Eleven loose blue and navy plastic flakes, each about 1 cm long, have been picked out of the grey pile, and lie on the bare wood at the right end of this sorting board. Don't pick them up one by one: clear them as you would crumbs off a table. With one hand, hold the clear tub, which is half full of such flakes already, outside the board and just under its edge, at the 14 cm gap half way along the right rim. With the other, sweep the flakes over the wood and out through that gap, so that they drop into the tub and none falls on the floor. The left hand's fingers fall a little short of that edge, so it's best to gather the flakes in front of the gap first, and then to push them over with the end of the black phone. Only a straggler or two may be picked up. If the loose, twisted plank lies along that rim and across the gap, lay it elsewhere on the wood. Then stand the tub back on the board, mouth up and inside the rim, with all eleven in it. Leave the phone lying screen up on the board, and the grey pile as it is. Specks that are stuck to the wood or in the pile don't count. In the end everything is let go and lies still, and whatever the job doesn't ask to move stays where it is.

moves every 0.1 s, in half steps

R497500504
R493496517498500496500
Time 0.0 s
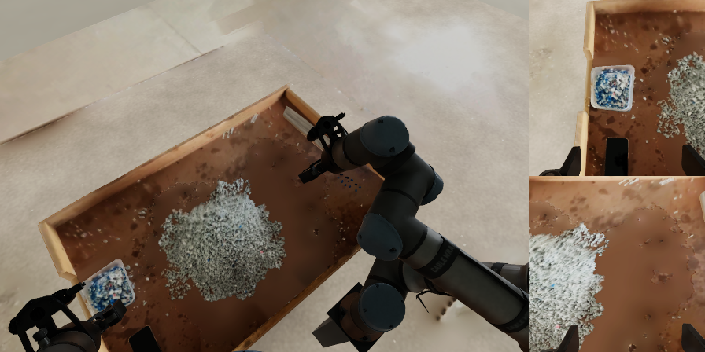C558 R537674365473589536579499561087 L414667266466587536578505563087

R484494536497500495500
R472490562498500490500
R462492591495500485500
R453498624491500482500
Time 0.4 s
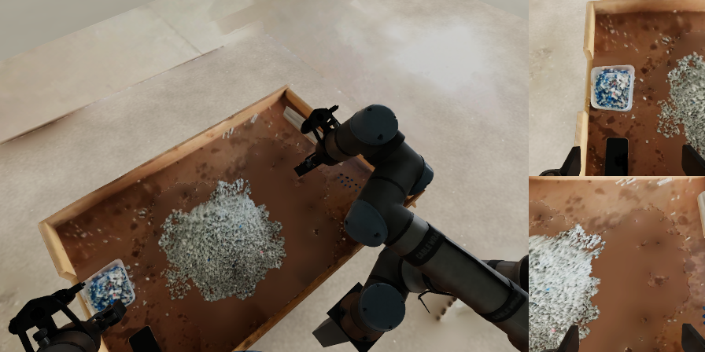C558 R534673372476590535579497561087 L414667266466587536578505563087

R449508657491500480500
R449526690487500477500
R455550721484500476500
R466576749483500477500
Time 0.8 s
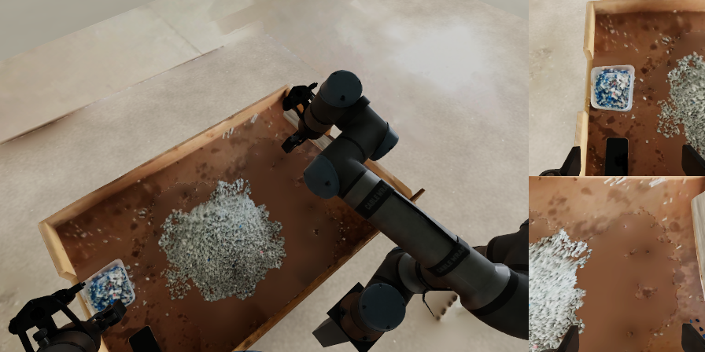C558 R528675393485594531579493561087 L414667266466587536578505563087

R479568698485500483500
R493594714483498484500
R513620727482498484500
R515602681483498488500
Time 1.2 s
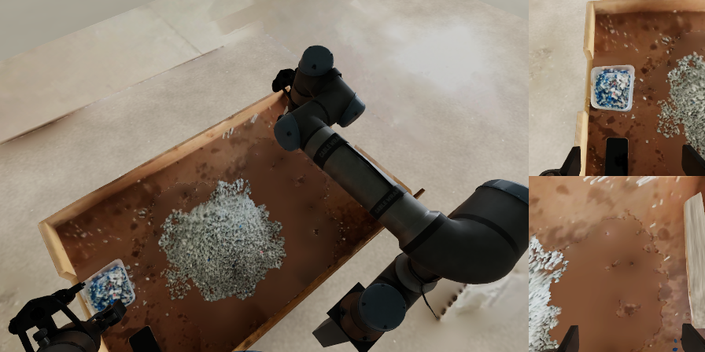C558 R526686419492597524578491562087 L414667266466587536578505563087

R532632702481500489500
R553660714480500490500
R548634670483500493500
R569662682482500491500
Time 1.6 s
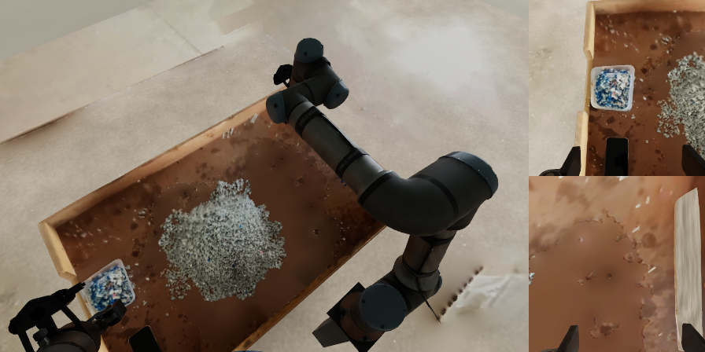C558 R530700440496598517577492563087 L414667266466587536578505563087

R587684682480500492500
R573650645484500494500
R589670646482498495500
R600680636483498497500
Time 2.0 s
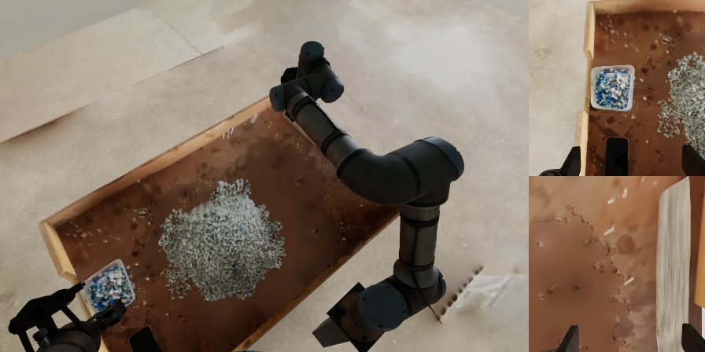C558 R540721462499600509577495564087 L414667266466587536578505563087

R610690629483498497500
R588652597486500498500
R584642584488500499500
R574620567491500500500
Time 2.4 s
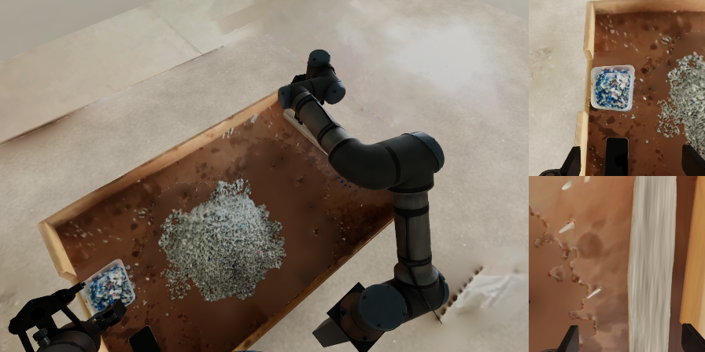C558 R551741475500600503577498564087 L414667266466587536578505563087

R559596549494500501500
R540566534
R526540521
R514522511
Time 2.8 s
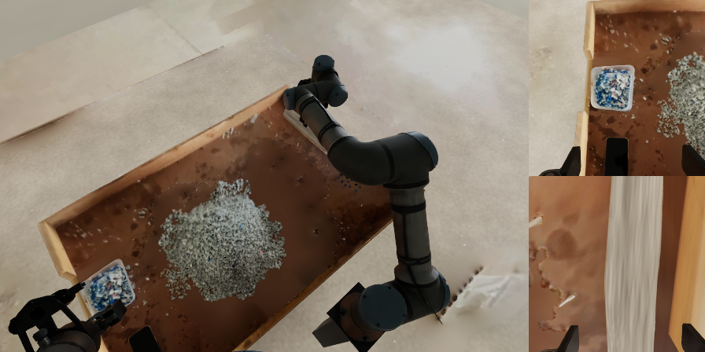C558 R557750479500600501577499564087 L414667266466587536578505563087

R507512506
R504506503
R501504502
hold
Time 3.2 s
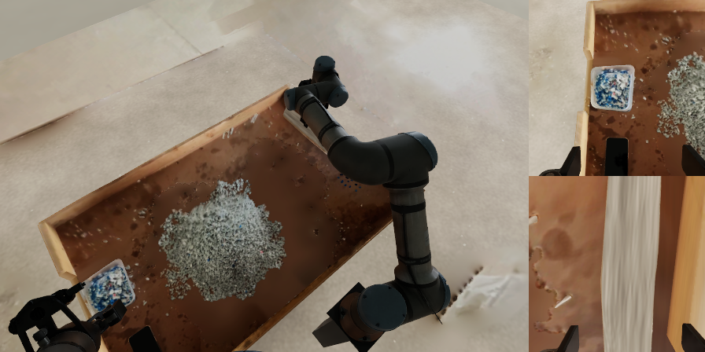C558 R558751480500600501577500564087 L414667266466587536578505563087

hold
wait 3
R498510496504500494494
R498522492509502487494
R498524492511502486494
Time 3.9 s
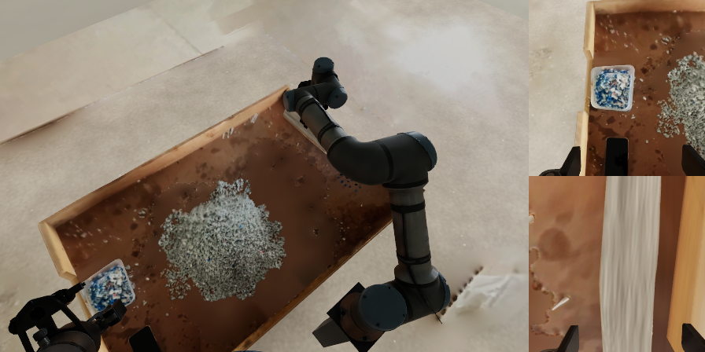C558 R558753480502600502577497564086 L414667266466587536578505563087

R497528488514502482488
R497530488517502481490
R497528488514500482494
R498530492511500486494
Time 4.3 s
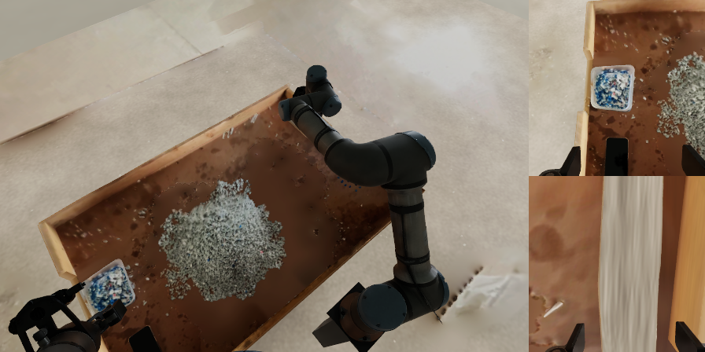C558 R557757479509599508577488563077 L414667266466587536578505563087

R502534495507500492500
R504536498505500496500
R505540502
R505544502
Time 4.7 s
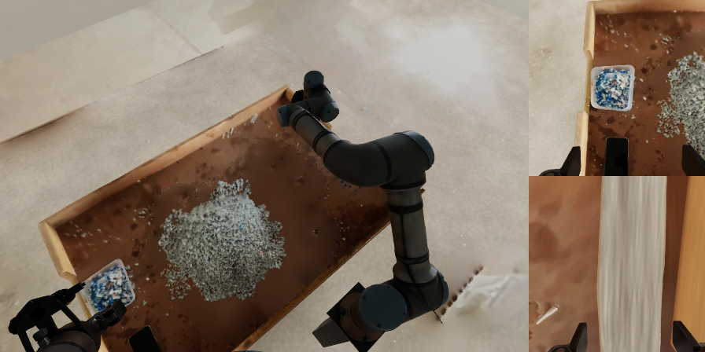C558 R558761479512599510576484563075 L414667266466587536578505563087

R505550502
R506550504
R508550503
R508542503
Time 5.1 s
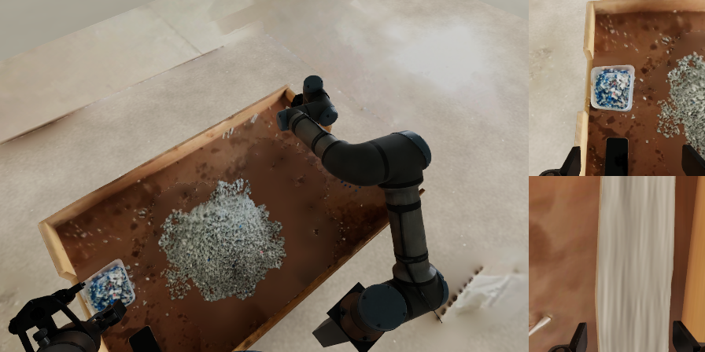C558 R558766479512599510576484563075 L414667266466587536578505563087

R507534501
R504524500499500498460
R504516498499500498460
R504510498499500498460
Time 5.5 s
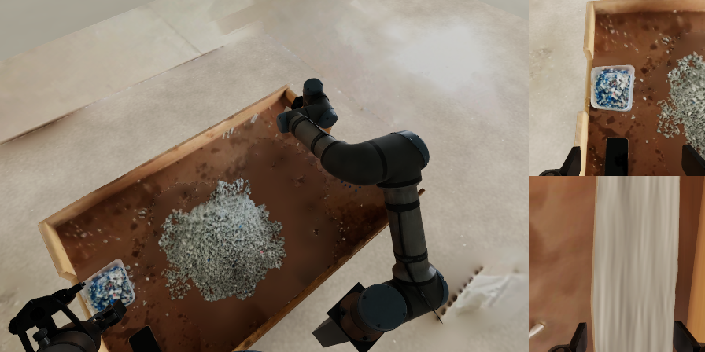C558 R559770480512599510576484563073 L414667266466587536578505563087

R502506499
R501504497500500500460
R501504497500500500460
R501504497500500500460
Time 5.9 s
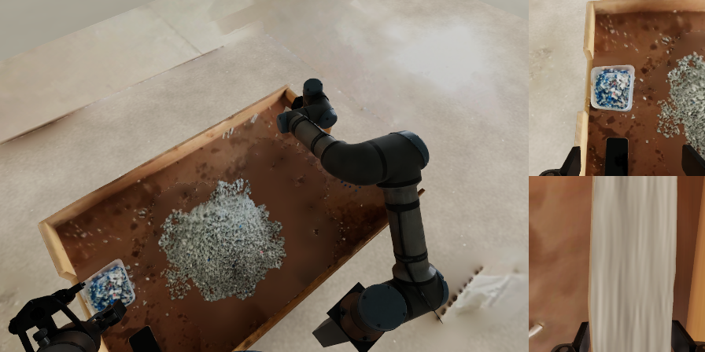C558 R559770480512599511576484563072 L414667266466587536578505563087

R501504497
R500504496
R502504495
R502502495
R498488492
R496474491
R473442480497504499490
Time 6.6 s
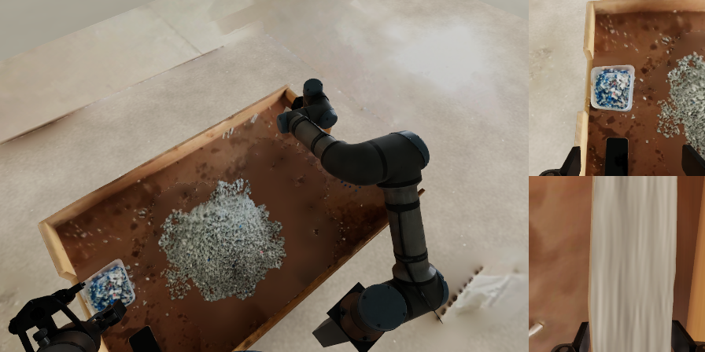C558 R559769479512599510576484563072 L414667266466587536578505563087

R450408473498506501490
R414386472500522500490
R390376473500536500490
R368378479502550499490
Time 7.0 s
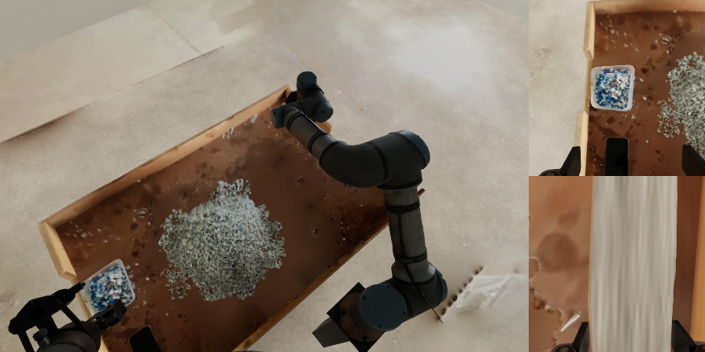C558 R552760476513599509579485559071 L414667266466587536578505563087

R393406484502542499490
R386410488502548499490
R419434492503534501490
R442454494501524502490
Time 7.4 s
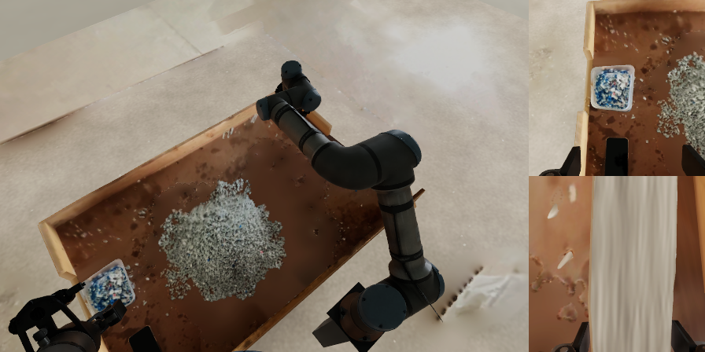C558 R537748475515599507590484541071 L414667266466587536578505563087

R467476496500514500490
R481486498500508500490
R490492498
R495496498
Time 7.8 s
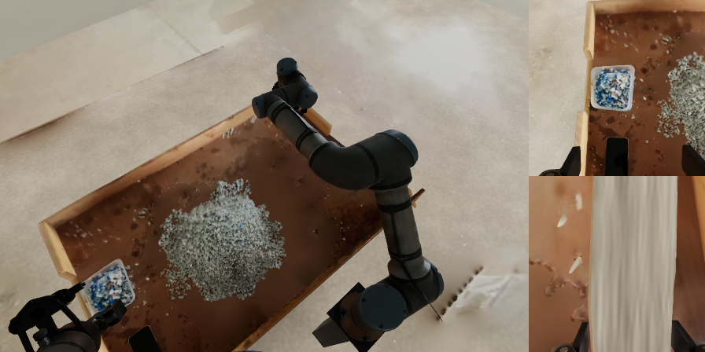C558 R534746474515599506592484537071 L414667266466587536578505563087

R497498499
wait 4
R498500501
R492502502501506502490
R481508502501516502490
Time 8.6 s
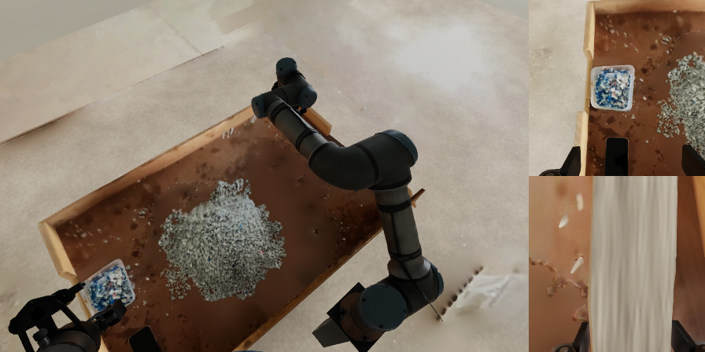C558 R534745474515599506592484536071 L414667266466587536578505563087

R468512502499528503490
R452520501500540504490
R440526500500552504490
R428530499500562504490
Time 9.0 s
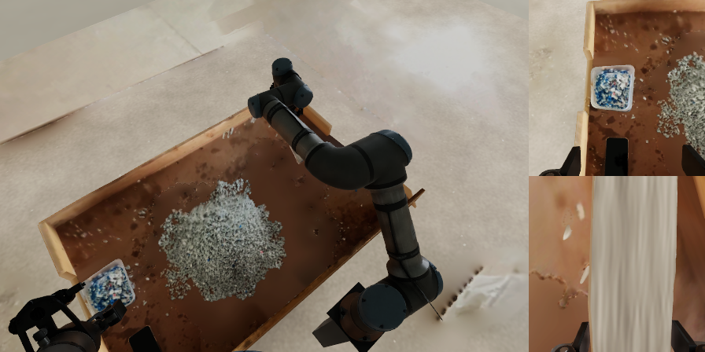C558 R529747474514599504597485521071 L414667266466587536578505563087

R420534496500570504490
R413538495497576504490
R409540490497582504490
R408542488496584502490
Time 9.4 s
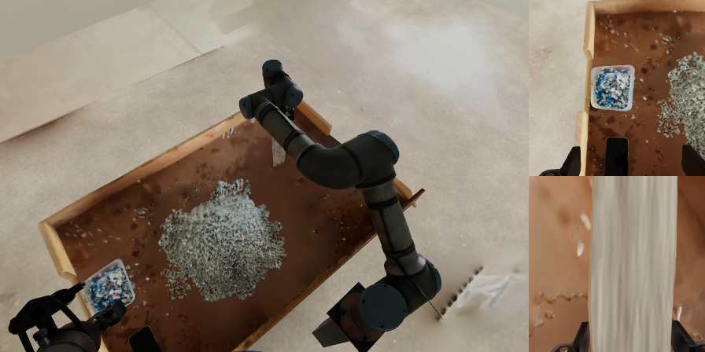C558 R519751474513599499599487491071 L414667266466587536578505563087

R406542485498584501490
R410542483497584499490
R414540481496580497490
R420538481498576496490
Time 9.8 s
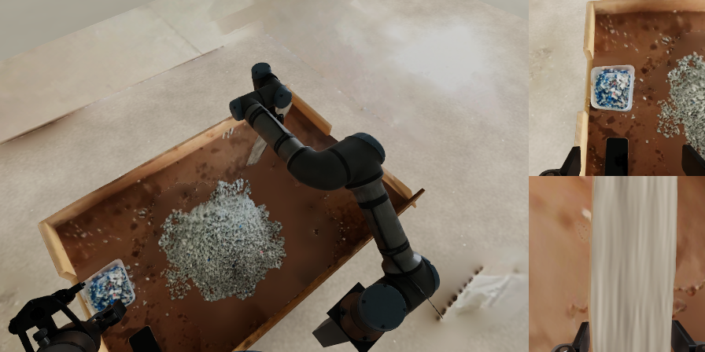C558 R508756472512599494590487458071 L414667266466587536578505563087

R429536481498568496490
R439532483498558496490
R450526484498548496490
R464520489498536496490
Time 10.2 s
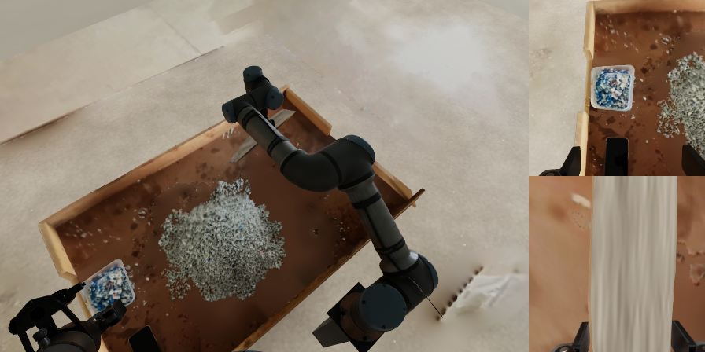C558 R500760470512599491576485437071 L414667266466587536578505563087

R476514491499522498490
R487508495499514498490
R492506497498506501490
R495504498
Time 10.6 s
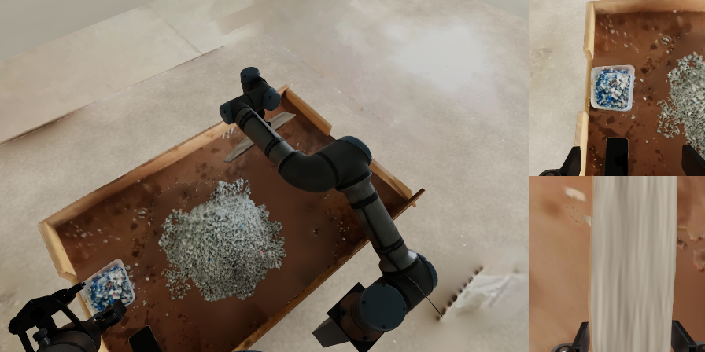C558 R498761470512599489571484432071 L414667266466587536578505563087

R497502499
hold
hold
hold
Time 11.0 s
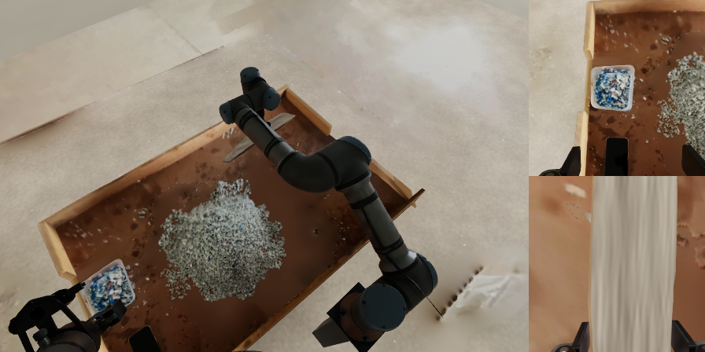C558 R498761469511599489571484431071 L414667266466587536578505563087

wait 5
R500510500 L502498499497506499500
R500522500 L502496499493514499500
R500532500 L506494499488526497500
R500542500 L506490499483536497500
R499544498 L509488500478544495500
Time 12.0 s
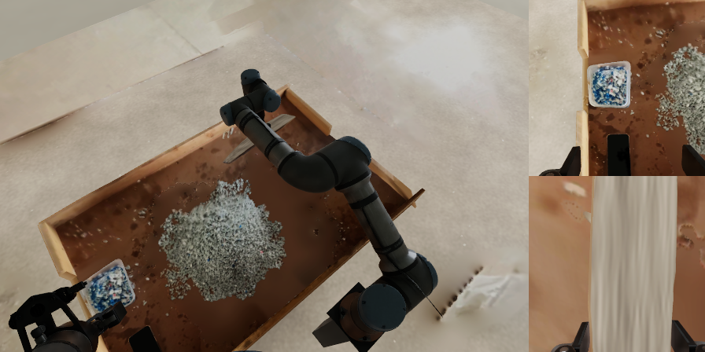C558 R498764470511599489571484431071 L414666265470589535583507555087

R499544498 L511486499475550494500
R499538498 L511486499473554495500
R499532498 L513486498473556495500
R500522500 L512484497473556495500
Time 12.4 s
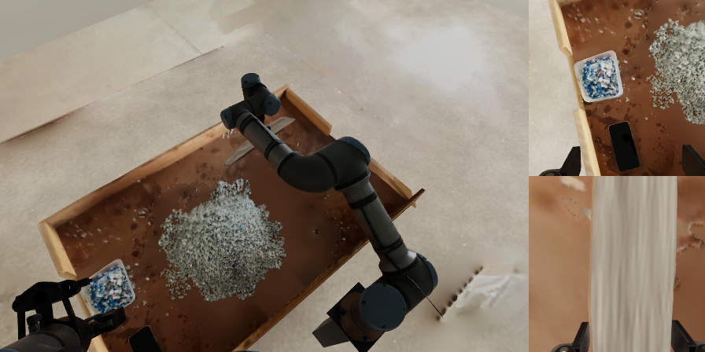C558 R498768469511599489571484431071 L415665265478592531592509538087

R500514500 L512484497473556495500
R500510500499500498516 L512484497472558493500
R499506498499500498516 L512484497472558493500
R500496500499500498516 L513484498472558493500
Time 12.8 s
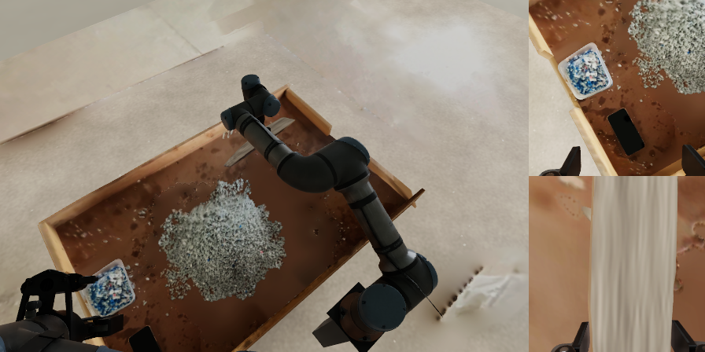C558 R498770469511599489571484432071 L417663265488596524599510511087

R498486501500500500516 L511484499472558493500
R496474502500500500516 L510486498476548496500
R495464503 L508490498480540496500
R493456503 L506492499483532497500
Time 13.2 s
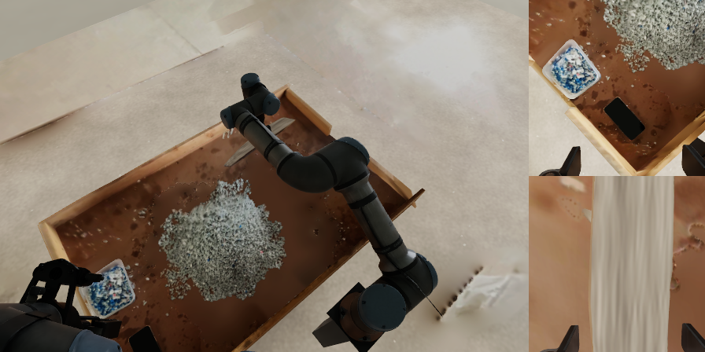C558 R498768470512599488571484432087 L418661265494599516599508490087

R491450504 L504492498488526497500
R491448504 L504492498488524497500
R493456503 L504494498490520498500
R490460498503498501500 L504494498493518499500
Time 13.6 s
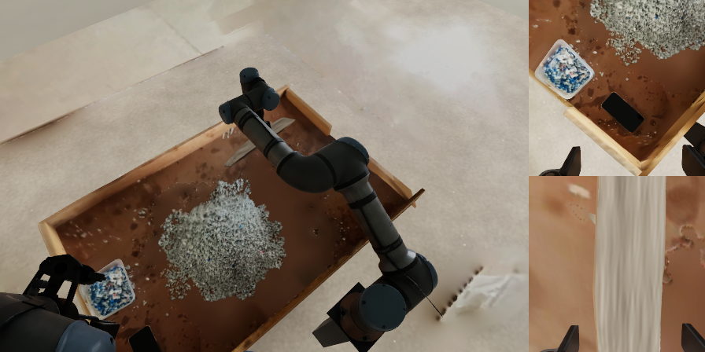C558 R497762470512599489571484432087 L419661264496599511598506479087

R489460492504496503500 L504496500493516499500
R487458486504492505500 L504496500493514499500
R483450484506490508500 L503496501493514499500
R482450482506488508500 L502496499493514499500
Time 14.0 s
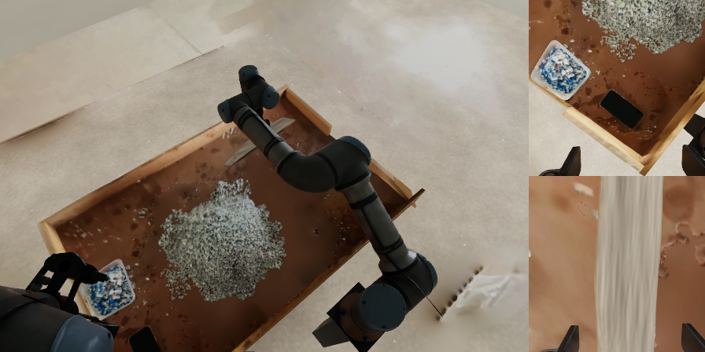C558 R496758469510599490573486433087 L419660264497600509596505473087

R482450480506488508500 L502496499493514499500
R482450480506488508500 L502496499493514499500
R482452482506490508500 L502496499493514499500
R486462485505492506500 L502496499495512498500
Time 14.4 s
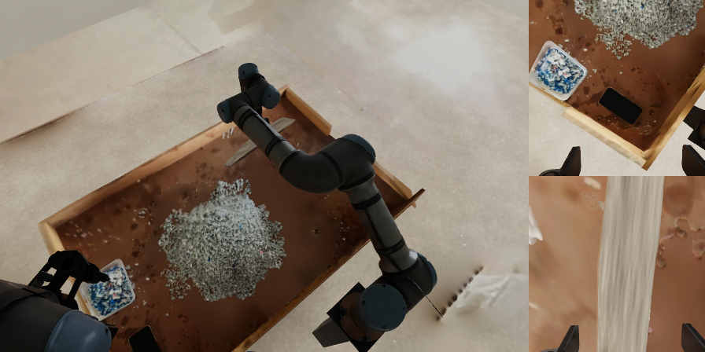C558 R494753467508599493576489436087 L419660264498600506595504468087

R486466485505492506500 L503496501495510498500
R486468485505492506500 L503496501495510498500
R485470483505492506500 L503496501496508500500
R485470483505492506500 L502498499496508500500
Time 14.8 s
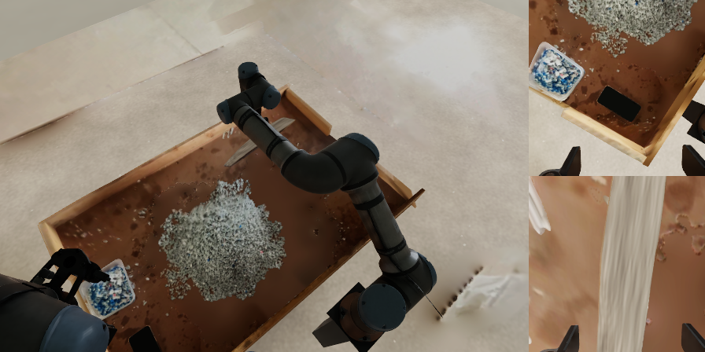C558 R492750465506600495579492439087 L420659264499600504593502464087

R485472483504494505500 L502498499497508499500
R485474483504494505500 L502498499497506499500
R486476485503494505500 L502498499497506499500
R489476485503494505500 L502498499497506499500
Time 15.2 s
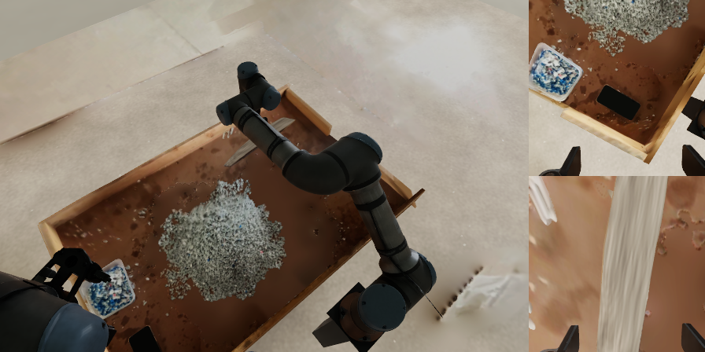C558 R491747463504600497580495441087 L420659264499600503592502461087

R490478487502494504500
R490480489502496504500
R490480489504496503500 L500498500498504501500
R491482491
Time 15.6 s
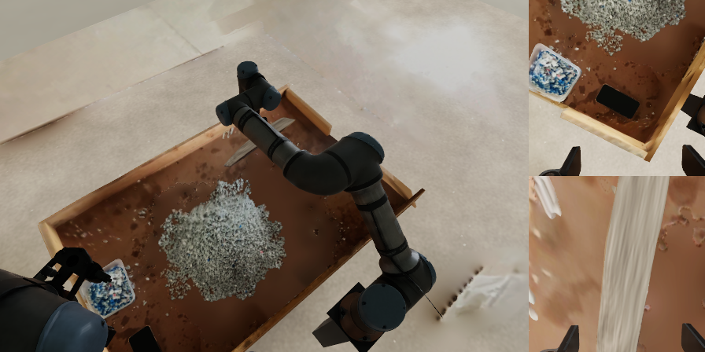C558 R490746462503600497582496442087 L420659264500600502591501459087

R491484491
R492484493502496504500 L500500500500502500500
R494486492
R495486494 L500500500499502498500
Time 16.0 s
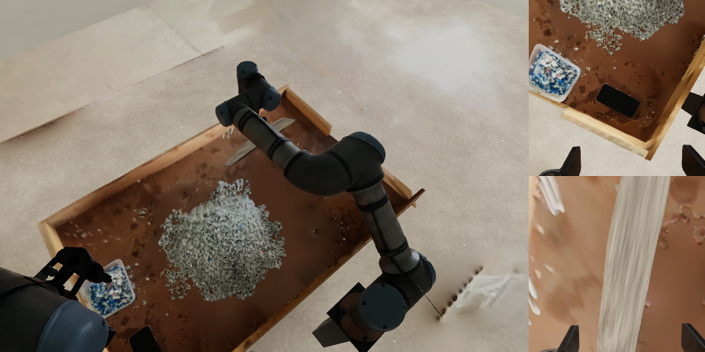C558 R489745461502600498582497443087 L420659264499600501591501458087

R495486494
R495486494501498502500
R495486494
R495488494504498503500 L500500500498502501500
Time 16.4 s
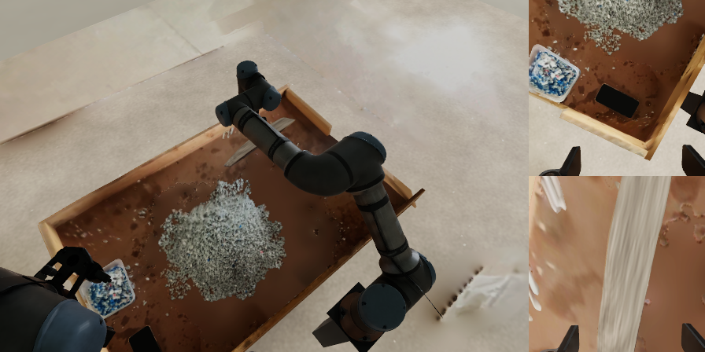C558 R489744461502600498583497444087 L420659264500600501591500458087

R495488494
R493488494
R495486494501498502500 L500498500
R495486494501496502500 L500498500500502500500
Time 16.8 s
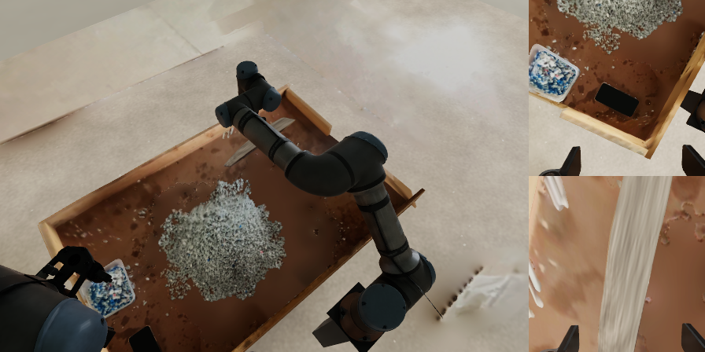C558 R488743460501600499583499444087 L420659264500600500590500457087

R495488494
R496488495
R496492495
R496492497
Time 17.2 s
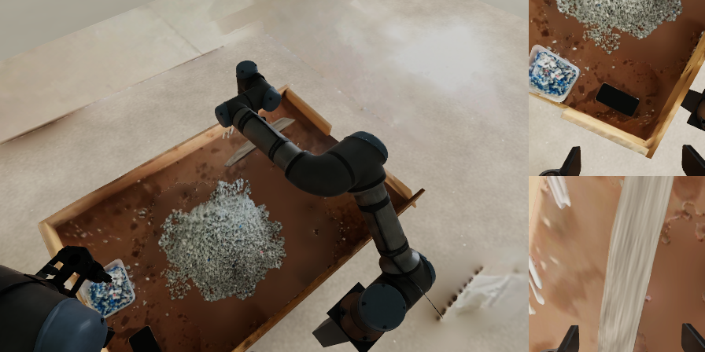C558 R488743460501600499584499445087 L420659264500600500590500456087

R498492496
R499492498
R499494498
R499496498
hold
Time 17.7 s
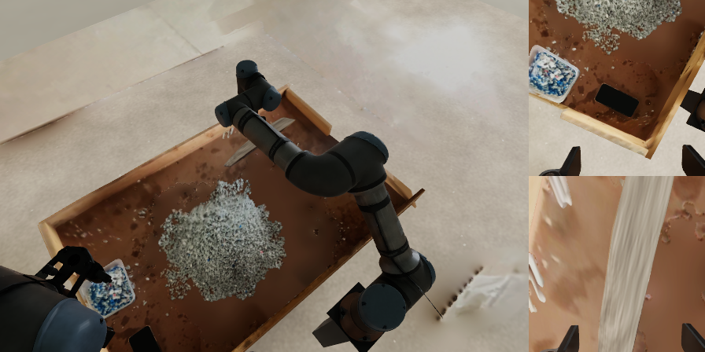C558 R488742460501600499584499446087 L420659264500600500590500456087

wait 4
R479502488501496502500
R418504453502484504500
R329508393503466507500
R234510314503444512500
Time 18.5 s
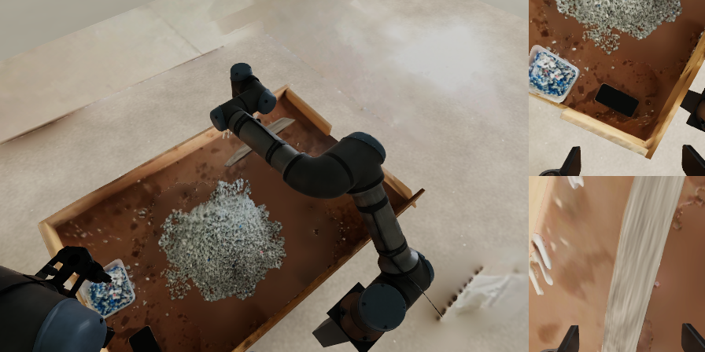C558 R479742454499600500587501451087 L420659264500600500590500456087

R265510333503450512500
R325506369502462508500
R285508310501450511500
R337506349502462508500
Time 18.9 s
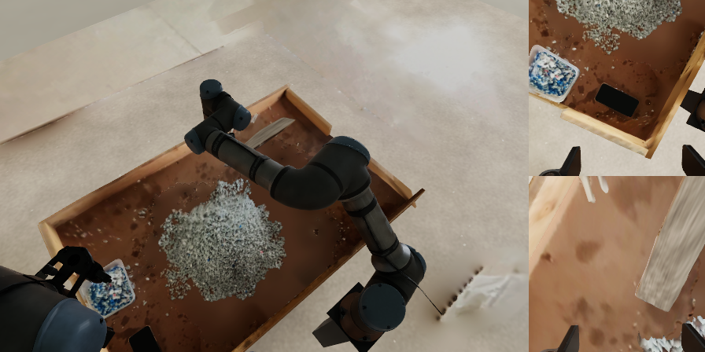C558 R452743434495600500595505469087 L420659264500600500590500456087

R263510249502440513500
R314508294501450511500
R359506339502462508500
R322508257502446513500
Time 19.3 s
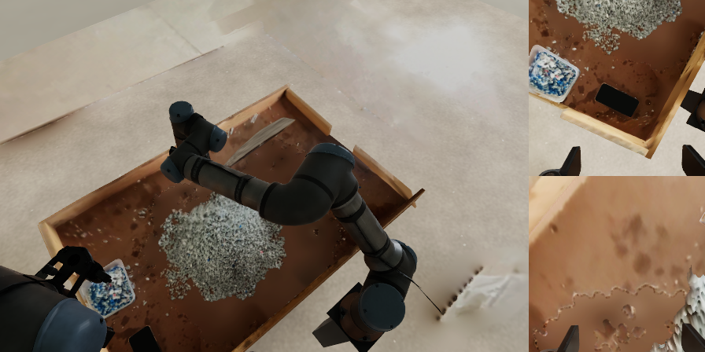C558 R429744410491600499599509489087 L420659264500600500590500456087

R363506306500458509500
R315508194500436513500
R357506251499450512500
R396504308500462509500
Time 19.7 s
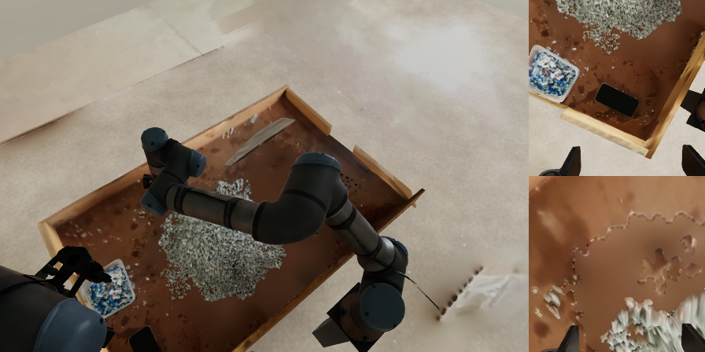C558 R410745381486599497598514511087 L420659264500600500590500456087

R384506236499448512500
R414504295500460509500
R397506208499444512500
R423504269498456510500
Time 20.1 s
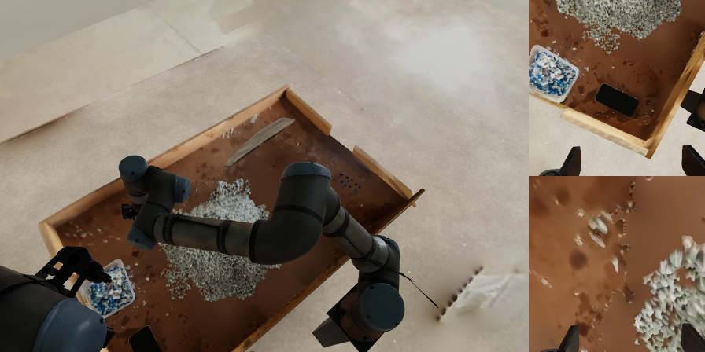C558 R397746353483598494594518529087 L420659264500600500590500456087

R427506225496448511500
R450504291497462508500
R457504284497460508500
R469504318499468507500
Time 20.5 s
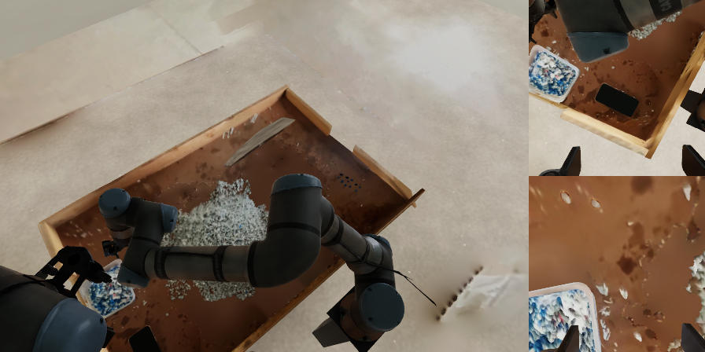C558 R390747325481598489586522545087 L420659264500600500590500456087

R479502368498476505500
R488500415500484504500
R494500454499492503500
R498500477
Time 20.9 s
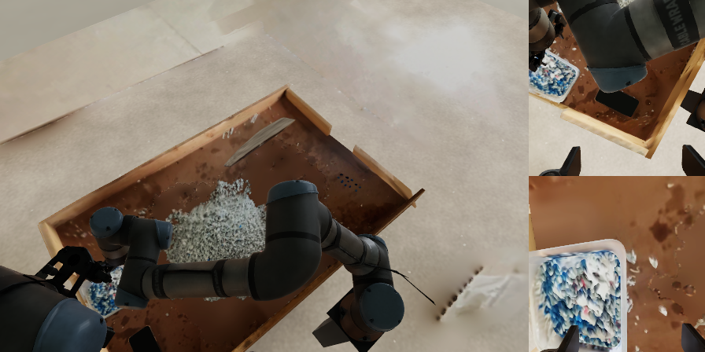C558 R388747312480597487582524552087 L420659264500600500590500456087

R499500489
R500500496
hold
hold
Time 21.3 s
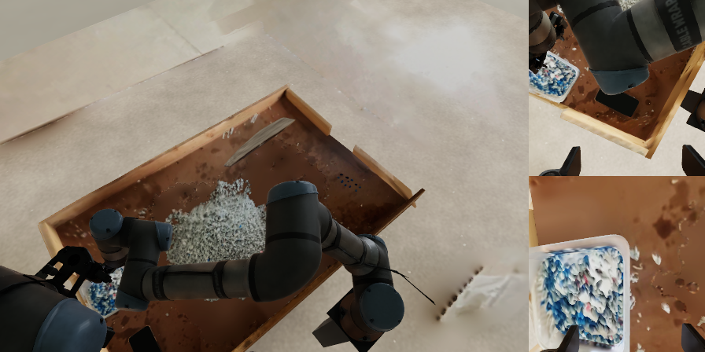C558 R388747311480597487582524552087 L420659264500600500590500456087

hold
hold
R498512501500500500460
R496524500500500500460
R493534499500500500460
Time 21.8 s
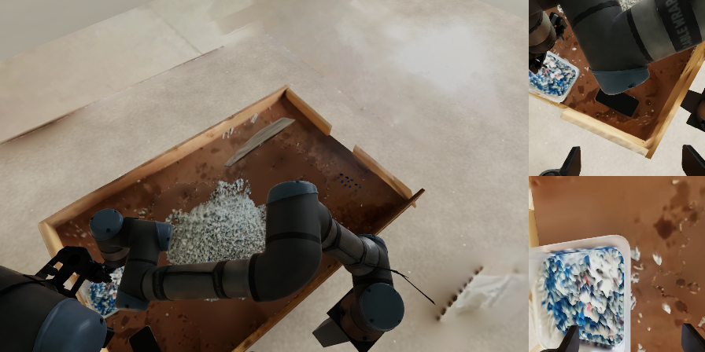C558 R388747311479597487582524552083 L420659264500600500590500456087

R492546497
R491554495501500497464
R491554495501500497481
R491552495
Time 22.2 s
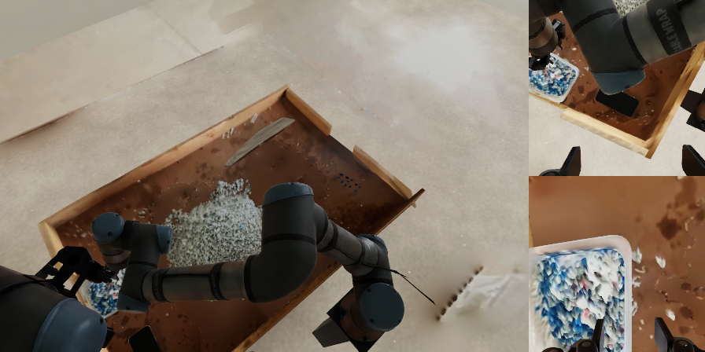C558 R387752311480597487582524552046 L420659264500600500590500456087

R491552495502500499492
R491552495500500500494
R491554495
R491556495500500500495
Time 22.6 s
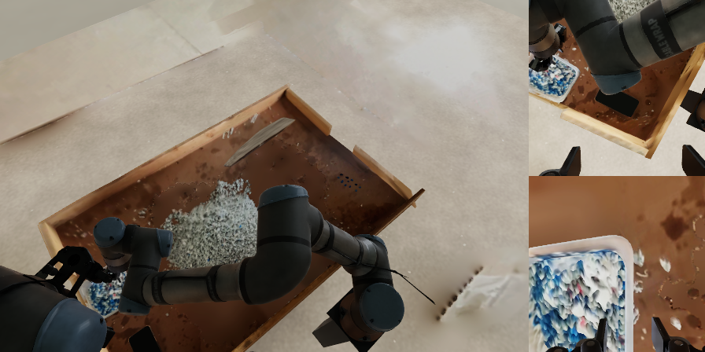C558 R386757310479597487582524552041 L420659264500600500590500456087

R493550494
R495542494
R496534495
R498524496499500498461
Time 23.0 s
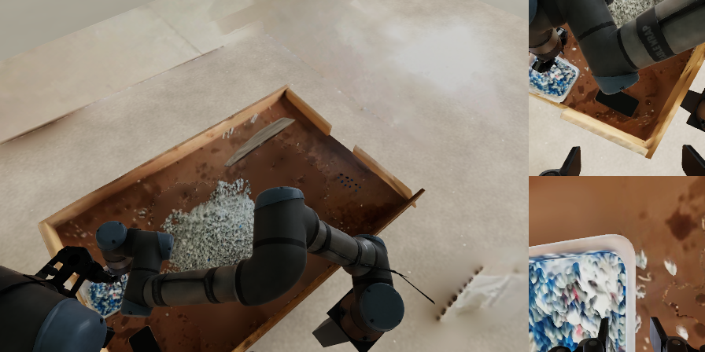C558 R385762309479597487582525552039 L420659264500600500590500456087

R499518498499500498461
R500512500499500498461
R500508500
R500506500502500499469
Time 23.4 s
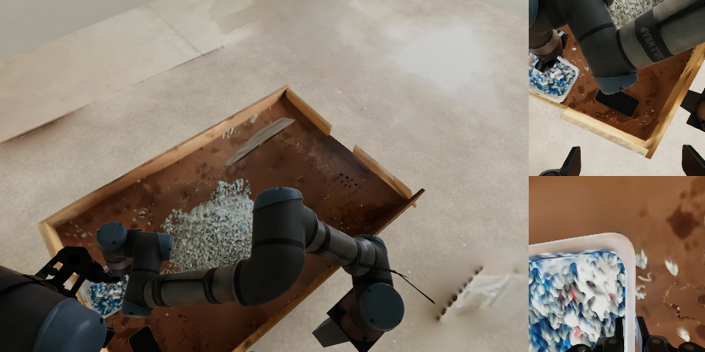C558 R385763309480597487582524552011 L420659264500600500590500456087

R500506500502500499485
R500504500502500499493
R501504502502500499493
R501504502500500500493
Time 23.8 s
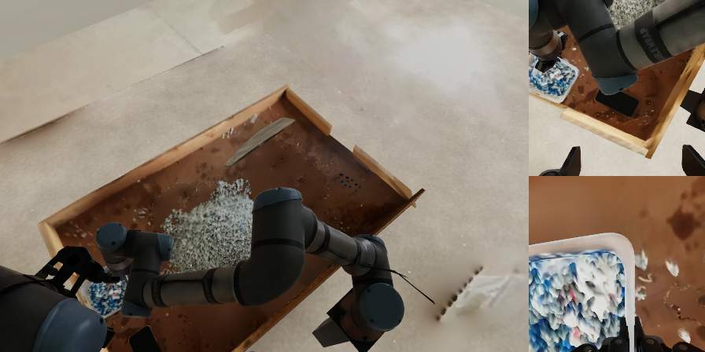C558 R385763309480597487582524552007 L420659264500600500590500456087

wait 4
R503488501
R504474503
R512436521
R521400539
R524390555500502500493
R526394565501504502493
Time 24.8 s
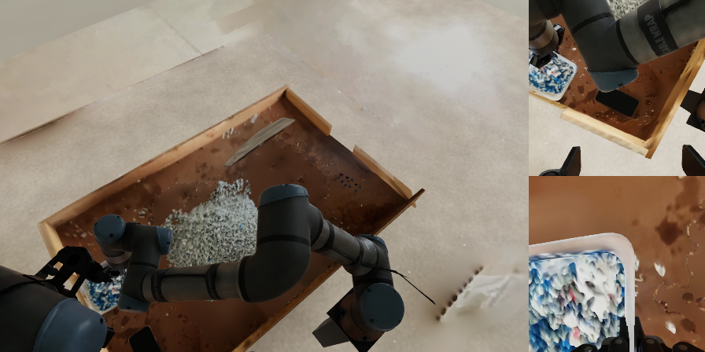C558 R387755313481597487582523552007 L420659264500600500590500456087

R527408571501506502493
R528418573501508502493
R520438557499506503493
R514456540
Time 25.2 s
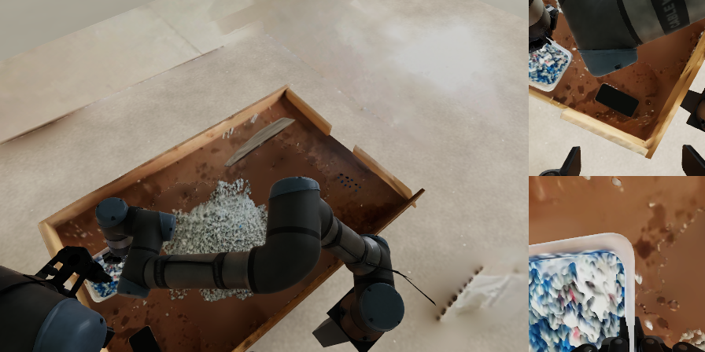C558 R390747321480597488584523550007 L420659264500600500590500456087

R507470523
R503480512
R501486506
R502488504
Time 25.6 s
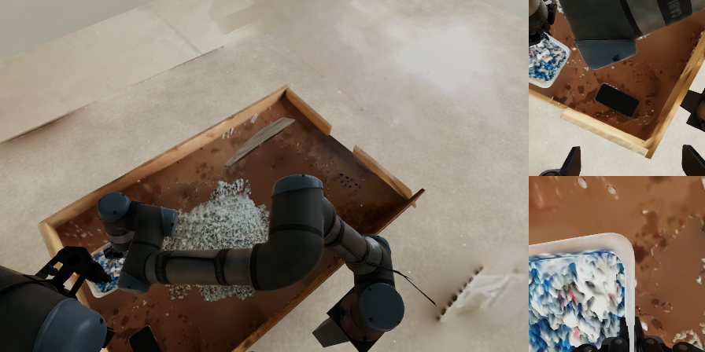C558 R390745323480597488584524549007 L420659264500600500590500456087

R501490502
R500492500
hold
hold
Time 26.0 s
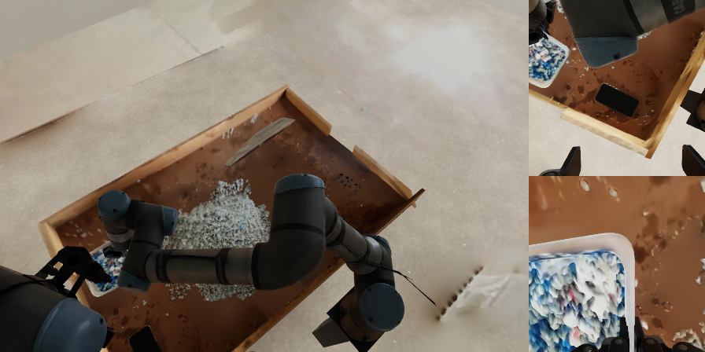C558 R390743323479597488584524549007 L420659264500600500590500456087

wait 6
R502502513
R510502549501502497493
R523502604501506497493
R540502673501510497493
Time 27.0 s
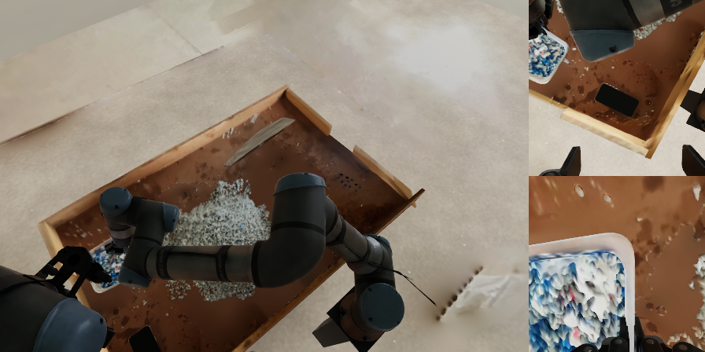C558 R392743328479597488584524549007 L420659264500600500590500456087

R568502745503514496493
R559502709501510497493
R587502758501514497493
R570502695502510499493
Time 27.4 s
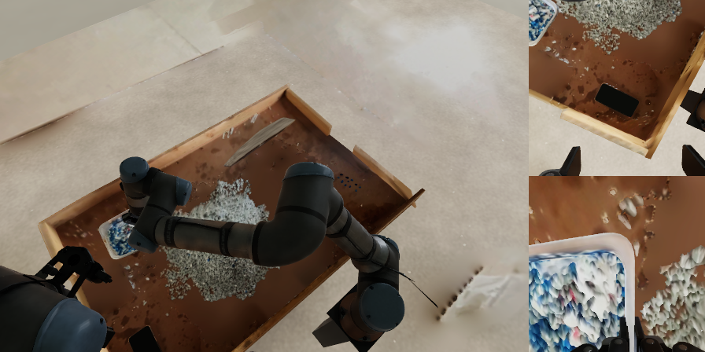C558 R399743355480597490587523544007 L420659264500600500590500456087

R609502752502514499493
R588502695502510499493
R638502762501514497493
R612502703501512497493
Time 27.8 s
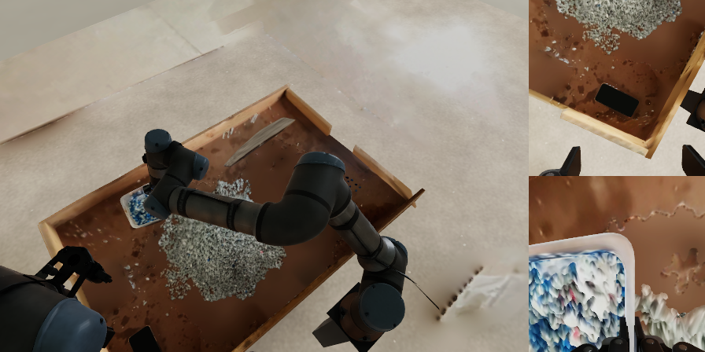C558 R411744382480598492589522540007 L420659264500600500590500456087

R672502768499516498493
R641500708499512498493
R709500768499518498493
R669500705499514498493
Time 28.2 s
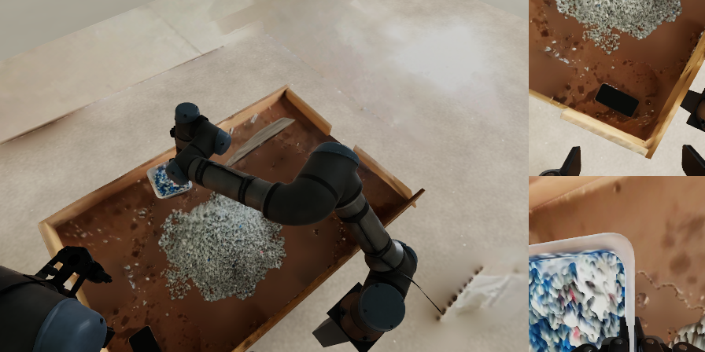C558 R430744410480598493591521535007 L420659264500600500590500456087

R630502653500510500493
R694502698500514500493
R654502652500510500493
R752502717500516500493
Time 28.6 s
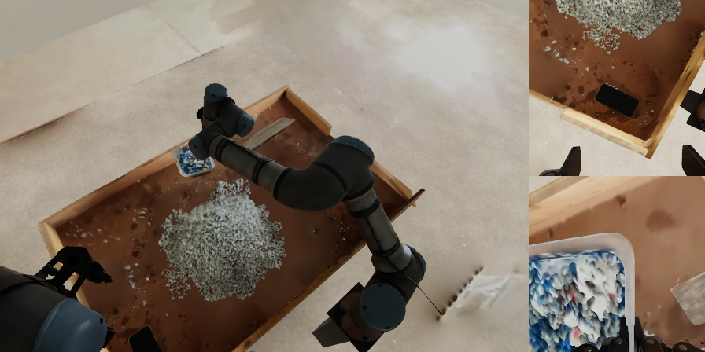C558 R450744432480598494593521530007 L420659264500600500590500456087

R706502672499514498493
R660500628499510498493
R736500660499514498493
R686500622500512500493
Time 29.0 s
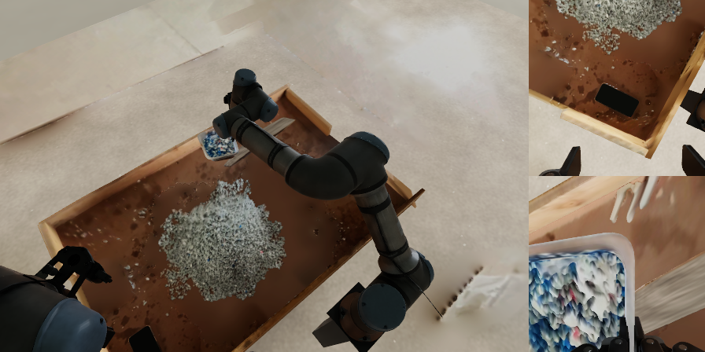C558 R474744452480598495595520525007 L420659264500600500590500456087

R791502665498516501493
R735502627498514501493
R682502595498510501493
R756502609498514501493
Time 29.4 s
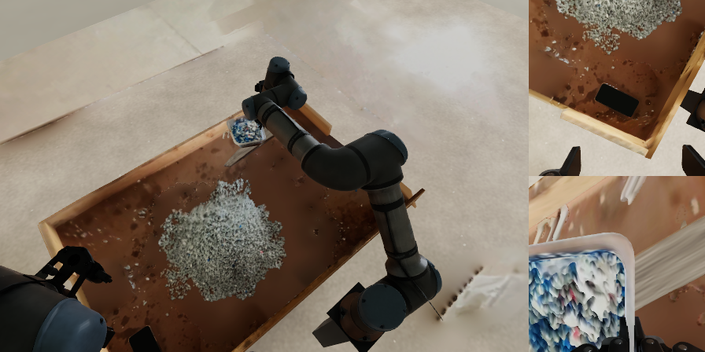C558 R502744468480598496596521519007 L420659264500600500590500456087

R701500582498510501493
R803500602499516503493
R742500575501512502493
R821500578499516503493
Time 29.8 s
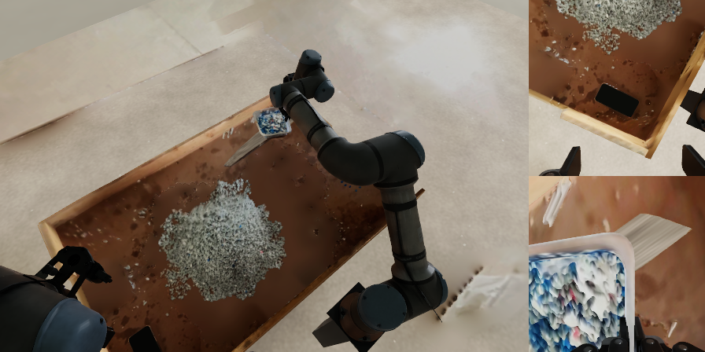C558 R532744479479598496597521514007 L420659264500600500590500456087

R749502554501514502493
R811502549499516503493
R739502532499512503493
R788502523499514503493
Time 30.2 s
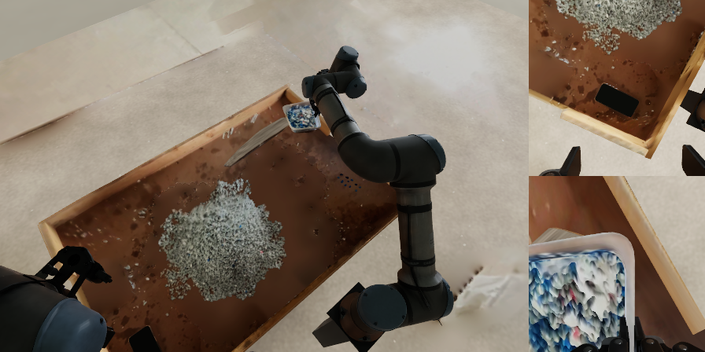C558 R565744485478598498597522508007 L420659264500600500590500456087

R719500513501512502493
R756500502501514502493
R772500490501514502493
R720500488501512502493
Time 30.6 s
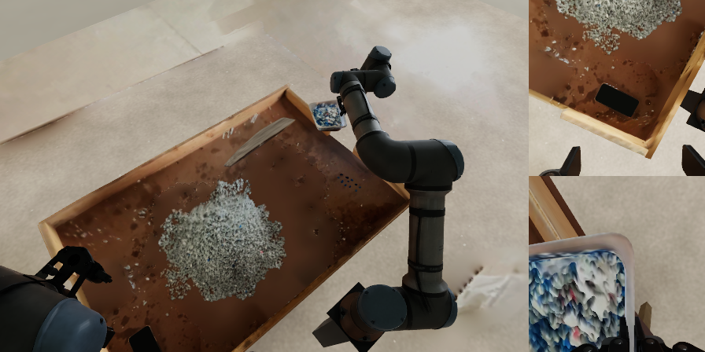C558 R595744486477597499597523503007 L420659264500600500590500456087

R719502480499510503493
R688502477499510503493
R652502479499508503493
R606500485
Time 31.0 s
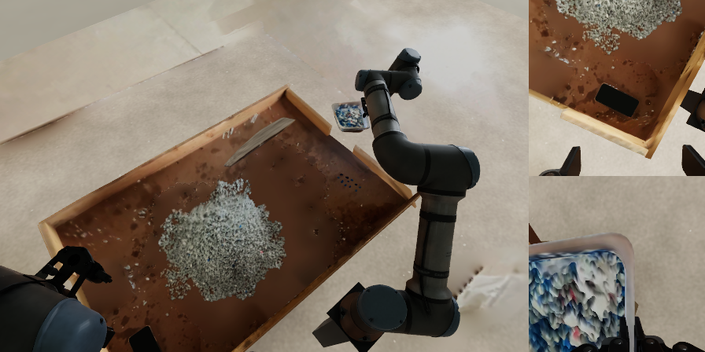C558 R618744484476597500597524499007 L420659264500600500590500456087

R566500489
R535500494
R519502498
R509502500
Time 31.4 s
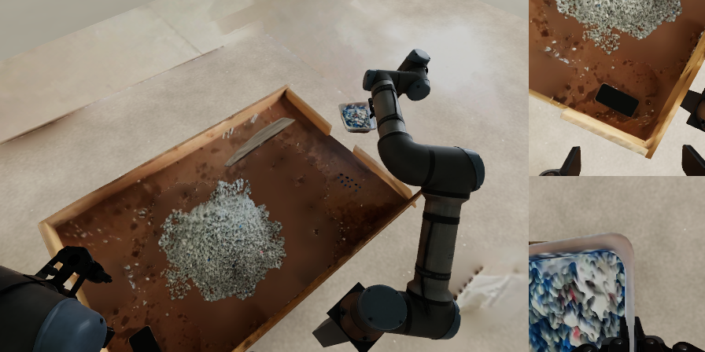C558 R624744483476597500597524498007 L420659264500600500590500456087

R504502500
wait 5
L498504501497502499500
L493512503496508497500
L485524505496516495500
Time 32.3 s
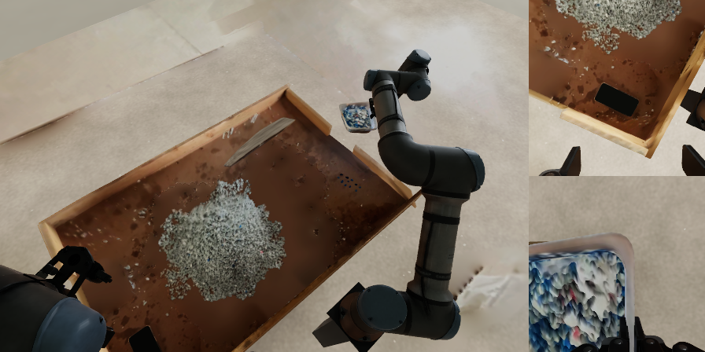C558 R624744483476597500597524498007 L420659264500600500590500455087

L473540508494526492500
L463558511490538489500
L453576513488548484500
L445594515486558480500
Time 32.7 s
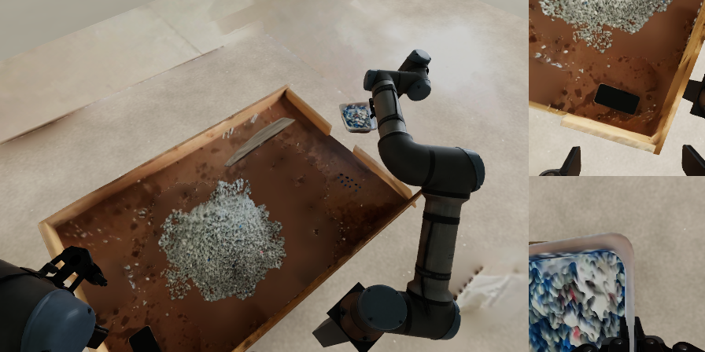C558 R624744483476597500597524498007 L416665265504600496582494443087

L440610518486568476500
L438626518486576471500
L436642519486582467500
L439656520486588462500
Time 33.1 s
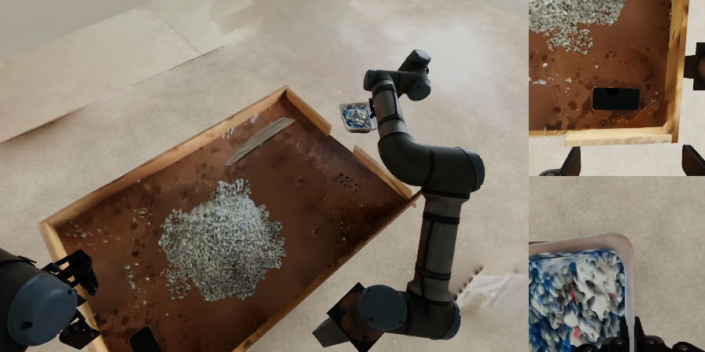C558 R624744483476597500597524498007 L408679267513598488560482422087

L442666519488594457500
L448676516489598454500
L456682514492600451500
L463686511495600447500
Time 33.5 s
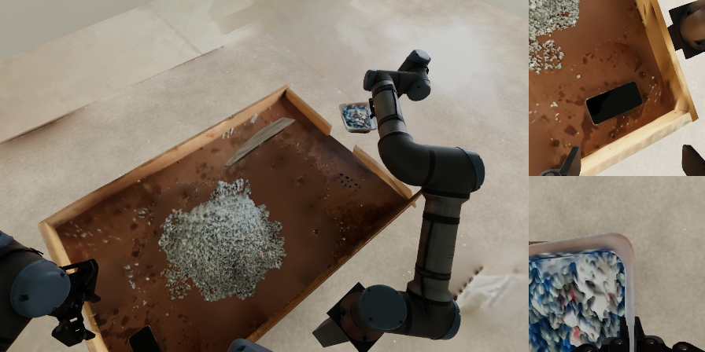C558 R624744483476597500597524498007 L402697269522595477527472408087

L471688509496598444500
L480688505498596441500
L489686501499594438500
L496680497501590437500
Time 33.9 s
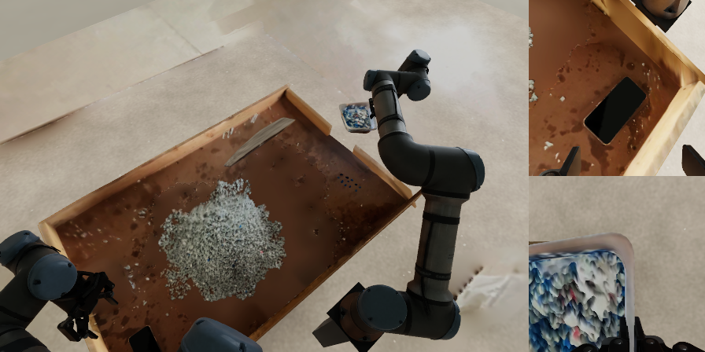C558 R624744483476597500597524498007 L398722270533587463476470408087

L504672494502586439500
L509662491505580440500
L513648490505572445500
L516634488506564446500
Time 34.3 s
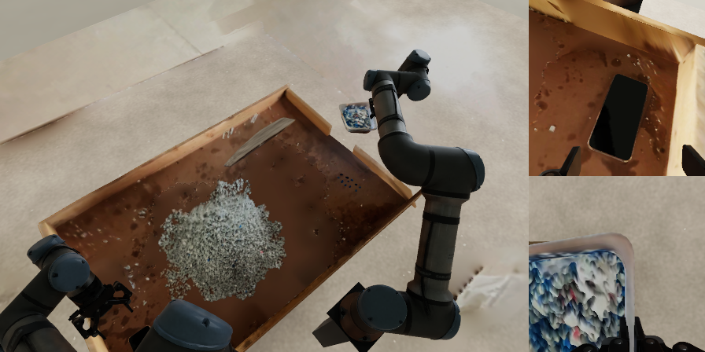C558 R624744483476597500597524498007 L399741270539579452440482422087

L518618487504556454500
L518600487504546458500
L515580490504536467500
L512558492503526474500
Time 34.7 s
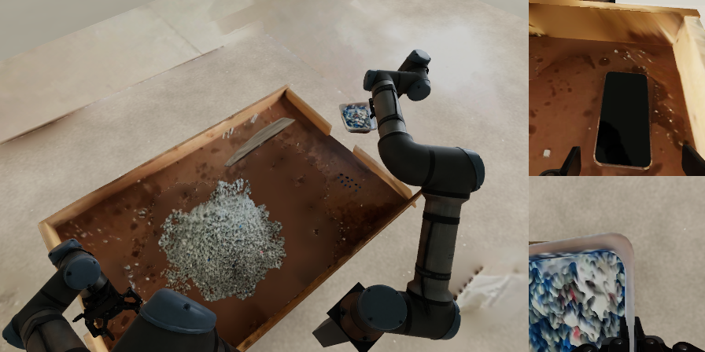C558 R624744483476597500597524498007 L400753268541573446425494435087

L509536496501518484500
L505522497500510491500
L504512498500506496500
L504506498
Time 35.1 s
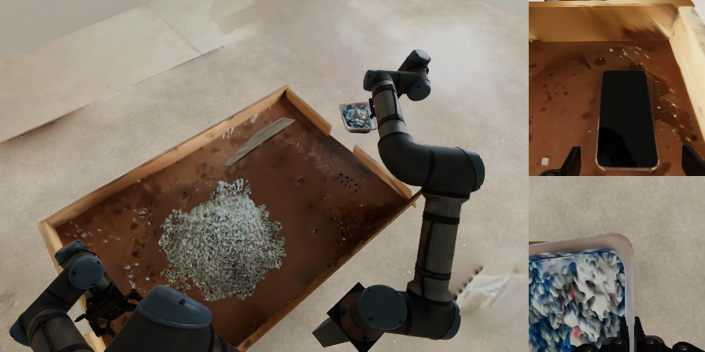C558 R624744483476597500597524498007 L401757268542571444420500440087

L502504499
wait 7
R506510504 L501504497
R511520508 L503510496
R515530513 L504514494503500501500
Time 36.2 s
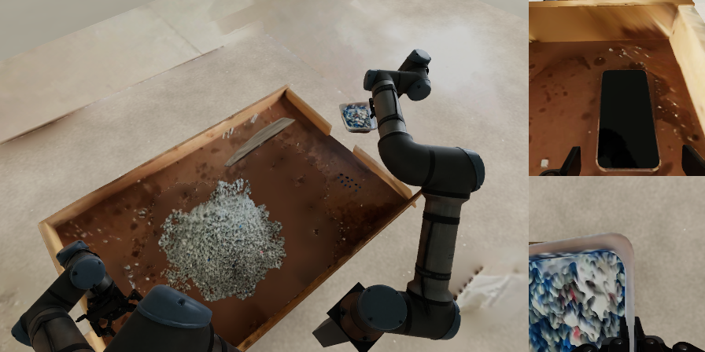C558 R625744483476597500597524498007 L402758268542571443420500441087

R518540516 L506518493
R519546517 L505520491504500503500
R519548517 L505520491
R520548519 L503518492504500505500
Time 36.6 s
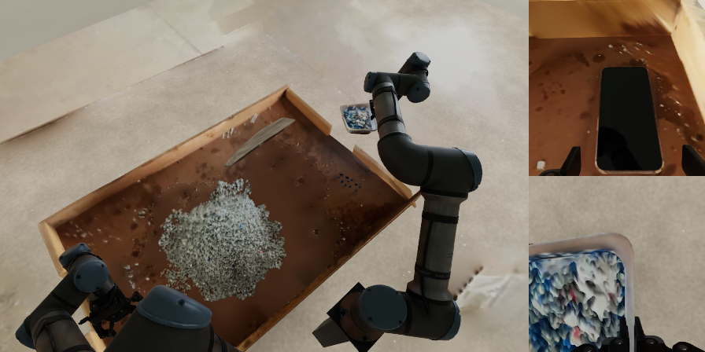C558 R627748485476597500597524498007 L402761267541572444419500441087

R519548517 L504518494
R516550515 L505520491504500505500
R511552510 L505522491506500504500
R507554506 L506524490506500504500
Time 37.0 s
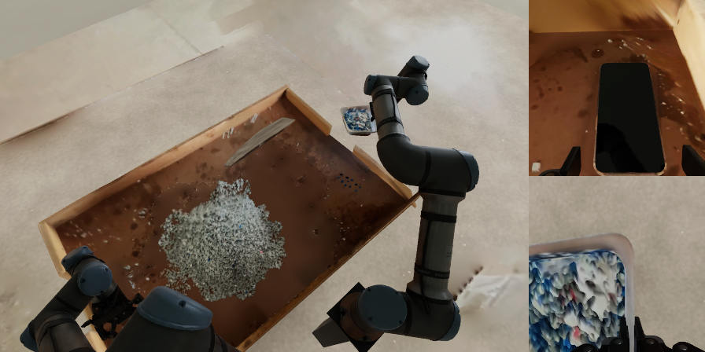C558 R629753487476597501597524498007 L403763266540573445419500441087

R504556503 L506526490506498504500
R502558499 L506528488506498504500
R502554499 L506524490
R502554499 L505522491
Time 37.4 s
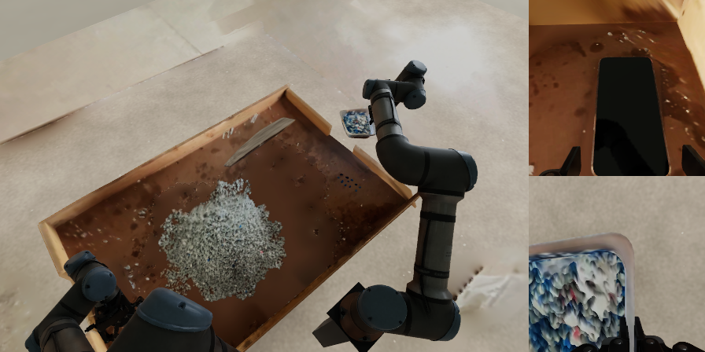C558 R629758487476597501597524498007 L404766265540575447420500441087

R502556499 L504520494
R502558499 L502520495
R501558497 L502520495
R501560497 L502520495
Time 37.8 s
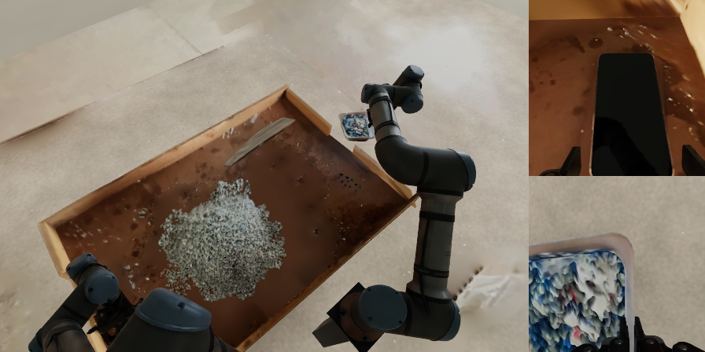C558 R629764487476597501597524498007 L404769264539575447420500440087

R501554497 L503518496
R501554497 L501514497
R501554497 L501510497
R501556497 L499508498
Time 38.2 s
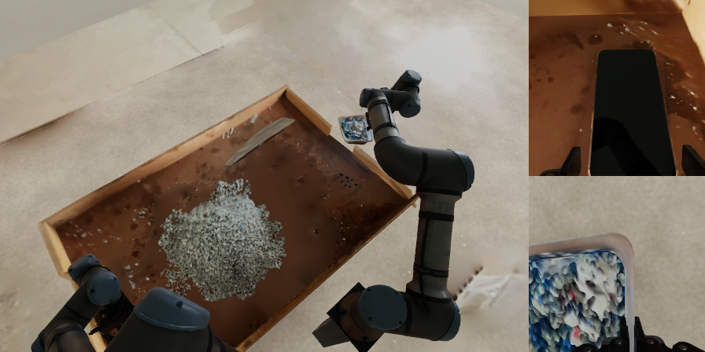C558 R629770487476597501597524498007 L405771264539575447420500440087

R501558497 L499506498
R501560497 L499504498
R501554497
R501554497 L499502498500500500460
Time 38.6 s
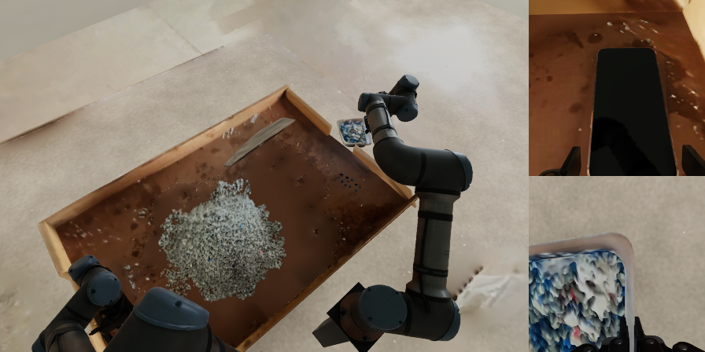C558 R629776487476597501597524498007 L405771263539575447420500440087

R501554497 L500502500500500500460
R502556499 L500500500500500500460
R501558497
R501560497 L500500500500500500460
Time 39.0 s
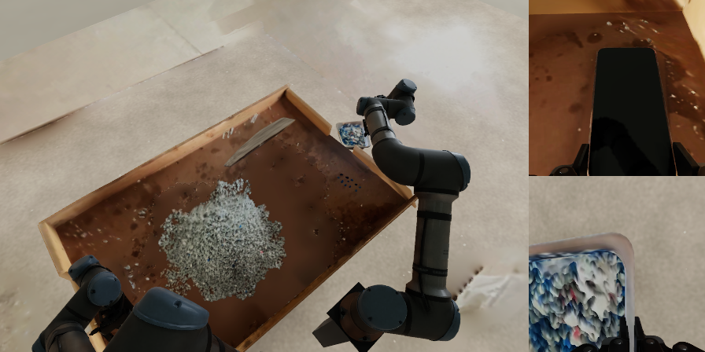C558 R629781487476597501597524498007 L405771263539575447420500440074

R501554497 L500500500500500500460
R497544493 L503488505500500500460
R490534489 L504478509
R490524487 L505474511
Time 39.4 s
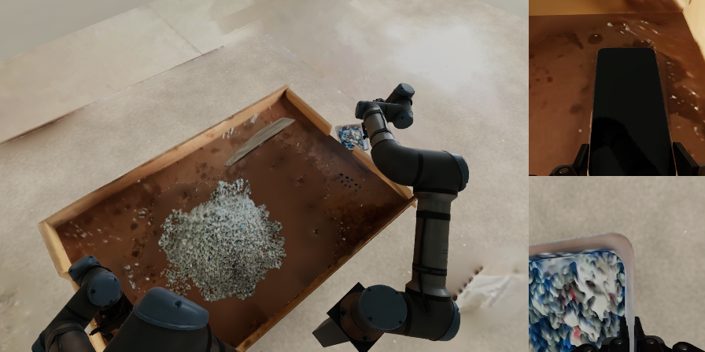C558 R629786486476597501597524498007 L405771264540575447420500440074

R488518488 L510464515
R489510492 L512462516500496500490
R490504494 L515458517500494500490
R493502494 L516456519500492500490
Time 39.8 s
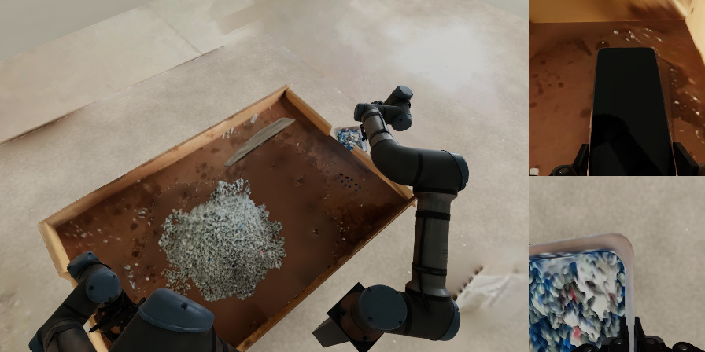C558 R628787485476597500597524498007 L406767265540575448421500439074

R493502494 L518454520501492502490
R493502494 L518454520501490502490
R492502493 L518452520501490502490
R493502494 L515460517500492500490
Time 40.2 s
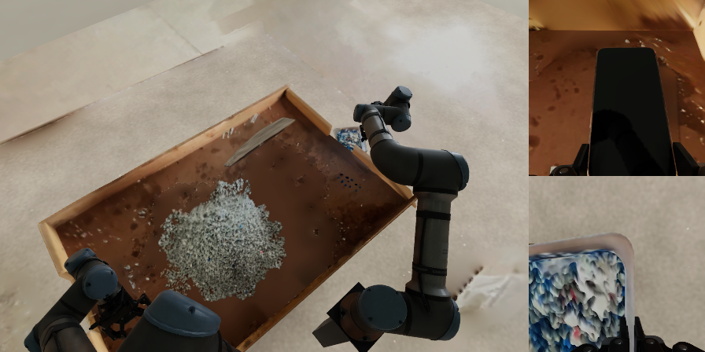C558 R627788484476597500597524498007 L408762267542575449423500436074

R493502494 L518462518500490500490
R493502494 L520464519500488500490
R493502494 L526464521500486500490
R493502494 L526464523500484500490
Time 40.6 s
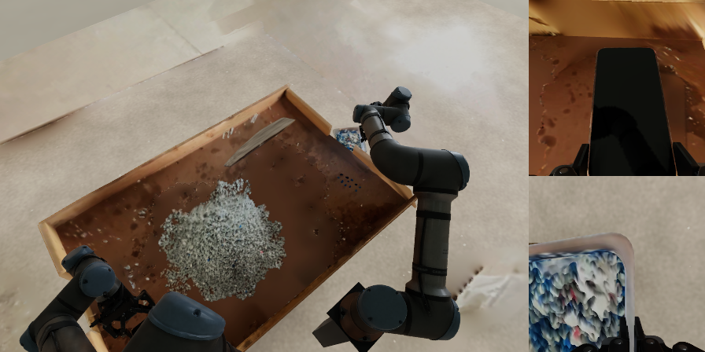C558 R626788484476597500597524498007 L411758269545575451426500433074

R493502494 L529464524501484502490
R493502494 L530462526501484502490
R491502495 L530462526501484502490
R491502495 L530462526500484500490
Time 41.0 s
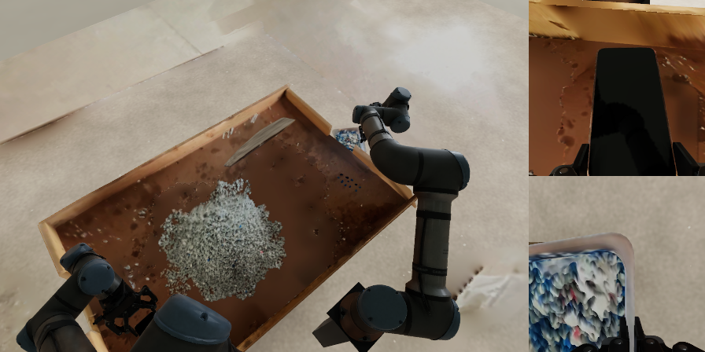C558 R625788483476597500597524498007 L414754272548575455431500428074

R491502495 L530464526500484500490
R493504494 L532466525500482500490
R493504494 L533468527500482500490
R493502494 L534468526500482500490
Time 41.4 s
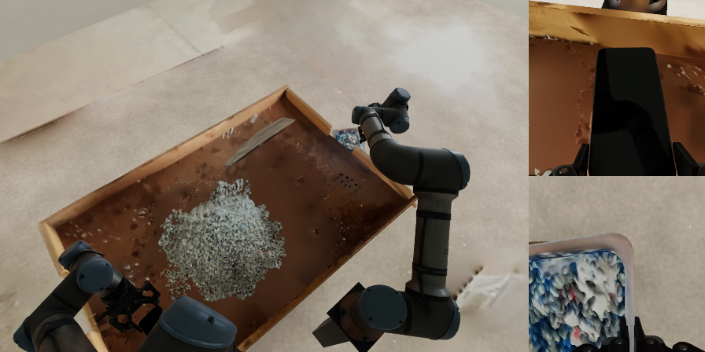C558 R625788483476597500597524498007 L417751274550575458435500424074

R493502494 L534468526500482500490
R493502494 L534468526501484502490
R493502494 L535468528501484502490
R493502494 L535468528501484502490
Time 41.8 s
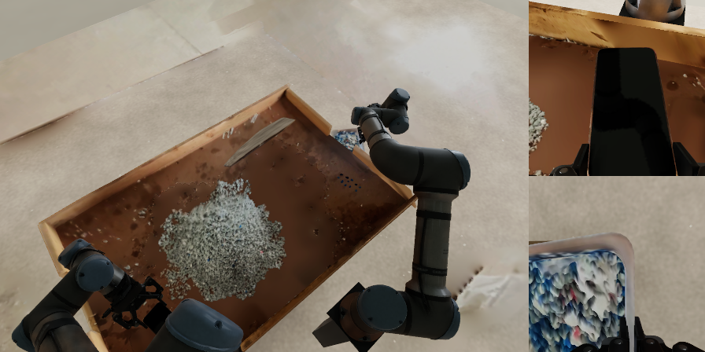C558 R624788482476597500597524498007 L422747278554575462442500419074

R494502496 L528476522500486500490
R494502496 L529476519500486500490
R494502496 L529474519500486500490
R494502496 L531472523500486500490
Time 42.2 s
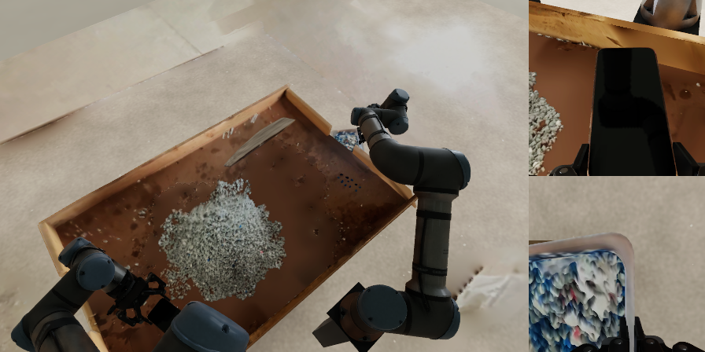C558 R623788481476597500597524498007 L425744280556575465447500415074

R494502496 L534470524500484500490
R493502494 L534470526500484500490
R493502494 L536470525500484500490
R493502494 L536470525500484500490
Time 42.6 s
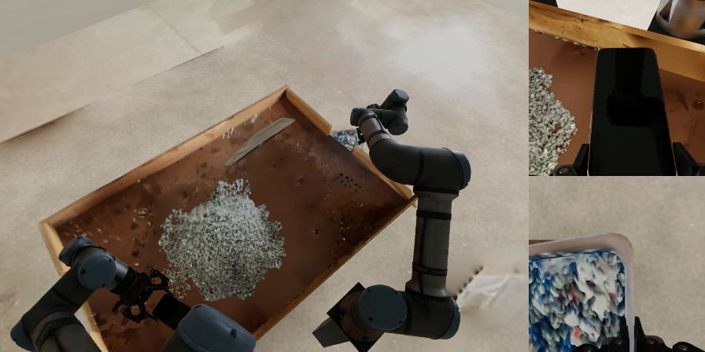C558 R623789481476597500597524498007 L429741283558575469453500412074

R493502494 L536470525500484500490
R494502496 L529476519500486500490
R494502496 L530476521500486500490
R494502496 L530474521500486500490
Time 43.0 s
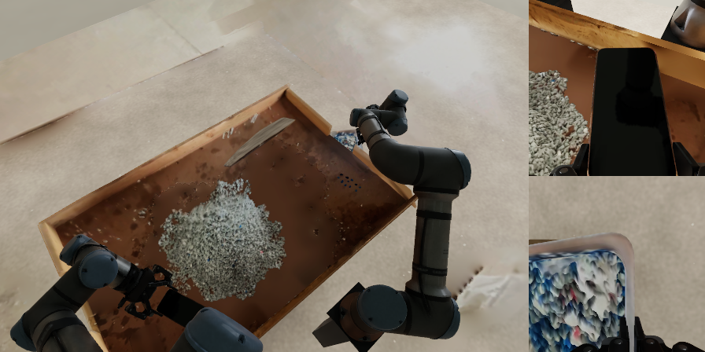C558 R622789480476597500597524498007 L433738286560575473458500409074

R493502494 L533472522500486500490
R493502494 L534472524500484500490
R493502494 L536470525500484500490
R493502494 L536470525500484500490
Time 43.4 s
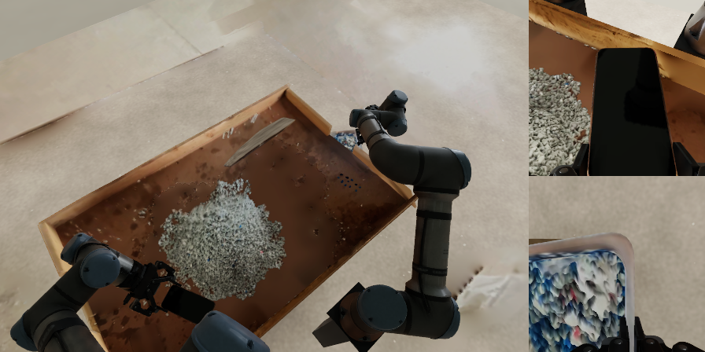C558 R622789480476597500597524498007 L437735288561575477464500407074

R493502494 L536470525500482500490
R493502494 L536470525500482500490
R494502496 L529476519500486500490
R494502496 L529476519500486500490
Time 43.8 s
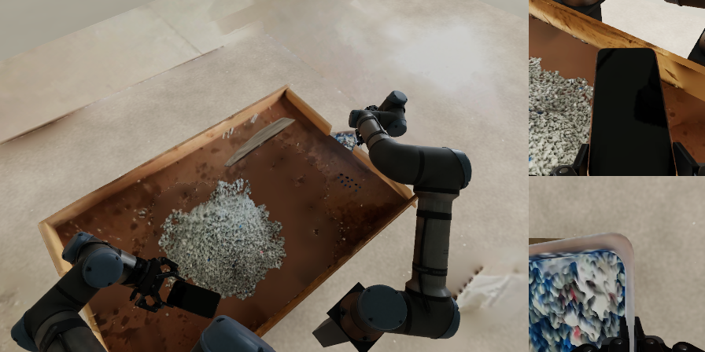C558 R621789479476597500597524498007 L440732291563575481471500404074

R494502496 L530476521500486500490
R493502494 L533474522500486500490
R493502494 L535472523500484500490
R491502495 L536470525500484500490
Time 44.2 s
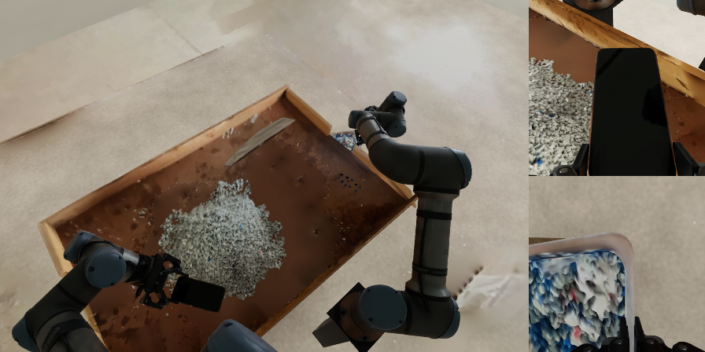C558 R620789479476597500597524498007 L443729293564575484476500403074

R491502495 L536470525500484500490
R491502495 L536470525500484500490
R493502494 L536470525500484500490
R494502496 L529476519500486500490
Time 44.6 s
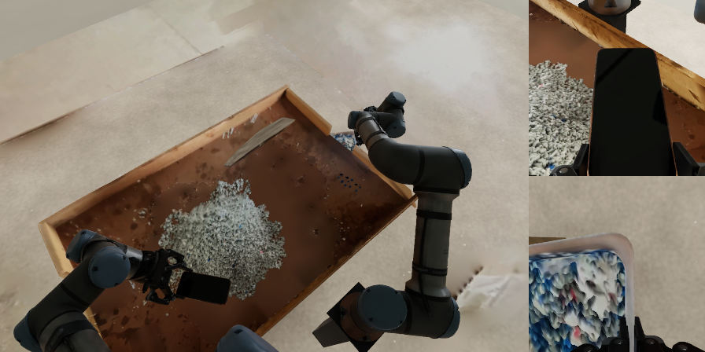C558 R620789478476597500597524498007 L448726297565575489483500401074

R494502496 L531476519500486500490
R494502496 L532476520500486500490
R493502494 L533474522500486500490
R493502494 L535472523500484500490
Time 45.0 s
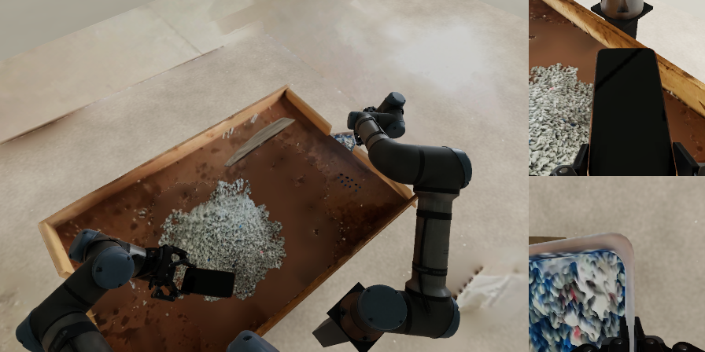C558 R619789477476597500597524498007 L451723299565575493489500401074

R493502494 L536470525500484500490
R493502494 L536470525500484500490
R493502494 L536470525500484500490
R493502494 L536470525500484500490
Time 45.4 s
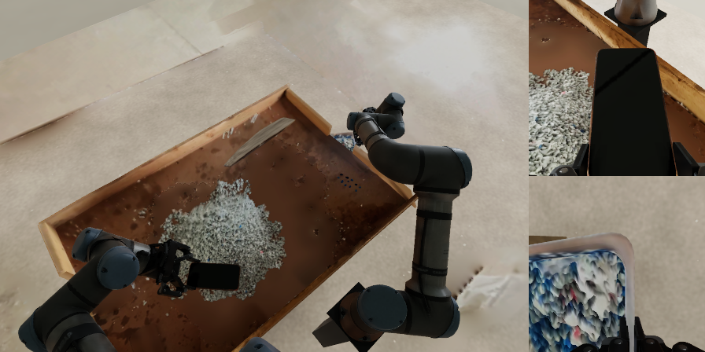C558 R618790477476597500597524498007 L455720302566575497496500400074

R494502496 L529476519500486500490
R494500496 L528478518500488500490
R495498498 L526478517500488500490
R495496498 L526478517500488500490
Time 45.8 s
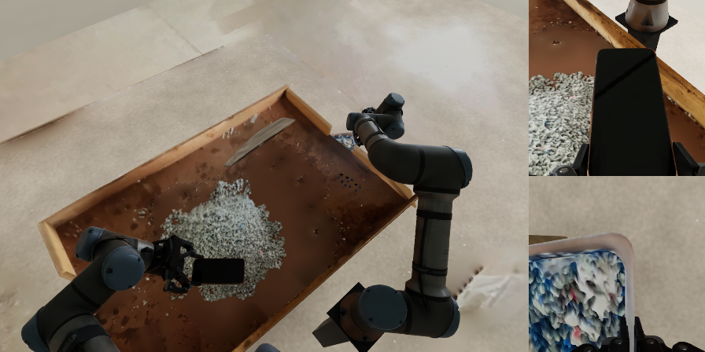C558 R618790476476597500597524498007 L458717304566575501501500400074

R495496498 L524480517500488500490
R496496497 L523480516500490500490
R496496497 L523482516501490502490
R496496497 L520484515501492502490
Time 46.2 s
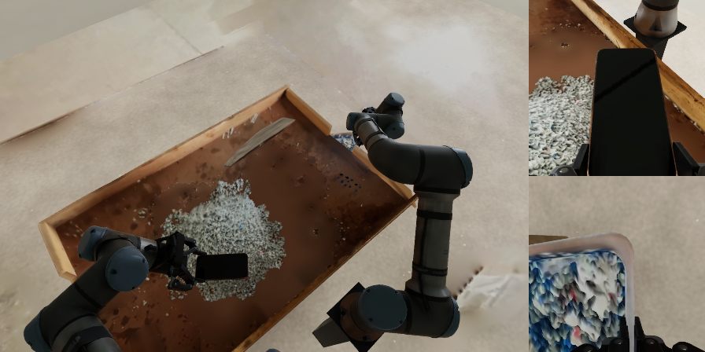C558 R618789476476597500597524498007 L461715306566575504506500400074

R496496497 L519484513501492502490
R496496497 L517486512500492500490
R496498497 L516488510500494500490
R497498499 L513488509500494500490
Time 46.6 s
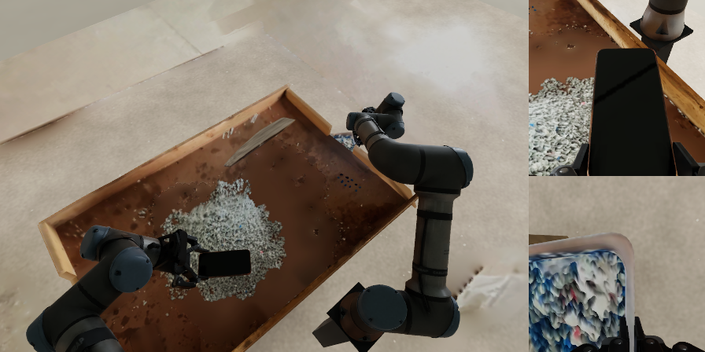C558 R617788476476597500597524498007 L463713307565576506509500400074

R497498499 L512490507
L512490507500496500490
L510490506
R497498499 L510492506500496500490
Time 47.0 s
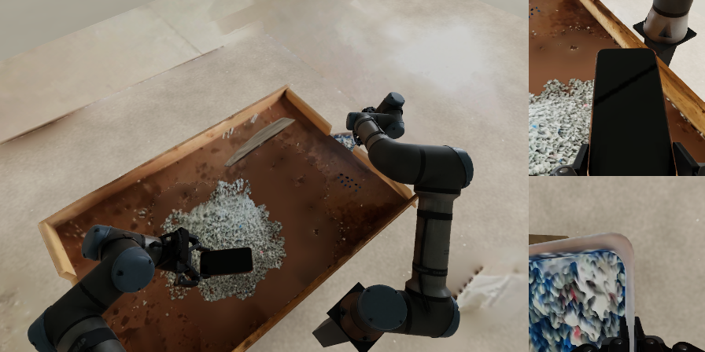C558 R617788476476597500597524498007 L464712308565575507511499401074

L510492506
L509492505
L509492505500496500490
R499498498 L509494505
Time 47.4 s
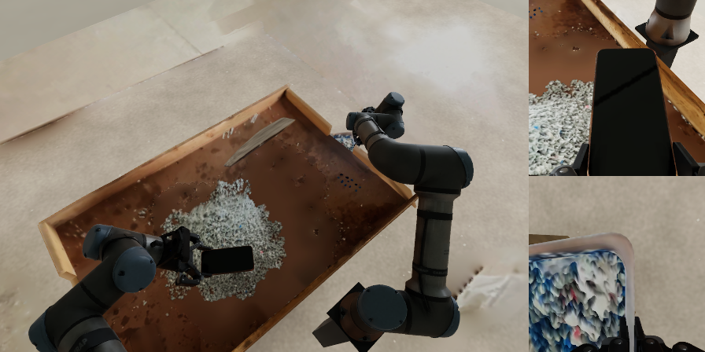C558 R617788476476597500597524498007 L465712309565575508512499401074

L509494505
L507494506502496499490
L507494506
L507494506
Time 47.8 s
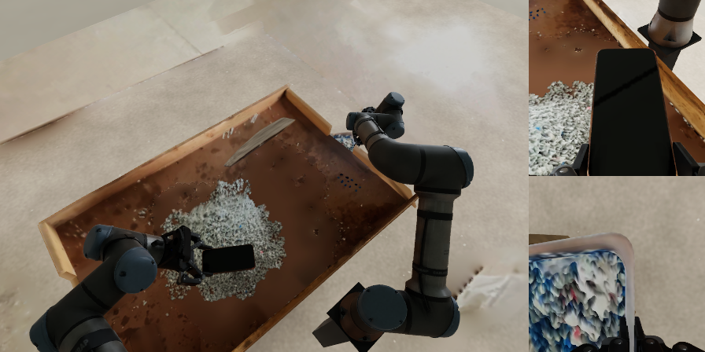C558 R617788476476597500597524498007 L466711309565575509514500401074

R500498500 L507492506501496502490
L507492506
L506494504
L505496502
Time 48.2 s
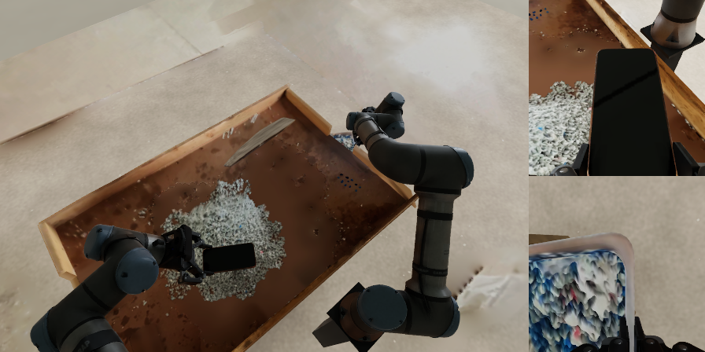C558 R617788476476597500597524498007 L466711310565576510515500401074

L505496502
L503498501
L503498501
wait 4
L500502504
L501508517498500501490
L505518538495498504490
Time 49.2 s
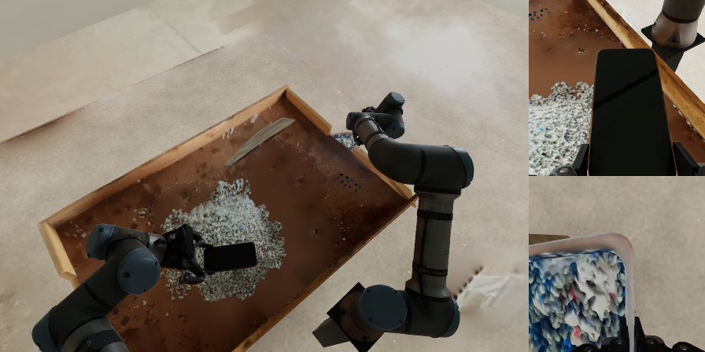C558 R617788475476597500597524498007 L467711311564576510515500401074

L508530563494496507490
L513542593493494512490
L524556621492492515490
L541566647493490519490
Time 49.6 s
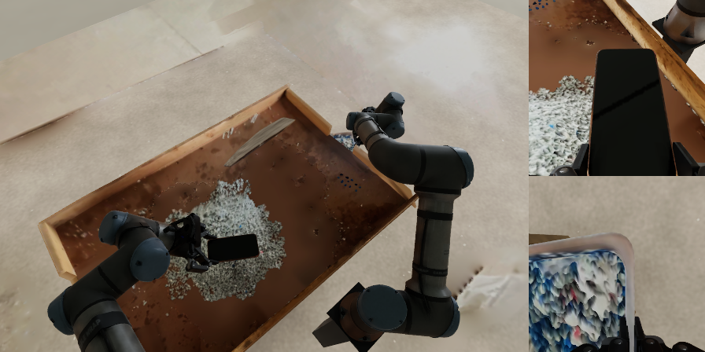C558 R617788475476597500597524498007 L468715320561579509518498402074

L562576672494488520490
L588586690496486520490
L618592707498484519490
L601572662498486514490
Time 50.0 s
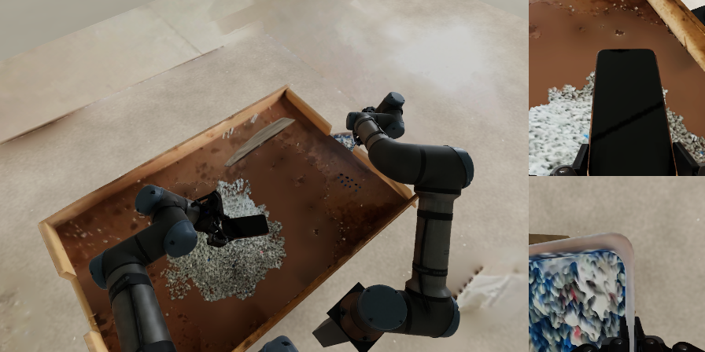C558 R617788475476597500597524498007 L476724339554583510522497403074

L628576667502486513490
L658580669502484510490
L700588679506482508490
L669572641504484505490
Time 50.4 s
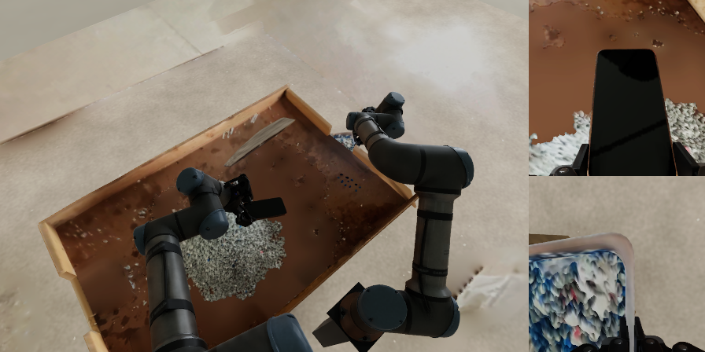C558 R617788475476597500597524498007 L495734362549586514529499404074

L699576638507484501490
L727578627508482498490
L686562598507486497490
L720568590508486494490
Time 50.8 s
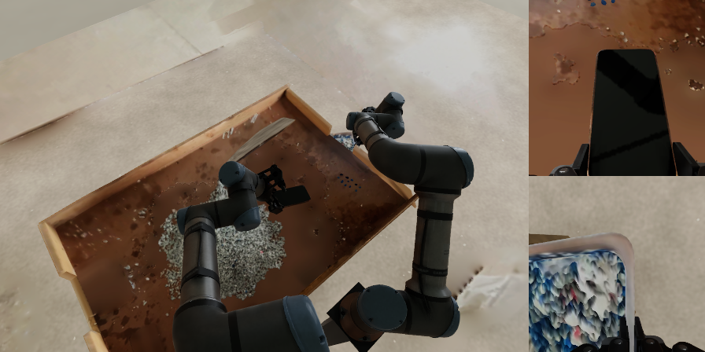C558 R617788475476597500597524498007 L519743378547586520536502407074

L745570578508486489490
L700556558507488492490
L726560547507488488490
L741562532507488486490
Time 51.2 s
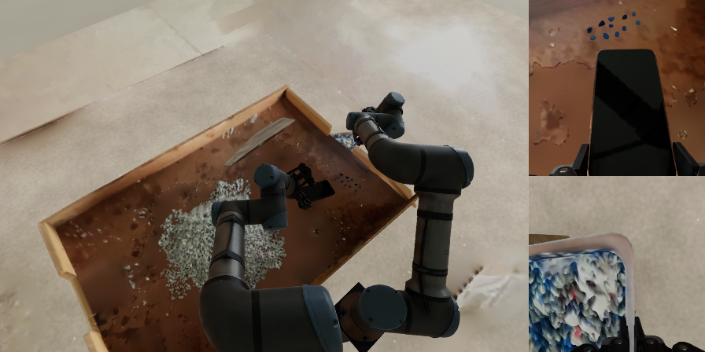C558 R617788475476597500597524498007 L546750385549583525541503409074

L759564519507488481490
L706552510506492484490
L702550497504492485490
L691546487503494483490
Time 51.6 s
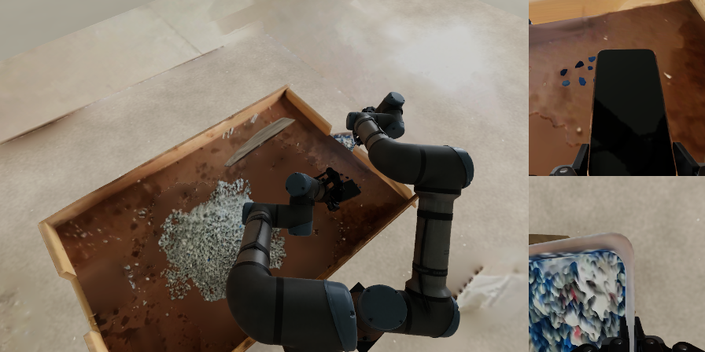C558 R617788475476597500597524498007 L573757387554579529545503411074

L681542480503494483490
L660538477502494486490
L621528480501496488490
L579520485501498493490
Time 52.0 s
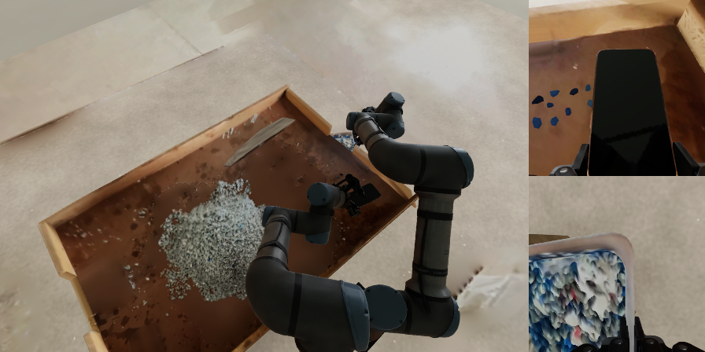C558 R617788475476597500597524498007 L592761384558575531547501412074

L545512492
L522508496
L511504499
L503504501
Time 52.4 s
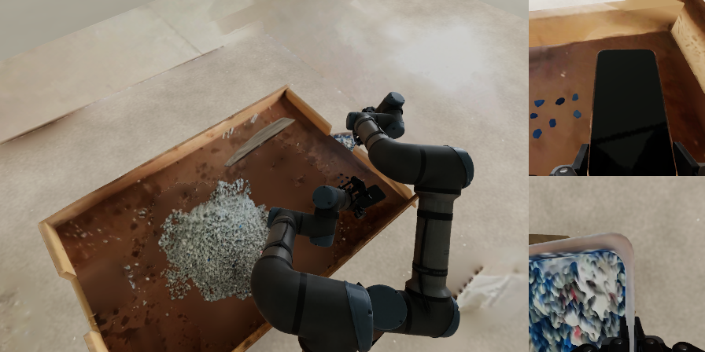C558 R617788475476597500597524498007 L597762383559575531547500412074

hold
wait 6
L501510502
L502522504
L503532505498500501490
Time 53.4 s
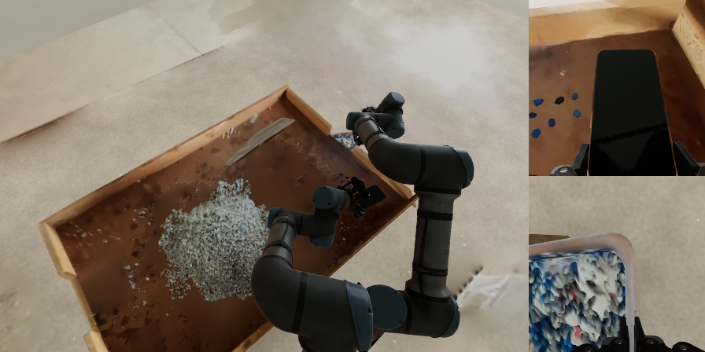C558 R617788476476597500597524498007 L597764384559575532547500412074

L503540505
L503544505
L497536512
L492530520498498501490
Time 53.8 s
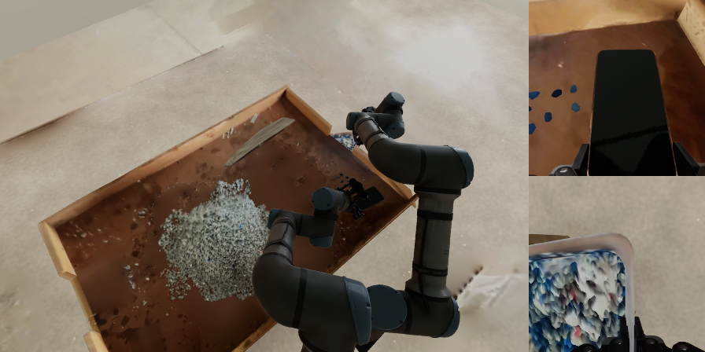C558 R617788476476597500597524498007 L597768385558575531547500412074

L486518527
L479512534500496500490
L476506538
L475504541500494500490
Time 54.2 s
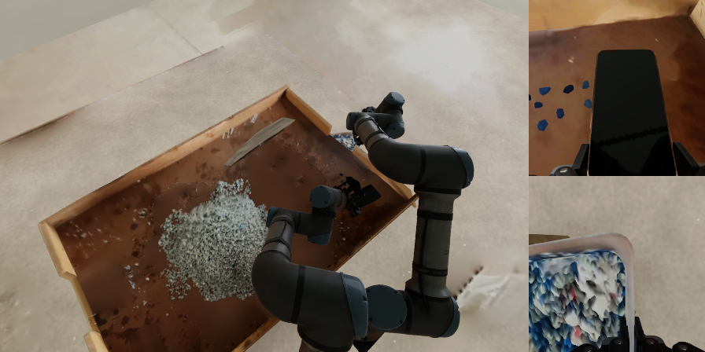C558 R617788476476597500597524498007 L595770389558575532548500412074

L475502541
L475502541
L475502541500494500490
L476502542
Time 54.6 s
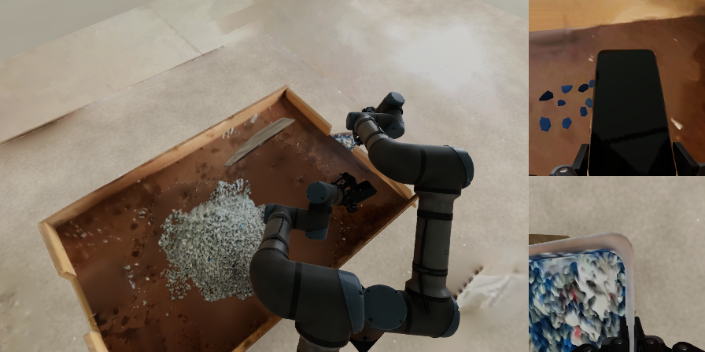C558 R617788476476597500597524498007 L592770394557575533550500413074

L474502543500494500490
L474500543498494501490
L474500543498494501490
L475500541
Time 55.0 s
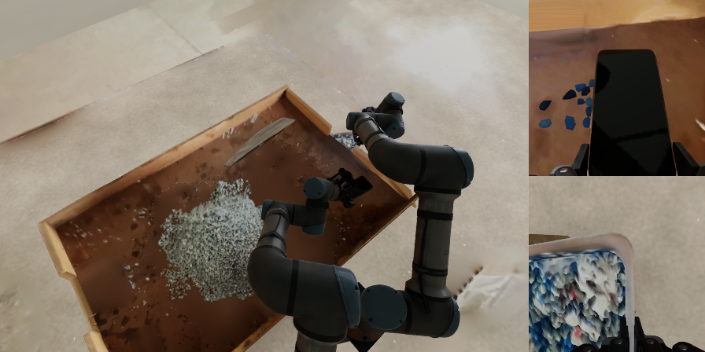C558 R617788476476597500597524498007 L589770398556575534552500414074

L475502541500494500490
L475502541
L473502542500494500490
L473502542
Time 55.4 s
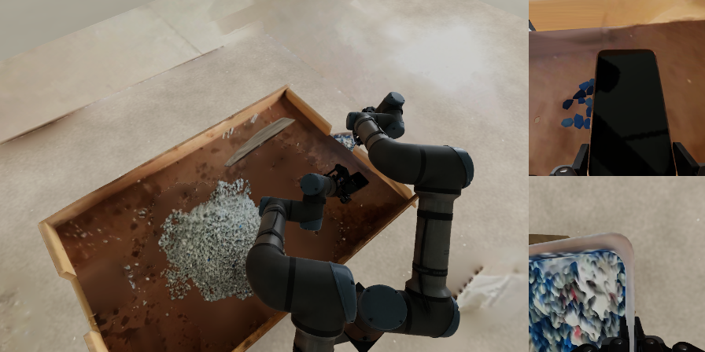C558 R617788476476597500597524498007 L586770404555575536554500416074

L474502543500494500490
L475502541
L476500542498494501490
L476500542
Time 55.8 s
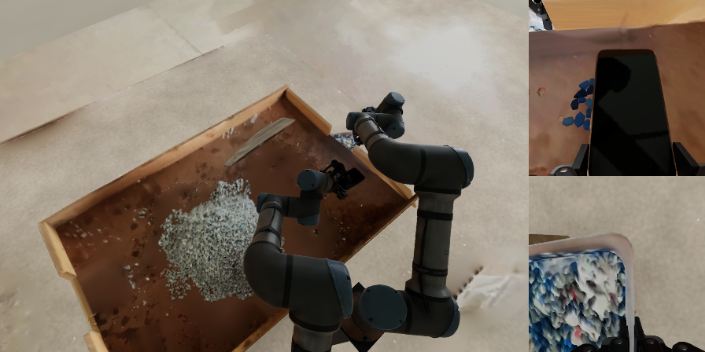C558 R617788476476597500597524498007 L583770409555575537556500417074

L474500543498494501490
L474500543
L474502543500494500490
L475502541
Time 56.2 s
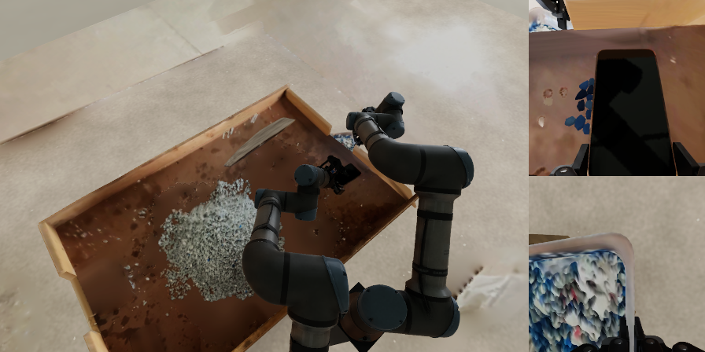C558 R617788476476597500597524498007 L580770414554576538557500418074

L475502541500494500490
L475502541
L473502542499494498490
L474502543
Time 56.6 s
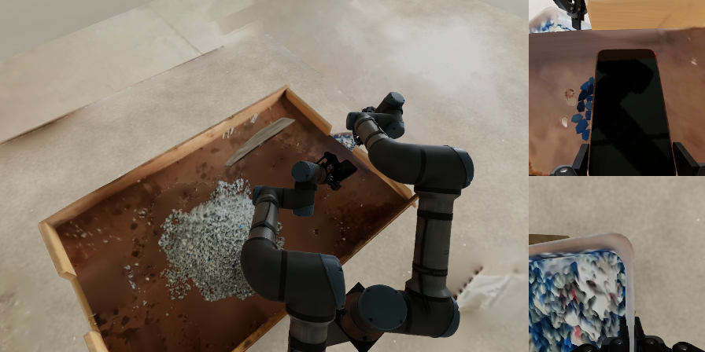C558 R617788476476597500597524498007 L577770419553575539559500419074

L474502543499494498490
L476500542
L480500536
L481500531498496501490
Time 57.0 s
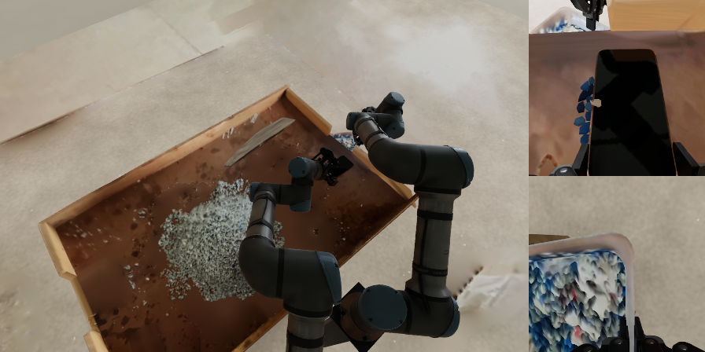C558 R617788476476597500597524498007 L574770424553575540561500420074

L485500525
L489500519
L480466481
L472430445
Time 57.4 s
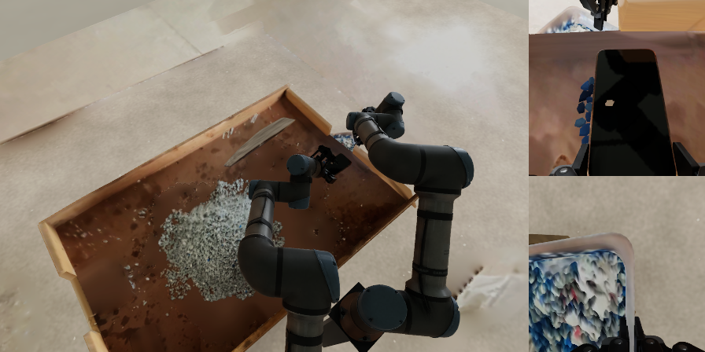C558 R617788476476597500597524498007 L572770426552576540561500421074

L475430443
L480440454
L488462470
L495480485
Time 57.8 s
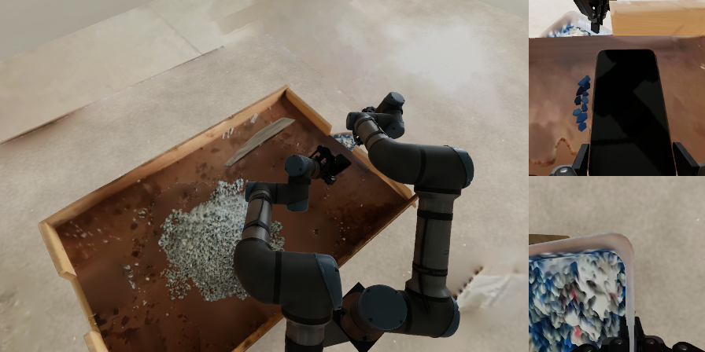C558 R617788476476597500597524498007 L570763420552576540562500421074

L498488492
L500492496
L499494498
hold
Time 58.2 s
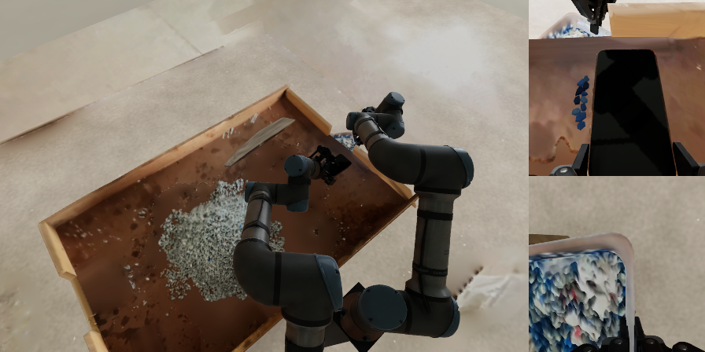C558 R617788476476597500597524498007 L569761419552576540562500421074

hold
hold
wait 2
L475474474500486500490
L448444447499472503490
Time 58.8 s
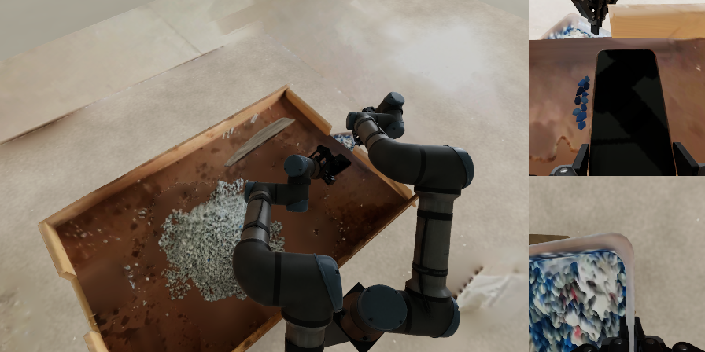C558 R617788476476597500597524498007 L568760419551576541563500422074

L442454443497468504490
L445470444497470504490
L456494454498476501490
L462514463498480501490
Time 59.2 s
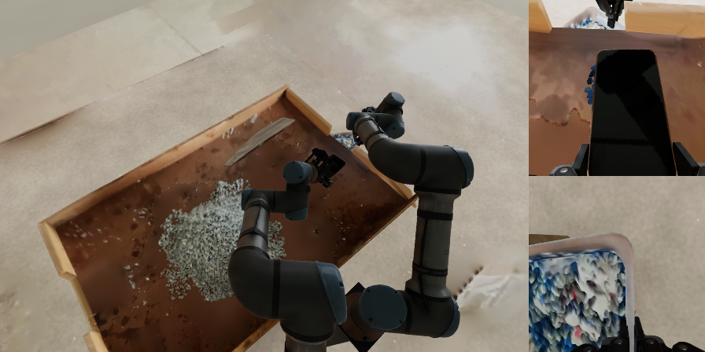C558 R617788476476597500597524498007 L563756413545577546571500430074

L468522466498482501490
L470528470498484501490
L478522477498488501490
L478524477498488501490
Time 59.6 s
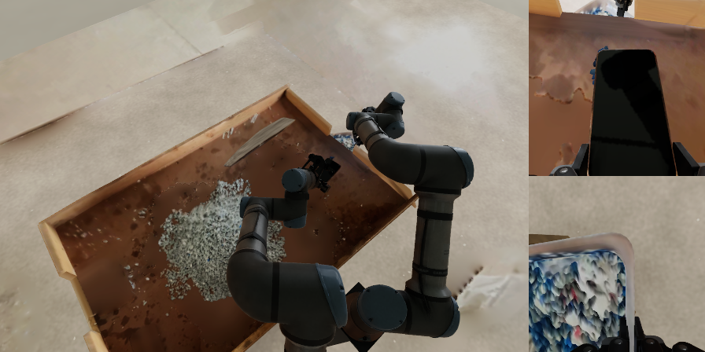C558 R617788476476597500597524498007 L559759409542577548576500435074

L478524477499488503490
L475526474499486503490
L474528473499484503490
L471530472498484501490
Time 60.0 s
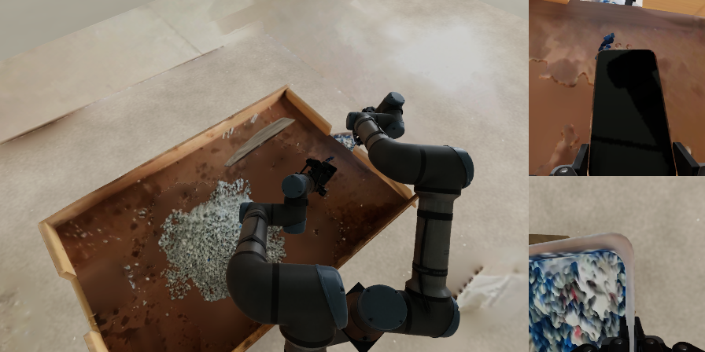C558 R617788476476597500597524498007 L556762406538578550580500439074

L471530472498484501490
L478524477498488501490
L482528482500492500490
L486532485
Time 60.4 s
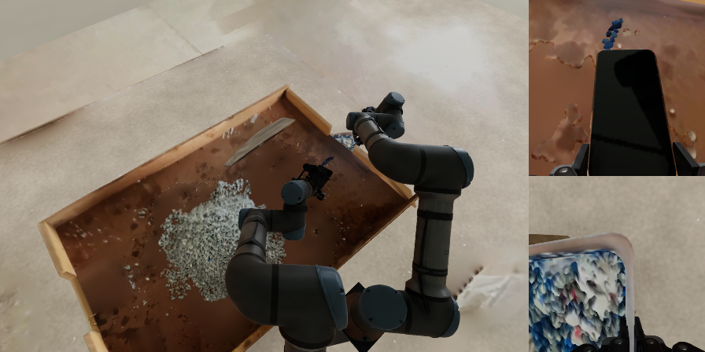C558 R617788476476597500597524498007 L553765403536578551582500443074

L496530500
L505530511
L513528523
L519520531
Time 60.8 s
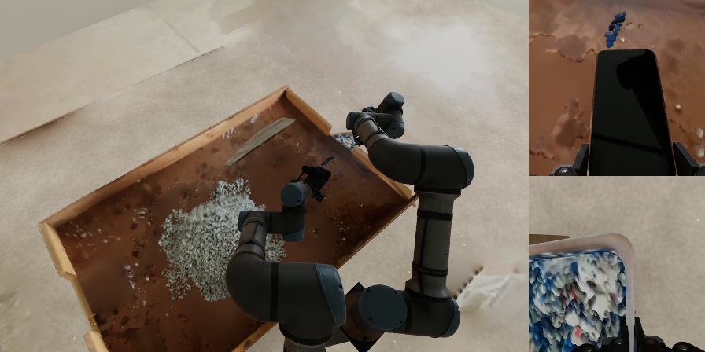C558 R617788476476597500597524498007 L553768404535578552583500444074

L525514534
L527512534
L528508535
L528506535
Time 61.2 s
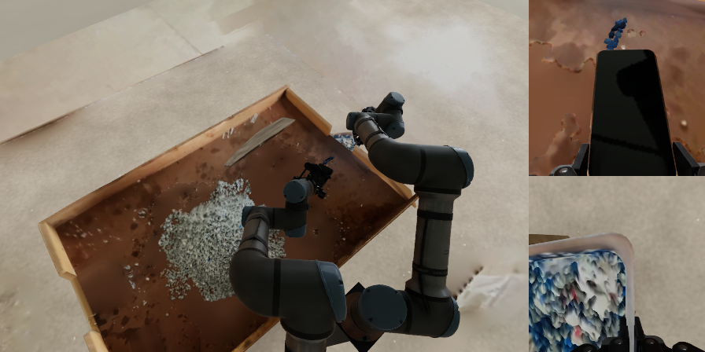C558 R617788476476597500597524498007 L555769408535578552583500444074

L528506535
L528506535
L528506535
L528504535
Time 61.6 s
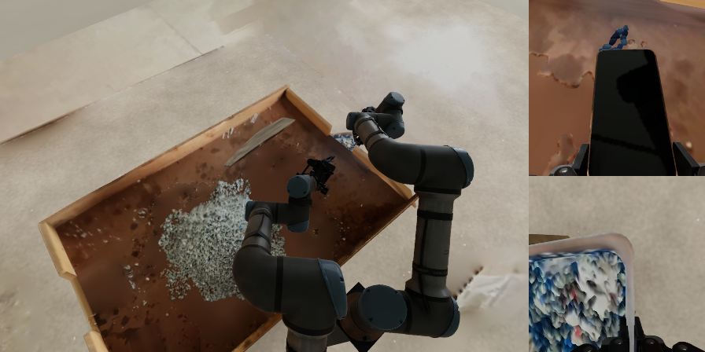C558 R617788476476597500597524498007 L559769413535578552583500444074

L528504535
L528504535
L528504535
L528506535
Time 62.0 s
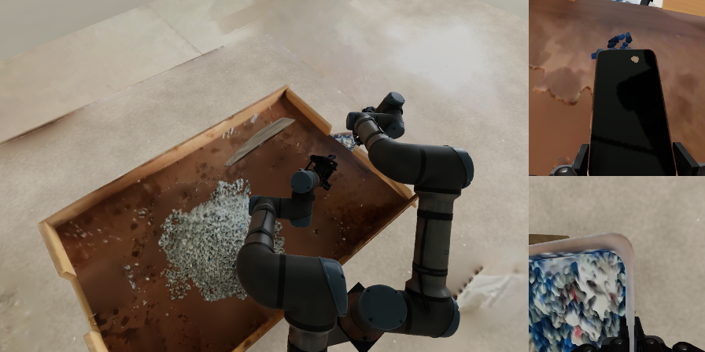C558 R617788476476597500597524498007 L561769417535578552583500444074

L527506534
L527506534
L526506532
L524506533
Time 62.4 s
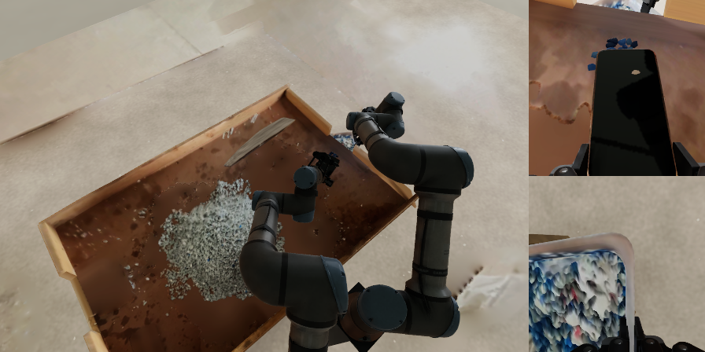C558 R617788476476597500597524498007 L565769422535578552583500444074

L524504533
L524504533
L525504530
L525504530
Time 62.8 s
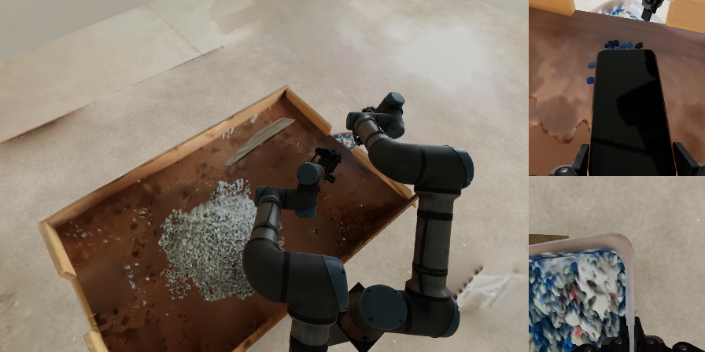C558 R617788476476597500597524498007 L567769426535578552583500444074

L525506530
L523506529
L523506529
L523506529
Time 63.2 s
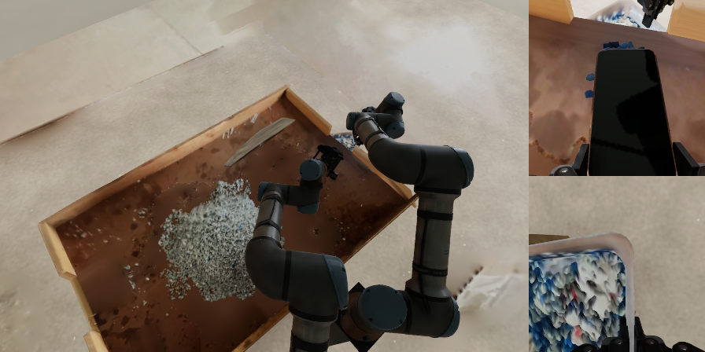C558 R617788476476597500597524498007 L570769430535578552583500444074

L522506527
L522506527
L522506527
L521506525
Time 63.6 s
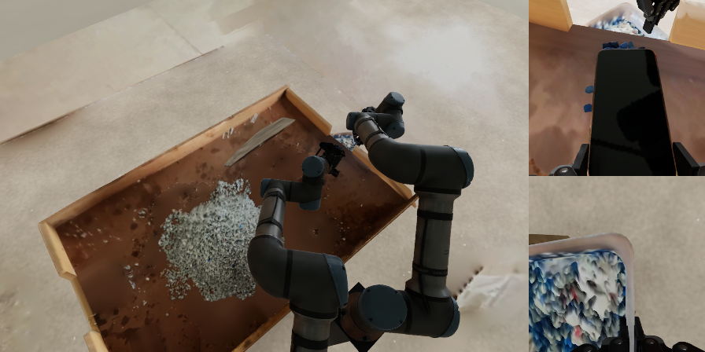C558 R617788476476597500597524498007 L572769433535578552583500444074

L521504525
L521504525
L520504524
L520506524
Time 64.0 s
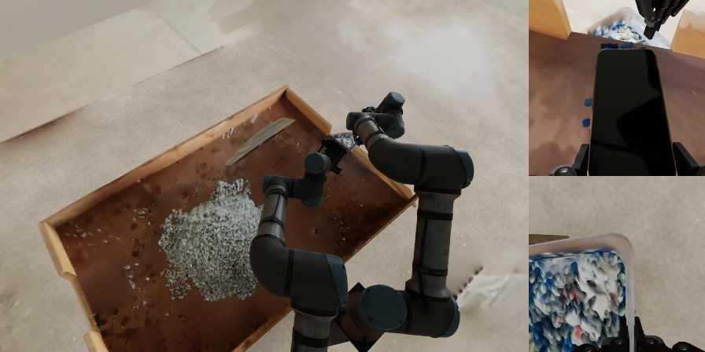C558 R617788476476597500597524498007 L574769436535578552583500444074

L520506524
L520506524
L519506522
L519506522
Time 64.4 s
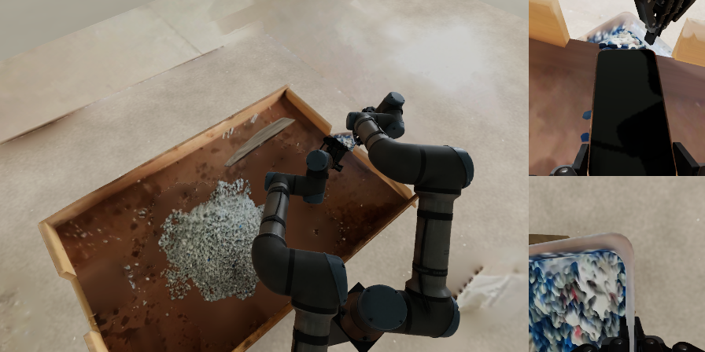C558 R617788476476597500597524498007 L576769440535578552583500444074

L518506520
L518506520
L517506516
L516506515
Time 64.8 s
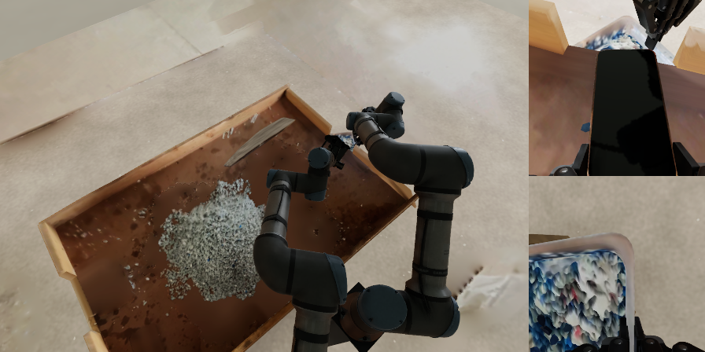C558 R617788476476597500597524498007 L578769442535578552583500444074

L498486492
L483468473
L463442436
L447416408
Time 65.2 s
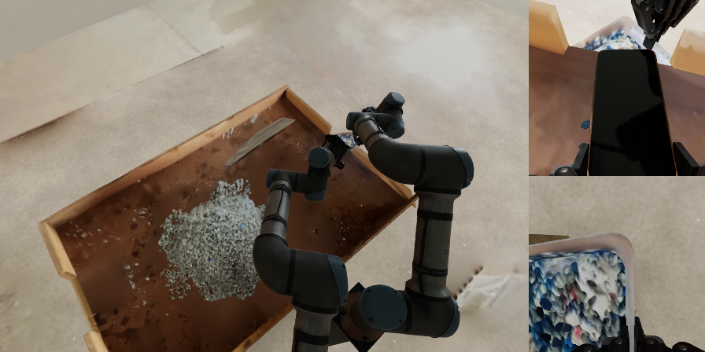C558 R617788476476597500597524498007 L577766439535578552583500444074

L436402384
L433396368
L448418394
L464444424
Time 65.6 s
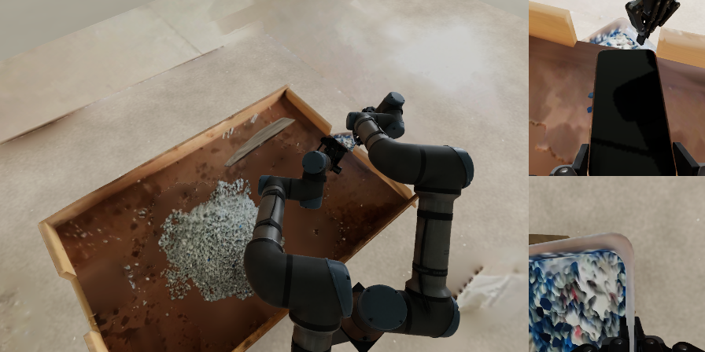C558 R617788476476597500597524498007 L570755426535578552583500444074

L480468454
L491486476
L495494489
L497498495
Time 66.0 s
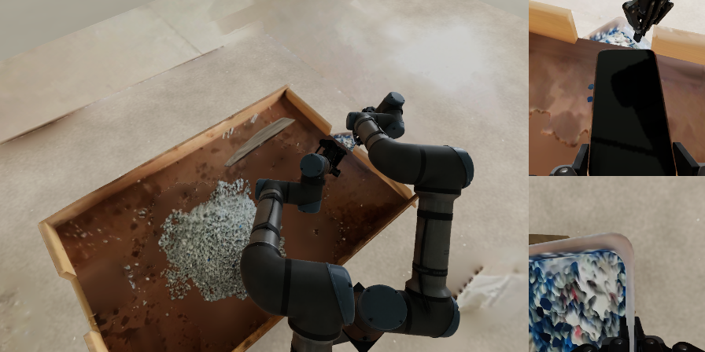C558 R617788476476597500597524498007 L568752421535578552583500444074

hold
hold
L502502504
L503502505
L503502505
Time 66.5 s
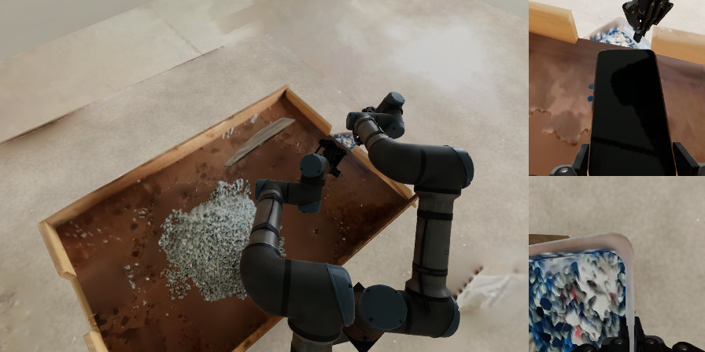C558 R617788476476597500597524498007 L568751421535578552583500444074

L502504504
L503506501
L502504499
hold
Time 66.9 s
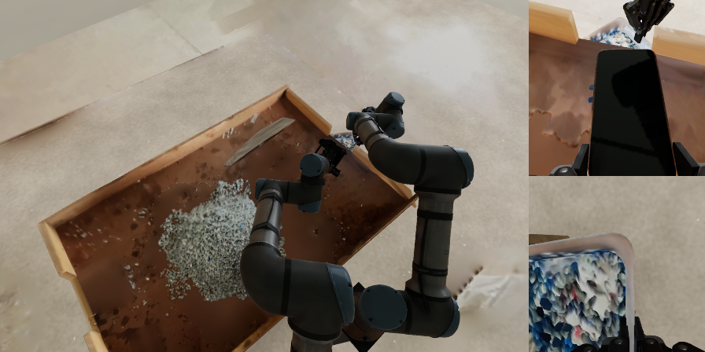C558 R617788476476597500597524498007 L568752422535578552583500444074

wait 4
L462470498500506500490
L425440500500514500490
L420450500500516500490
L426470502500514500490
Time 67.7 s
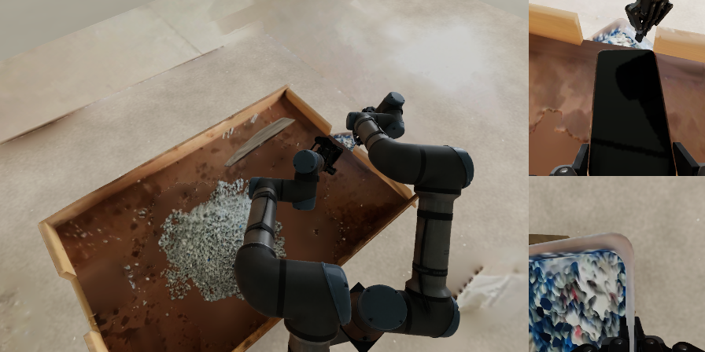C558 R617788476476597500597524498007 L562748422537578550581500441074

L443498501500512500490
L456516501500508500490
L462528500500508500490
L467530500500506500490
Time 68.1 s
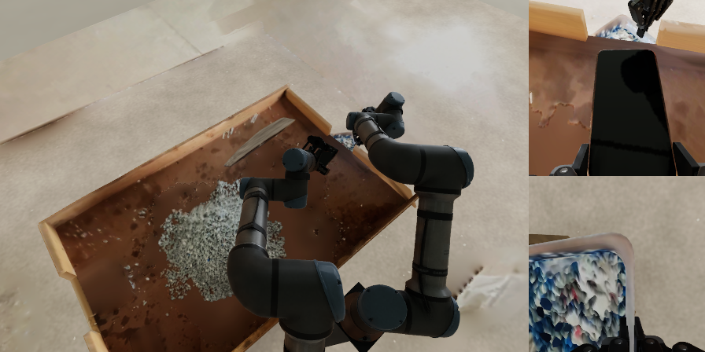C558 R617788476476597500597524498007 L556749422539578549578500438074

L470536501500506500490
L470538501
L470540501500506500490
L470540501500506500490
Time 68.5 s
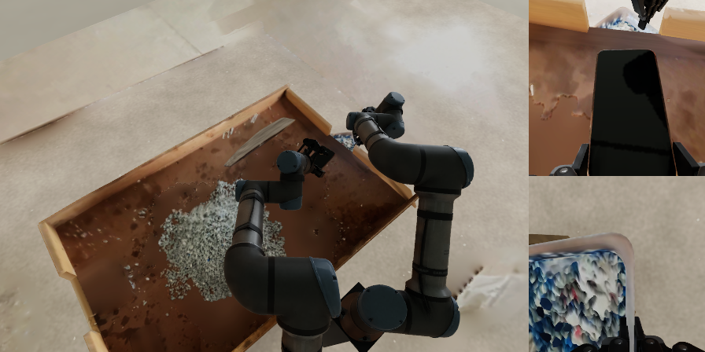C558 R617788476476597500597524498007 L553753421540578548577500436074

L470542501502506499490
L472538502502506499490
L472538502502506499490
L470538503500506500490
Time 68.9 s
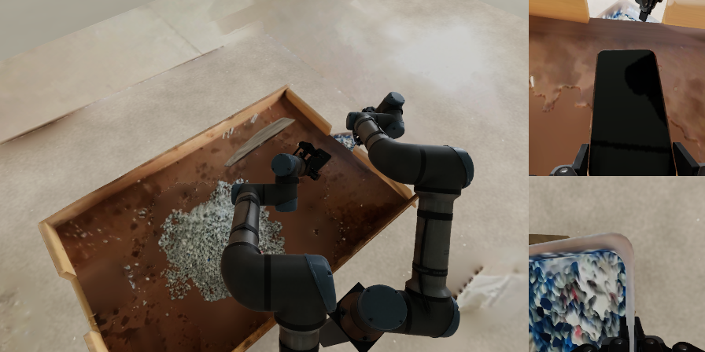C558 R617788476476597500597524498007 L550757422541578547575500434074

L470540501500506500490
L470542501500506500490
L470542501500506500490
L471538500
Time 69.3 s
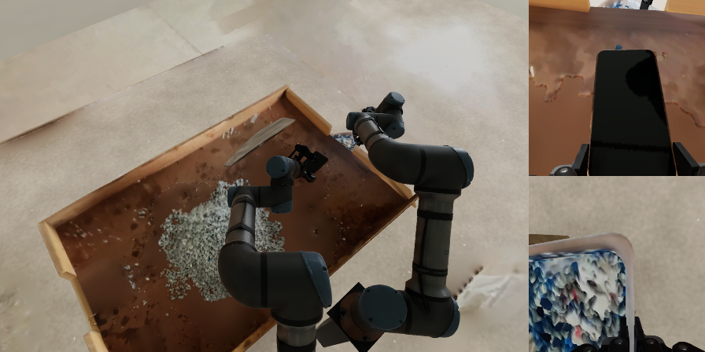C558 R617788476476597500597524498007 L547762422543578546573500432074

L474540501
L476542500
L489536510
L501532517
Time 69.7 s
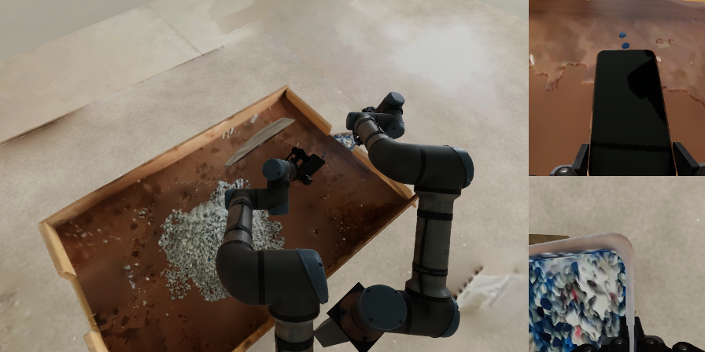C558 R617788476476597500597524498007 L544767422543578545573500431074

L514524524
L522516532
L529510533
L532508534
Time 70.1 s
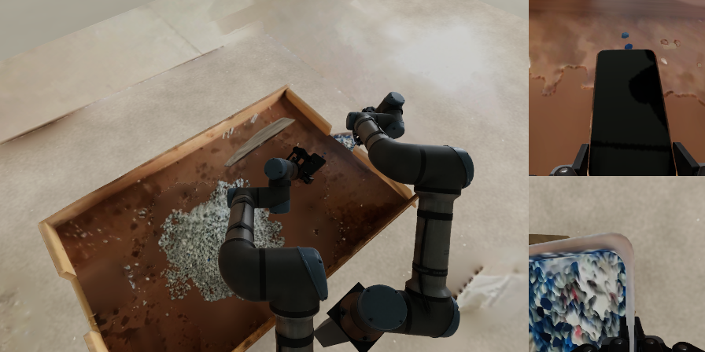C558 R617788476476597500597524498007 L546769424543578545573500431074

L532506534
L532504534
L531502532
L529502533
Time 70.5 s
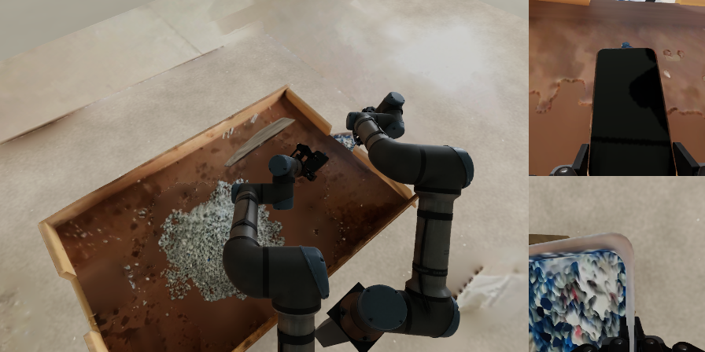C558 R617788476476597500597524498007 L550770429543578545573500431074

L529500533
L529500533
L528500531
L528500531
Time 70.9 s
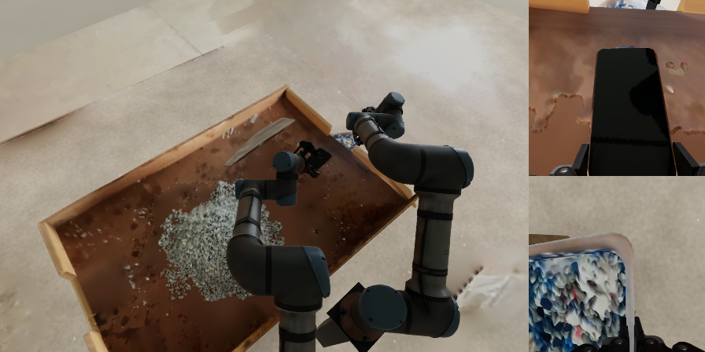C558 R617788476476597500597524498007 L554770433543578545573500431074

L527500529
L527500529
L527500529
L526502527
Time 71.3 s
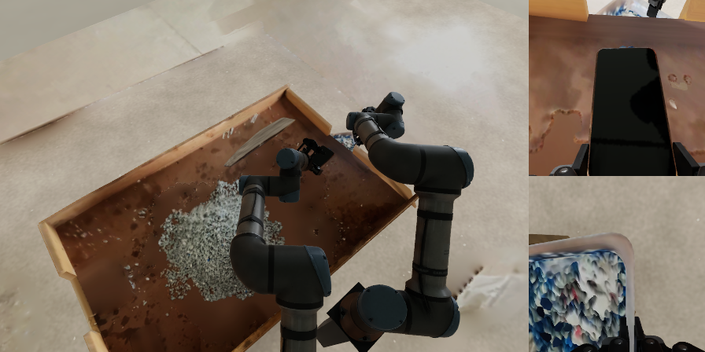C558 R617788476476597500597524498007 L557770436543578545573500431074

L526502527
L526502527
L524500526
L524500526
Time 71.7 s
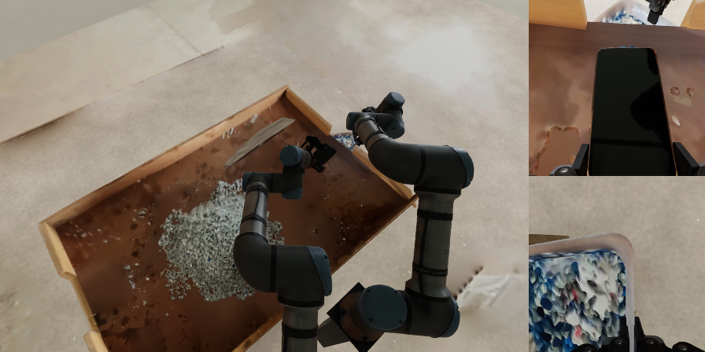C558 R617788476476597500597524498007 L560770439543578545573500431074

L523500525
L523500525
L522500523
L522500523
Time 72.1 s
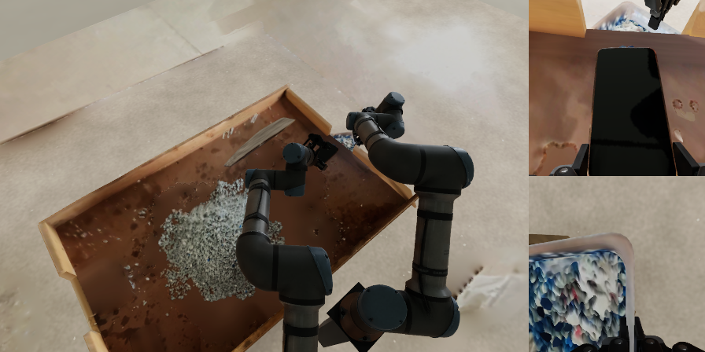C558 R617788476476597500597524498007 L562770442543578545573500431074

L522500523
L520500524
L519502522
L519502522
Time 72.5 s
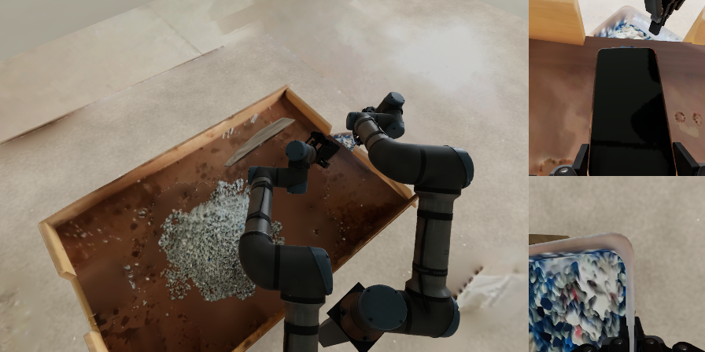C558 R617788476476597500597524498007 L565770445543578545573500431074

L518502520
L518500520
L518500518
L518500518
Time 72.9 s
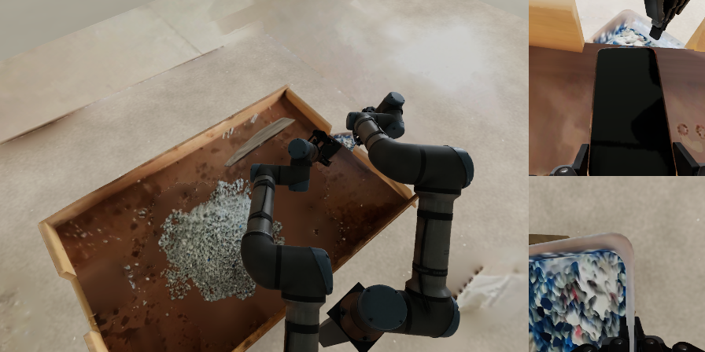C558 R617788476476597500597524498007 L567770447543578545573500431074

L517500516
L515500517
L515502517
L515502517
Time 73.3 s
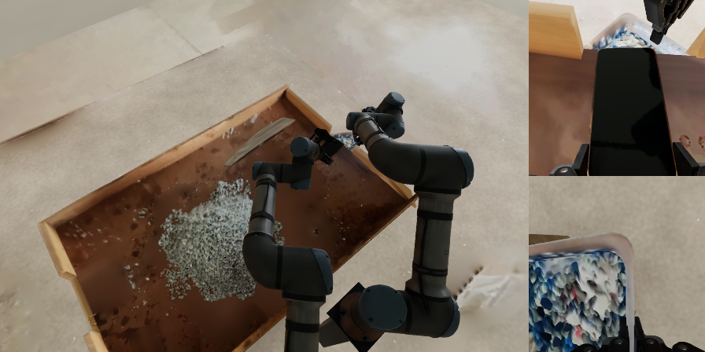C558 R617788476476597500597524498007 L569770449543578545573500431074

L514502515
L513500514
L495480498
L479458483
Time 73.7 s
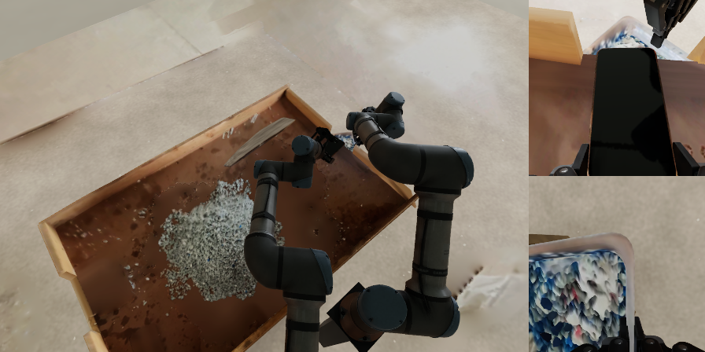C558 R617788476476597500597524498007 L571770450543578545573500431074

L478460482
L478460486
L485472492
L491484495
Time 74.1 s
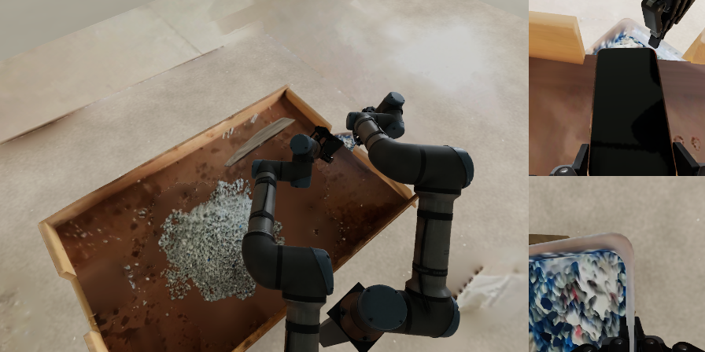C558 R617788476476597500597524498007 L569766448543578545572500431074

L493490499
L496492502
L496494502
L499496503
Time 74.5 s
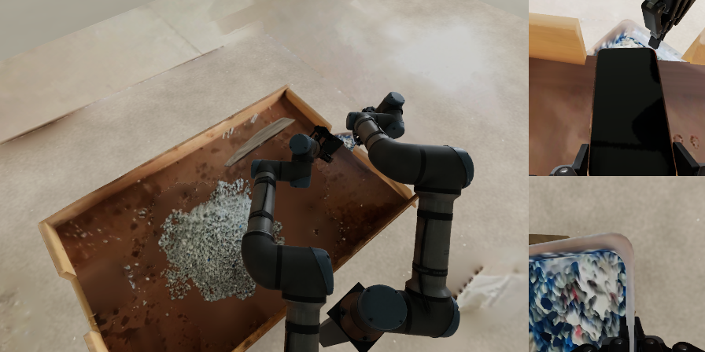C558 R617788476476597500597524498007 L568765448543578545572500431074

hold
hold
hold
R504500505 L490500494
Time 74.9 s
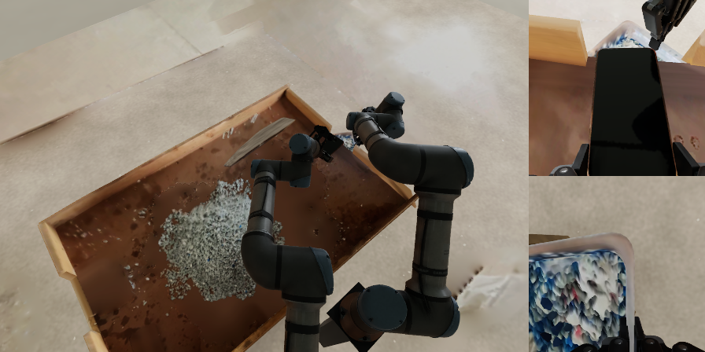C558 R617788476476597500597524498007 L568764448543578545573500431074

R508500507 L481500487
R512500512 L471502481
R516504515 L464500475
R518504516 L460498472
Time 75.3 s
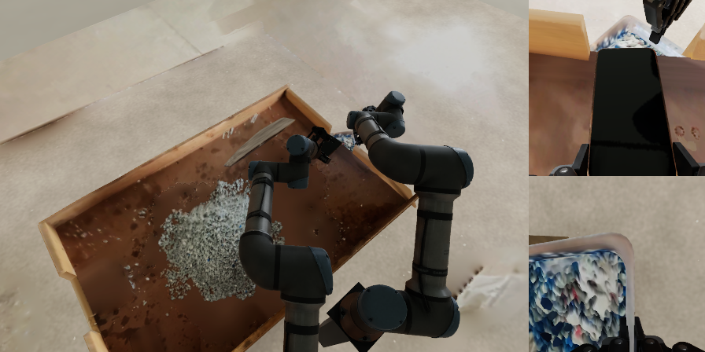C558 R617787477476597500597524498007 L566764446543578545573500431074

R518504516 L458498471
R520504515 L458498471
R517504512 L465500477
R518504514 L464504486
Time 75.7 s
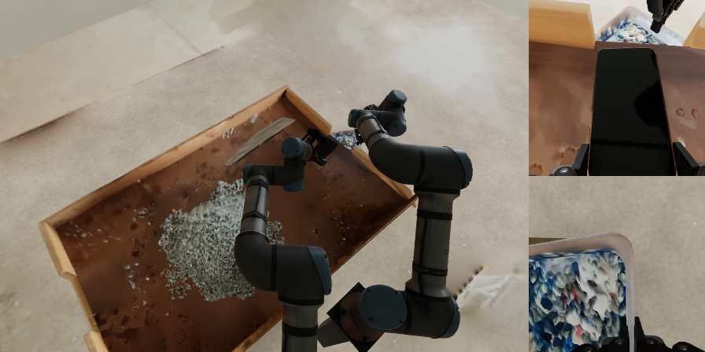C558 R620787478476597500597524498007 L561764443543578545573500431074

R520504515 L465508497502498499490
R522504518 L461512503
R525504519 L458516509502496499490
R525504519 L457516512501494497490
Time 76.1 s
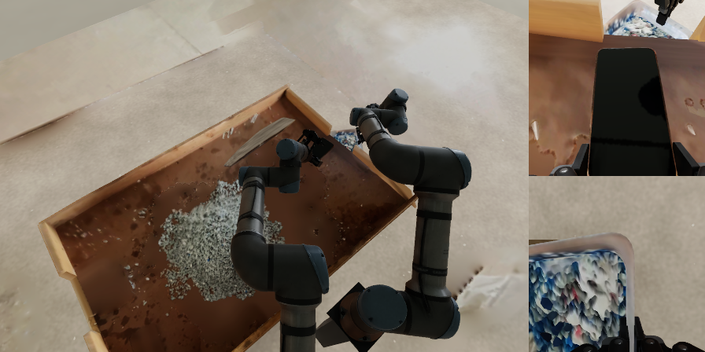C558 R622787481476597500597524498007 L556765443543577547573500432074

R524504517 L459518511501494497490
R524504517 L459522511501494497490
R524504517 L459524511501494497490
R525504519 L457524512501494497490
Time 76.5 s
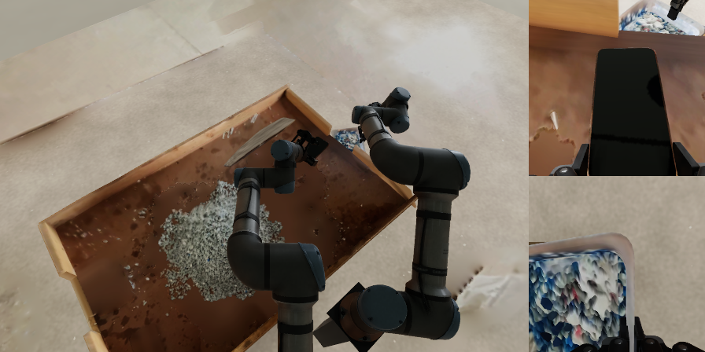C558 R625787483476597500597524498007 L551766445543576548575500434074

R525504519 L457526512501494497490
R526506521 L455526513501494497490
R523506520 L459524511
R518500516 L466526507
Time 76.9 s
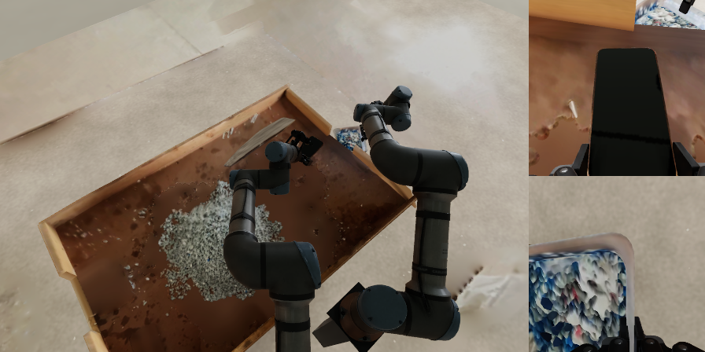C558 R627788486476597500597524498007 L545768447542575550576500435074

R514496511 L474526506
R510494506 L482522504
R508494503 L489516501
R505496502 L494512501500500500514
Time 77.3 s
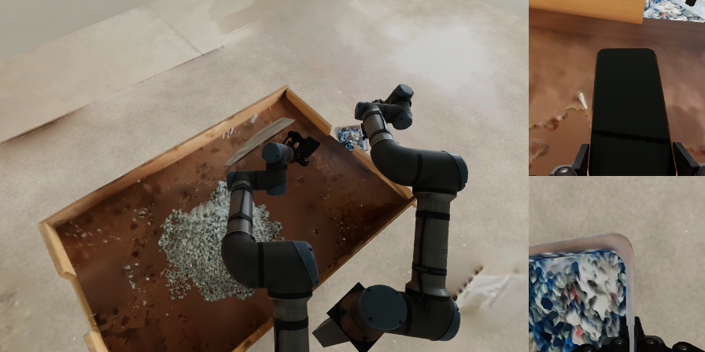C558 R629787487476597500597524498007 L543770447542575550577500436074

R504498500 L497508499500500500514
L499508498500500500514
L499508498500500500514
L499508498500500500509
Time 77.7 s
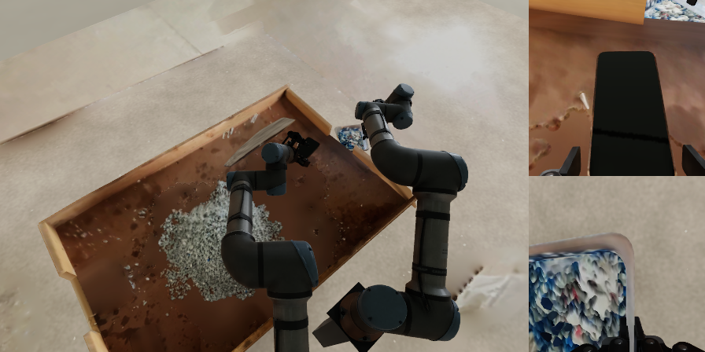C558 R629786487476597500597524498007 L542770448542575551577500436087

L501508497
L501506497
hold
hold
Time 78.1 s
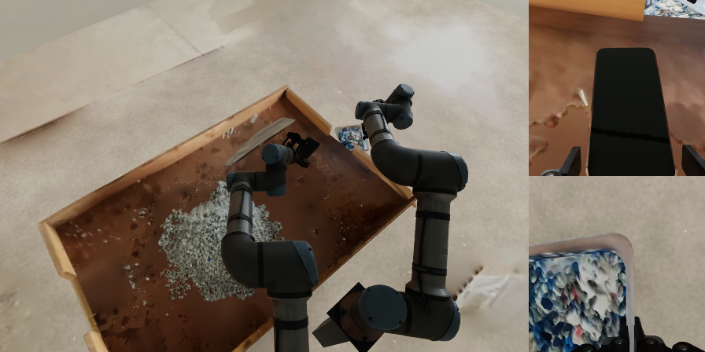C558 R629787487476597500597524498007 L542771447542575551577500436087

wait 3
R500464500 L500472500
R500428500 L497448499
R500380500 L489404492
R499338503 L482368486
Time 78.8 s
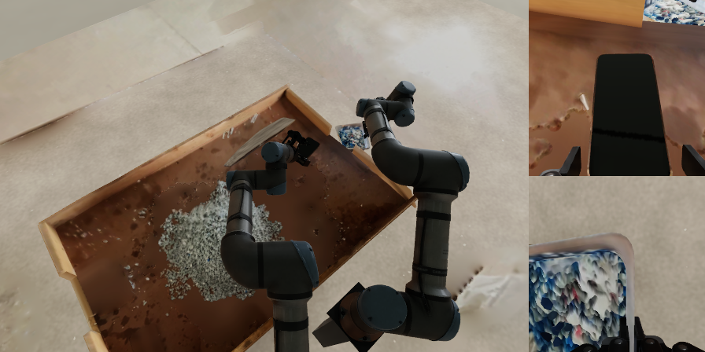C558 R629781486476597500597524498007 L542766447542575550577500436087

R499316503 L467348473
R499352503 L471376476
R498346501 L462372467
R481348483 L451372457
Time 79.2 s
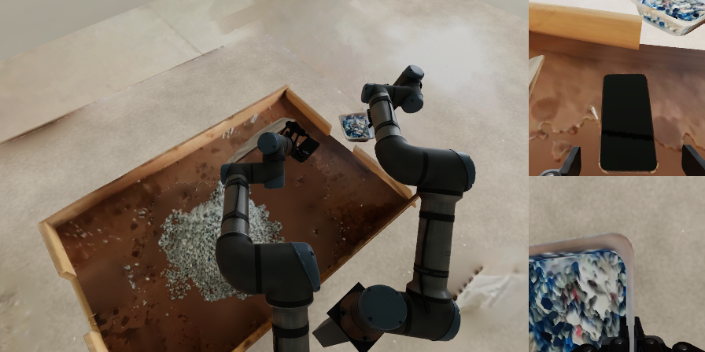C558 R629762487476597500597524498007 L539750444542575550577500436087

R462338467 L438364445
R463372469 L449392453
R469408473 L462422467
R481448483 L477454480
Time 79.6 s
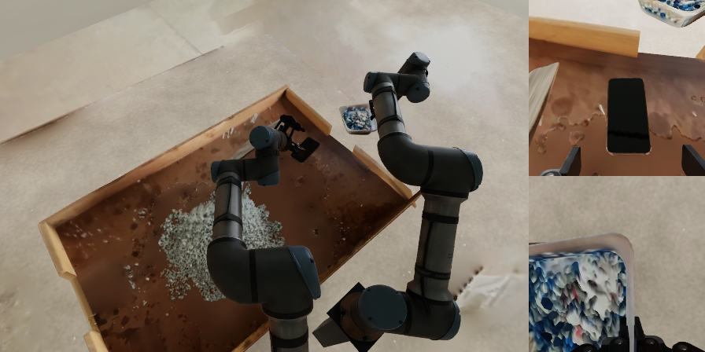C558 R626747483476597500597524498007 L533738439542575551577500436087

R489470490 L489474490
R493484494 L493486494
R495490498 L496492497
R497492499 L497494499
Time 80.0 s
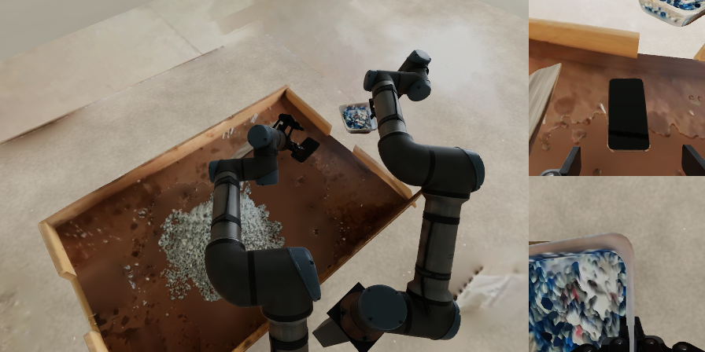C558 R625744483476597500597524498007 L532735438542575551577500436087

R497496499
hold
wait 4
R499500498
R497498488
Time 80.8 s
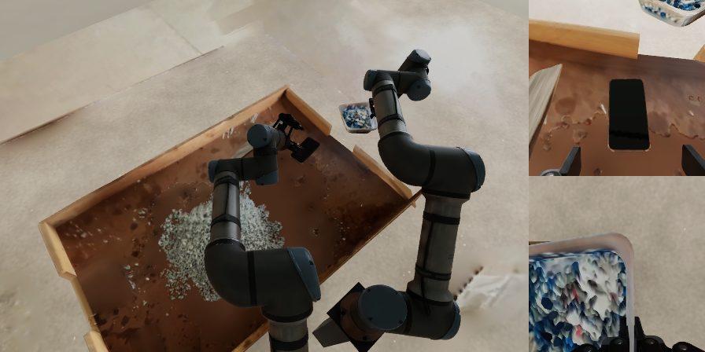C558 R624744482476597500597524498007 L532735438542575551577500436087

R493494470
R485490450
R477486424
R472486398
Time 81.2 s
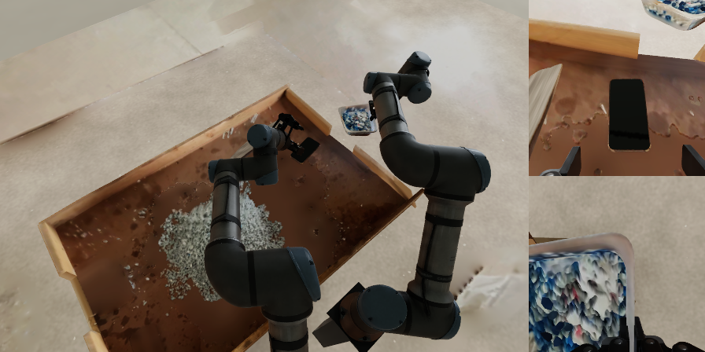C558 R623743477476597500597524498007 L532735438542575551577500436087

R467486374501500502493
R464490349
R460496327
R456504306500500504493
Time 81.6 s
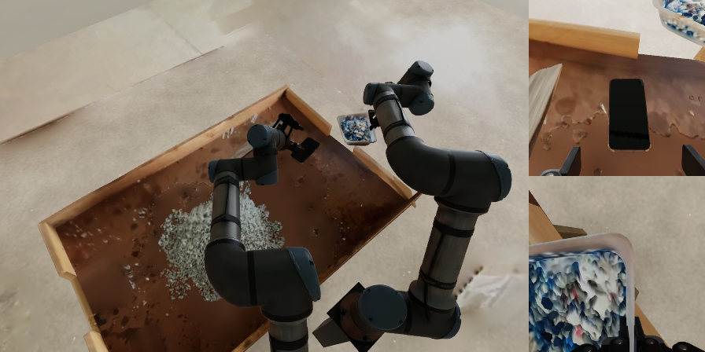C558 R618741460475597500597525498007 L532735438542575551577500436087

R456512291
R456518282
R460526280
R462530285
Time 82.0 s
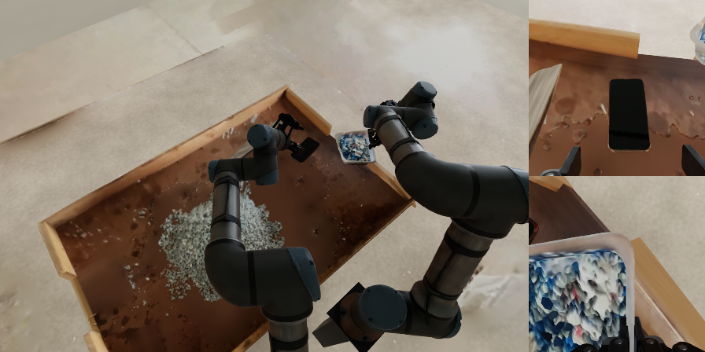C558 R613743435474596500596526498007 L532735438542575551577500436087

R466534297
R470534320501500502493
R475532350
R483526389
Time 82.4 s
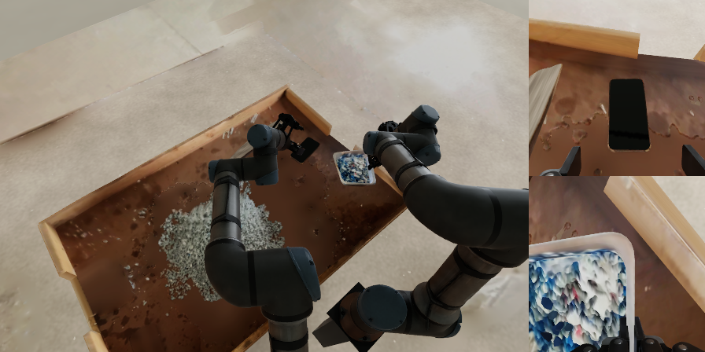C558 R610747413473596501596527498007 L532735438542575551577500436087

R490518427
R493510457
R496506478
R498502490
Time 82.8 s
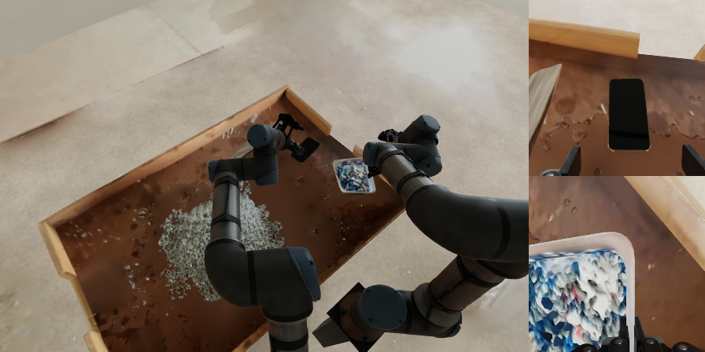C558 R608748406473596501596527498007 L532735438542575551577500436087

R500500496
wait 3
R500512500
R500526500
R500536500
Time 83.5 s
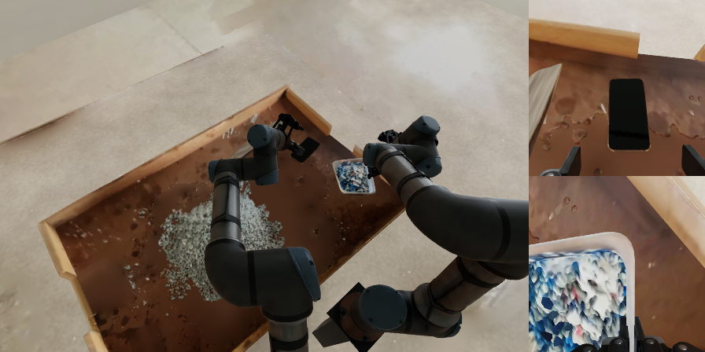C558 R608749406473596501596527498007 L532735438542575551577500436087

R500546500
R500540500
R500542500
R500544500
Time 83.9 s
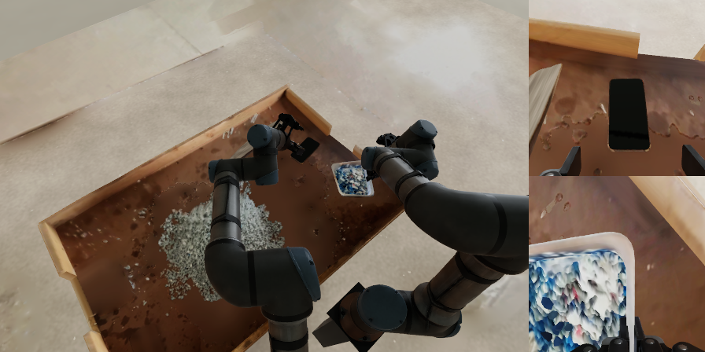C558 R608754406473596501596527498007 L532735438542575551577500436087

R500548500
R500550500
R500542500
R500538500
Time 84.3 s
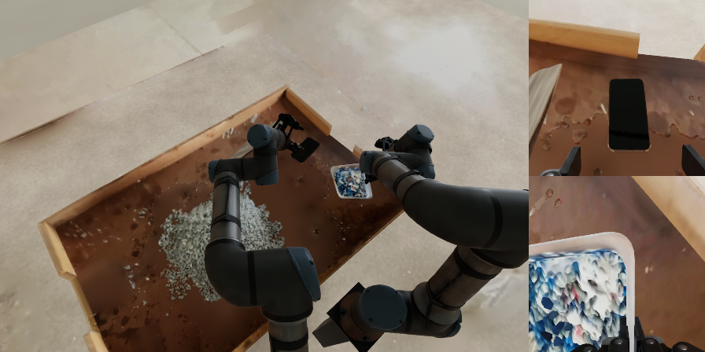C558 R608759406473596501596527498007 L532735438542575551577500436087

R500534500
R500528500
R500524500
R500518500
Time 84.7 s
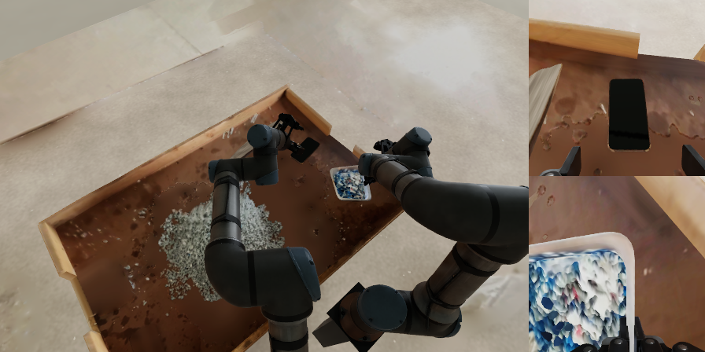C558 R608762406473596501596527498007 L532735438542575551577500436087

R500512500
R500508500498500501532
R500506500498500501532
R500506500498500501532
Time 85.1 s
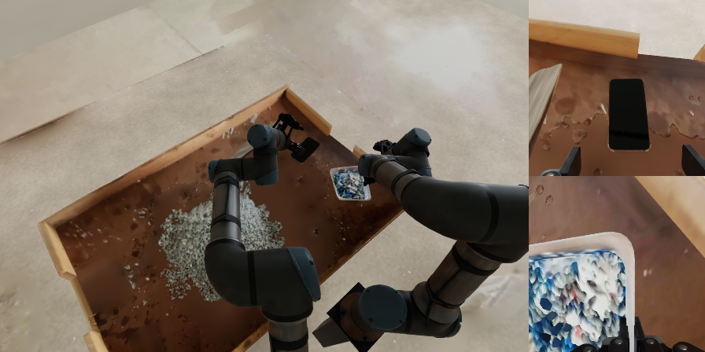C558 R608763406473596501596527498010 L532735438542575551577500436087

R500504500498500501532
R500502500500500500527
R501500502500500500510
hold
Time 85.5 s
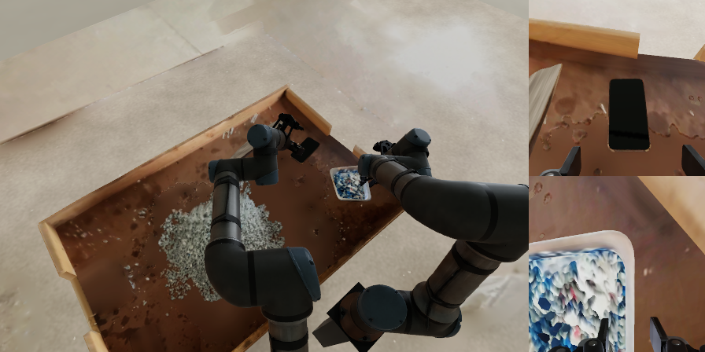C558 R608764406473596500596527498039 L532735438542575551577500436087

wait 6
R508472498
R517442499
R514404487500500500524
R509372476502500499524
R501352464502500499540
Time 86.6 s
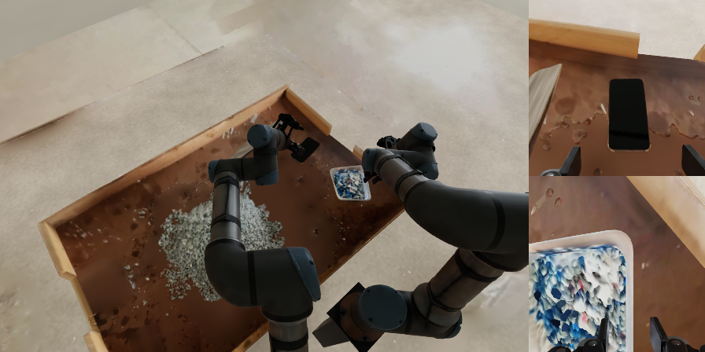C558 R610754405473596500596527498043 L532735438542575551577500436087

R495340458502500499540
R496374464500500500540
R497412475500500500525
R497448484500500500517
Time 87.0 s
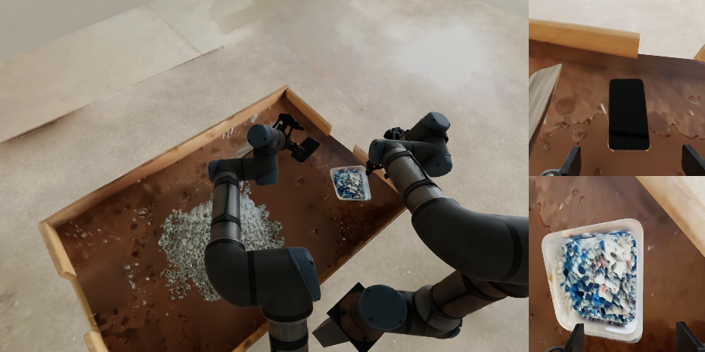C558 R609739400473596500596527498081 L532735438542575551577500436087

R498474492500500500508
R498486496500500500505
R499492498
R498496501
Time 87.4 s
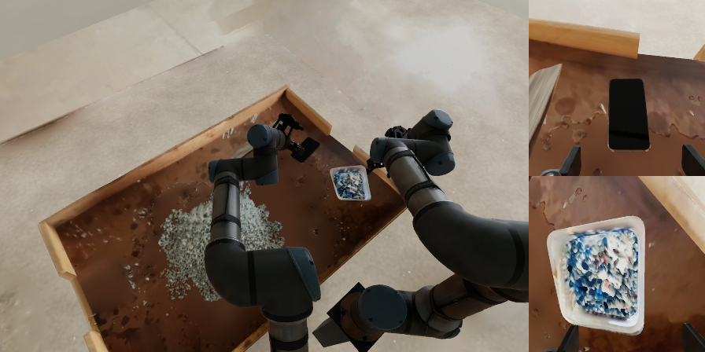C558 R609737400473596500596527498087 L532735438542575551577500436087

hold
hold
hold
hold
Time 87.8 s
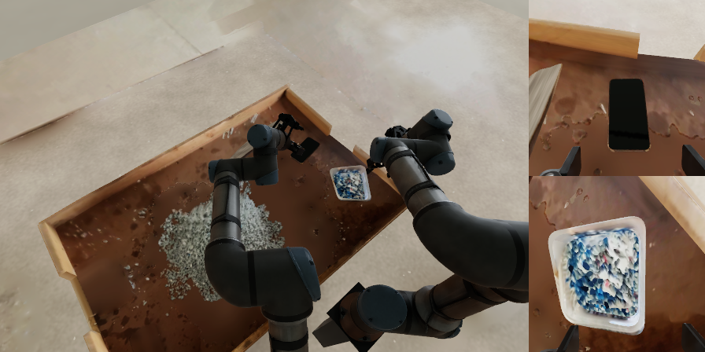C558 R609736400473596500596527498087 L532735438542575551577500436087

hold
hold
hold
hold
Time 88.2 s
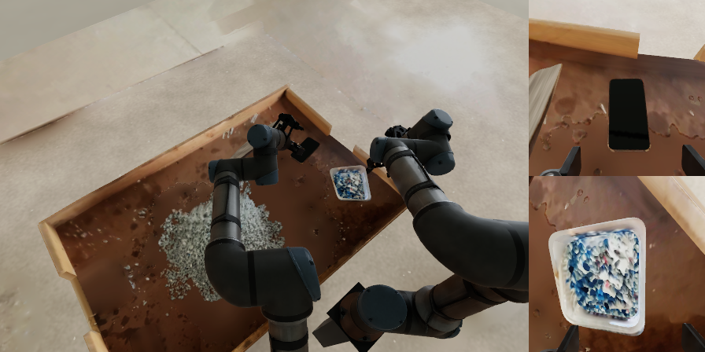C558 R609736400473596500596527498087 L532735438542575551577500436087

hold
hold
hold
hold
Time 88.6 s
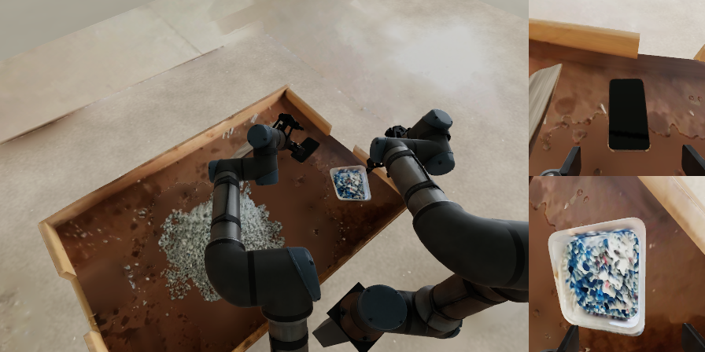C558 R609736400473596500596527498087 L532735438542575551577500436087

done
